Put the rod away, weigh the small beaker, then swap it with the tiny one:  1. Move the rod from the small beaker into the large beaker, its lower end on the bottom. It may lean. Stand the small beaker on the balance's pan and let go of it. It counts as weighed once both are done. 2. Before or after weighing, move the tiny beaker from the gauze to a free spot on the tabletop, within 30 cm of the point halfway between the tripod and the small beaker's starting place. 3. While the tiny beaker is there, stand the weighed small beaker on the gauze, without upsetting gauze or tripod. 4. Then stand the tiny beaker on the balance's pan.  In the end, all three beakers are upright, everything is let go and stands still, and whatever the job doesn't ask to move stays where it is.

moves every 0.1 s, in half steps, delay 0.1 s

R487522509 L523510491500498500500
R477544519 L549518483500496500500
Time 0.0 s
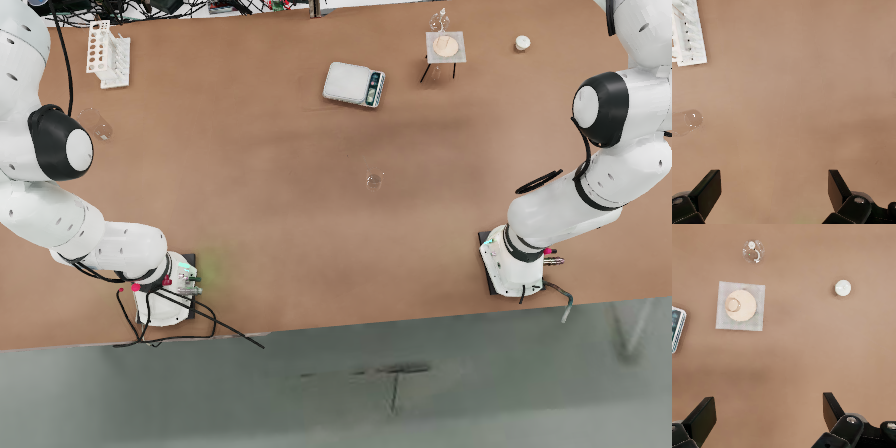C571 R612707480501600509599498513089e625656359 L371705453500600501600500502089e366656336

R464566528 L572528474500494500500
R457578533 L587532468500492500500
R454582535498500501500 L590532461503490500500
R454582535497498500500 L586530456503488500500
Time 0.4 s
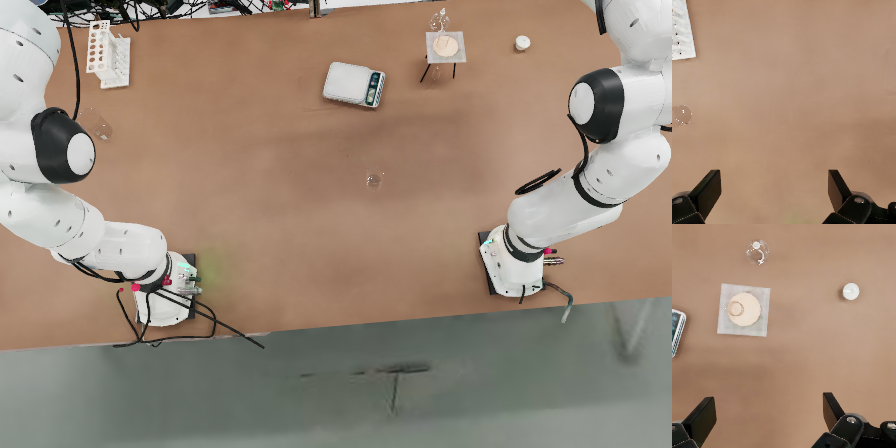C571 R607717485501600509599498514089e624657362 L383709451500600500600500504089e367656335

R454578535497498500500 L584530453504486499500
R454578535498496501500 L581530452504486499500
R455576534497496502500 L581532455503486498500
R455576534496496501500 L581532455503486498500
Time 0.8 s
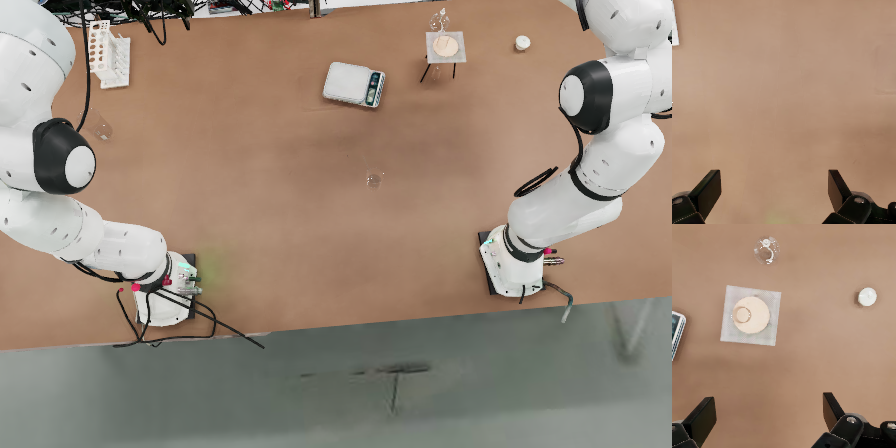C571 R600730490501600507598498518089e622660369 L396714446499600500600501509089e369655331

R455576534496494501500 L582532457503486498500
R452576536497494502500 L582532457503484498500
R452574539497494502500 L584532455503484498500
R453572541497492502500 L582532457503484498500
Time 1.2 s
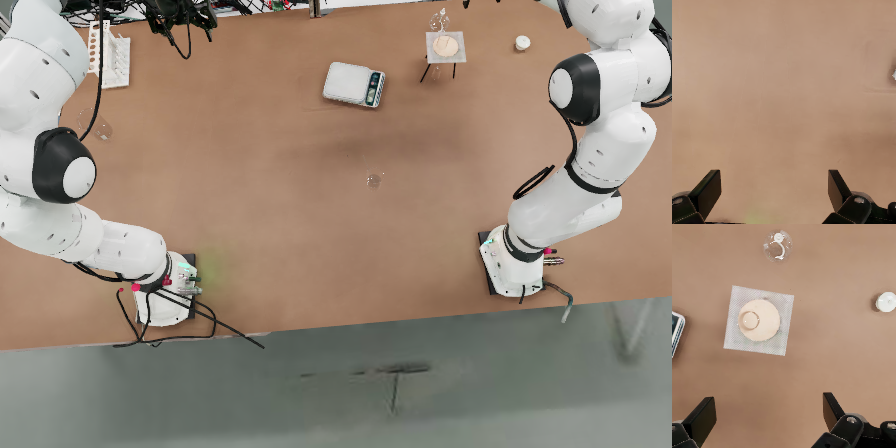C571 R594742494501600504598498521089e619663375 L408719441499600500599501515089e370655329

R454572542497492502500 L582532457502484499500
R455572544495492503500 L580530458502484499500
R455574544495492503500 L582530459503484498500
R455576544497492502500 L583530461503484498500
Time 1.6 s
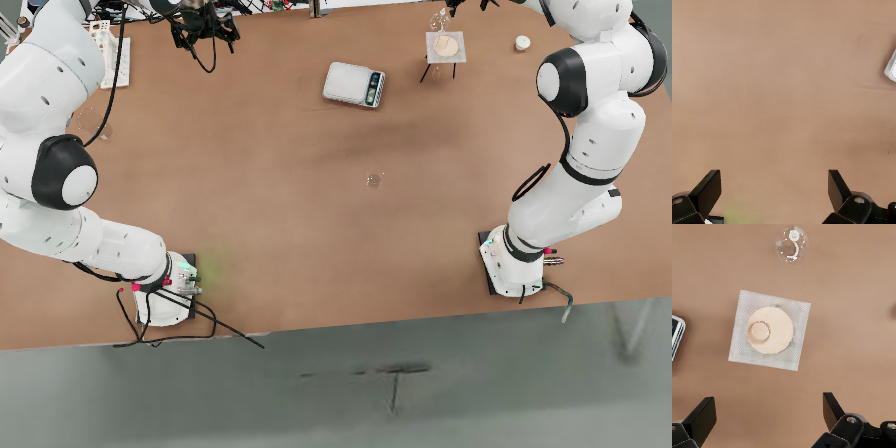C571 R588754498501600501597499524089e616668383 L421724436499600500598501521089e372655328

R455576544497492502500 L581532462503482498500
R455578544498492501500 L582534464503482498500
R463570538498494501500 L583534465502482499500
R470564534 L585536467500484497500
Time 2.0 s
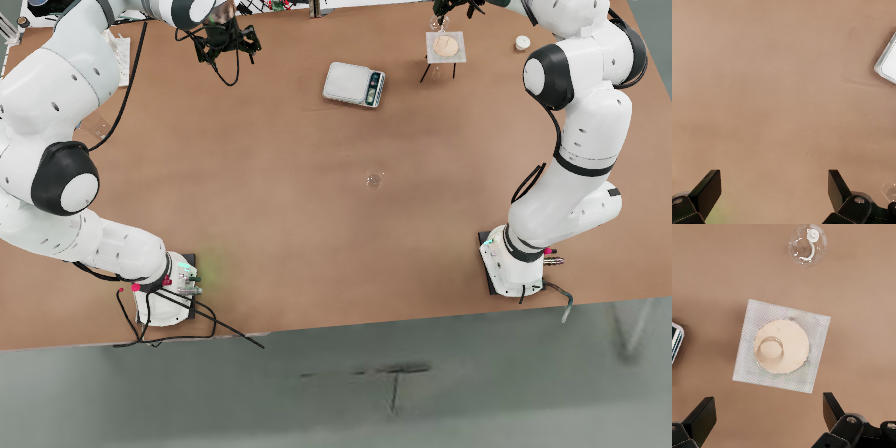C571 R583767502501600500597500526089e614674390 L433729430499600500596501528089e373655328

R480538524 L587538470500484497500
R488516518 L585538471500482497500
R492500513 L585538471500482497500
R493492510 L585538471502482499500
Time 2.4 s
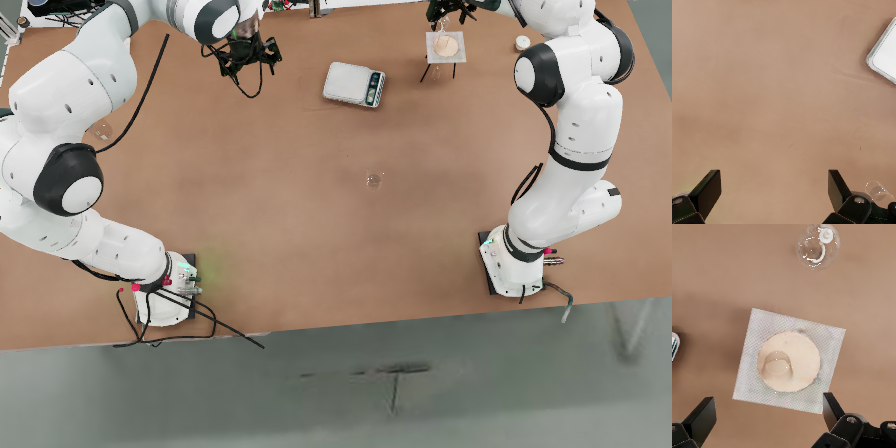C571 R581773505501600499596500527089e612677394 L447735425499600500593501536089e376655330

R494492509 L586536473502484499500
R495494506 L586536473502484499500
R495496503 L586536476503484500500
L585534479503484500500
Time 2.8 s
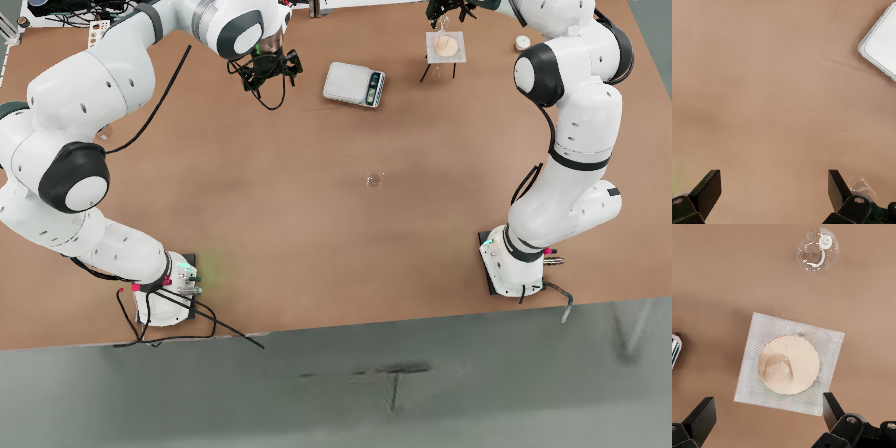C571 R580771505500600500596500527089e612677394 L459740419500600499591500541089e379656332

L585534481503484500500
L586532486503484500500
L587532488504486502500
L588532486504486502500
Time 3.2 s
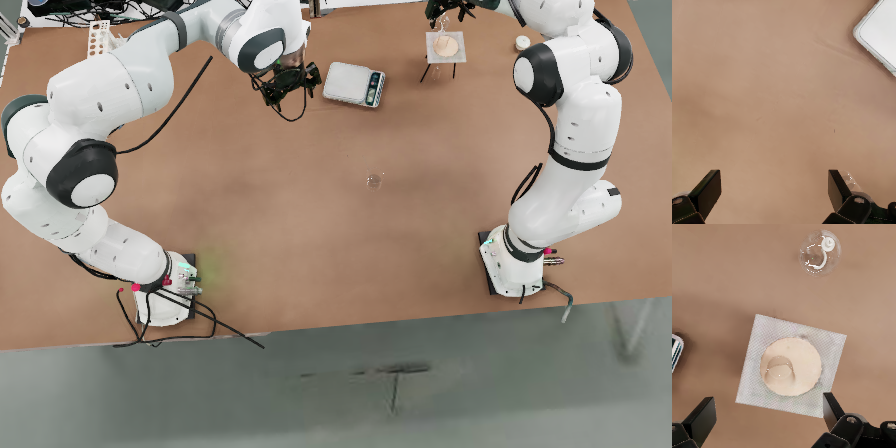C571 R580772506500600500596500528089e612678394 L470746414500600499588500548089e383658336

L590534485504486502500
L590534485503486500500
R503500498 L591534487503486500500
R503500498 L590534488503486500500
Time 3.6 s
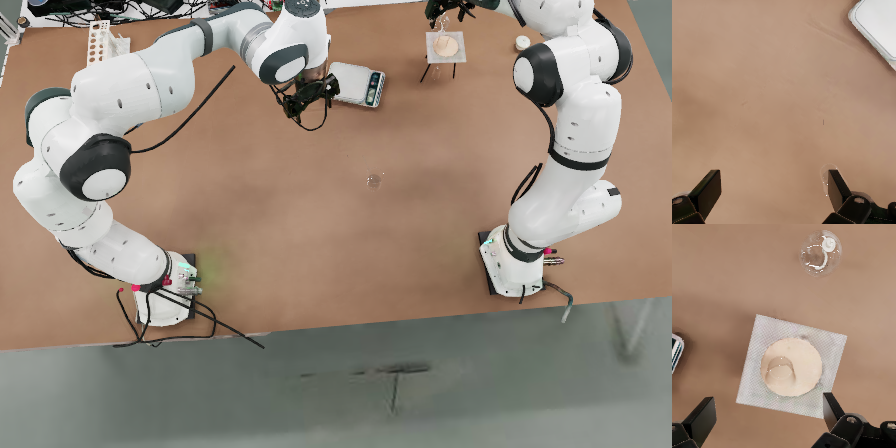C571 R580772506500600500596500528089e612678394 L483752410500600498585501553089e388661341

L592536488504488499500
L592536488504488499500
L591538487503488500500
L591538487503488500500
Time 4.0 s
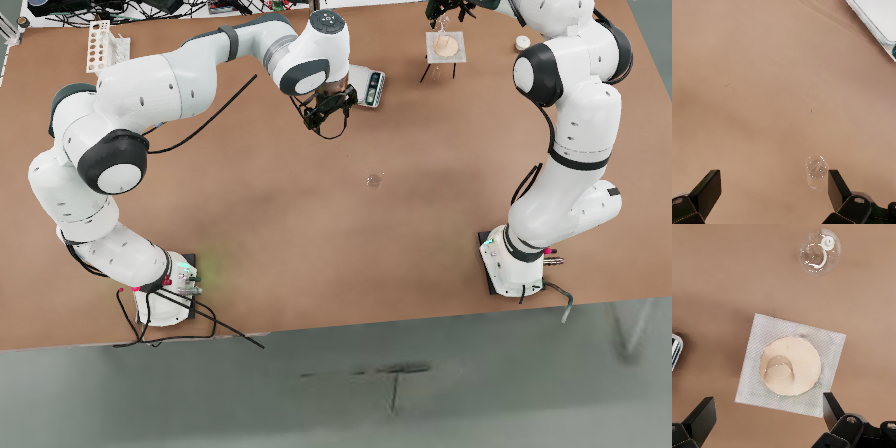C571 R580772506500600500596500527089e612678394 L495758405500600498582501557089e394665346

L593538486503488500500
L594540487504490499500
L592542488504492499500
L588542489504494499500
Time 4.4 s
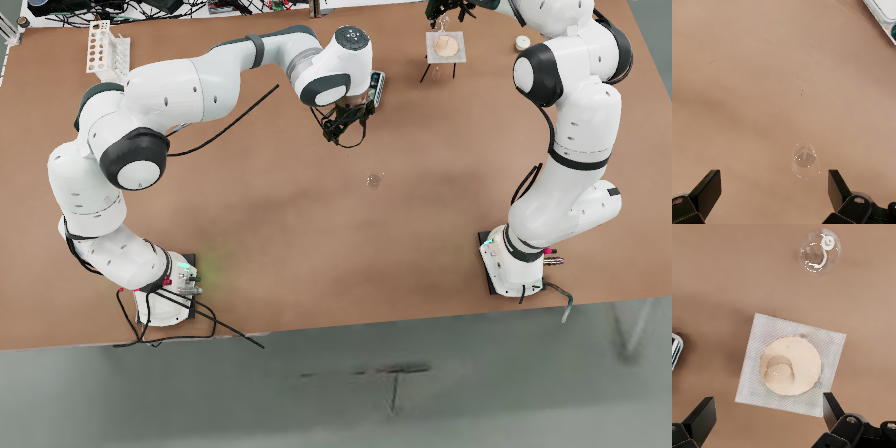C571 R580772505500600500596500528089e612678394 L507764401500600498580501560089e401670350

L568532499504494499500
L558530503506496501500
L551526506506496501500
L548524505506496501500
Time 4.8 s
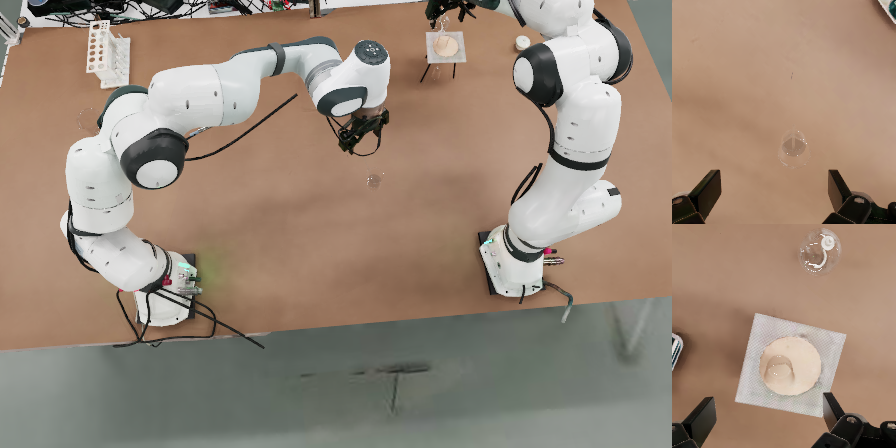C571 R580772505500600500596500528089e612678394 L515770398500600498579501561089e407676352

L542522504
L530514508
L524512510
L519512513
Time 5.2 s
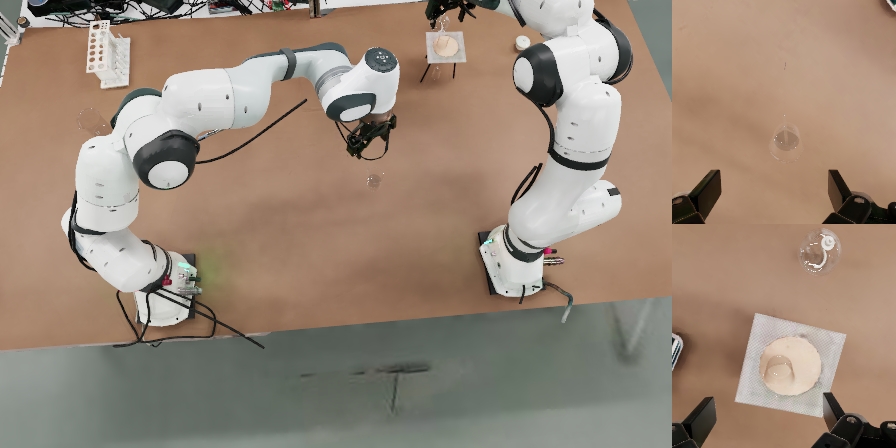C571 R580772505500600500596500528089e612678394 L520773397500600498579501561089e411679353

L518512512
L517514510
L519516509
L519516509
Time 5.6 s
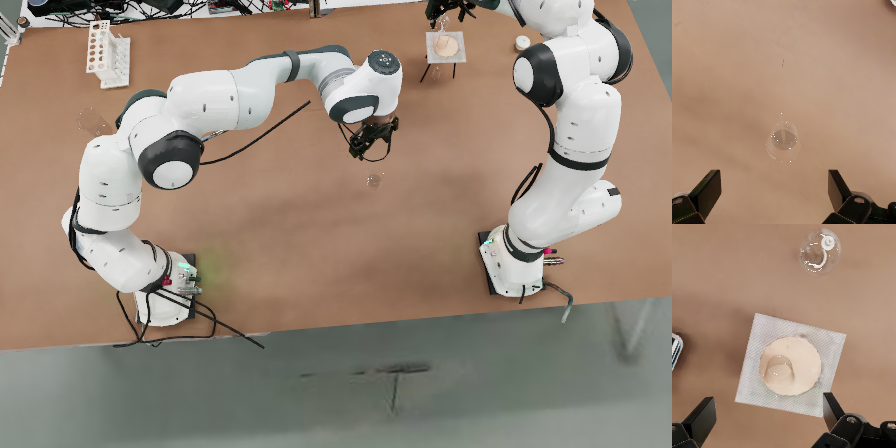C571 R580772505500600500596500528089e612678394 L521775396500600498579502561089e412681354

L518512512506498501500
L514506512506498501500
L512502514507498500500
L509500513507498500500
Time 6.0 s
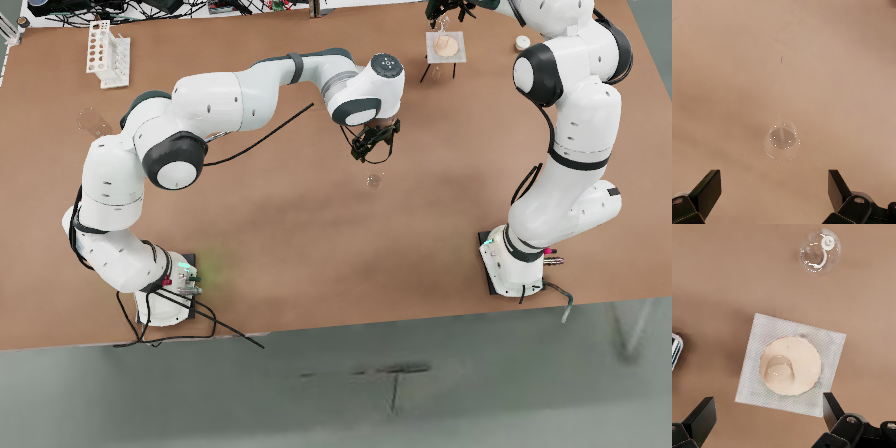C571 R580772505500600500596500528089e612678394 L522777396500600497579502561089e413682354

L509498513507498500500
L506498513506498501500
L507498510
L505500507
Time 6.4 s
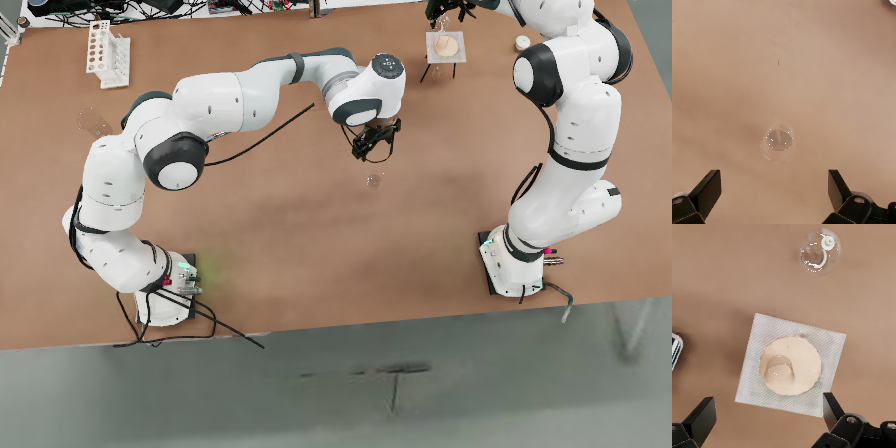C571 R580772505500600500596500528089e612678394 L523776397500600499579501562089e414682354

L502502503
hold
hold
hold
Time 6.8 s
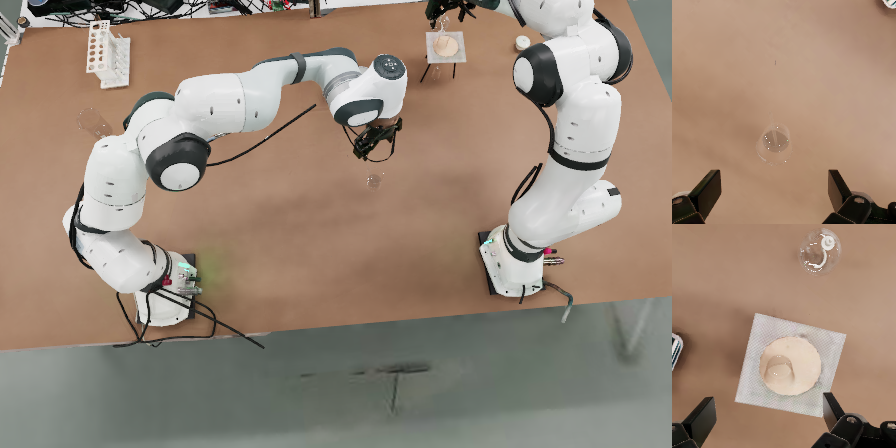C571 R580772505500600500596500528089e612678394 L523777398500600500578500562089e414683354

hold
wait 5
R506516501 L486518505500500500460
R510532500 L479536512500500500460
R511552502 L468558518500500500460
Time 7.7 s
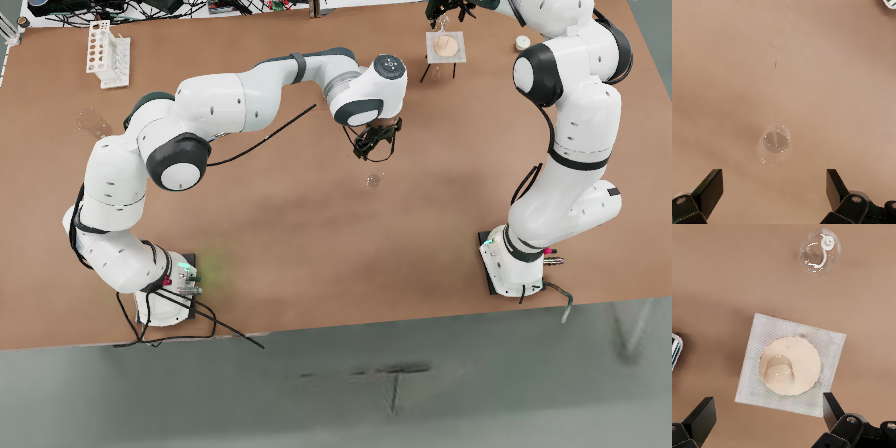C571 R581772505500600499596500527089e612678395 L522778398499600500578501562077e414683355

R510570503 L466574521500502497468
R505576507 L469582519500504497477
R503572508 L473578514499504496487
R500558507 L480560509499506496500
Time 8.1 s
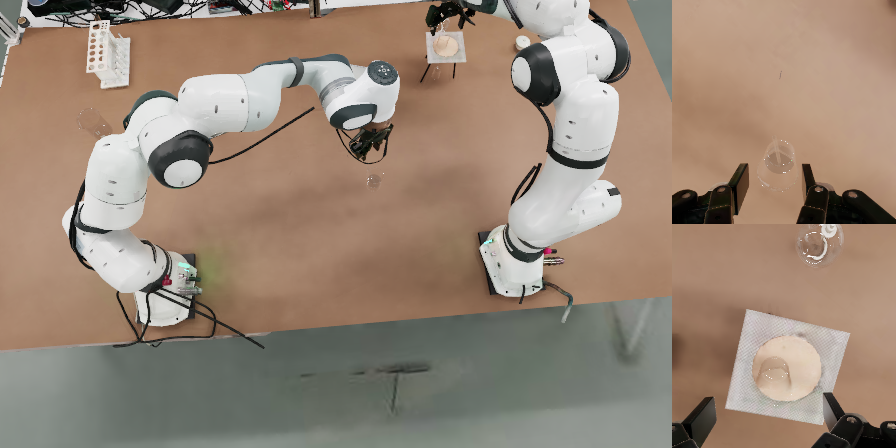C571 R582781505501600498596500527089e612680396 L518788401497600500577502564044e414684356

R500544507 L489550505501506494500
R500534507 L492540503502506496500
R500530507 L496534501502506496500
R500526507 L496532501501506494500
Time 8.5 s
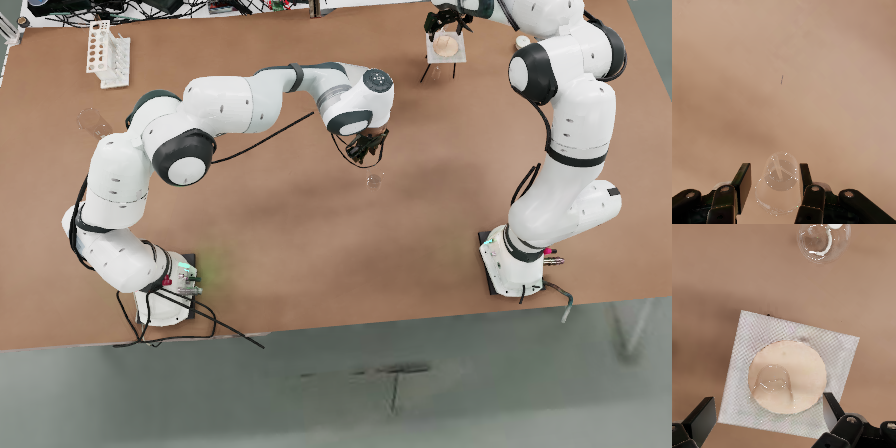C571 R582786505501600498596500527089e611681397 L517795402497600500577502563045e415686358

R500522507 L498524501501506494500
R500522507 L497522502501504494500
R500522507 L497520502502504496500
R500524507 L497522502502504496500
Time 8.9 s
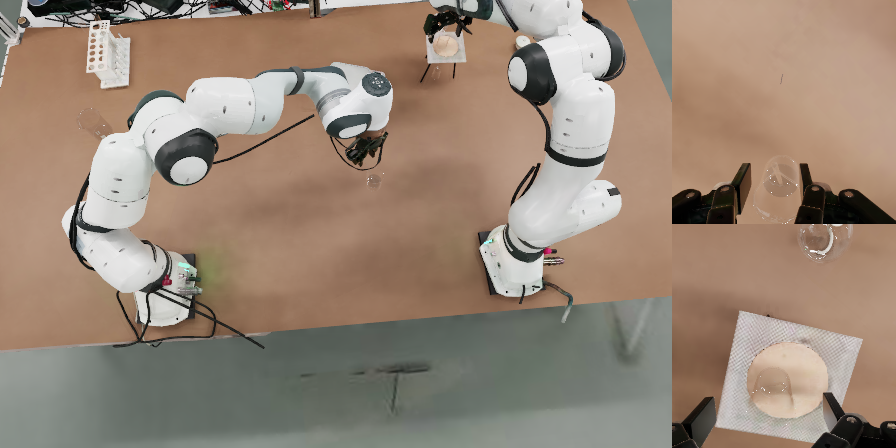C571 R582787505501600498596500527089e611682398 L517798402498600500577502563045e415687358

R500524507 L498522501502504496500
R500520507 L498520501502504496500
R500516507 L500516500
R500514507 L500512500
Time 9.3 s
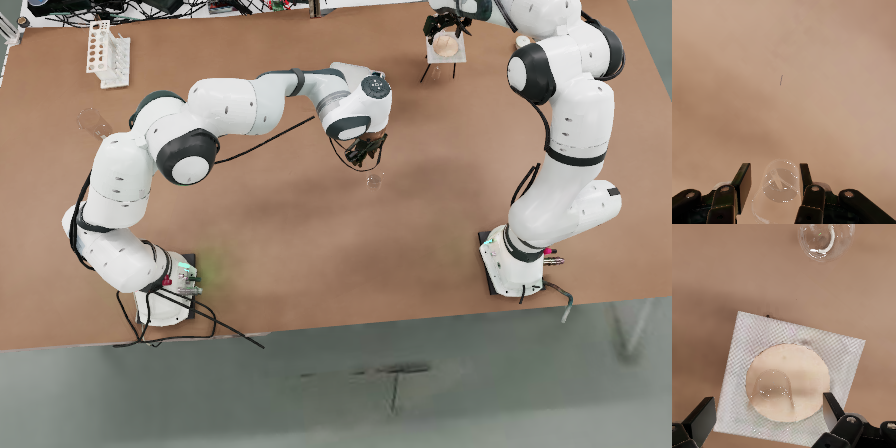C571 R582789505501600498596500527089e611682398 L516800402498600500578502563045e415687359

R500512507 L500508500
R501512504504500502460 L500506500502504496460
R501508502501500502460 L500506500502504496460
R501504502501500502460 L497504500500504497460
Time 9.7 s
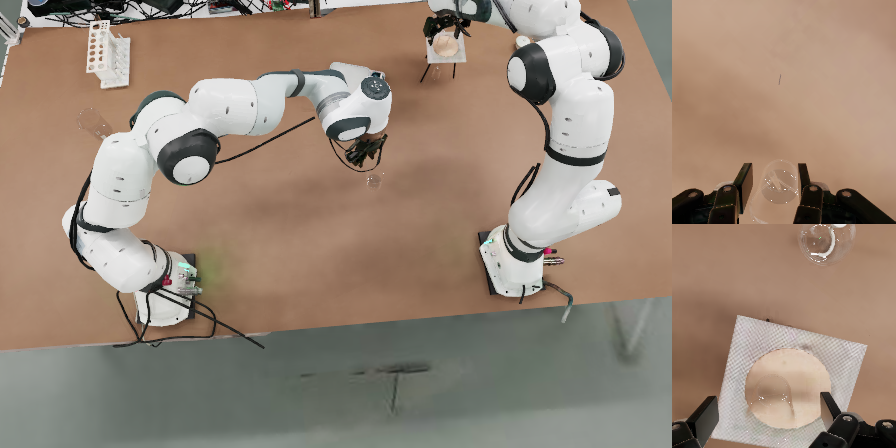C571 R582790506500600500596500527075e611682398 L517801402499600500578501563032e415688359

R500500500501500502460 L494502499499504498468
R498498501501500502460 L494498499500502500477
R499498498500500500460 L497496500500502500487
R498496497500500500460 L497494500500500500495
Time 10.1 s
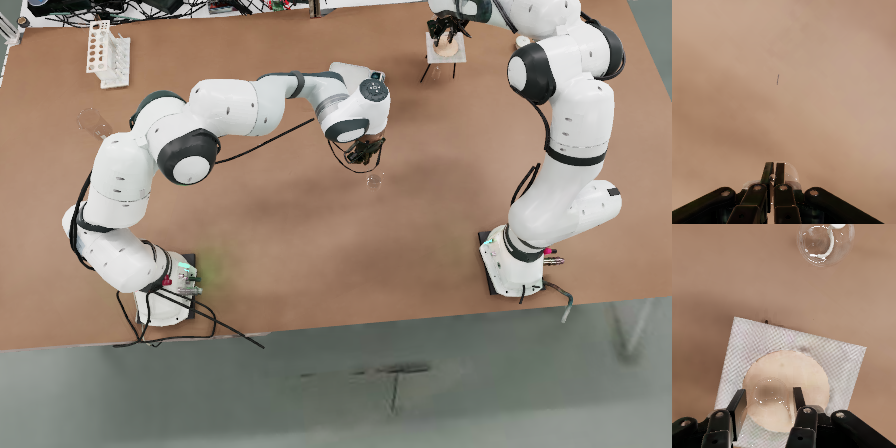C571 R582791506500600500596500527035e611682398 L517802402499600500579500562005e415688359

R498496497500500500465 L497494500500500500495
R498498497500500500465 L496494498500500500495
R498498497500500500465 L496494498
R499498498 L496496498
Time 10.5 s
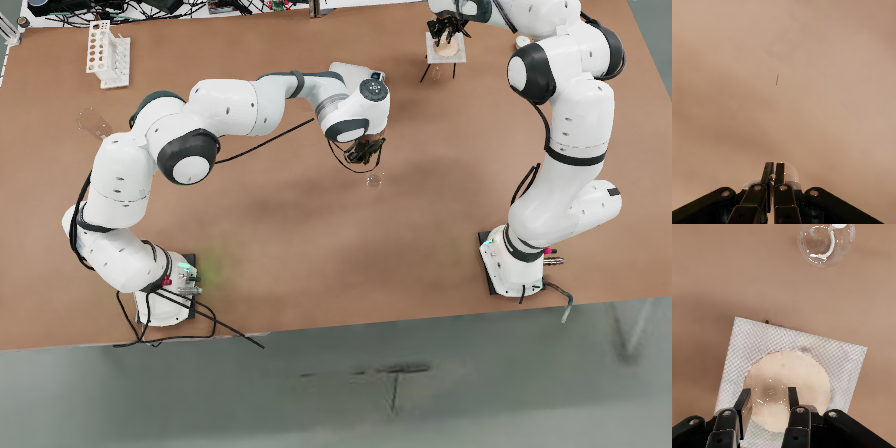C571 R582791506500600500596500527035e611682398 L517802402499600501579500561005e415687359

R500498497
R502498499
R502498499
R502498499
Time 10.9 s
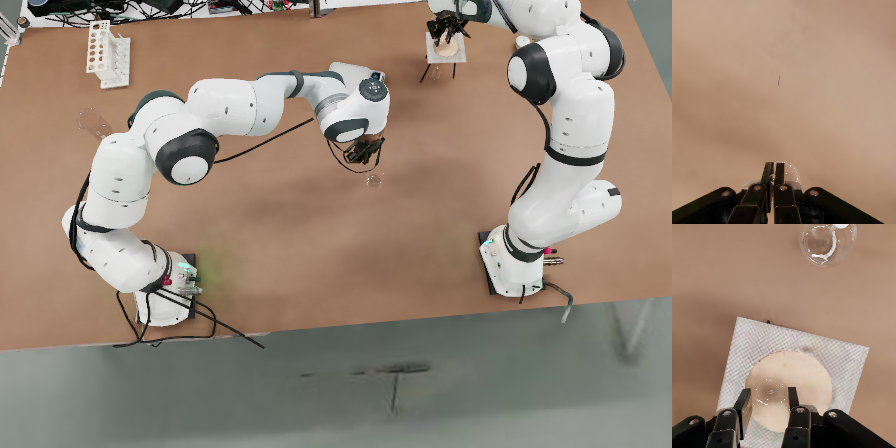C571 R582790506500600500596500527035e611681398 L516801402499600500579500562005e414686358

R502498499
R502498499
R502498499
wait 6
R501464492 L498460504
R501428484 L494420509
R495422455499496498490 L488394514
R491430425497494500490 L479382512
R490450406496492498490 L477388509
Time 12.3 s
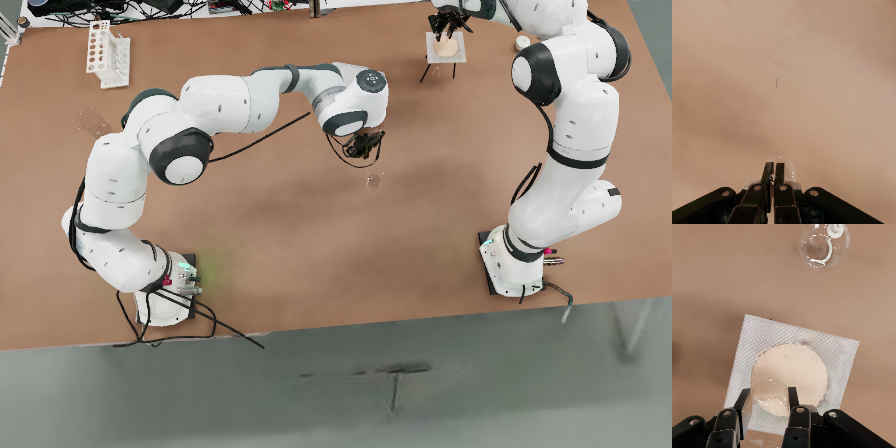C571 R581781503499600502596501528035e612677393 L516790404501600501579499562005e412682357

R483482397496490498490 L456412507
R476504397498490497490 L437436508
R471516403500488497490 L420456508
R463530413500488497490 L404468507
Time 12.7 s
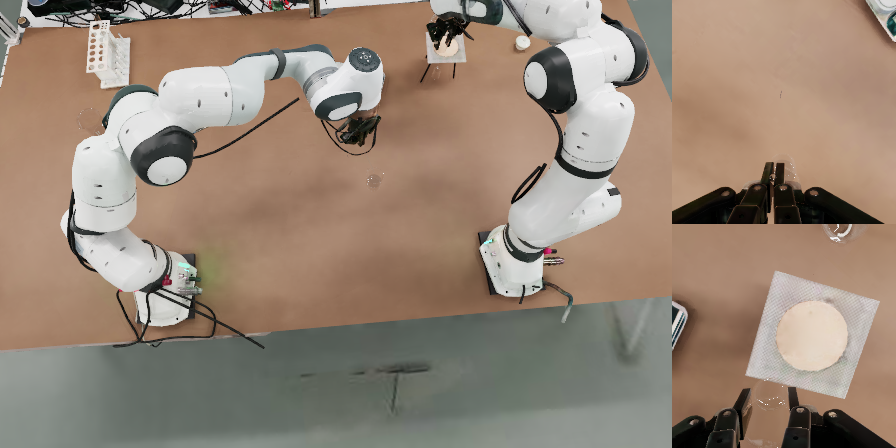C571 R577779489499600499594501533035e613670385 L509778407501600501579498562005e406676354

R459536421502488496490 L396472505
R457540430503488498490 L396472502
R453548440503488498490 L398474501
R451552449503490498490 L401476502
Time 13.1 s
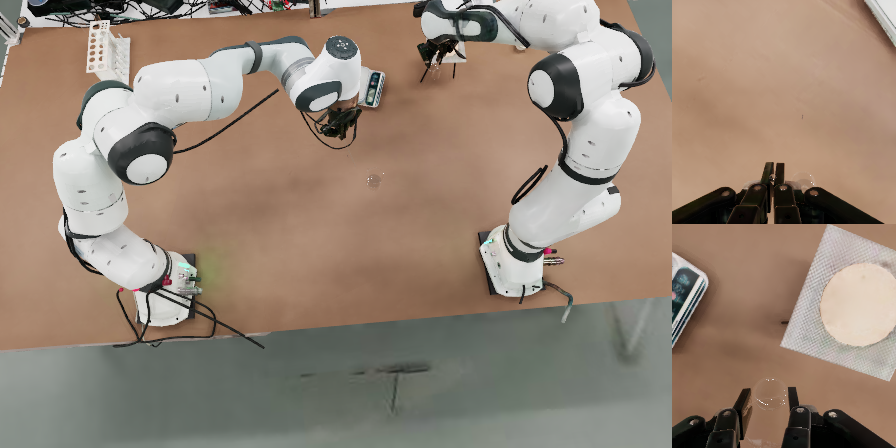C571 R569786477499600499592501540035e612667380 L495775410499600500578501562005e398669351

R452554456503490498490 L402478501
R451562466503492498490 L404478502
R450568474502492499490 L403478505504502502495
R450576481502492499490 L406480505506502501495
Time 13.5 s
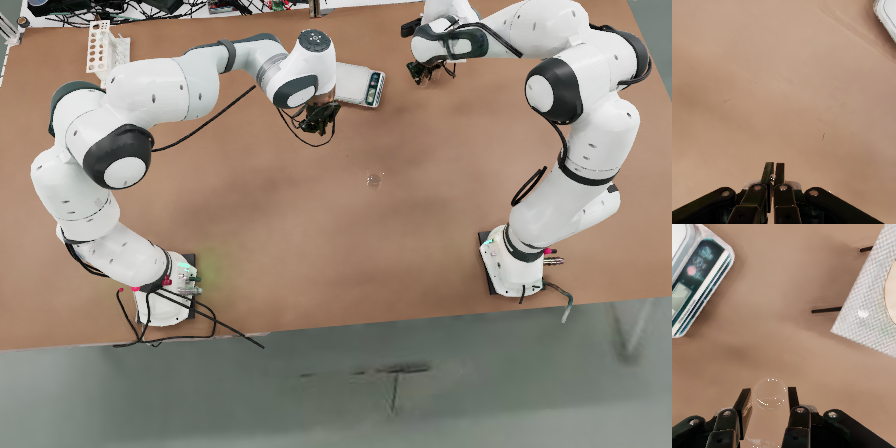C571 R562794469499600499589501545035e609667380 L480773412499600499578501562005e390664345

R454586491502492499490 L406480505507502503495
R458594500502494499490 L404480507507502503495
R462598505502494499490 L407480507507502503495
R471590511 L407480507506502501495
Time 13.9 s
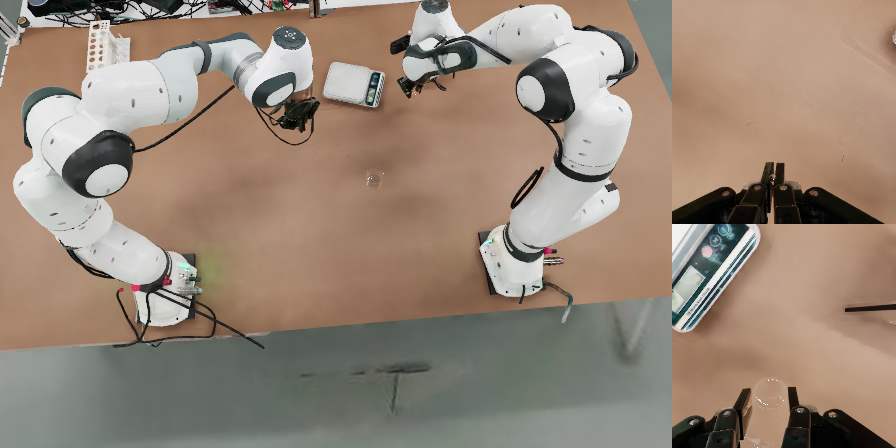C571 R556806465499600499587501550035e606671383 L465771414497600501578502562005e384659339

R479580515 L408480509506502501495
R484570519 L408480509507502503495
R486550522 L409480510508502501495
R487536524 L411480509508504501495
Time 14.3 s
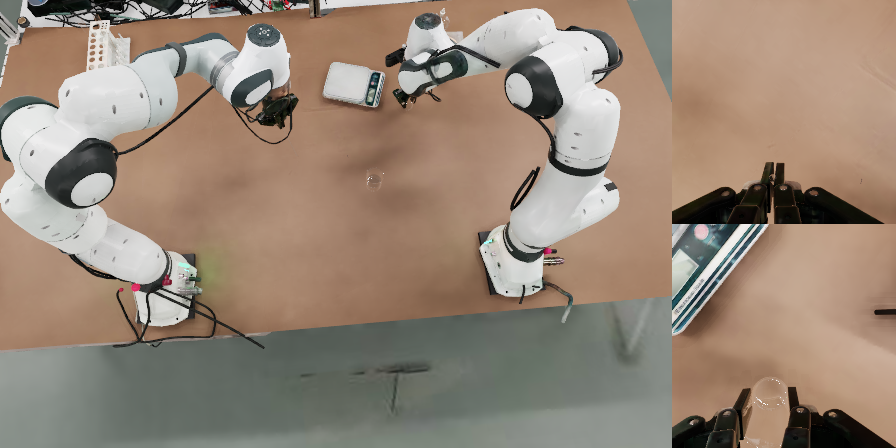C571 R555817463499600498586502551035e604675388 L449770417495600504578501563005e378656332

R489524525 L411480509508504501495
R489516525 L411480509507504503495
R489514525 L412480511507502503495
R490512524 L413480512507502503495
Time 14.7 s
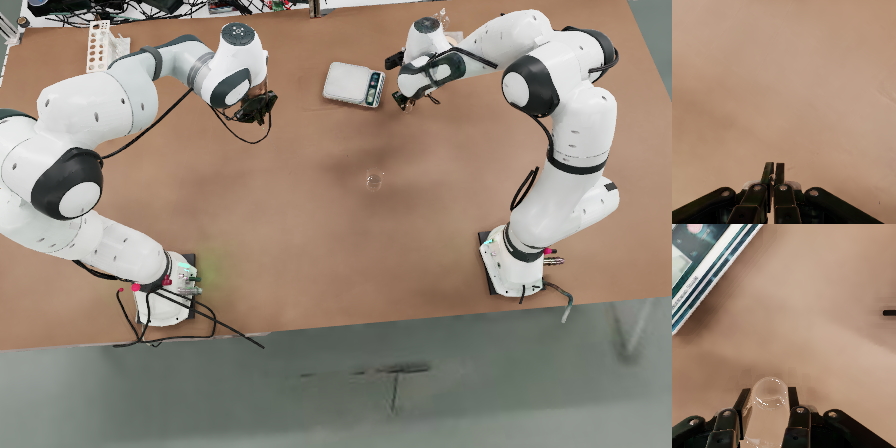C571 R555818464499600499586502551035e603676389 L436769418494600506578501563005e374655326

R490512524503502498540 L413482512510504503495
R490512524503502498540 L412482514510504503495
R490512524503502498540 L412482514509504506495
R492510520502502496540 L408480516509504506495
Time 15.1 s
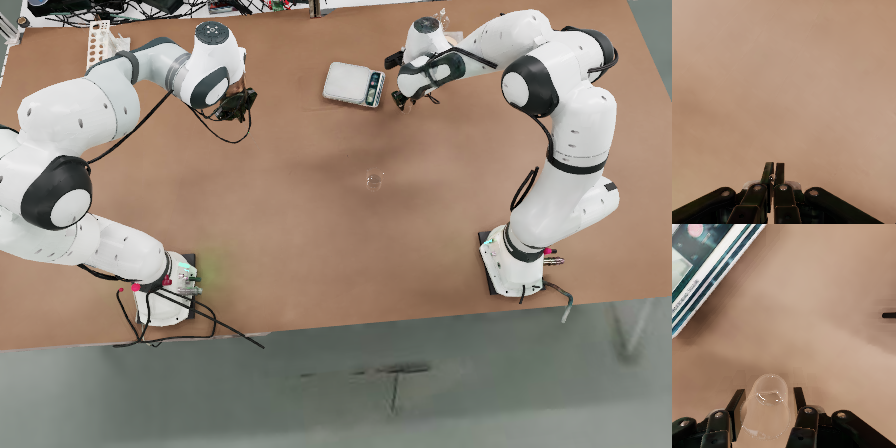C571 R554818465499600499586501551054e603676389 L422768420493599507578501563005e371654321

R496508515500502497535 L408480519510504507495
R499504508500502497525 L409480520510506507495
R499472498499500498515 L407480522511506509495
R500440490499500498505 L406480523511506509495
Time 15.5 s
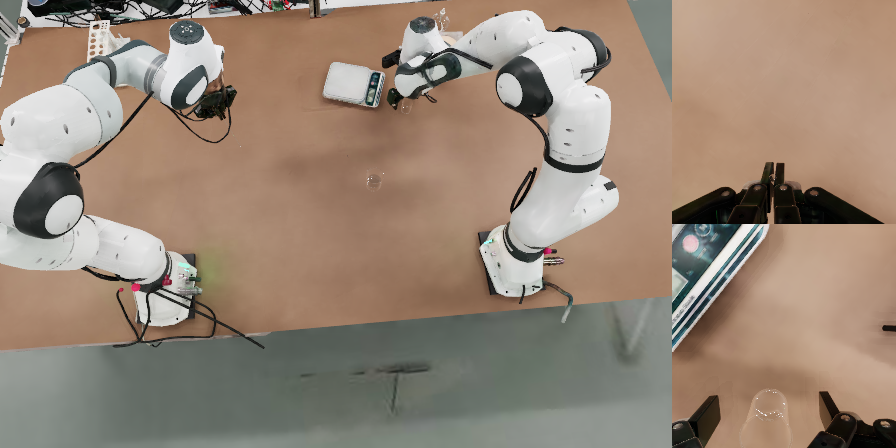C571 R553819467500600501587500550089e602677390 L406767422491599510578500563005e368653315

R500416483 L407480522511504509495
R495410455497496500500 L407480522511504509495
R490412426497492500500 L406482523511504509495
R485424403497490500500 L407482522510506507495
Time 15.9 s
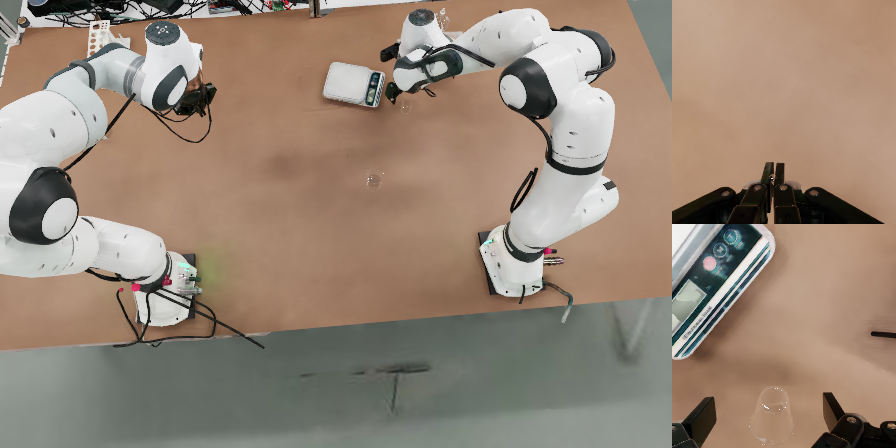C571 R550810467500600502586499551089e602674386 L393767424489599513577500563005e366653312

R485438386494486499500 L406482523509506509495
R487446377496482498500 L404480524509504509495
R489452380496480498500 L407480524510504510495
R490456379497478500500 L407480524510504510495
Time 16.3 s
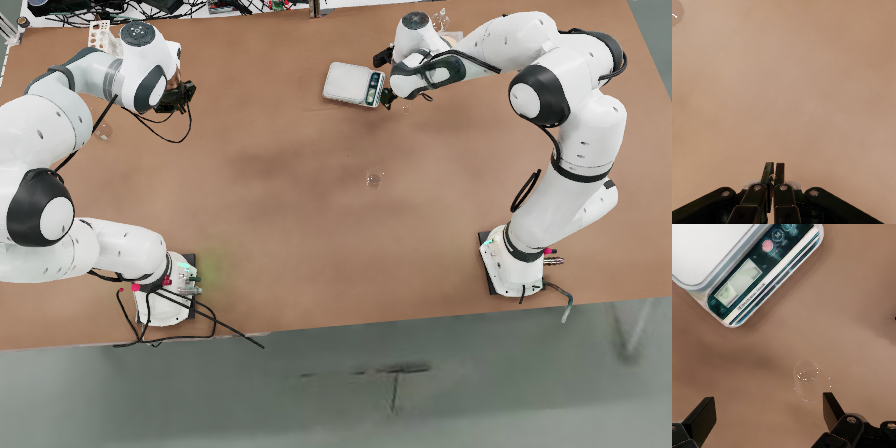C571 R544804454500600501581500558089e603669379 L379766427488598516577499563005e364654309

R492458381497474500500 L406480523510506510495
R494460384497472500500 L406480523509506509495
R493462387499470498500 L404482524509504509495
R493464387499468498500 L402482525509504509495
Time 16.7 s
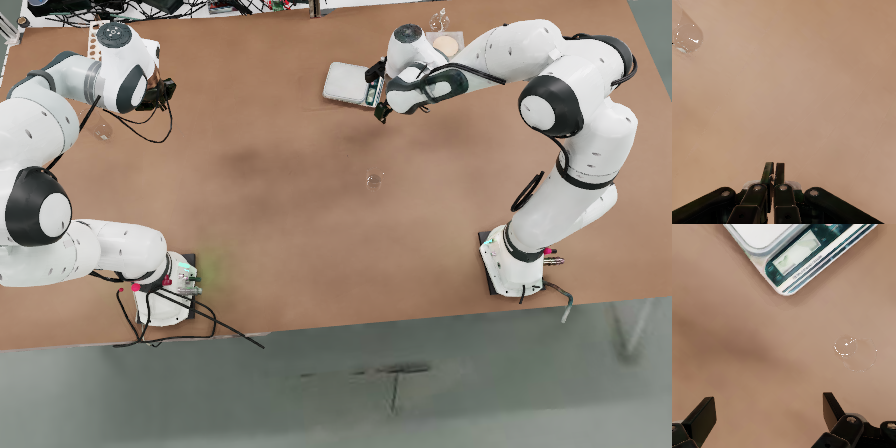C571 R539801440500600500575500567089e604664371 L365766429486597519578499563005e363654308

R495466389500468500500 L405482525507504510495
R495468389500468500500 L405482525507504510495
R494470391500468500500 L404482527507504510495
R494472394498470501500 L404484527507504510495
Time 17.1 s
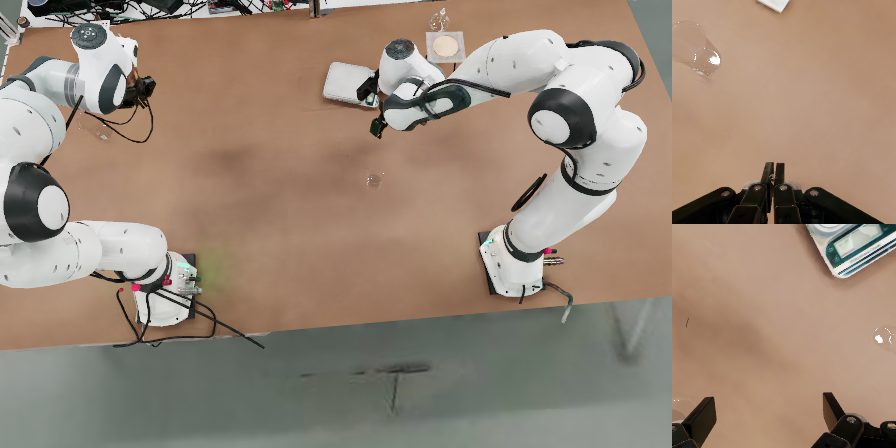C571 R534798426500600500565499576089e605661364 L351765431485596522578498563005e362654308

R492476393498470501500 L402486528505504511495
R492478393498472501500 L400490529505504511495
R491480394498474501500 L403492532504504509495
R491482394498478501500 L399494535503504510495
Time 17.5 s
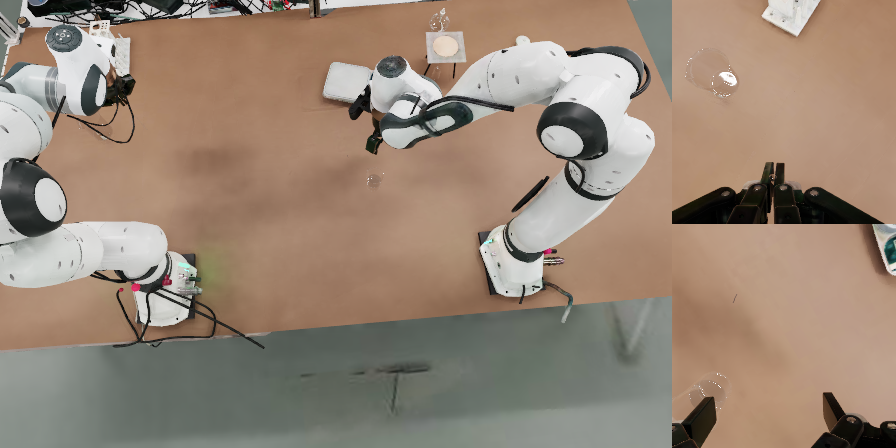C571 R529796412501600500554499584089e605659359 L337764432483595525578497563005e361654308

R489486395500482503500 L397492538503504510495
R492490398500486503500 L395490542501504512495
R498496418500492503500 L394490544500504510495
R505502438 L392492545500504510495
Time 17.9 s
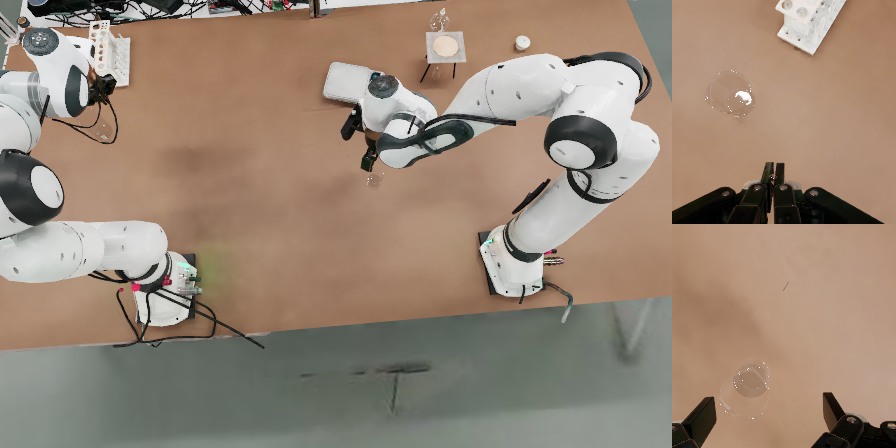C571 R524796398501600500547500588089e605658354 L323764433482595527578497563005e359654311

R510506451 L392494545500504510495
R514502468 L394496544499502508495
R515498477 L401496543497502507495
R516496484 L411496544
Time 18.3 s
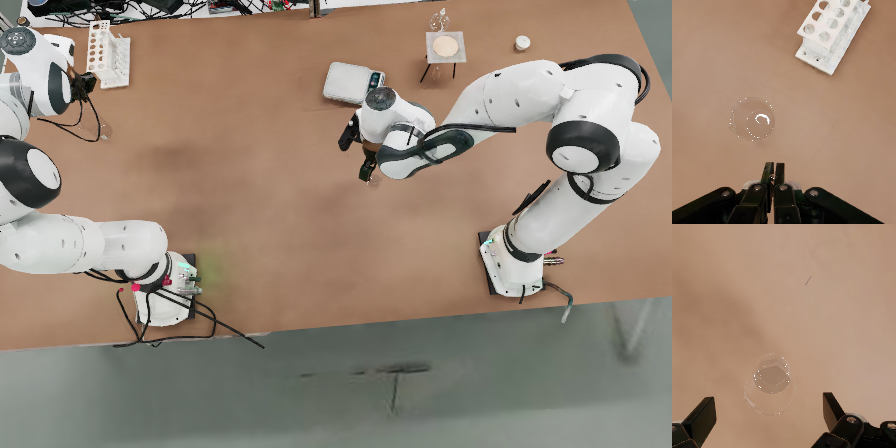C571 R523798394500600500547500589089e605658353 L308764435480594528578498562005e357654316

R515494487 L422496543
R516494488 L436498541
R516494488 L446498538
R513492494 L454498535
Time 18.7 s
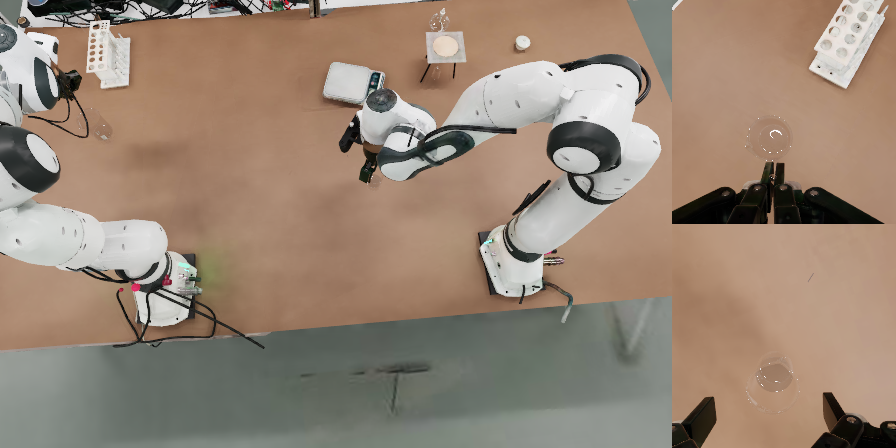C571 R524798392500600499547501588089e605658352 L299764437480594528578498562005e356654321

R510492497 L460498533
R506494501 L466498531
R502498503 L468496530
R501502504 L474496528
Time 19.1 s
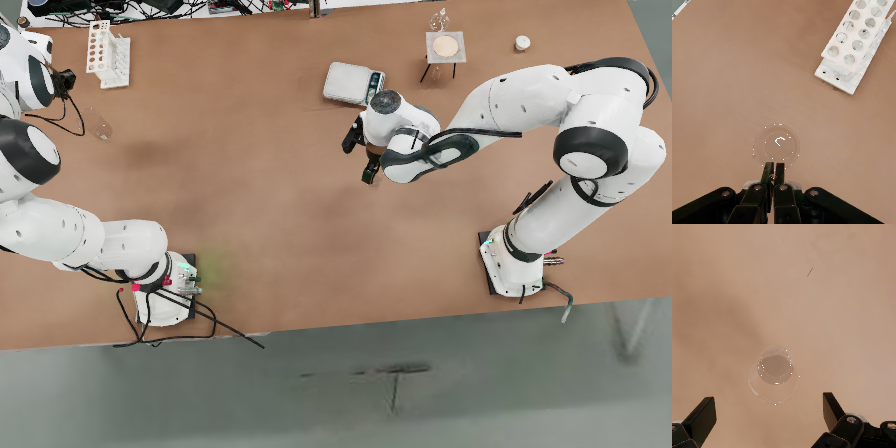C571 R525796392500600500548500588089e607657350 L295765438480594528578498562005e355654324

R498504504 L474496528
R497504502 L474498528
R496504501 L475498527
R494504499 L480498527
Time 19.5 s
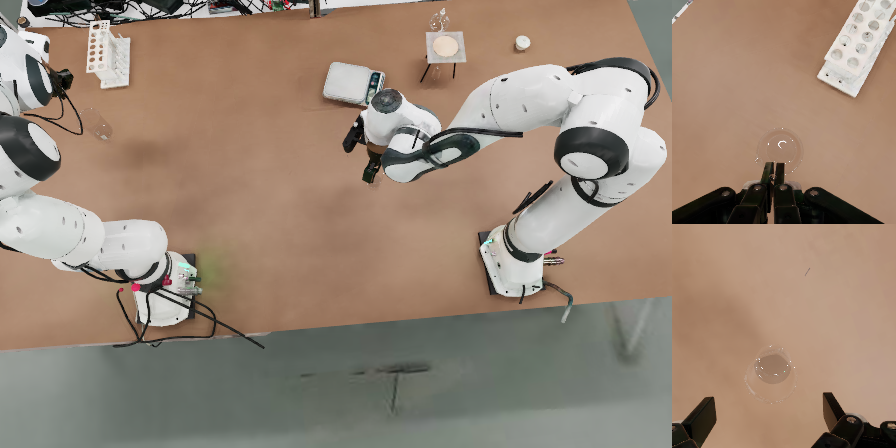C571 R525796392500600500548500588089e607657350 L293765439480594528578498562005e355654325

R494504499 L484496526
R496504501 L487494526
R496504501 L487494526
R496504501 L489496523
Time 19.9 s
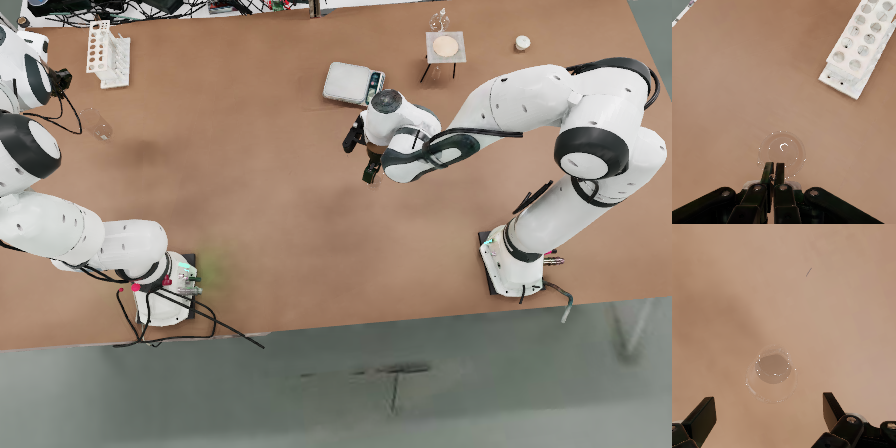C571 R525797392500600500547500588089e607657350 L292765440479594528578499562005e355655327

R496502501 L496500515
R496502501 L501502509
R497500502 L504500502
R497498502 L506498498
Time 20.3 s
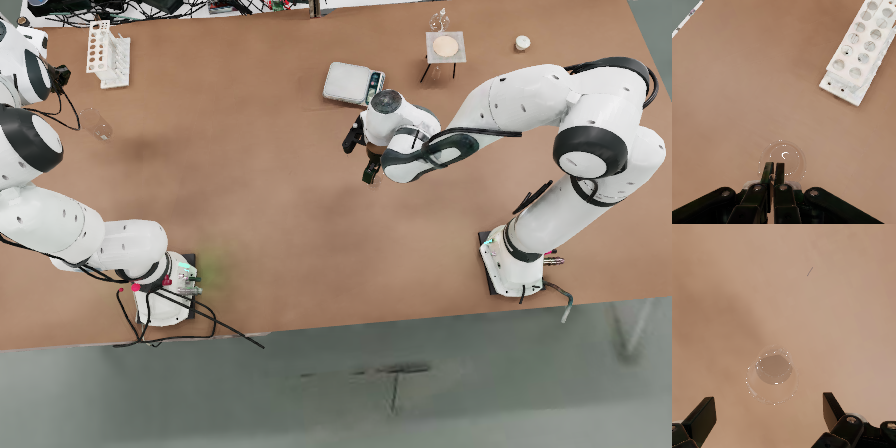C571 R525797392500600500547500588089e607657351 L291765443478594528579501561005e354655329

L505498494
L504498492
L503498493
L504496495
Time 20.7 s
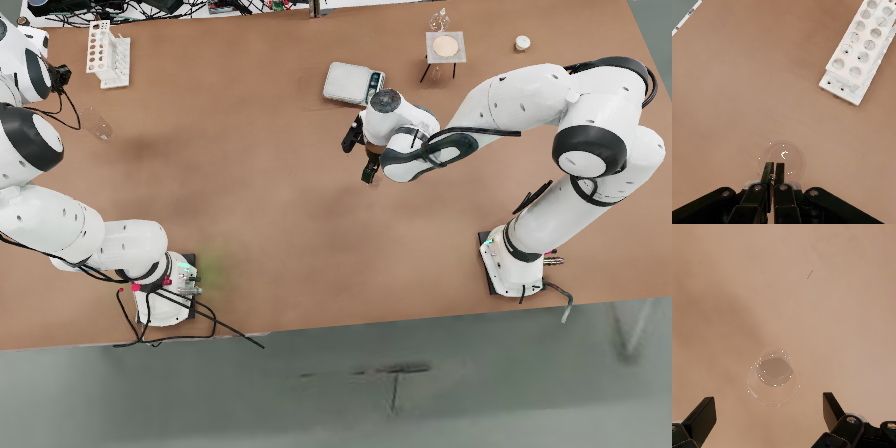C571 R524797392499600500547501588089e606657351 L291765442478594527579501561005e354655330

L504496495
L502496496
L502496496
L502496496
L502498496
hold
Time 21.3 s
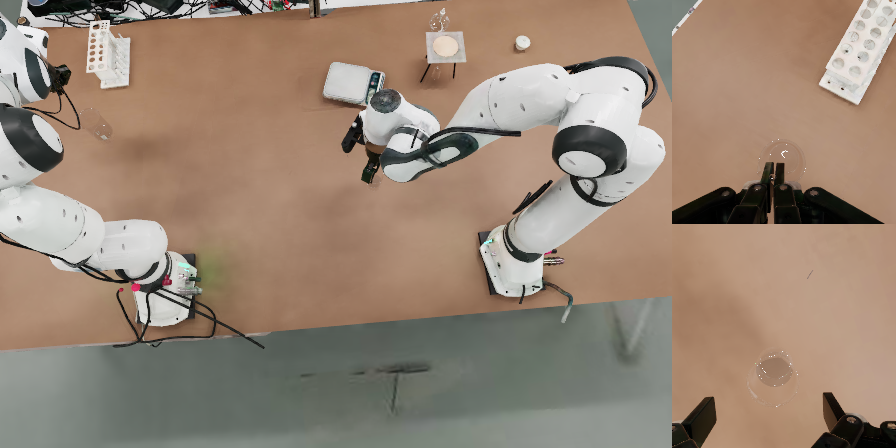C571 R524797393499600500547501588089e606657351 L291765442478594527579501562005e355655329

hold
L503502498
L502502496
R502514499 L489512515
R500528500 L474522536
R500544500 L465544547
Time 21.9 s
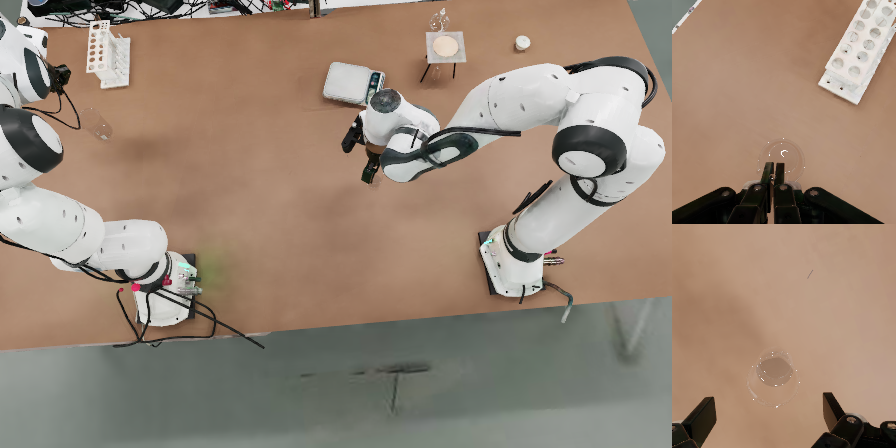C571 R525798392500600499547501588089e606658352 L291765442479594527579499562005e354655331

R497556502 L454562560
R496562505 L457584550
R496566505 L465598537
R495560503 L473602524
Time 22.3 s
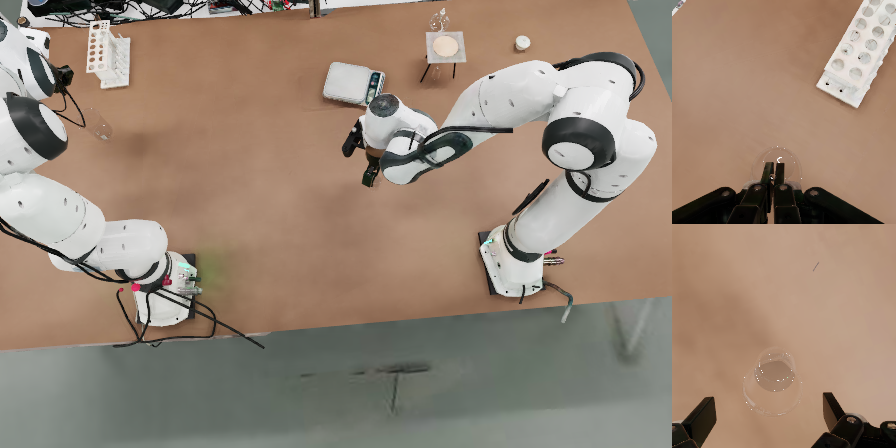C571 R525805392500600498546502589089e602659356 L289774446481594527579499562005e354657338

R494550502 L480594517
R491536501 L483574514
R490526500506502501500 L487562509
R488518501506502501500 L489552508
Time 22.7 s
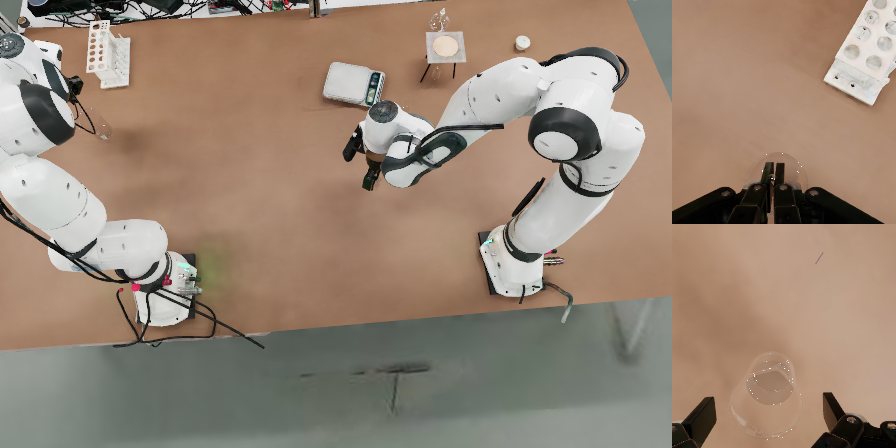C571 R526812392501600497546502589089e599662361 L288785447480594526578500562005e353660347

R488514501507502503500 L489548508
R488514501507502503500 L490544507
R488510501507502503500 L489534508
R490510500506504501500 L489530508
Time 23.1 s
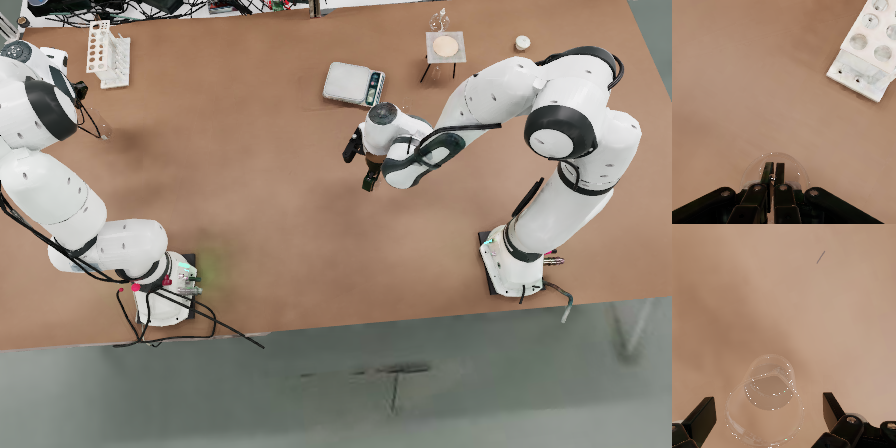C571 R526813393501600498545502589089e598662362 L289790447480594526578500562005e352662350

R489508498506504501500 L489528508
R490508500506504501500 L489530508
R490508500504502502500 L490532507
R490506500 L490530507
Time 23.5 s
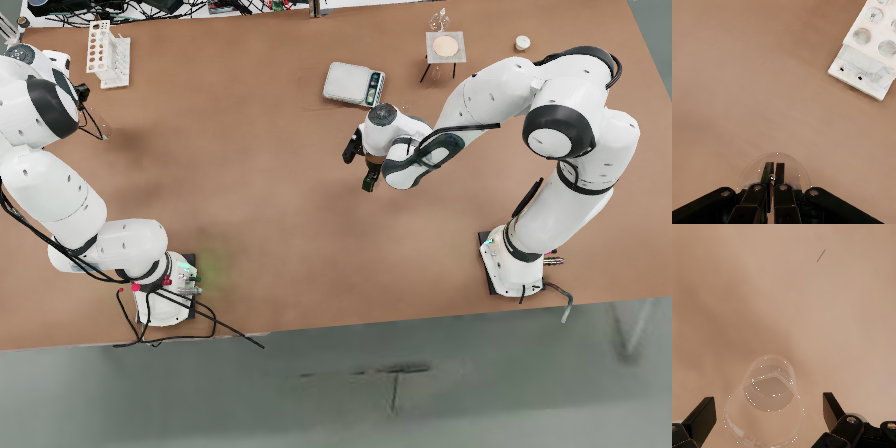C571 R526814392501600498546502589089e598663362 L289793446480594526578500562005e352663351

R488506501505502504500 L490528507
R488504501505502504500 L489522508
R490504500506502501500 L489518508
R493504497506502501460 L489514508502502503540
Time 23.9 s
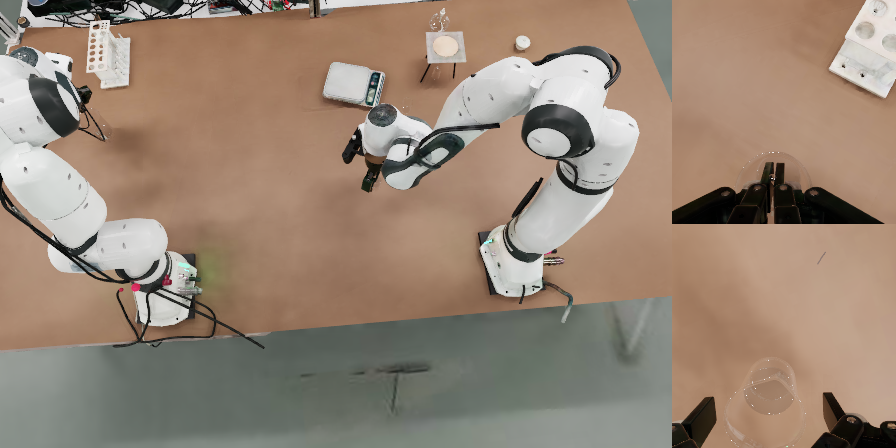C571 R525814393500600499546501589089e597663362 L289794446480594526578500562005e352663352

R496502498503502500460 L489514508502502503540
R497502500501502502460 L489514508502502503540
R501500502500500500460 L490512507501500502540
R501500502500500500460 L493510505501500502540
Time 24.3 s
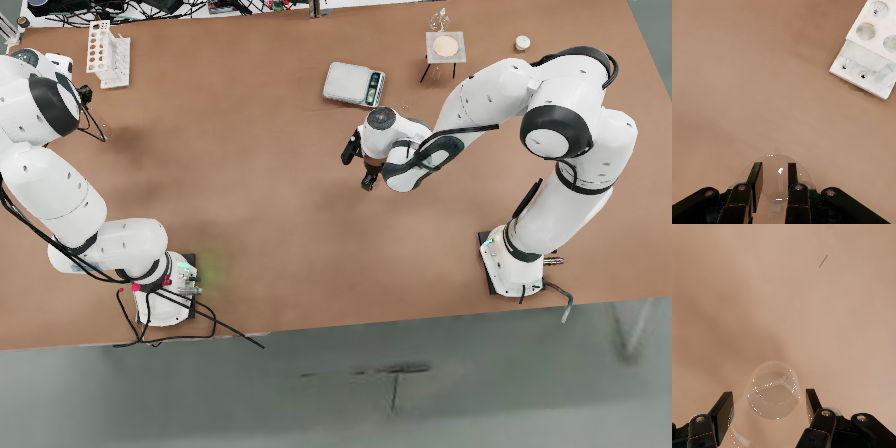C571 R524814392500600500547500588054e597663362 L288796447479594527579500562033e351664353

R502500499500500500460 L496504505501500502540
R502500499500500500460 L497500507500500500540
R502500499500500500460 L499498506500500500538
R502500499500500500460 L498496504500500500529
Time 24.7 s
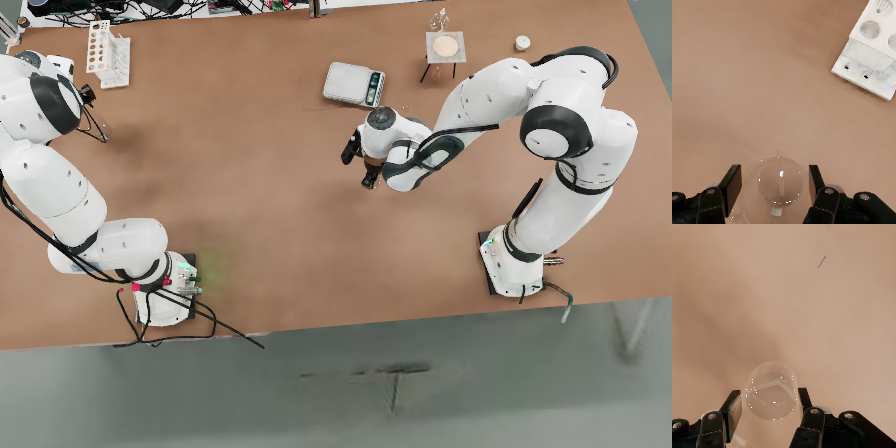C571 R524814392500600500547500588052e597663362 L288796447478594527579500562069e351664354

L498498501500500500520
L498498501500500500511
hold
hold
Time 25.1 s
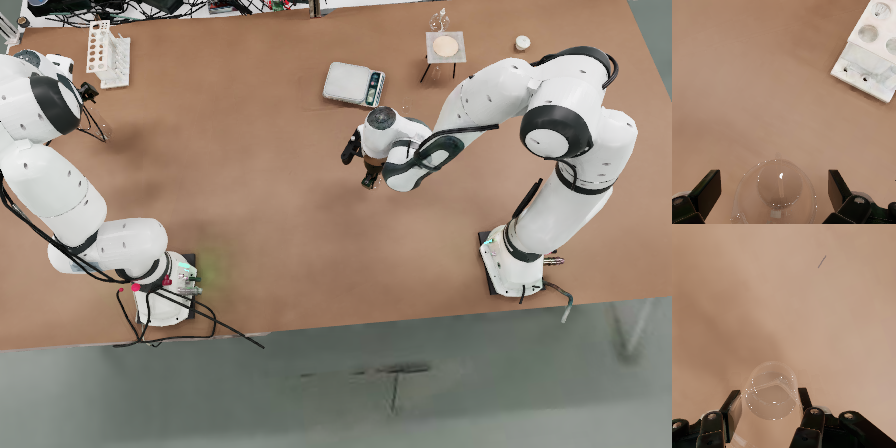C571 R524814392500600500547500588052e597663362 L287796448478594528579500562089e351664354

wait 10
R501476502 L502474499
R501452502 L502448499
R498430521 L500420497
R495412538 L503398493
R491412560499502498490 L507388490
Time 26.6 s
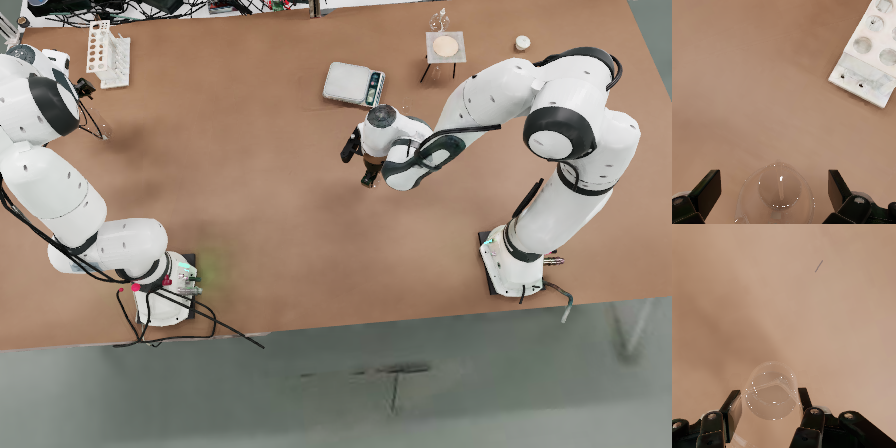C571 R524810394499600501548500588052e599662361 L286789449479594528580500561089e352662351

R484418575499502498490 L510386486
R480432583496504498490 L511390485
R478444587494506499490 L511392485
R475452589494506499490 L511400485
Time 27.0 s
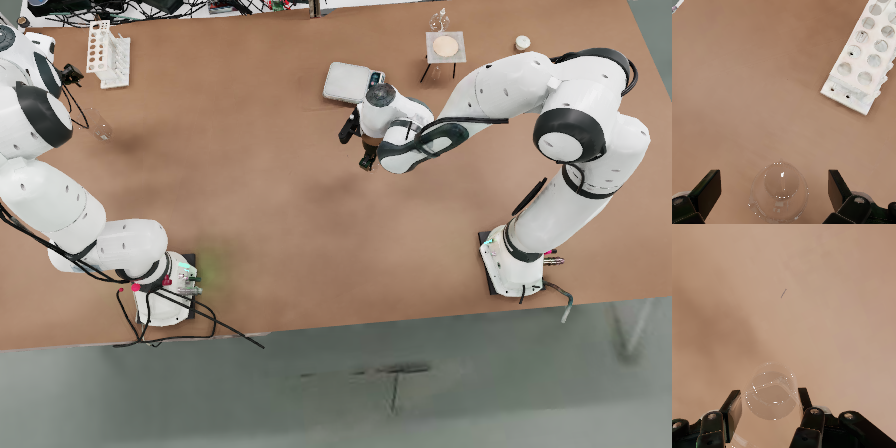C571 R522800406500600503552498586052e602661360 L286774449479594528580500560089e353659342

R473462590493506500490 L510406486
R469470591492508499490 L510432486
R467476592492508499490 L508456487
R464480594492508499490 L505478487
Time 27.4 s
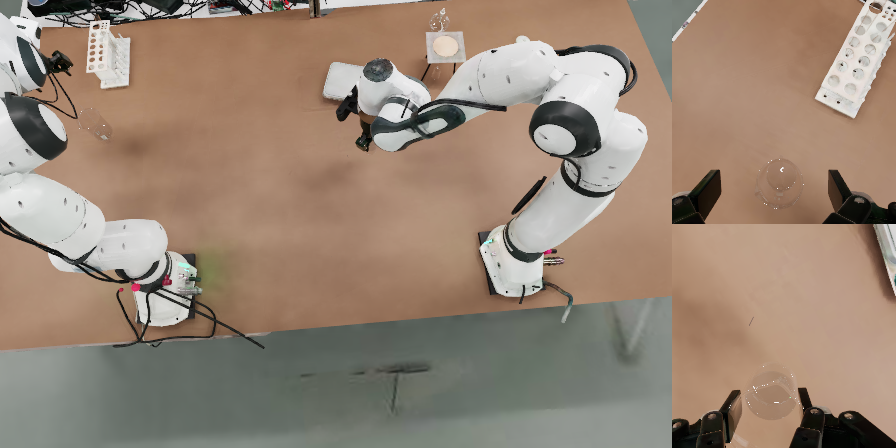C571 R520795419500600503557497582052e601662364 L287762449480594529580499560089e354656336

R463482597492508499490 L505492489
R465484599492508499490 L505496489
R466486600493510500490 L505494489
R466488600494510499490 L503494490
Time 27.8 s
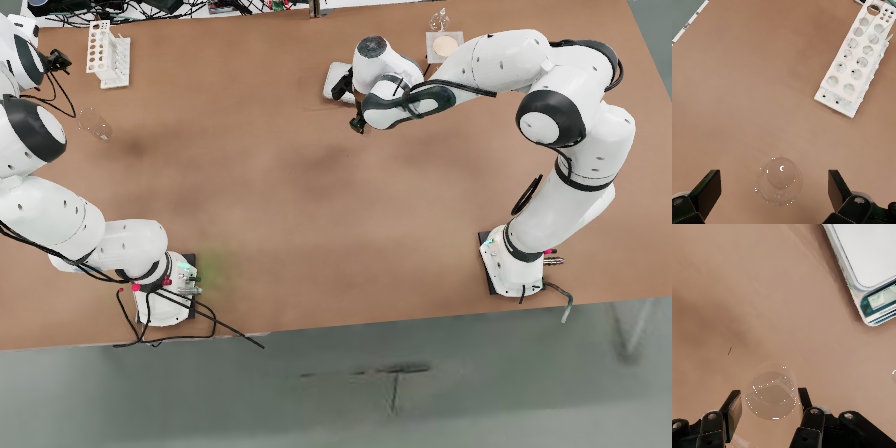C571 R516793433499600503562498578052e598666370 L287762448479594528580500560089e354656334

R466490600494510499490 L504494492
R466492600493510497490 L504494492
R466494600493510497490 L505496494
R465496603494512499490 L504500495
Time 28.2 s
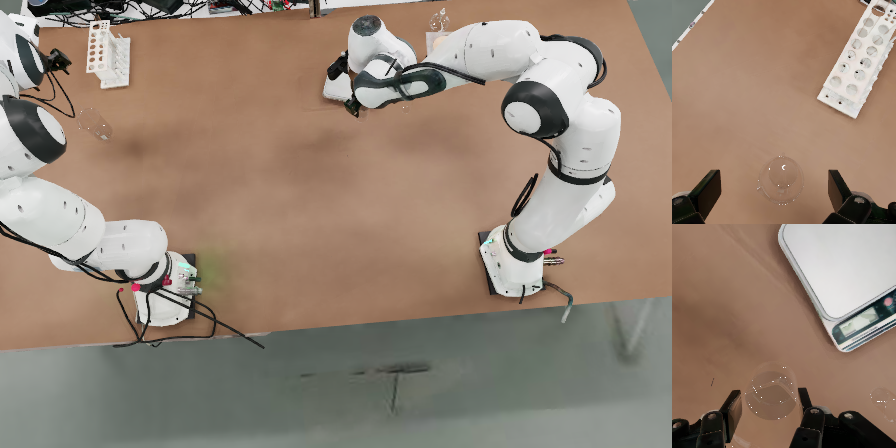C571 R513791446499600502567499574052e595671377 L287761448478594527579500562089e354656334

R465498603494512499490 L504502495
R466502605494512499490 L502504496
R466504605494512499490
R465506603494512499490
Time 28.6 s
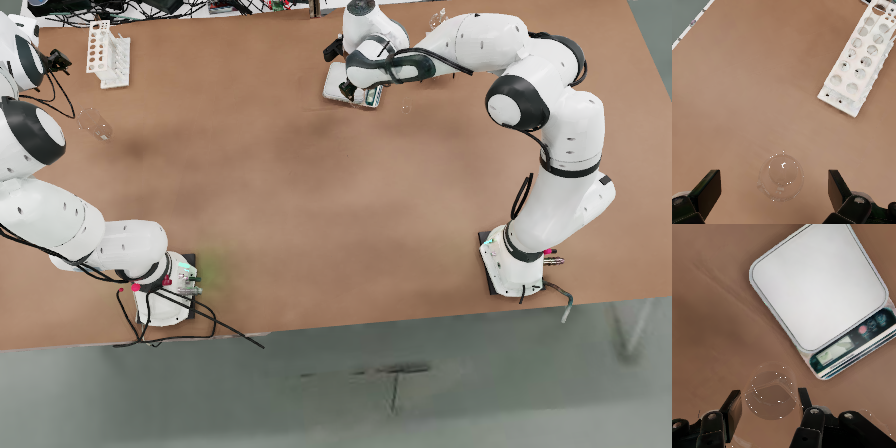C571 R510792460499600502571499570052e591679384 L288761447479594527579500562089e354656333

R465510603494512499490
R465516603494510499490
R466520600494508499490
R473516576496506498490
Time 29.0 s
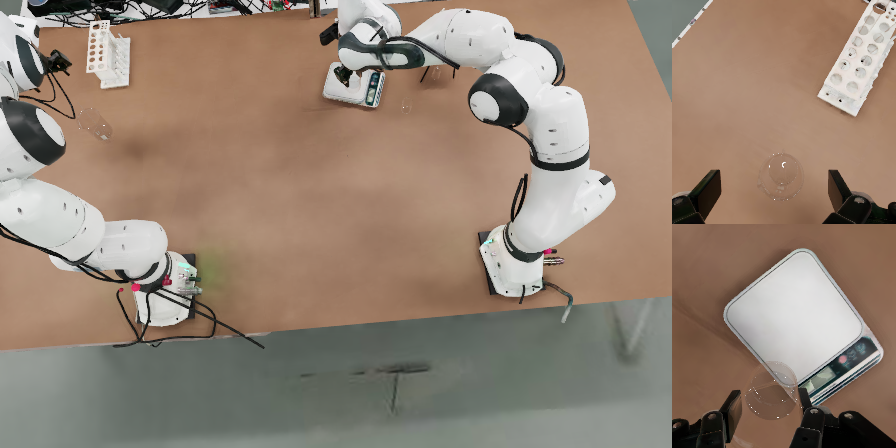C571 R507793474499600502575499566052e587689392 L288761447479594527579500562089e354656333

R475522565
R478524555
R480522551
R483518542
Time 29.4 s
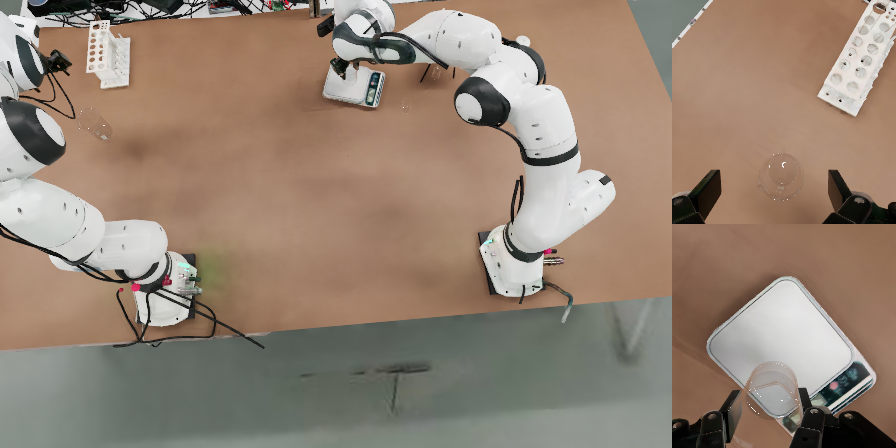C571 R504797482499600501577500564052e583700397 L288761447479594527579500562089e354656333

R485518530
R489518520
R493518515
R495516511
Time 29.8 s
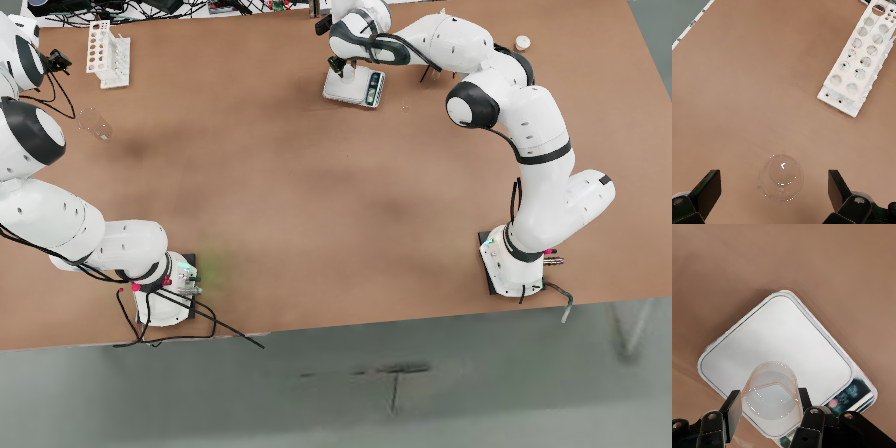C571 R503801486499600501578500563052e581706399 L287761447478594527579500562089e354656333

R499510508
R499510506
R501510504496496498490
R501510504496496498490
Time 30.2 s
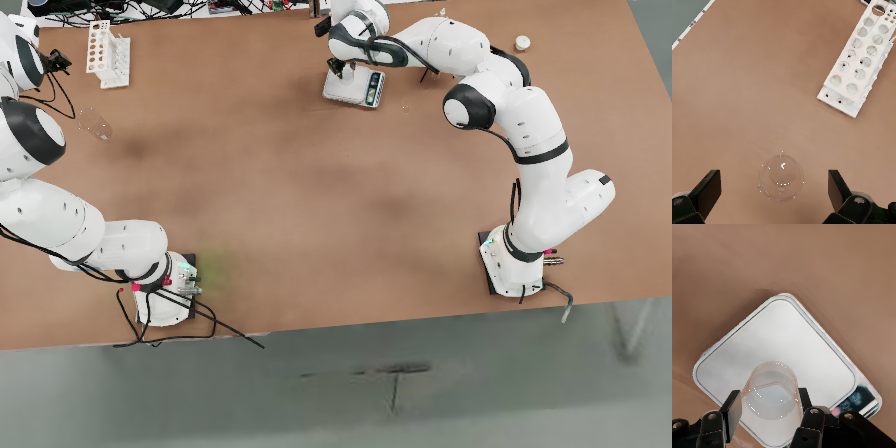C571 R502804486499600501578500563052e581709400 L287761447478594527579500562089e354656333

R501506504
R501502502497494500490
R501498502497494500490
R501496502497494500490
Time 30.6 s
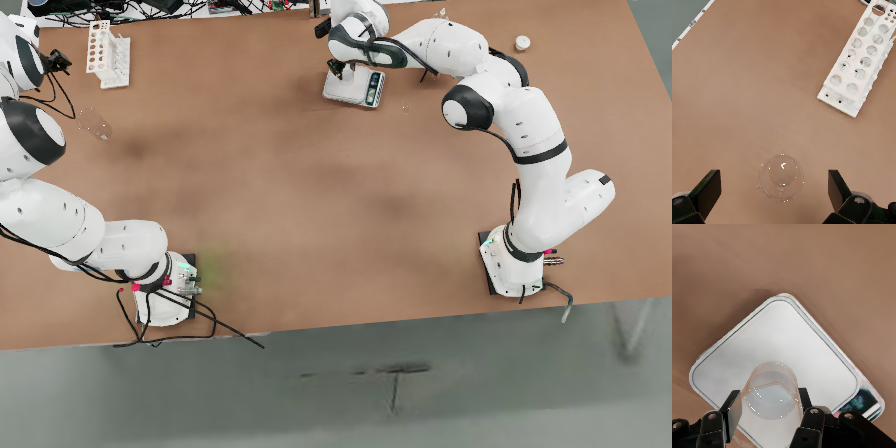C571 R502805487499600501578500563052e581710400 L288761447478594527579500562089e354656333

R501496502497494500490
R501496502497494500490
hold
hold
hold
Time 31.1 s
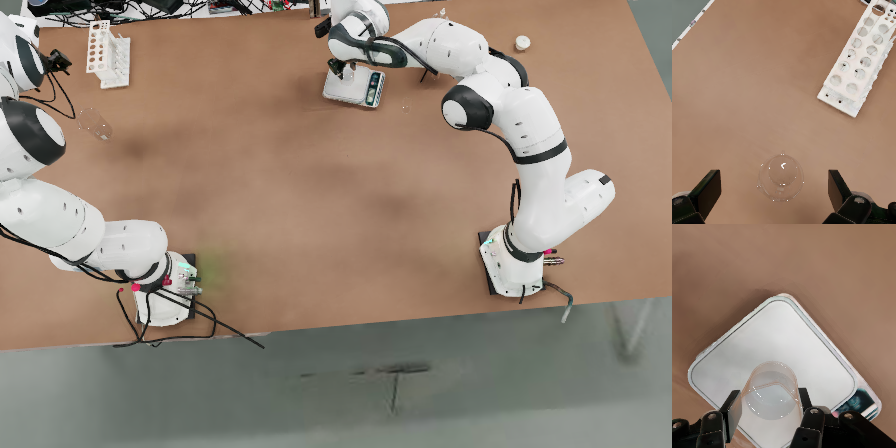C571 R503804487500600501576500564052e580711400 L288761447478594527579500562089e354656333

R496500498
R496500498
R498500497
hold
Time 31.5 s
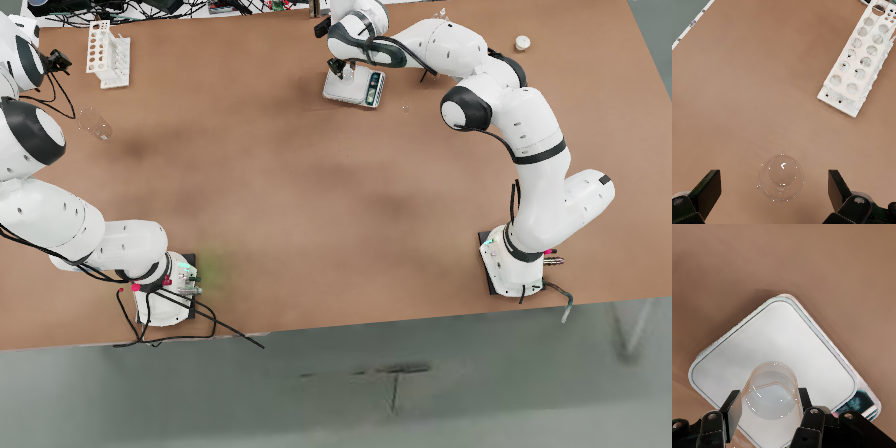C571 R502804487500600500576500565052e580711400 L288761447478594527579500562089e354656333

hold
hold
R502500499500500500538
R502500499500500500538
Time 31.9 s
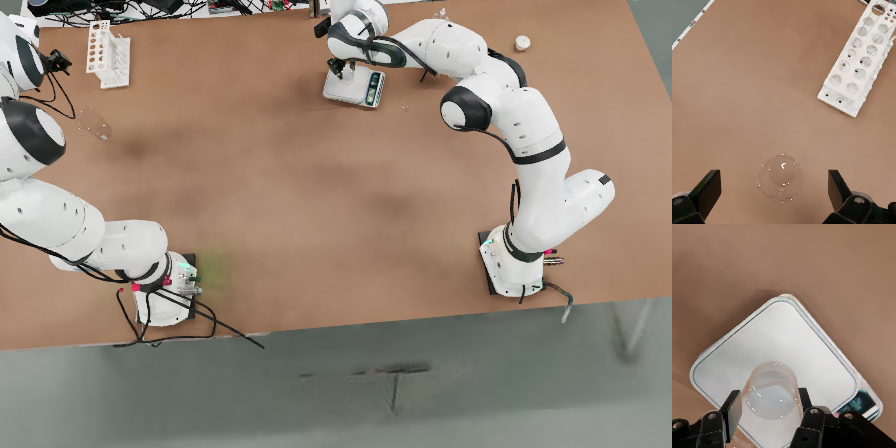C571 R502804487500600500576500565052e580712400 L288761447478594527579500562089e354656333

R502500499500500500538
R502500499500500500529
R502500499500500500519
R502500499500500500509
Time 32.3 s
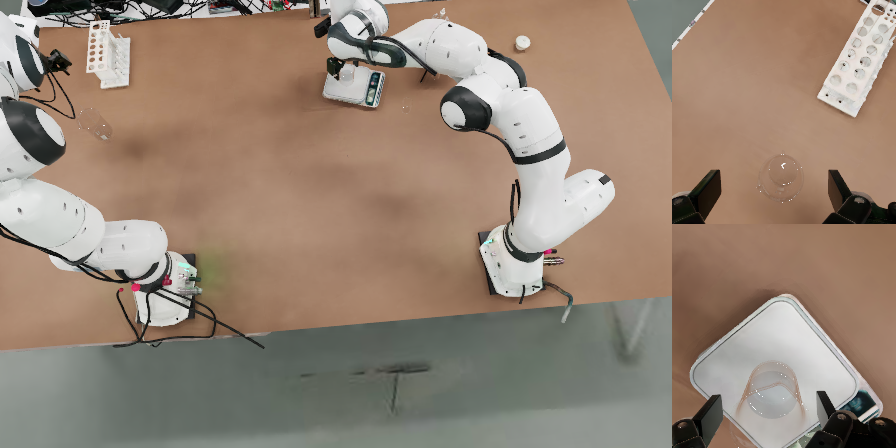C571 R502804487500600500576500565089e580711400 L288761447478594527579500562089e354656333

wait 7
R502480499
R502460499
R502440499
R502424496
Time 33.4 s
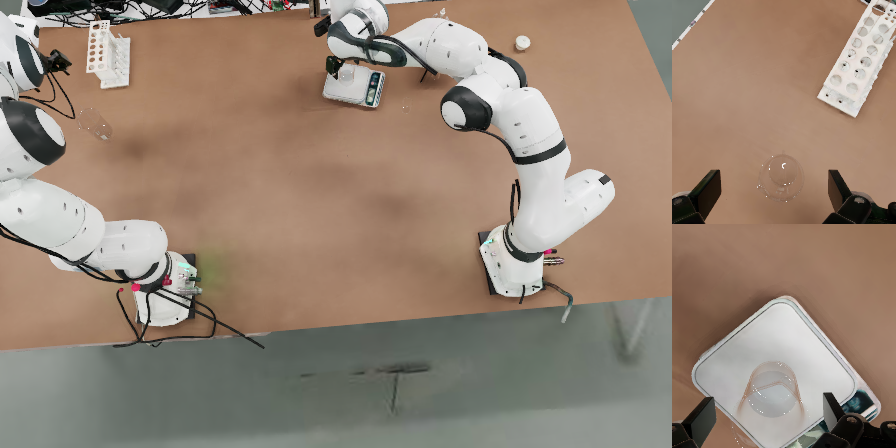C571 R502801487499600501576500565089e580710400 L287761447478594527579500562089e354656333

R502424496
R502430496
R500454497
R500476497
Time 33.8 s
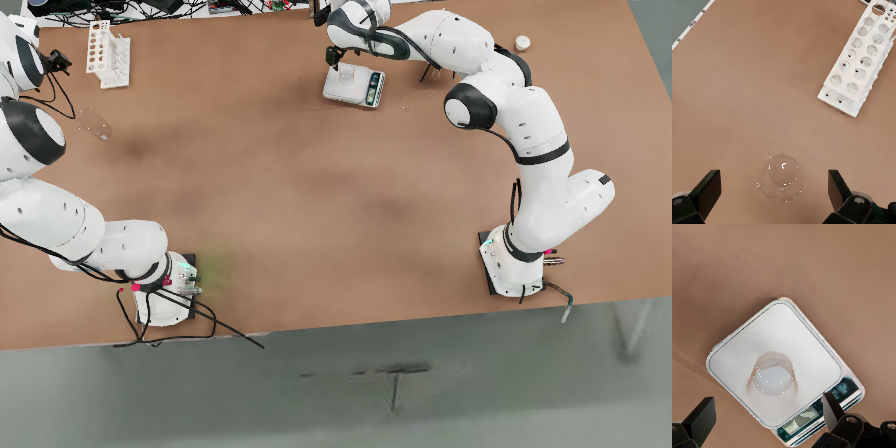C571 R502791487499600501576500565089e581707399 L287761447478594527579500562089e354656333

R500492497
hold
hold
R499522498
R499542498
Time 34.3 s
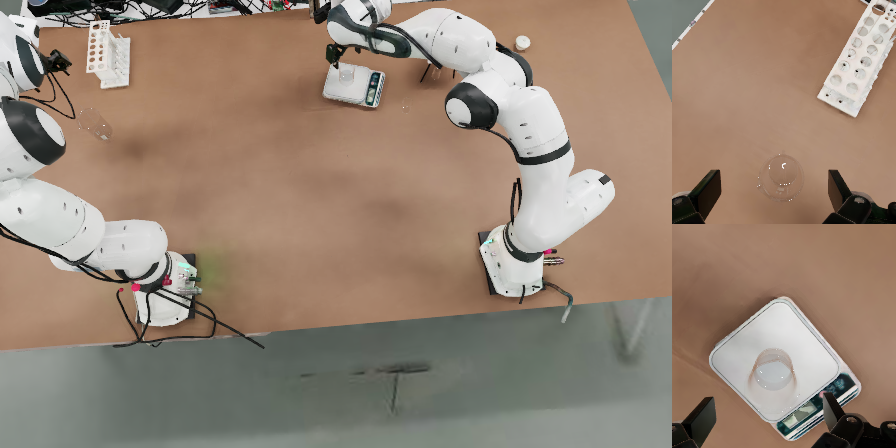C571 R503790487500600500576500565089e581706399 L287761447478594527579500562089e354656333

R497544500
R496550501
R493550505
R493546507
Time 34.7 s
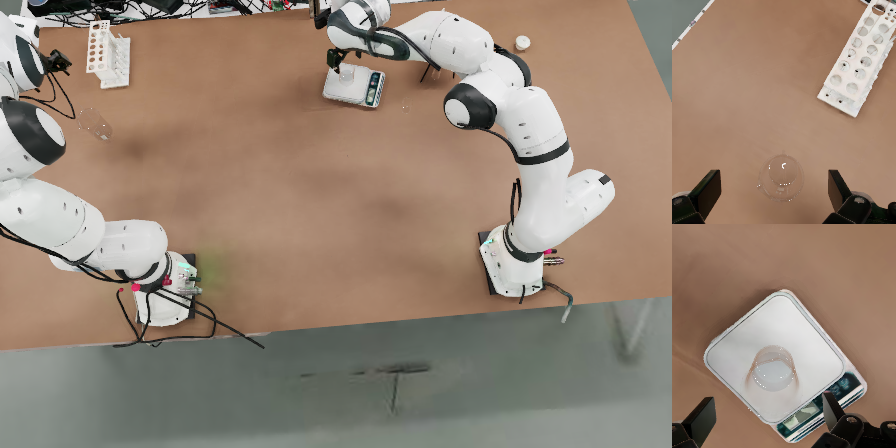C571 R503796486501600498576500565089e581708399 L287761447478594527579500562089e354656333

R491542509
R493530510
R493526510
R494524512
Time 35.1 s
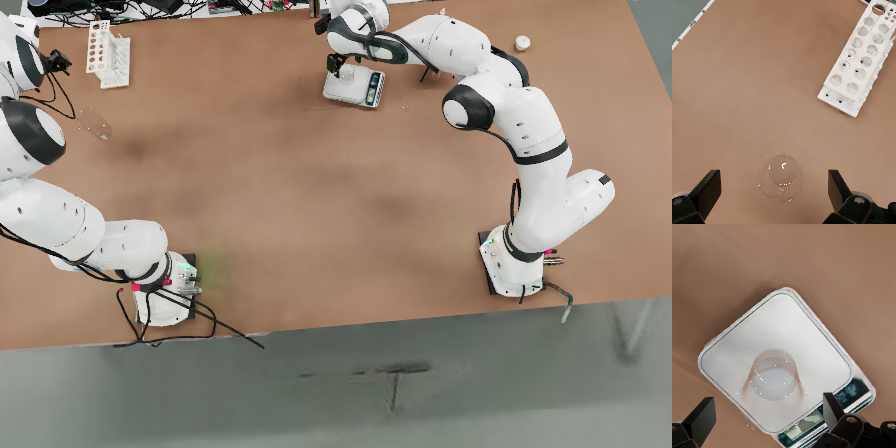C571 R503800485501600498576501565089e580709400 L287761447478594527579500562089e354656333

R494526512
R495528511
R494526509
R494522509
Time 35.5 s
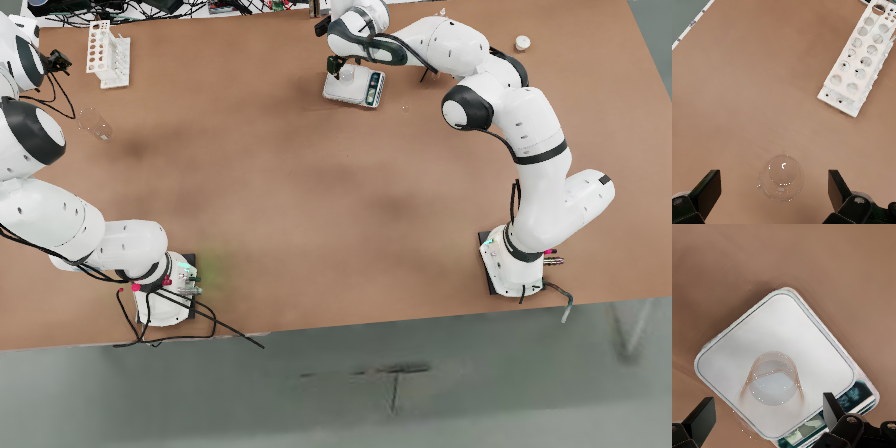C571 R503803485501600498576501565089e580710400 L287761447478594527579500562089e354656333

R494518509
R495514511
R495512511
R495512511504502502460
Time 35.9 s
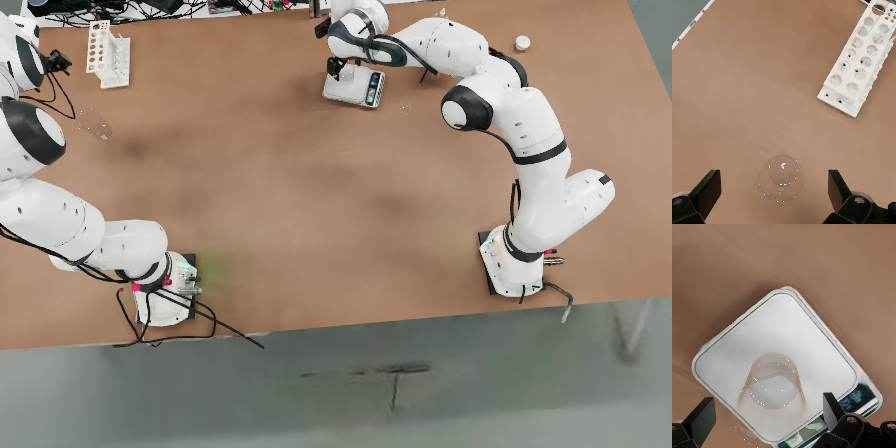C571 R503804485501600498576501565089e580711400 L287761447478594527579500562089e354656333

R494512509504502502460
R496510508503500500460
R496508505503500500460
R498502504502500499460
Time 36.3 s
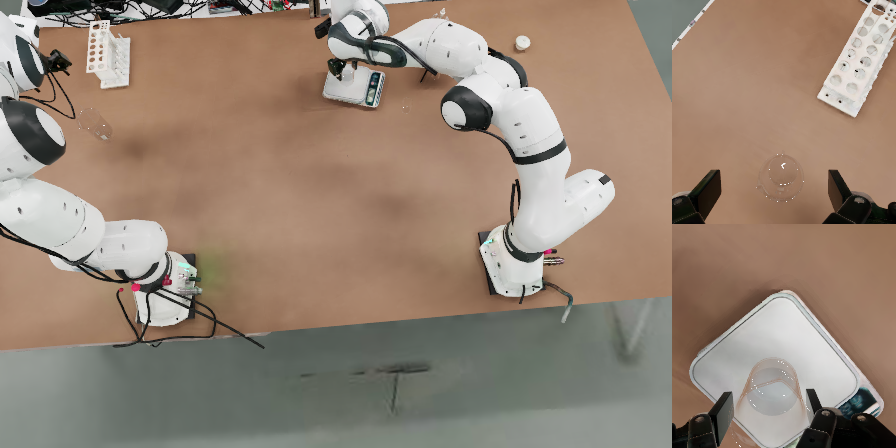C571 R503805486500600499576501565054e580711400 L287761447478594527579500562089e354656333

R498500504502500499460
R500498503502500499460
R500498503502500499460
R500498503502500499460
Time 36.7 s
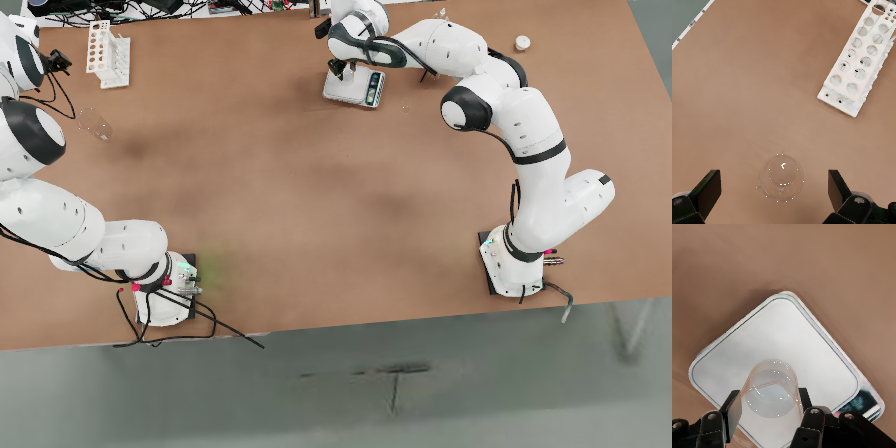C571 R503805486500600499576501565052e580711400 L287761447478594527579500562089e354656333

hold
hold
hold
hold
hold
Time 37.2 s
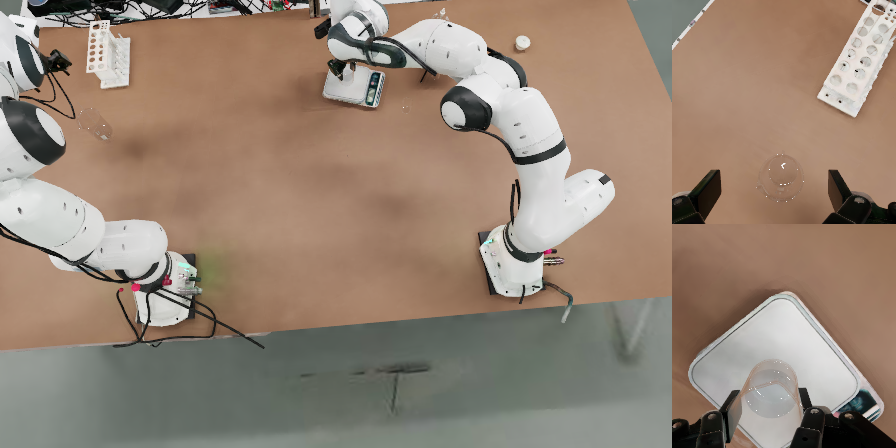C571 R503805486500600500576500565052e580711400 L287761447478594527579500562089e354656333

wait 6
R500478497
R502454499
R518434502
R537418501497502500490
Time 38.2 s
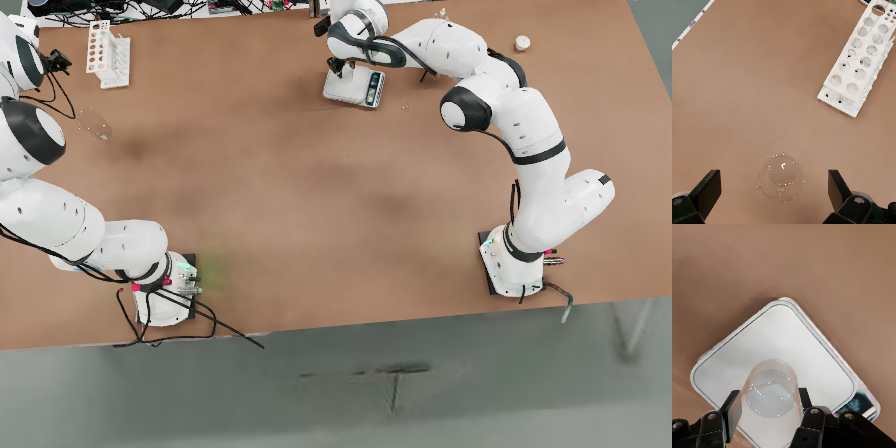C571 R502802488499600502576500565052e581710400 L287761447478594528579500562089e354656333

R560414499496506498490
R579418498493508497490
R594430495493510497490
R601440490492512499490
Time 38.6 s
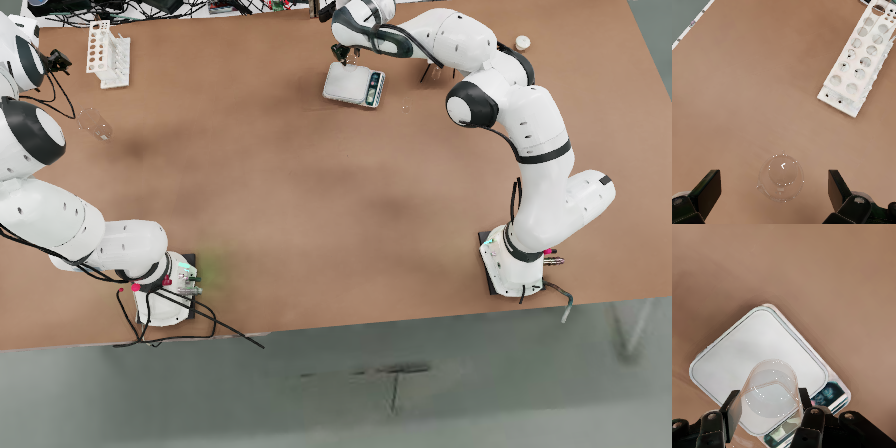C571 R508791493499600504579498562052e584704400 L287761447478594528579500562089e354656333

R604448485492514499490
R602452482492516499490
R599456481493516500490
R597458481492516503490
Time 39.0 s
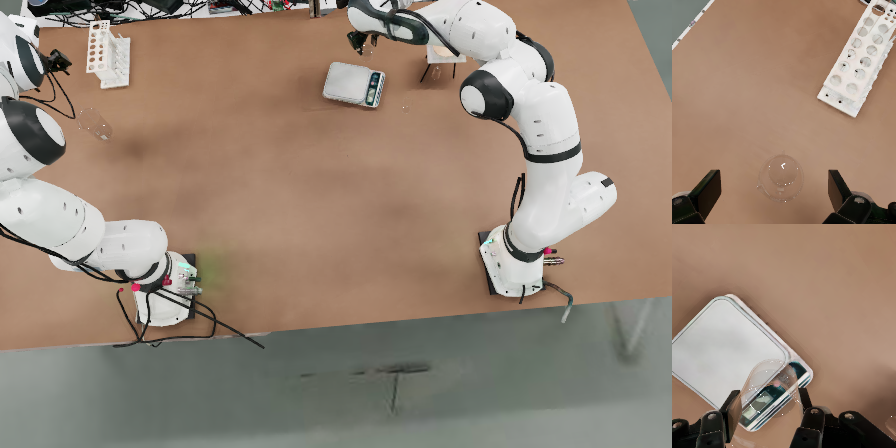C571 R522784496501600503583497556052e590696399 L287761447478594527579500562089e354656333

R598462482492516503490
R597464485493518505490
R597468485495518503490
R594470485495518503490
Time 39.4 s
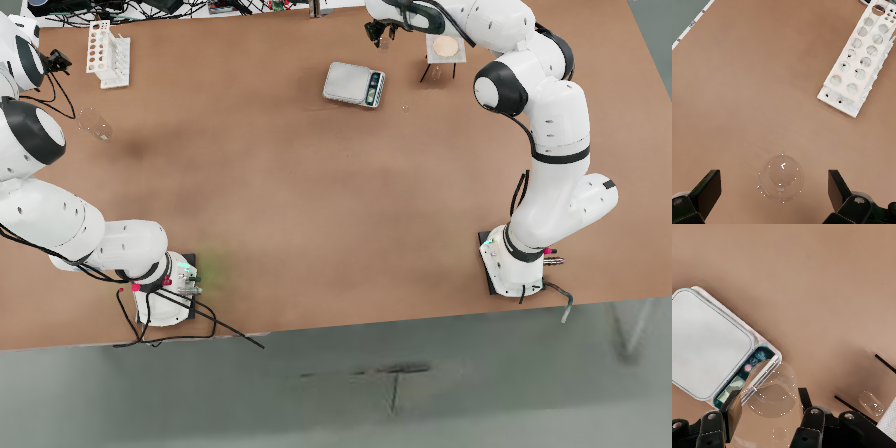C571 R536779499502600502587498549052e596690398 L287761447478594527579500562089e354656333

R593472486496518505490
R591474487496518505490
R591476487496518505490
R591478487496518505490
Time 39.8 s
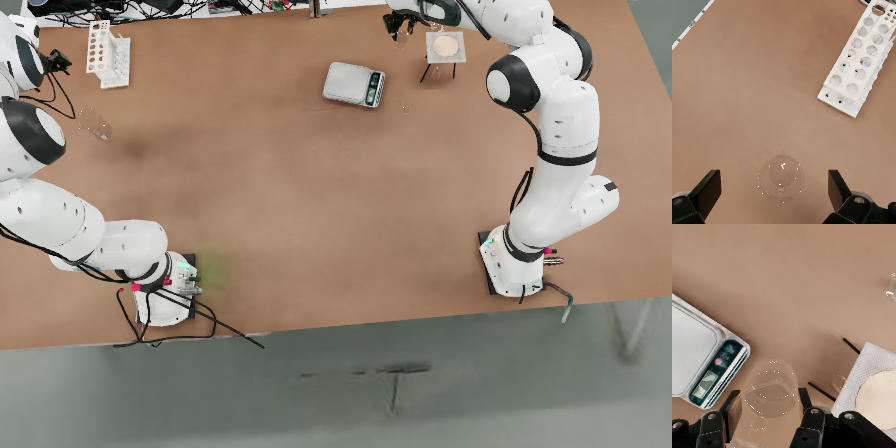C571 R550776502502600502591497541052e601685397 L287761447478594527579500562089e354656333

R591480487496518505490
R590484488496516505490
R590488488497516507490
R588490489497514507490
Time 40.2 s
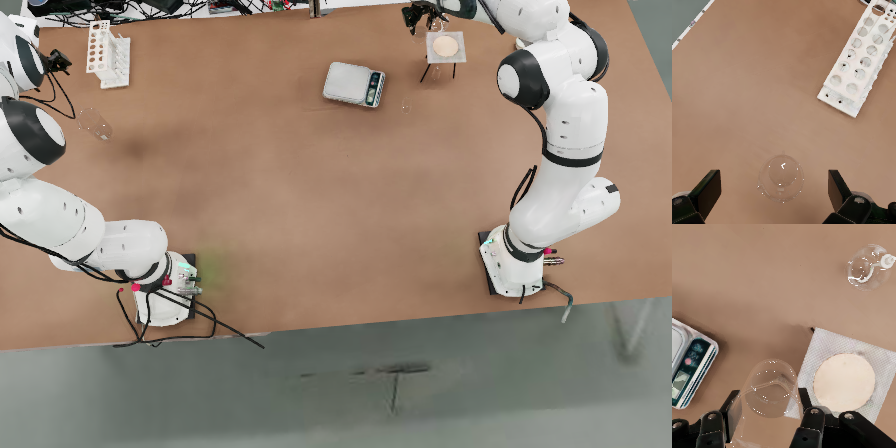C571 R564774505503600501595497532052e606682396 L287761447478594527579500562089e354656333

R588496489497512507490
R584500490497510507490
R557500484497506507490
R546508482497502507490
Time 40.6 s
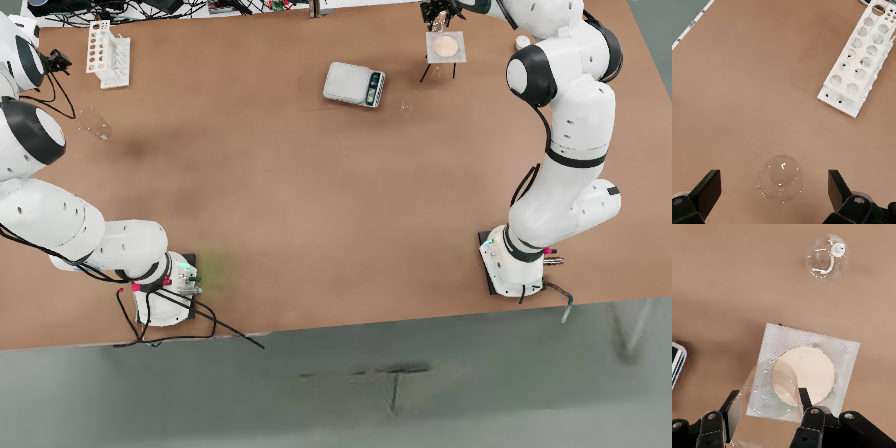C571 R578775508503600501597497524052e610680396 L287761447478594527579500562089e354656333

R538514481497498507490
R536516482497498507490
R529512479497496507490
R521516481497496507490
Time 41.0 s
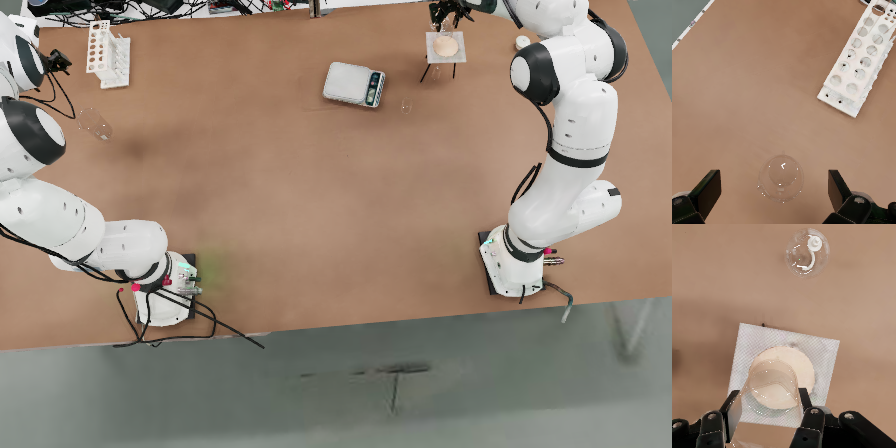C571 R584778508503600501597497522052e612680397 L287761447478594527579500562089e354656333

R511516480497494507490
R505518479497494507490
R502518482499494508490
R502516482499494508490
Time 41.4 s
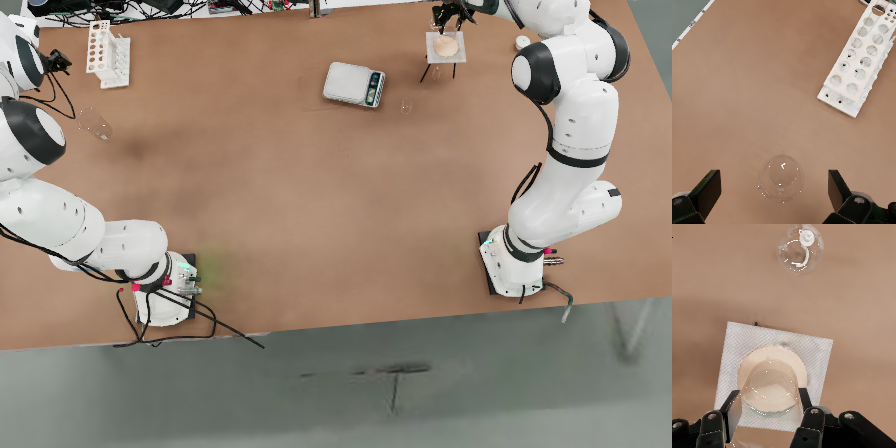C571 R585780508503600501597497523052e613680397 L287761447478594527579500562089e354656333

R500518483497494507490
R500518483497496507490
R498518484497496507490
R500514486497496507490
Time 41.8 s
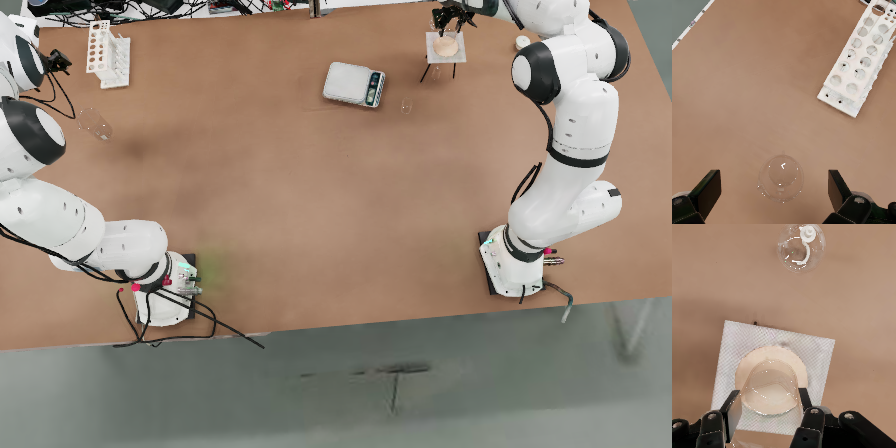C571 R585782508503600501597497523052e613680397 L287761447478594527579500562089e354656333

R498510487497496507490
R498506487497496507490
R498504487499496508490
R498504487499496508490
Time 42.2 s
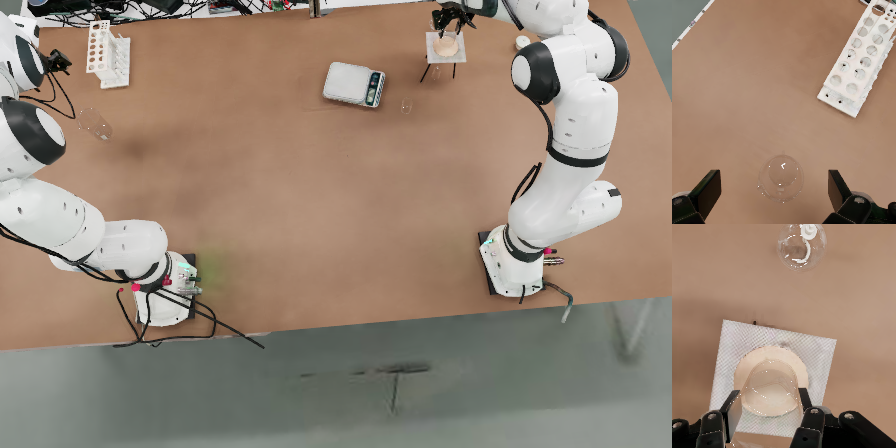C571 R585783508503600501597497523052e613681397 L287761447478594527579500562089e354656333

R498504487497496507490
R500502486499496506490
R499498488
R497496490
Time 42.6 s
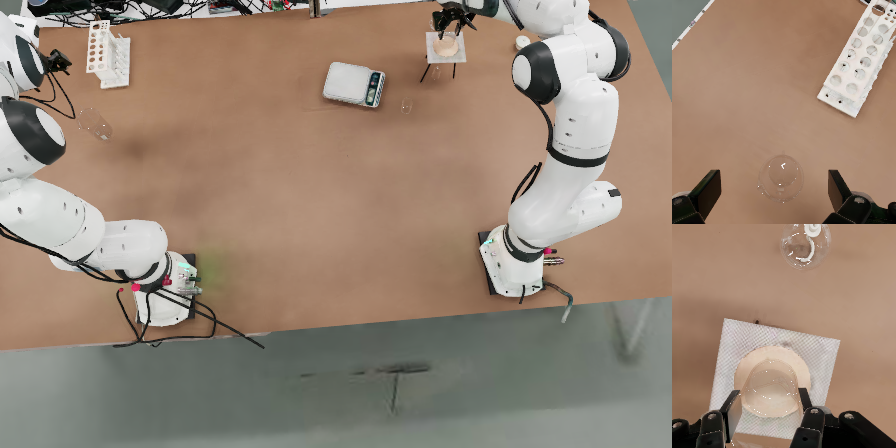C571 R586784507501600500597499524052e613680397 L287761447478594527579500562089e354656333

R499492491
R498492494
R499494496
hold
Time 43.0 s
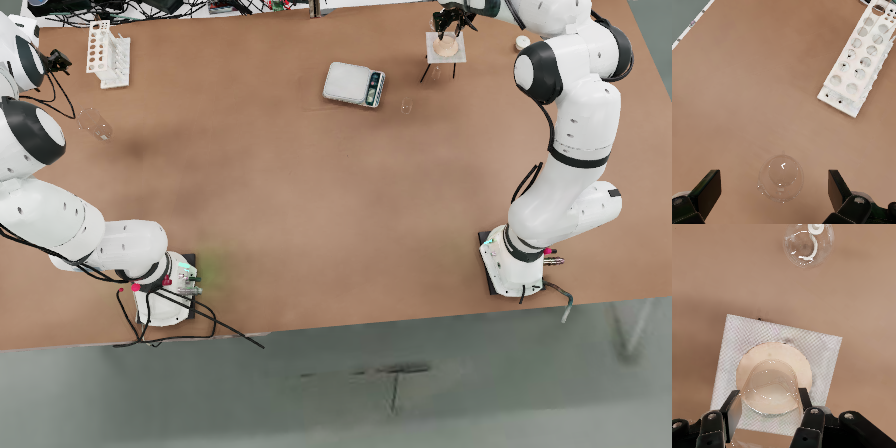C571 R585783506500600500597500525052e614679396 L287761447478594527579500562089e354656333

hold
hold
R500502503
hold
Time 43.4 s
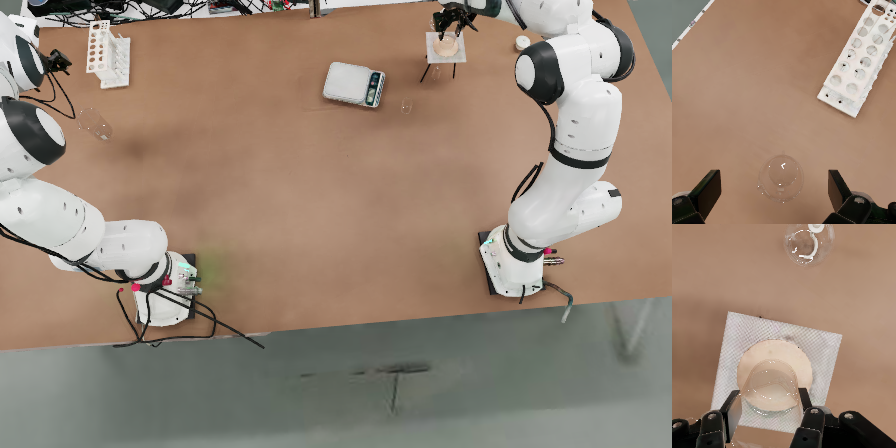C571 R585783506500600500597500525052e614679396 L287761447478594527579500562089e354656333

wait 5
R500506503
R500512503
R500512503
R500512503
R500510503499500498537
R500510503499500498538
R500508503500500500537
R501504504500500500529
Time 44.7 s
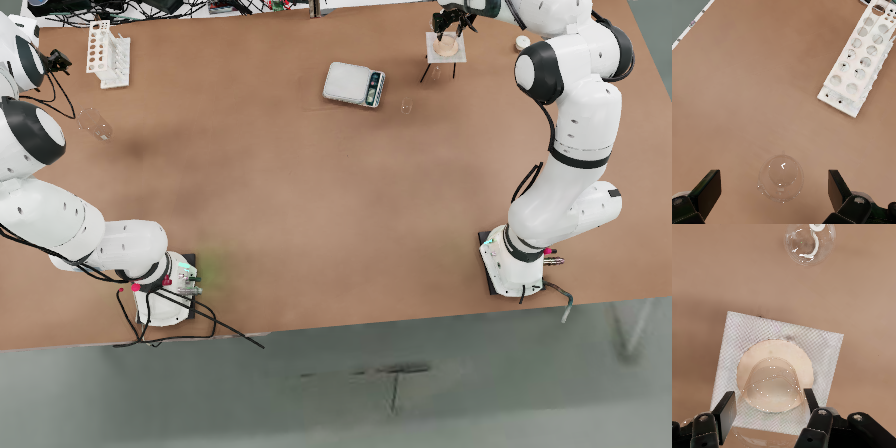C571 R585784505500600500597500525070e614679396 L287761447478594527579500562089e354656333

R501504504500500500519
R500502503500500500509
hold
hold
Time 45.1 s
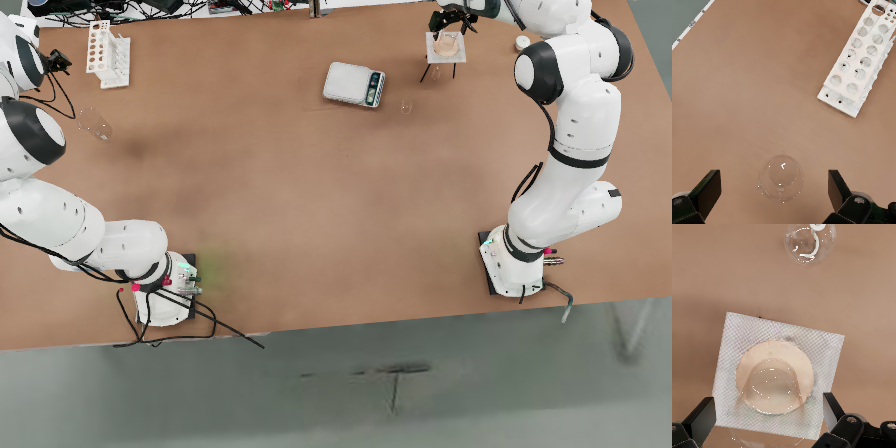C571 R585785506500600500597500525089e614679396 L287761447478594527579500562089e354656333

hold
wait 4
R502484499
R502466499
R499440496
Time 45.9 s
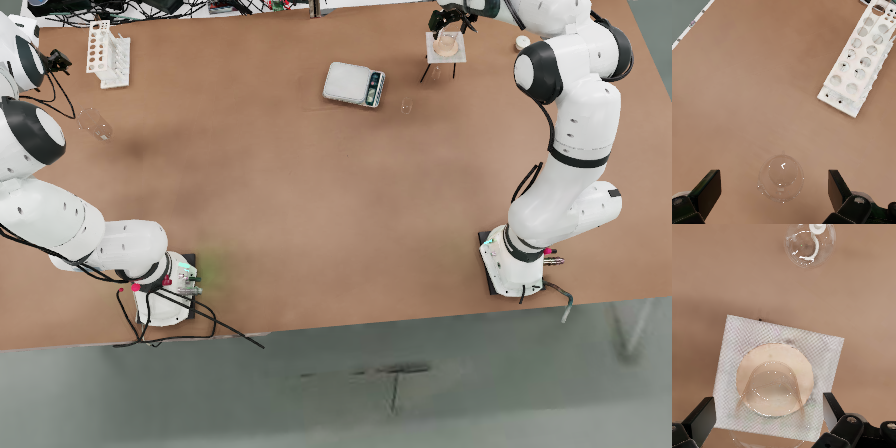C571 R585784507499600501597500525089e614679396 L287761447478594527579500562089e354656333

R499420488
R486418463496498498500
R471424442496496498500
R459446421496492498500
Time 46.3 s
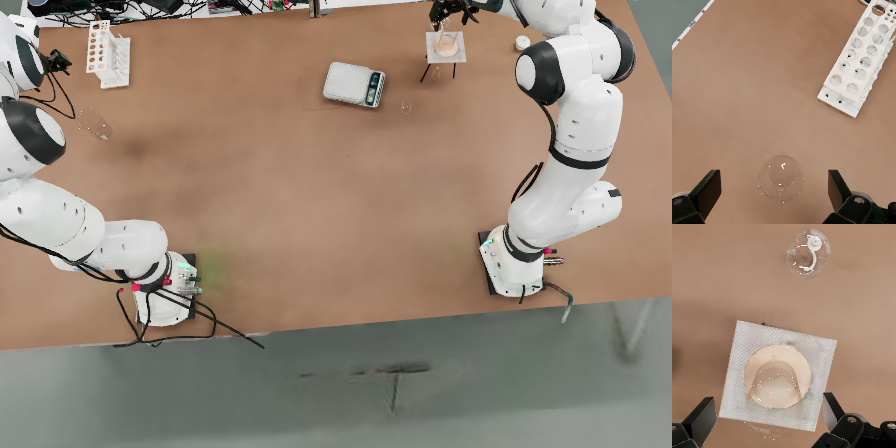C571 R583774507499600502597501526089e613677394 L287761447478594527579500562089e354656333

R452468409496490498500
R452488397495490496500
R455500395497490495500
R459508397499490496500
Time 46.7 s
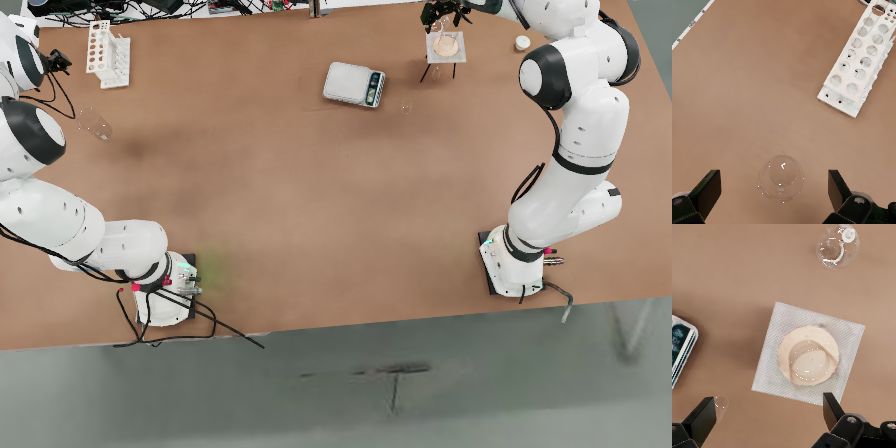C571 R572771496498600499594502533089e612672388 L287761447478594527579500562089e354656333

R459514401502490496500
R463520403502490496500
R465526405502488496500
R468532410502488496500
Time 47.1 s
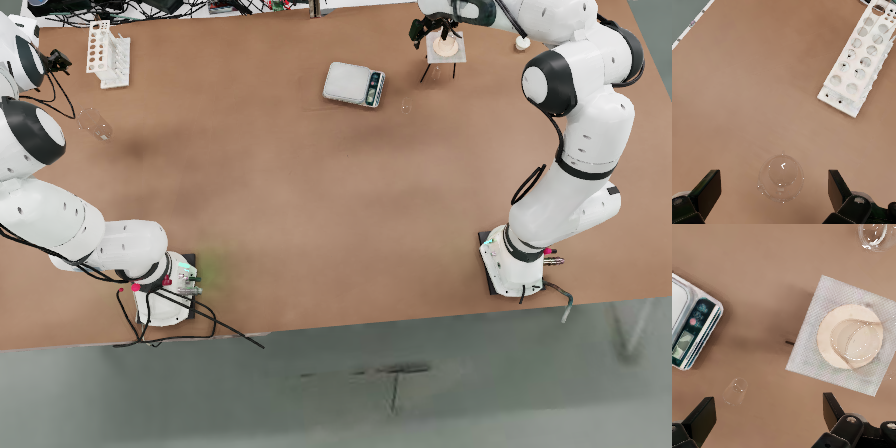C571 R564775486498600499592503539089e611670384 L287761447478594527579500562089e354656333

R470538413504488495500
R475544420504490495500
R476550424504490495500
R480558431504490495500
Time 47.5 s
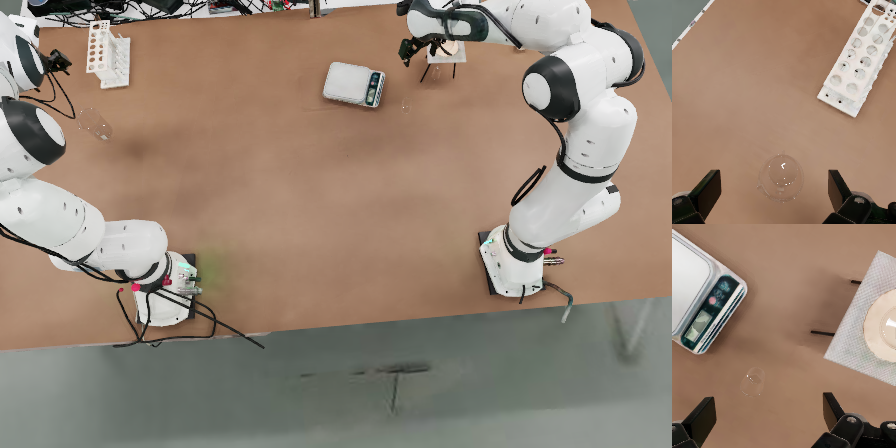C571 R557784475498600498589502546089e609668381 L287761447478594527579500562089e354656333

R485560437504492495500
R495544455504496495500
R500542466503498498500
R501540474
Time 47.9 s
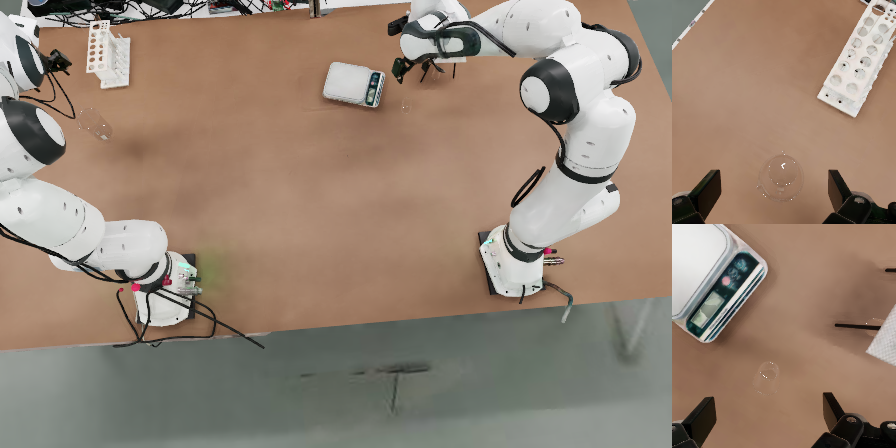C571 R554791470499600499587502550089e608668381 L287761447478594527579500562089e354656333

R502542479
R501540480502500496500
R500536483
R502530486
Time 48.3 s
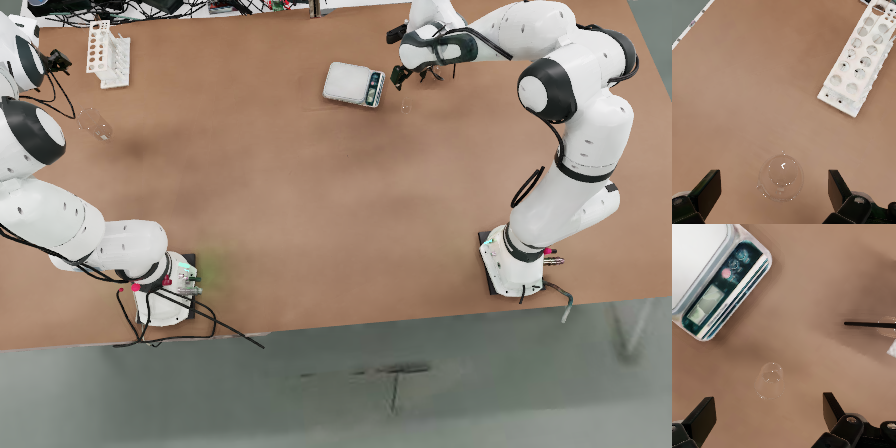C571 R554797468498600499586502551089e607669382 L287761447478594527579500562089e354656333

R504526488
R505522489
R505520489
R505520489
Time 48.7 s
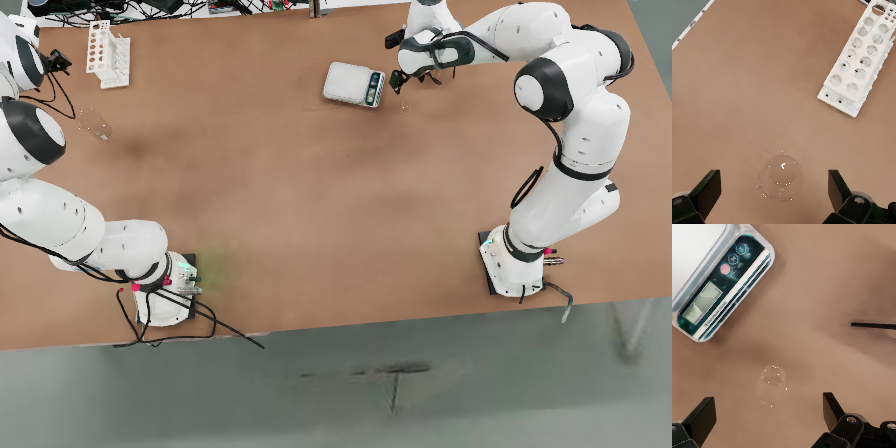C571 R553800468498600499586502551089e606670383 L287761447478594527579500562089e354656333

R505518489
R505512489
R506508491
R506502491
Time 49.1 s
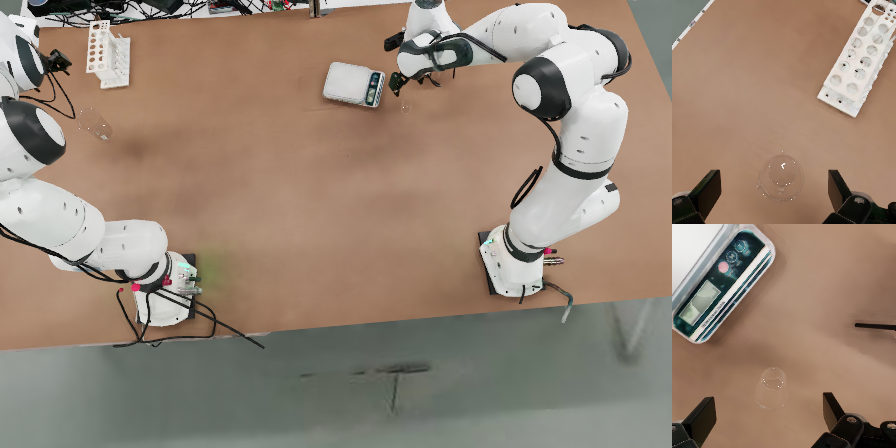C571 R553802468498600498586502551089e606671384 L287761447478594527579500562089e354656333

R506502491
R507500490
R507500490
R506500491
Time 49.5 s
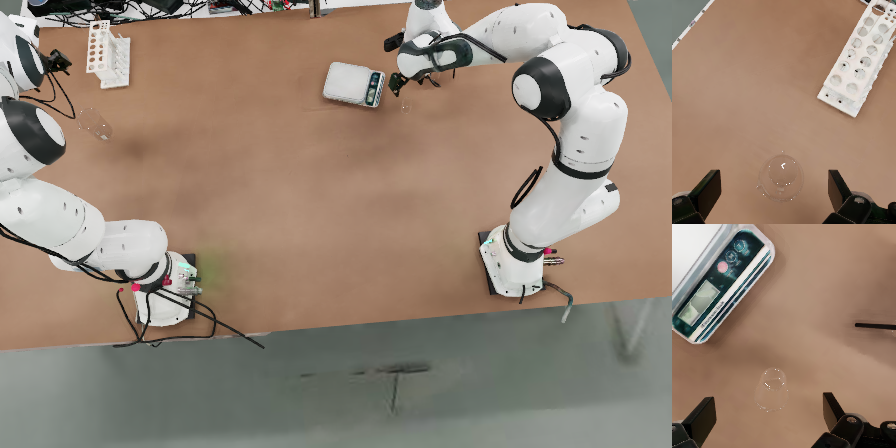C571 R553803467499600499586501551089e606671384 L287761447478594527579500562089e354656333

R507498493
R507494495
R508492497
R506492498
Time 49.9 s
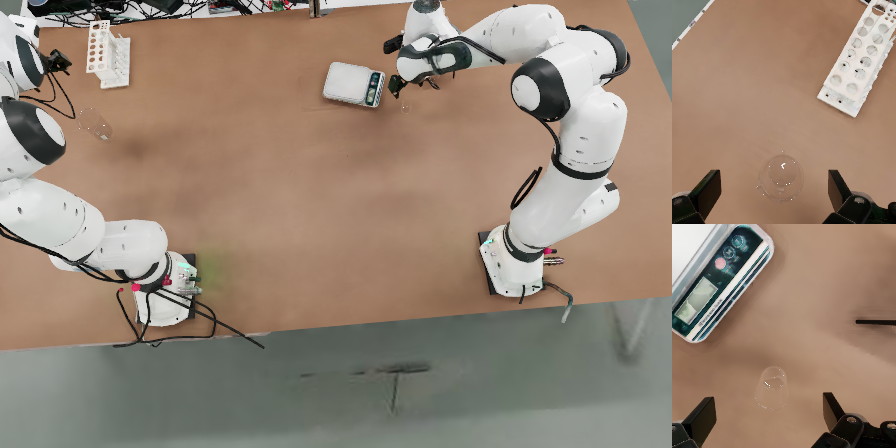C571 R553803467500600500587500550089e605671384 L287761447478594527579500562089e354656333

R504494499
R502496499
hold
hold
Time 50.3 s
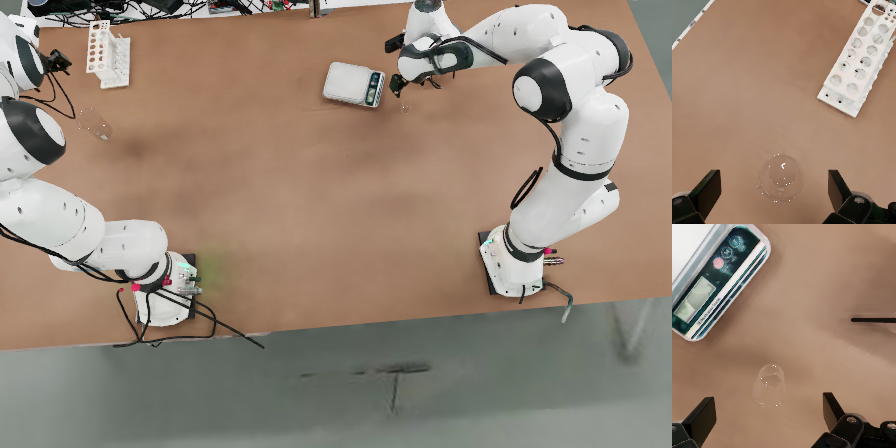C571 R554802467500600500587500550089e606670383 L287761447478594527579500562089e354656333

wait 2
R502524489
R504546478
R502544479
R501552487
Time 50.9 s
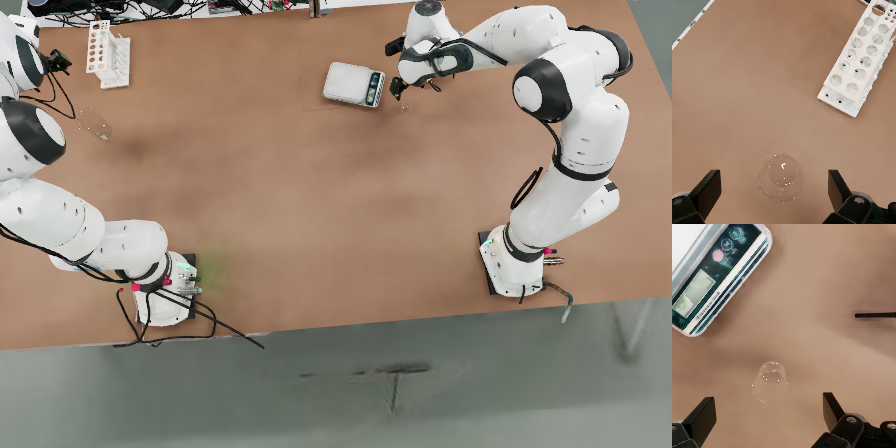C571 R555805464500600500587500550089e606671383 L287761447478594527579500562089e354656333

R496554498
R496556505
R495552506
R496546508
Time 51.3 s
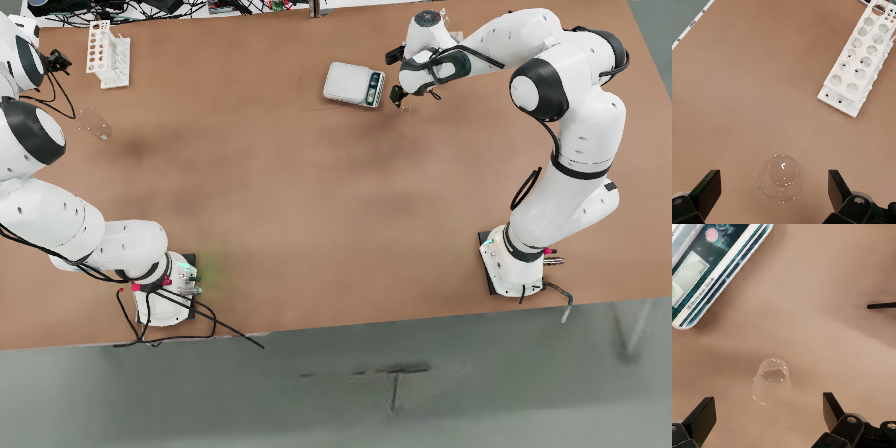C571 R555811462500600500586500550089e605672385 L287761447478594527579500562089e354656333

R494540509
R494536509
R493532510
R493532510
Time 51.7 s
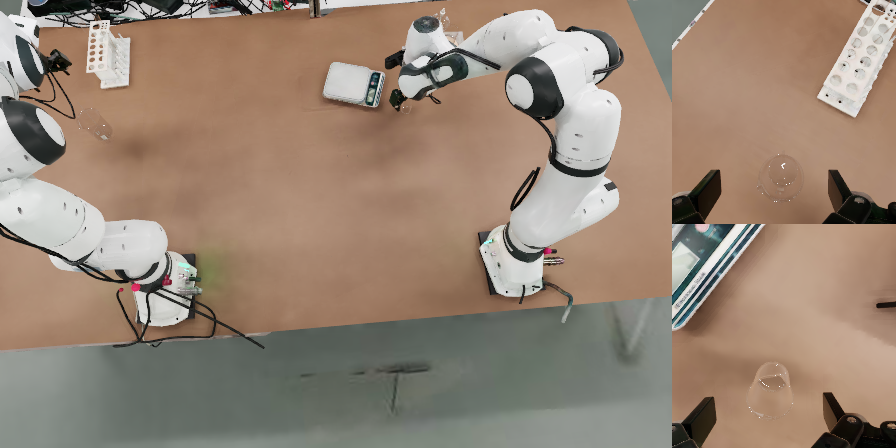C571 R555815462500600500586500550089e604674387 L287761447478594527579500562089e354656333

R493530510
R493530510
R494524512
R494520512
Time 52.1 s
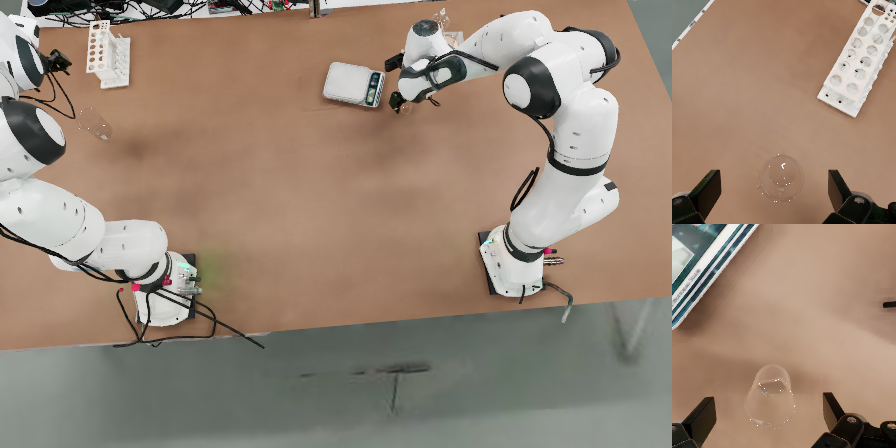C571 R555818462500600500586500550089e603675388 L287761447478594527579500562089e354656333

R494514512500500500460
R492512513500500500460
R492512513500500500460
R491512511500502500460
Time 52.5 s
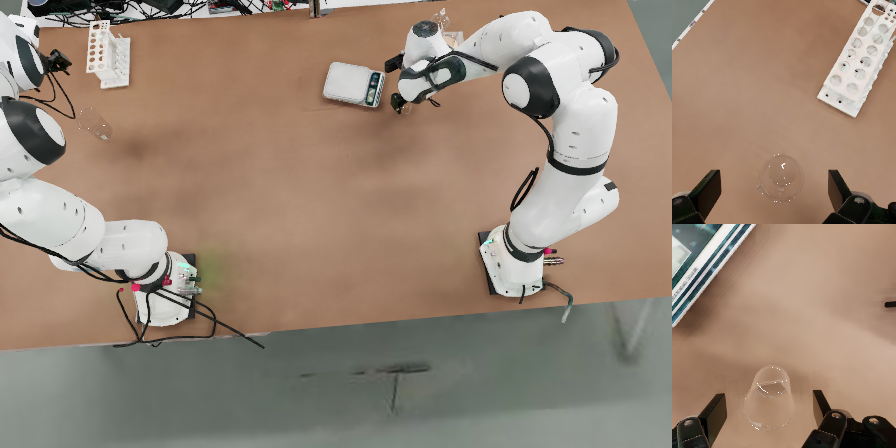C571 R555819462500600500586500550064e603676388 L287761447478594527579500562089e354656333

R494510509500502500460
R495506506500500500460
R498502504500500500460
R500500500500500500465
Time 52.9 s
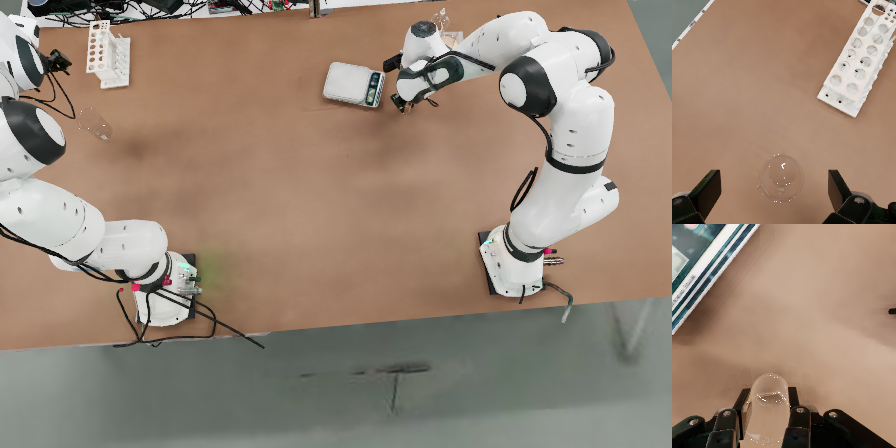C571 R554820463500600500587500550035e602677389 L287761447478594527579500562089e354656333

R502500499500500500465
R503500498500500500465
hold
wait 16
R500476497
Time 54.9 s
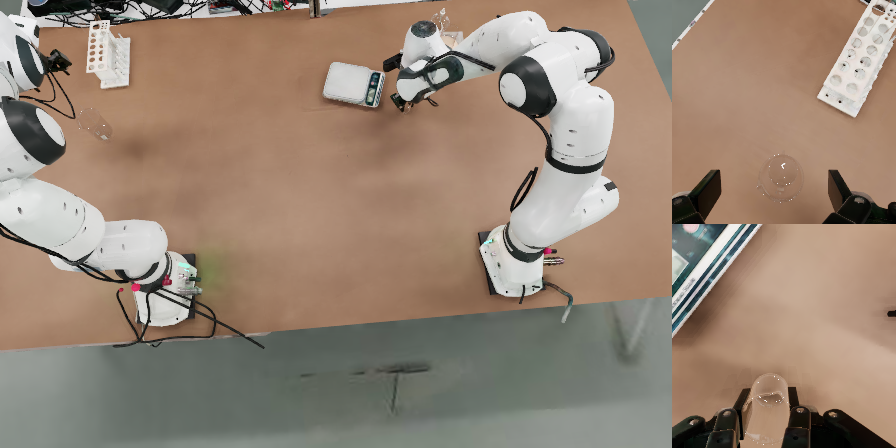C571 R554820464500600500587500550035e602676389 L287761447478594527579500562089e354656333

R499454498
R486428505
R474406511500498500490
R453402516498496501490
R436406523497494500490
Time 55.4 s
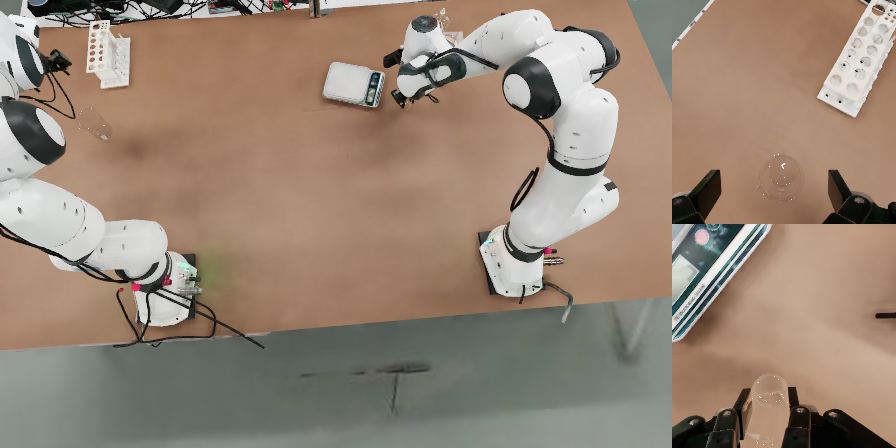C571 R553812465500600501586499551035e603674387 L287761447478594527579500562089e354656333

R420420529497492500490
R411434534496492501490
R407448539496492501490
R404460544496492501490
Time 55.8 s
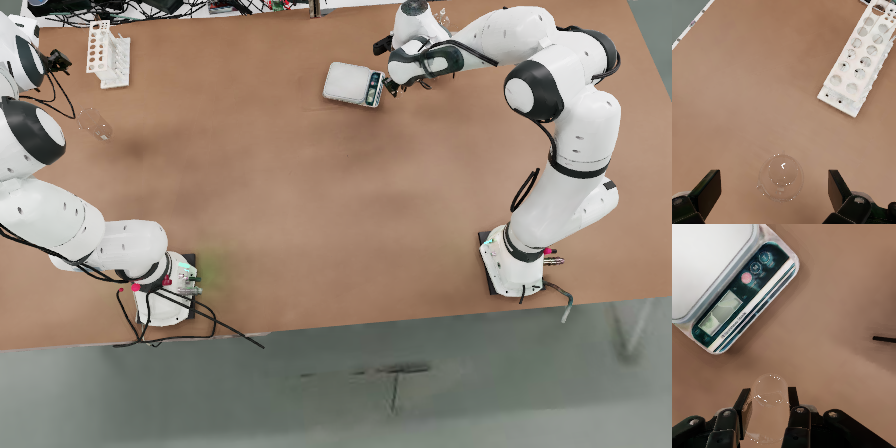C571 R543801468500600502584499554035e601674385 L287761447478594527579500562089e354656333

R400472549496492501490
R397480551496490501490
R394488555496490501490
R394492555496490501490
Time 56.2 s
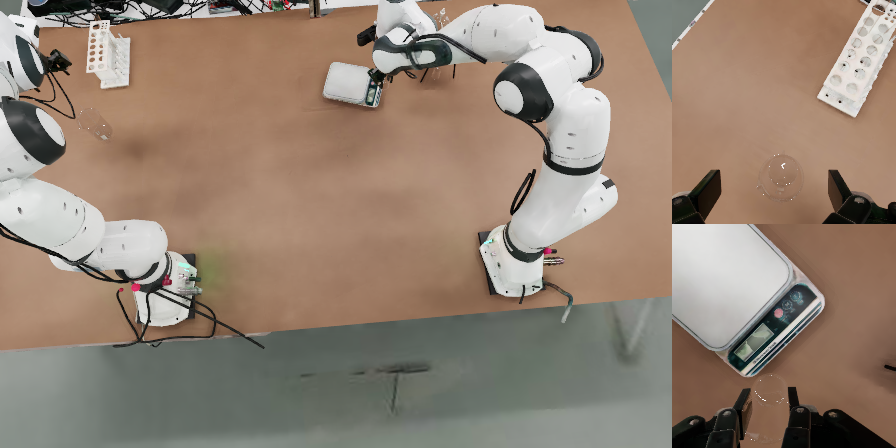C571 R531797473500600502582499558035e597679388 L287761447478594527579500562089e354656333

R394496558497490500490
R394500558497490500490
R396508557497490500490
R397516556496492501490
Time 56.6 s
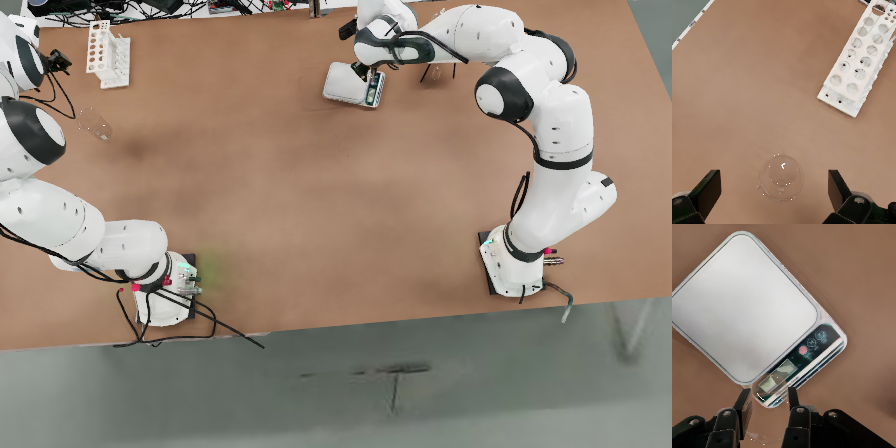C571 R516797479500600502579499562035e589690394 L287761447478594527579500562089e354656333

R422514546496494501490
R434524542496494501490
R443528538497494500490
R448528534498494501490
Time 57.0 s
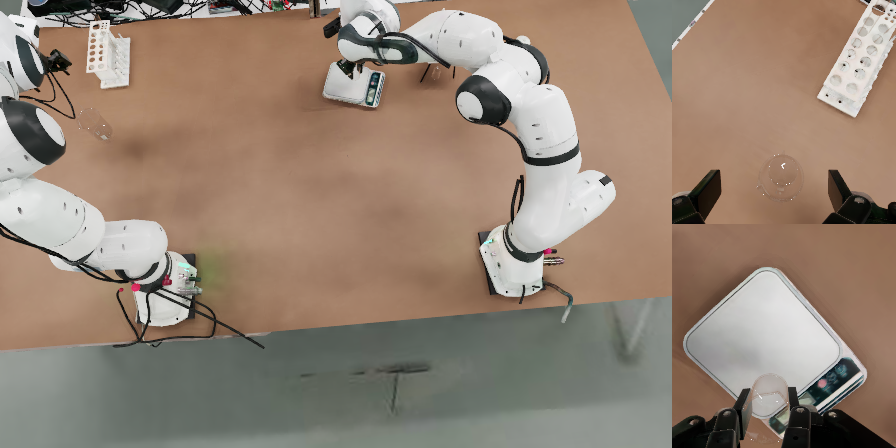C571 R508801483501600501578499563035e584699397 L287761447478594527579500562089e354656333

R458520527
R469520522
R480516517
R485514513
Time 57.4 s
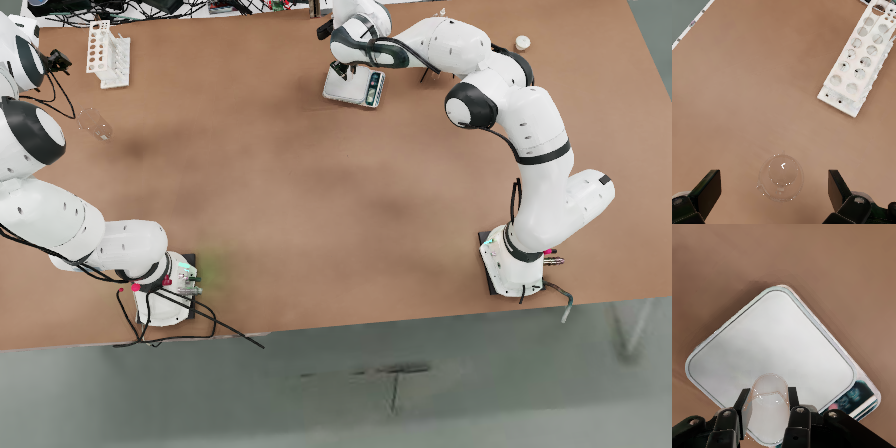C571 R504805486500600501577499563035e581707399 L287761447478594527579500562089e354656333

R488514511
R489510508
R490510507
R490510507
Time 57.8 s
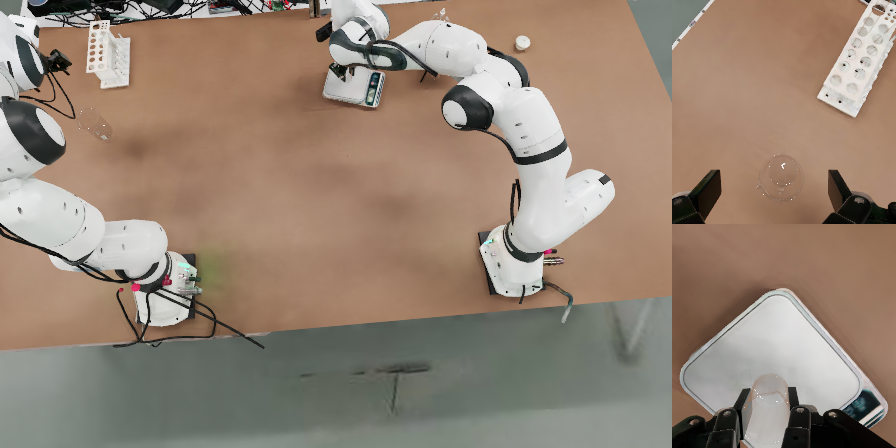C571 R503808486500600501577499563035e580710400 L287761447478594527579500562089e354656333

R493510507
R493504507
R493500507
R491496509
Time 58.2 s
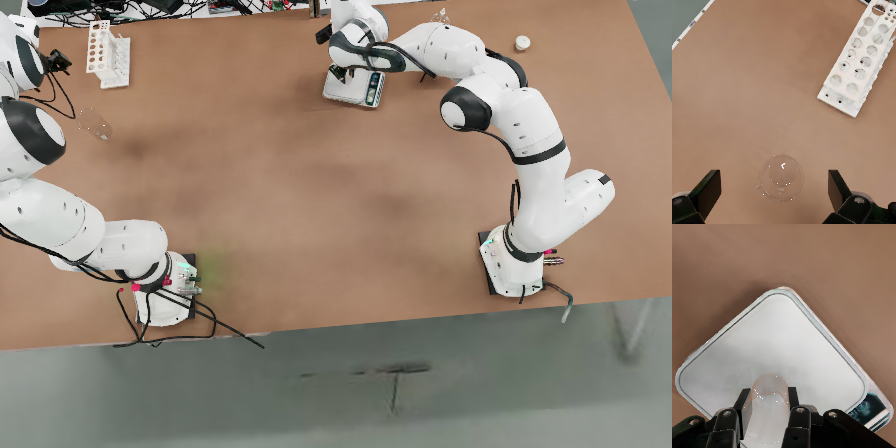C571 R503810486500600501577499563035e580712400 L287761447478594527579500562089e354656333

R493496507
R493496507
R493496507
R493496507
R493496505
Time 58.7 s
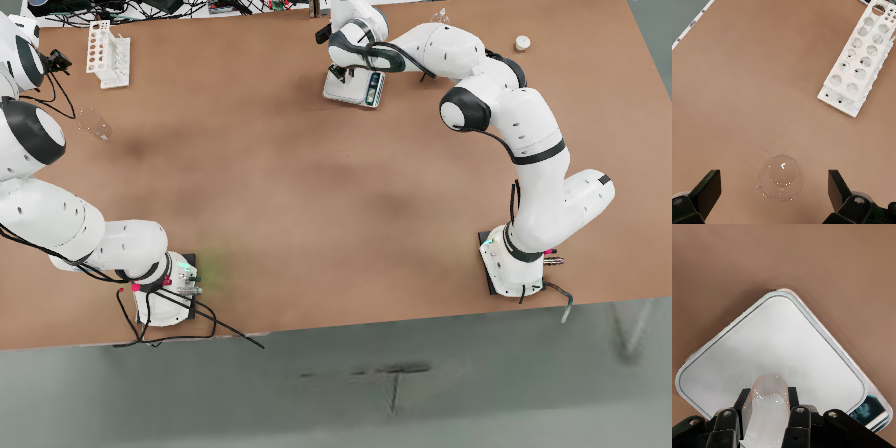C571 R503810487500600501577499564035e580713400 L287761447478594527579500562089e354656333

R495496503
R497496500
hold
hold
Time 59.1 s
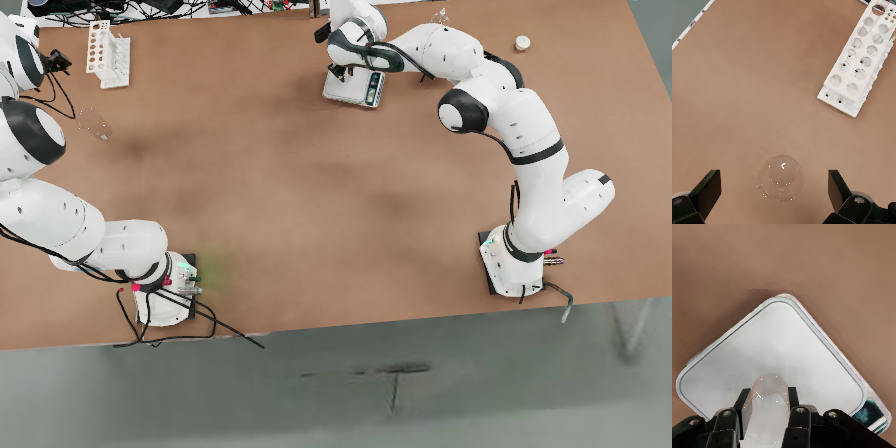C571 R502810487500600501576499565035e579714401 L287761447478594527579500562089e354656333

hold
hold
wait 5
R500500497498500501540
R500500497498500501540
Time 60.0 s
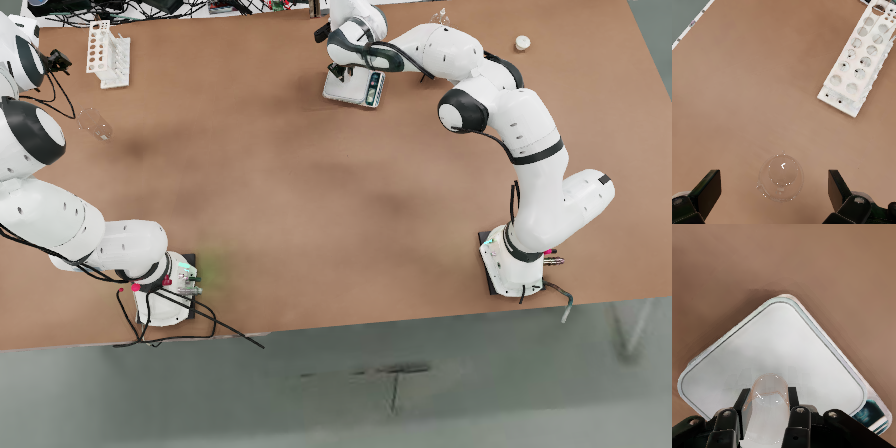C571 R502810487500600501576500565035e579714401 L287761447478594527579500562089e354656333

R502498499497500500540
R502500499499500498540
R501498502500500500535
R500498503500500500525
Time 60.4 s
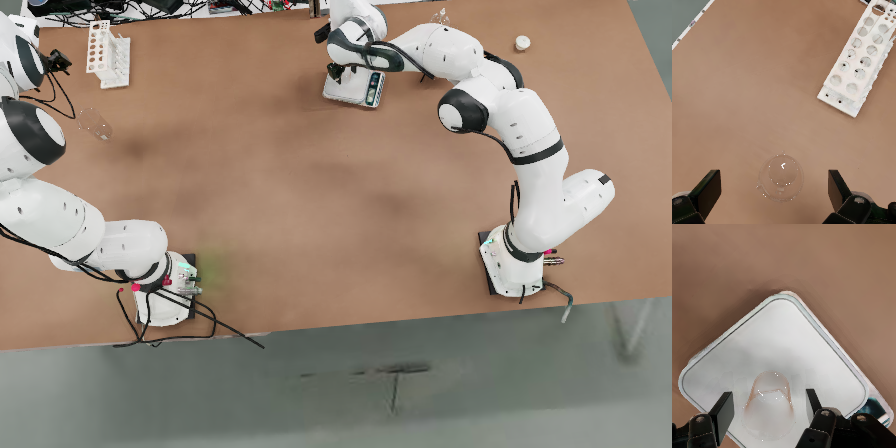C571 R502810487500600500576500565074e579714401 L287761447478594527579500562089e354656333

R500498503500500500515
R500498503500500500505
hold
hold
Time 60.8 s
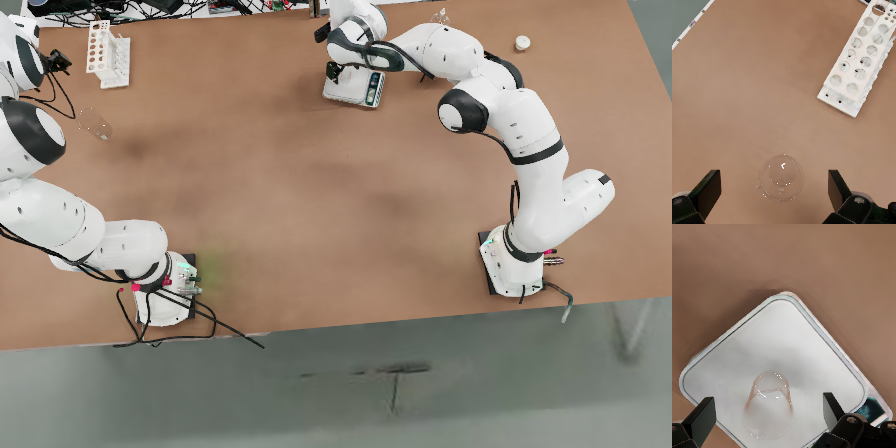C571 R502809487500600500576500565089e579714401 L287761447478594527579500562089e354656333

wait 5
R500480503
R498456501
R502432499
R504416495
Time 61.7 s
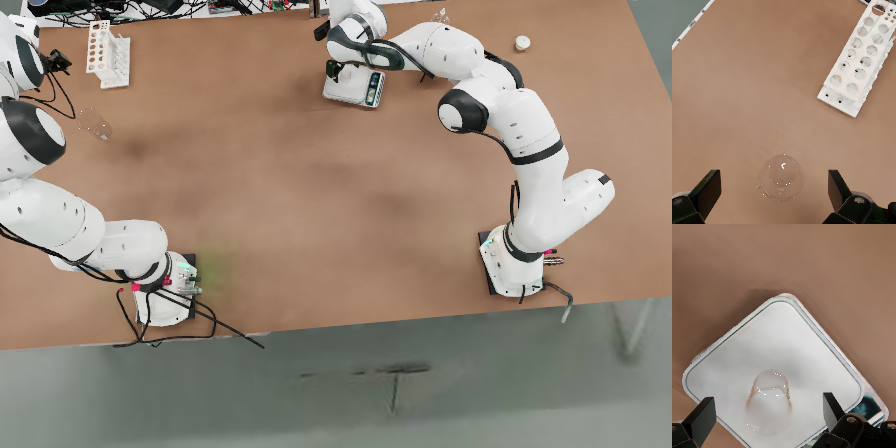C571 R502806487500600500576500565089e579713400 L287761447478594527579500562089e354656333

R516410481
R527412469
R541422451
R555434436
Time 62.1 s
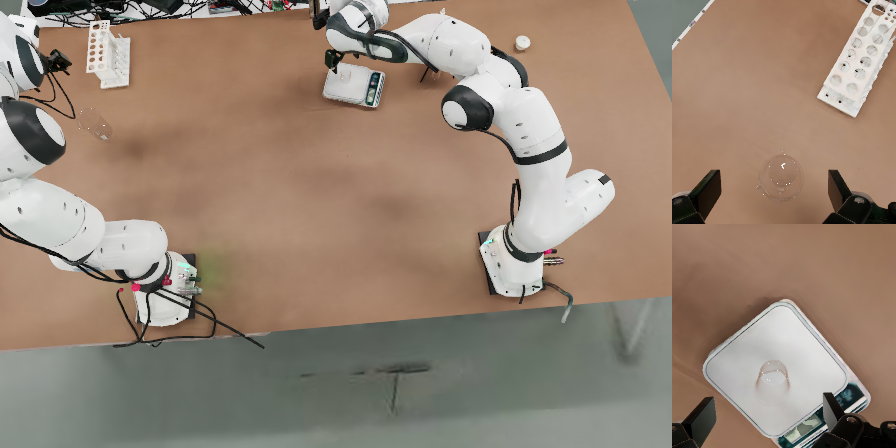C571 R502794487499600501576500565089e581706398 L287761447478594527579500562089e354656333

R566444427
R569450421
R573458416
R575464415
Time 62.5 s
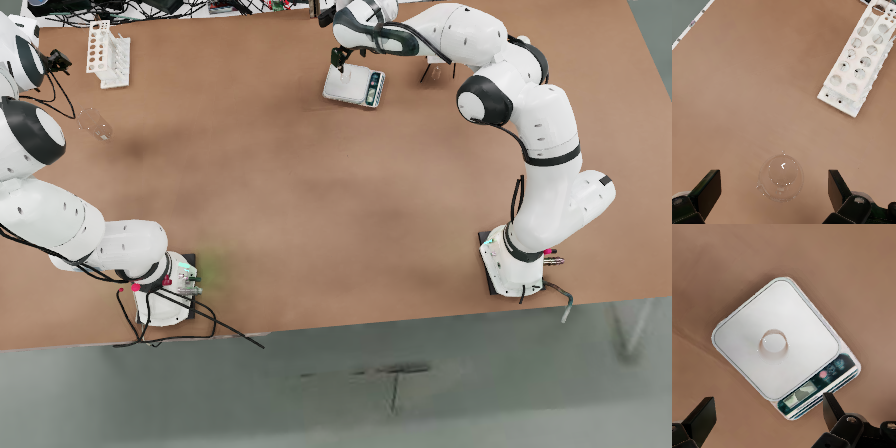C571 R508786479500600499576500565089e586693394 L287761447478594527579500562089e354656333

R563474430
R560478436
R553482443
R548486446
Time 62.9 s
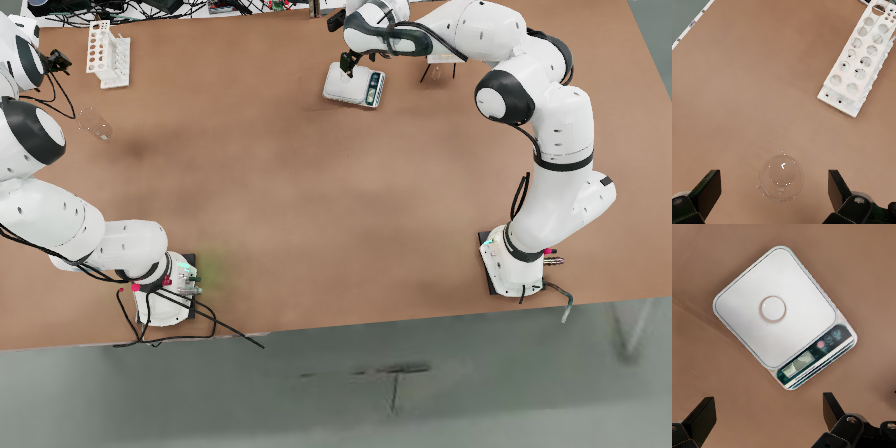C571 R515783472501600498576500565089e591682389 L287761447478594527579500562089e354656333

R542486453
R537488459
R533488464
R528490468505502504500
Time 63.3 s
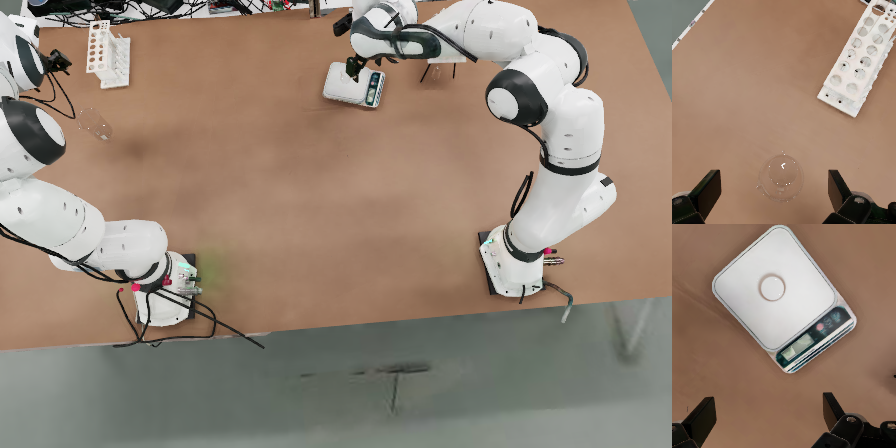C571 R519782467502600498576500565089e594677385 L287761447478594527579500562089e354656333

R528490470505502504500
R526490472
R526490472
R523492477
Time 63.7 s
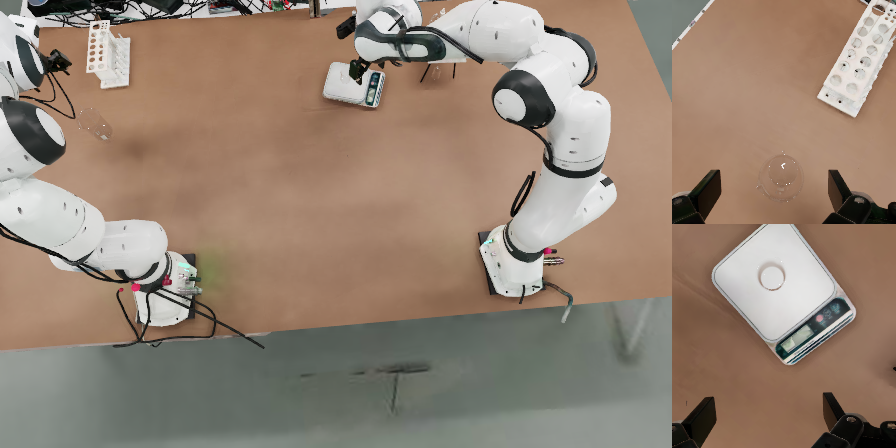C571 R521781464501600499576500566089e596674383 L287761447478594527579500562089e354656333

R519492482
R514494485
R512494489
R510496490
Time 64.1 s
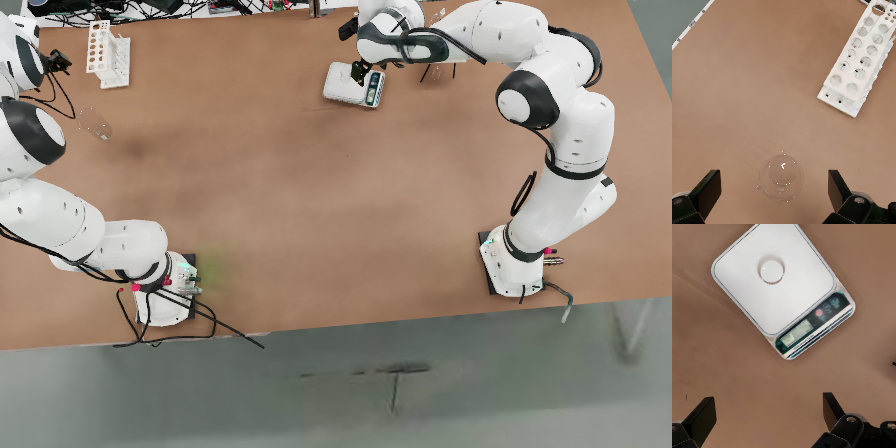C571 R522781463502600499576500566089e597673381 L287761447478594527579500562089e354656333

R510496490
R512496489
R510498490
R507500493
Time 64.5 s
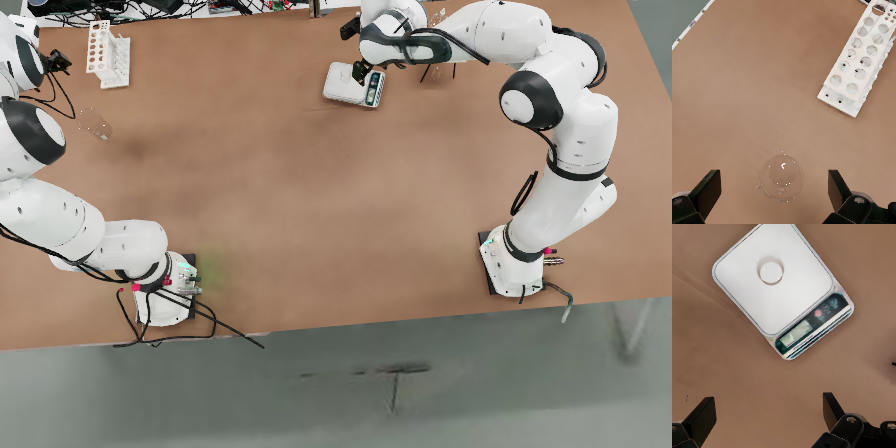C571 R523780463500600500576500565089e598672380 L287761447478594527579500562089e354656333

R502502496
R499504498
R498504501
R497502502
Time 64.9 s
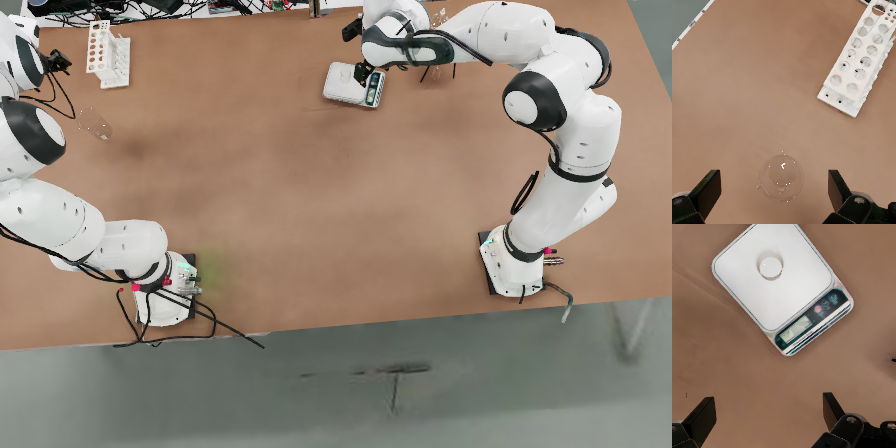C571 R524780462500600500576500565089e599671379 L287761447478594527579500562089e354656333

R498502504
R498502504
R497502502
R497502502
R497502502
R497502502
R497502502
R497502502
R497502502
R497502502
R497502502
R498500504
R498500504
R498500504
hold
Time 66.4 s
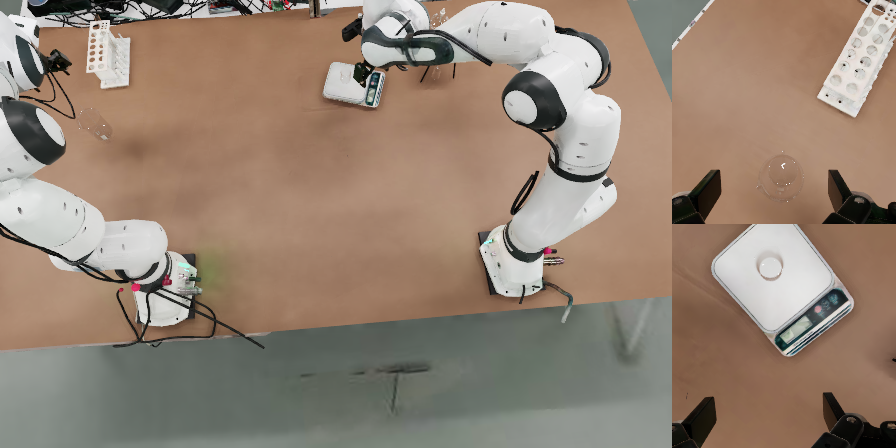C571 R523780462500600500576500565089e599671380 L287761447478594527579500562089e354656333

hold
hold
hold
hold
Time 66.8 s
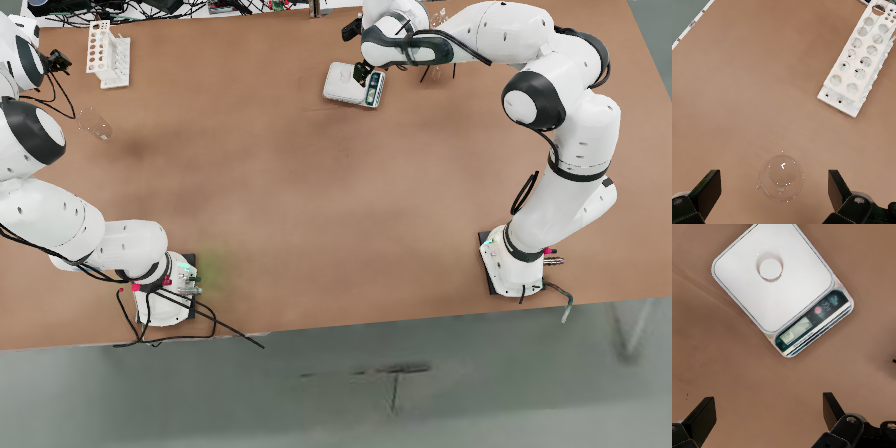C571 R523780462500600500576500565089e599671380 L287761447478594527579500562089e354656333

done
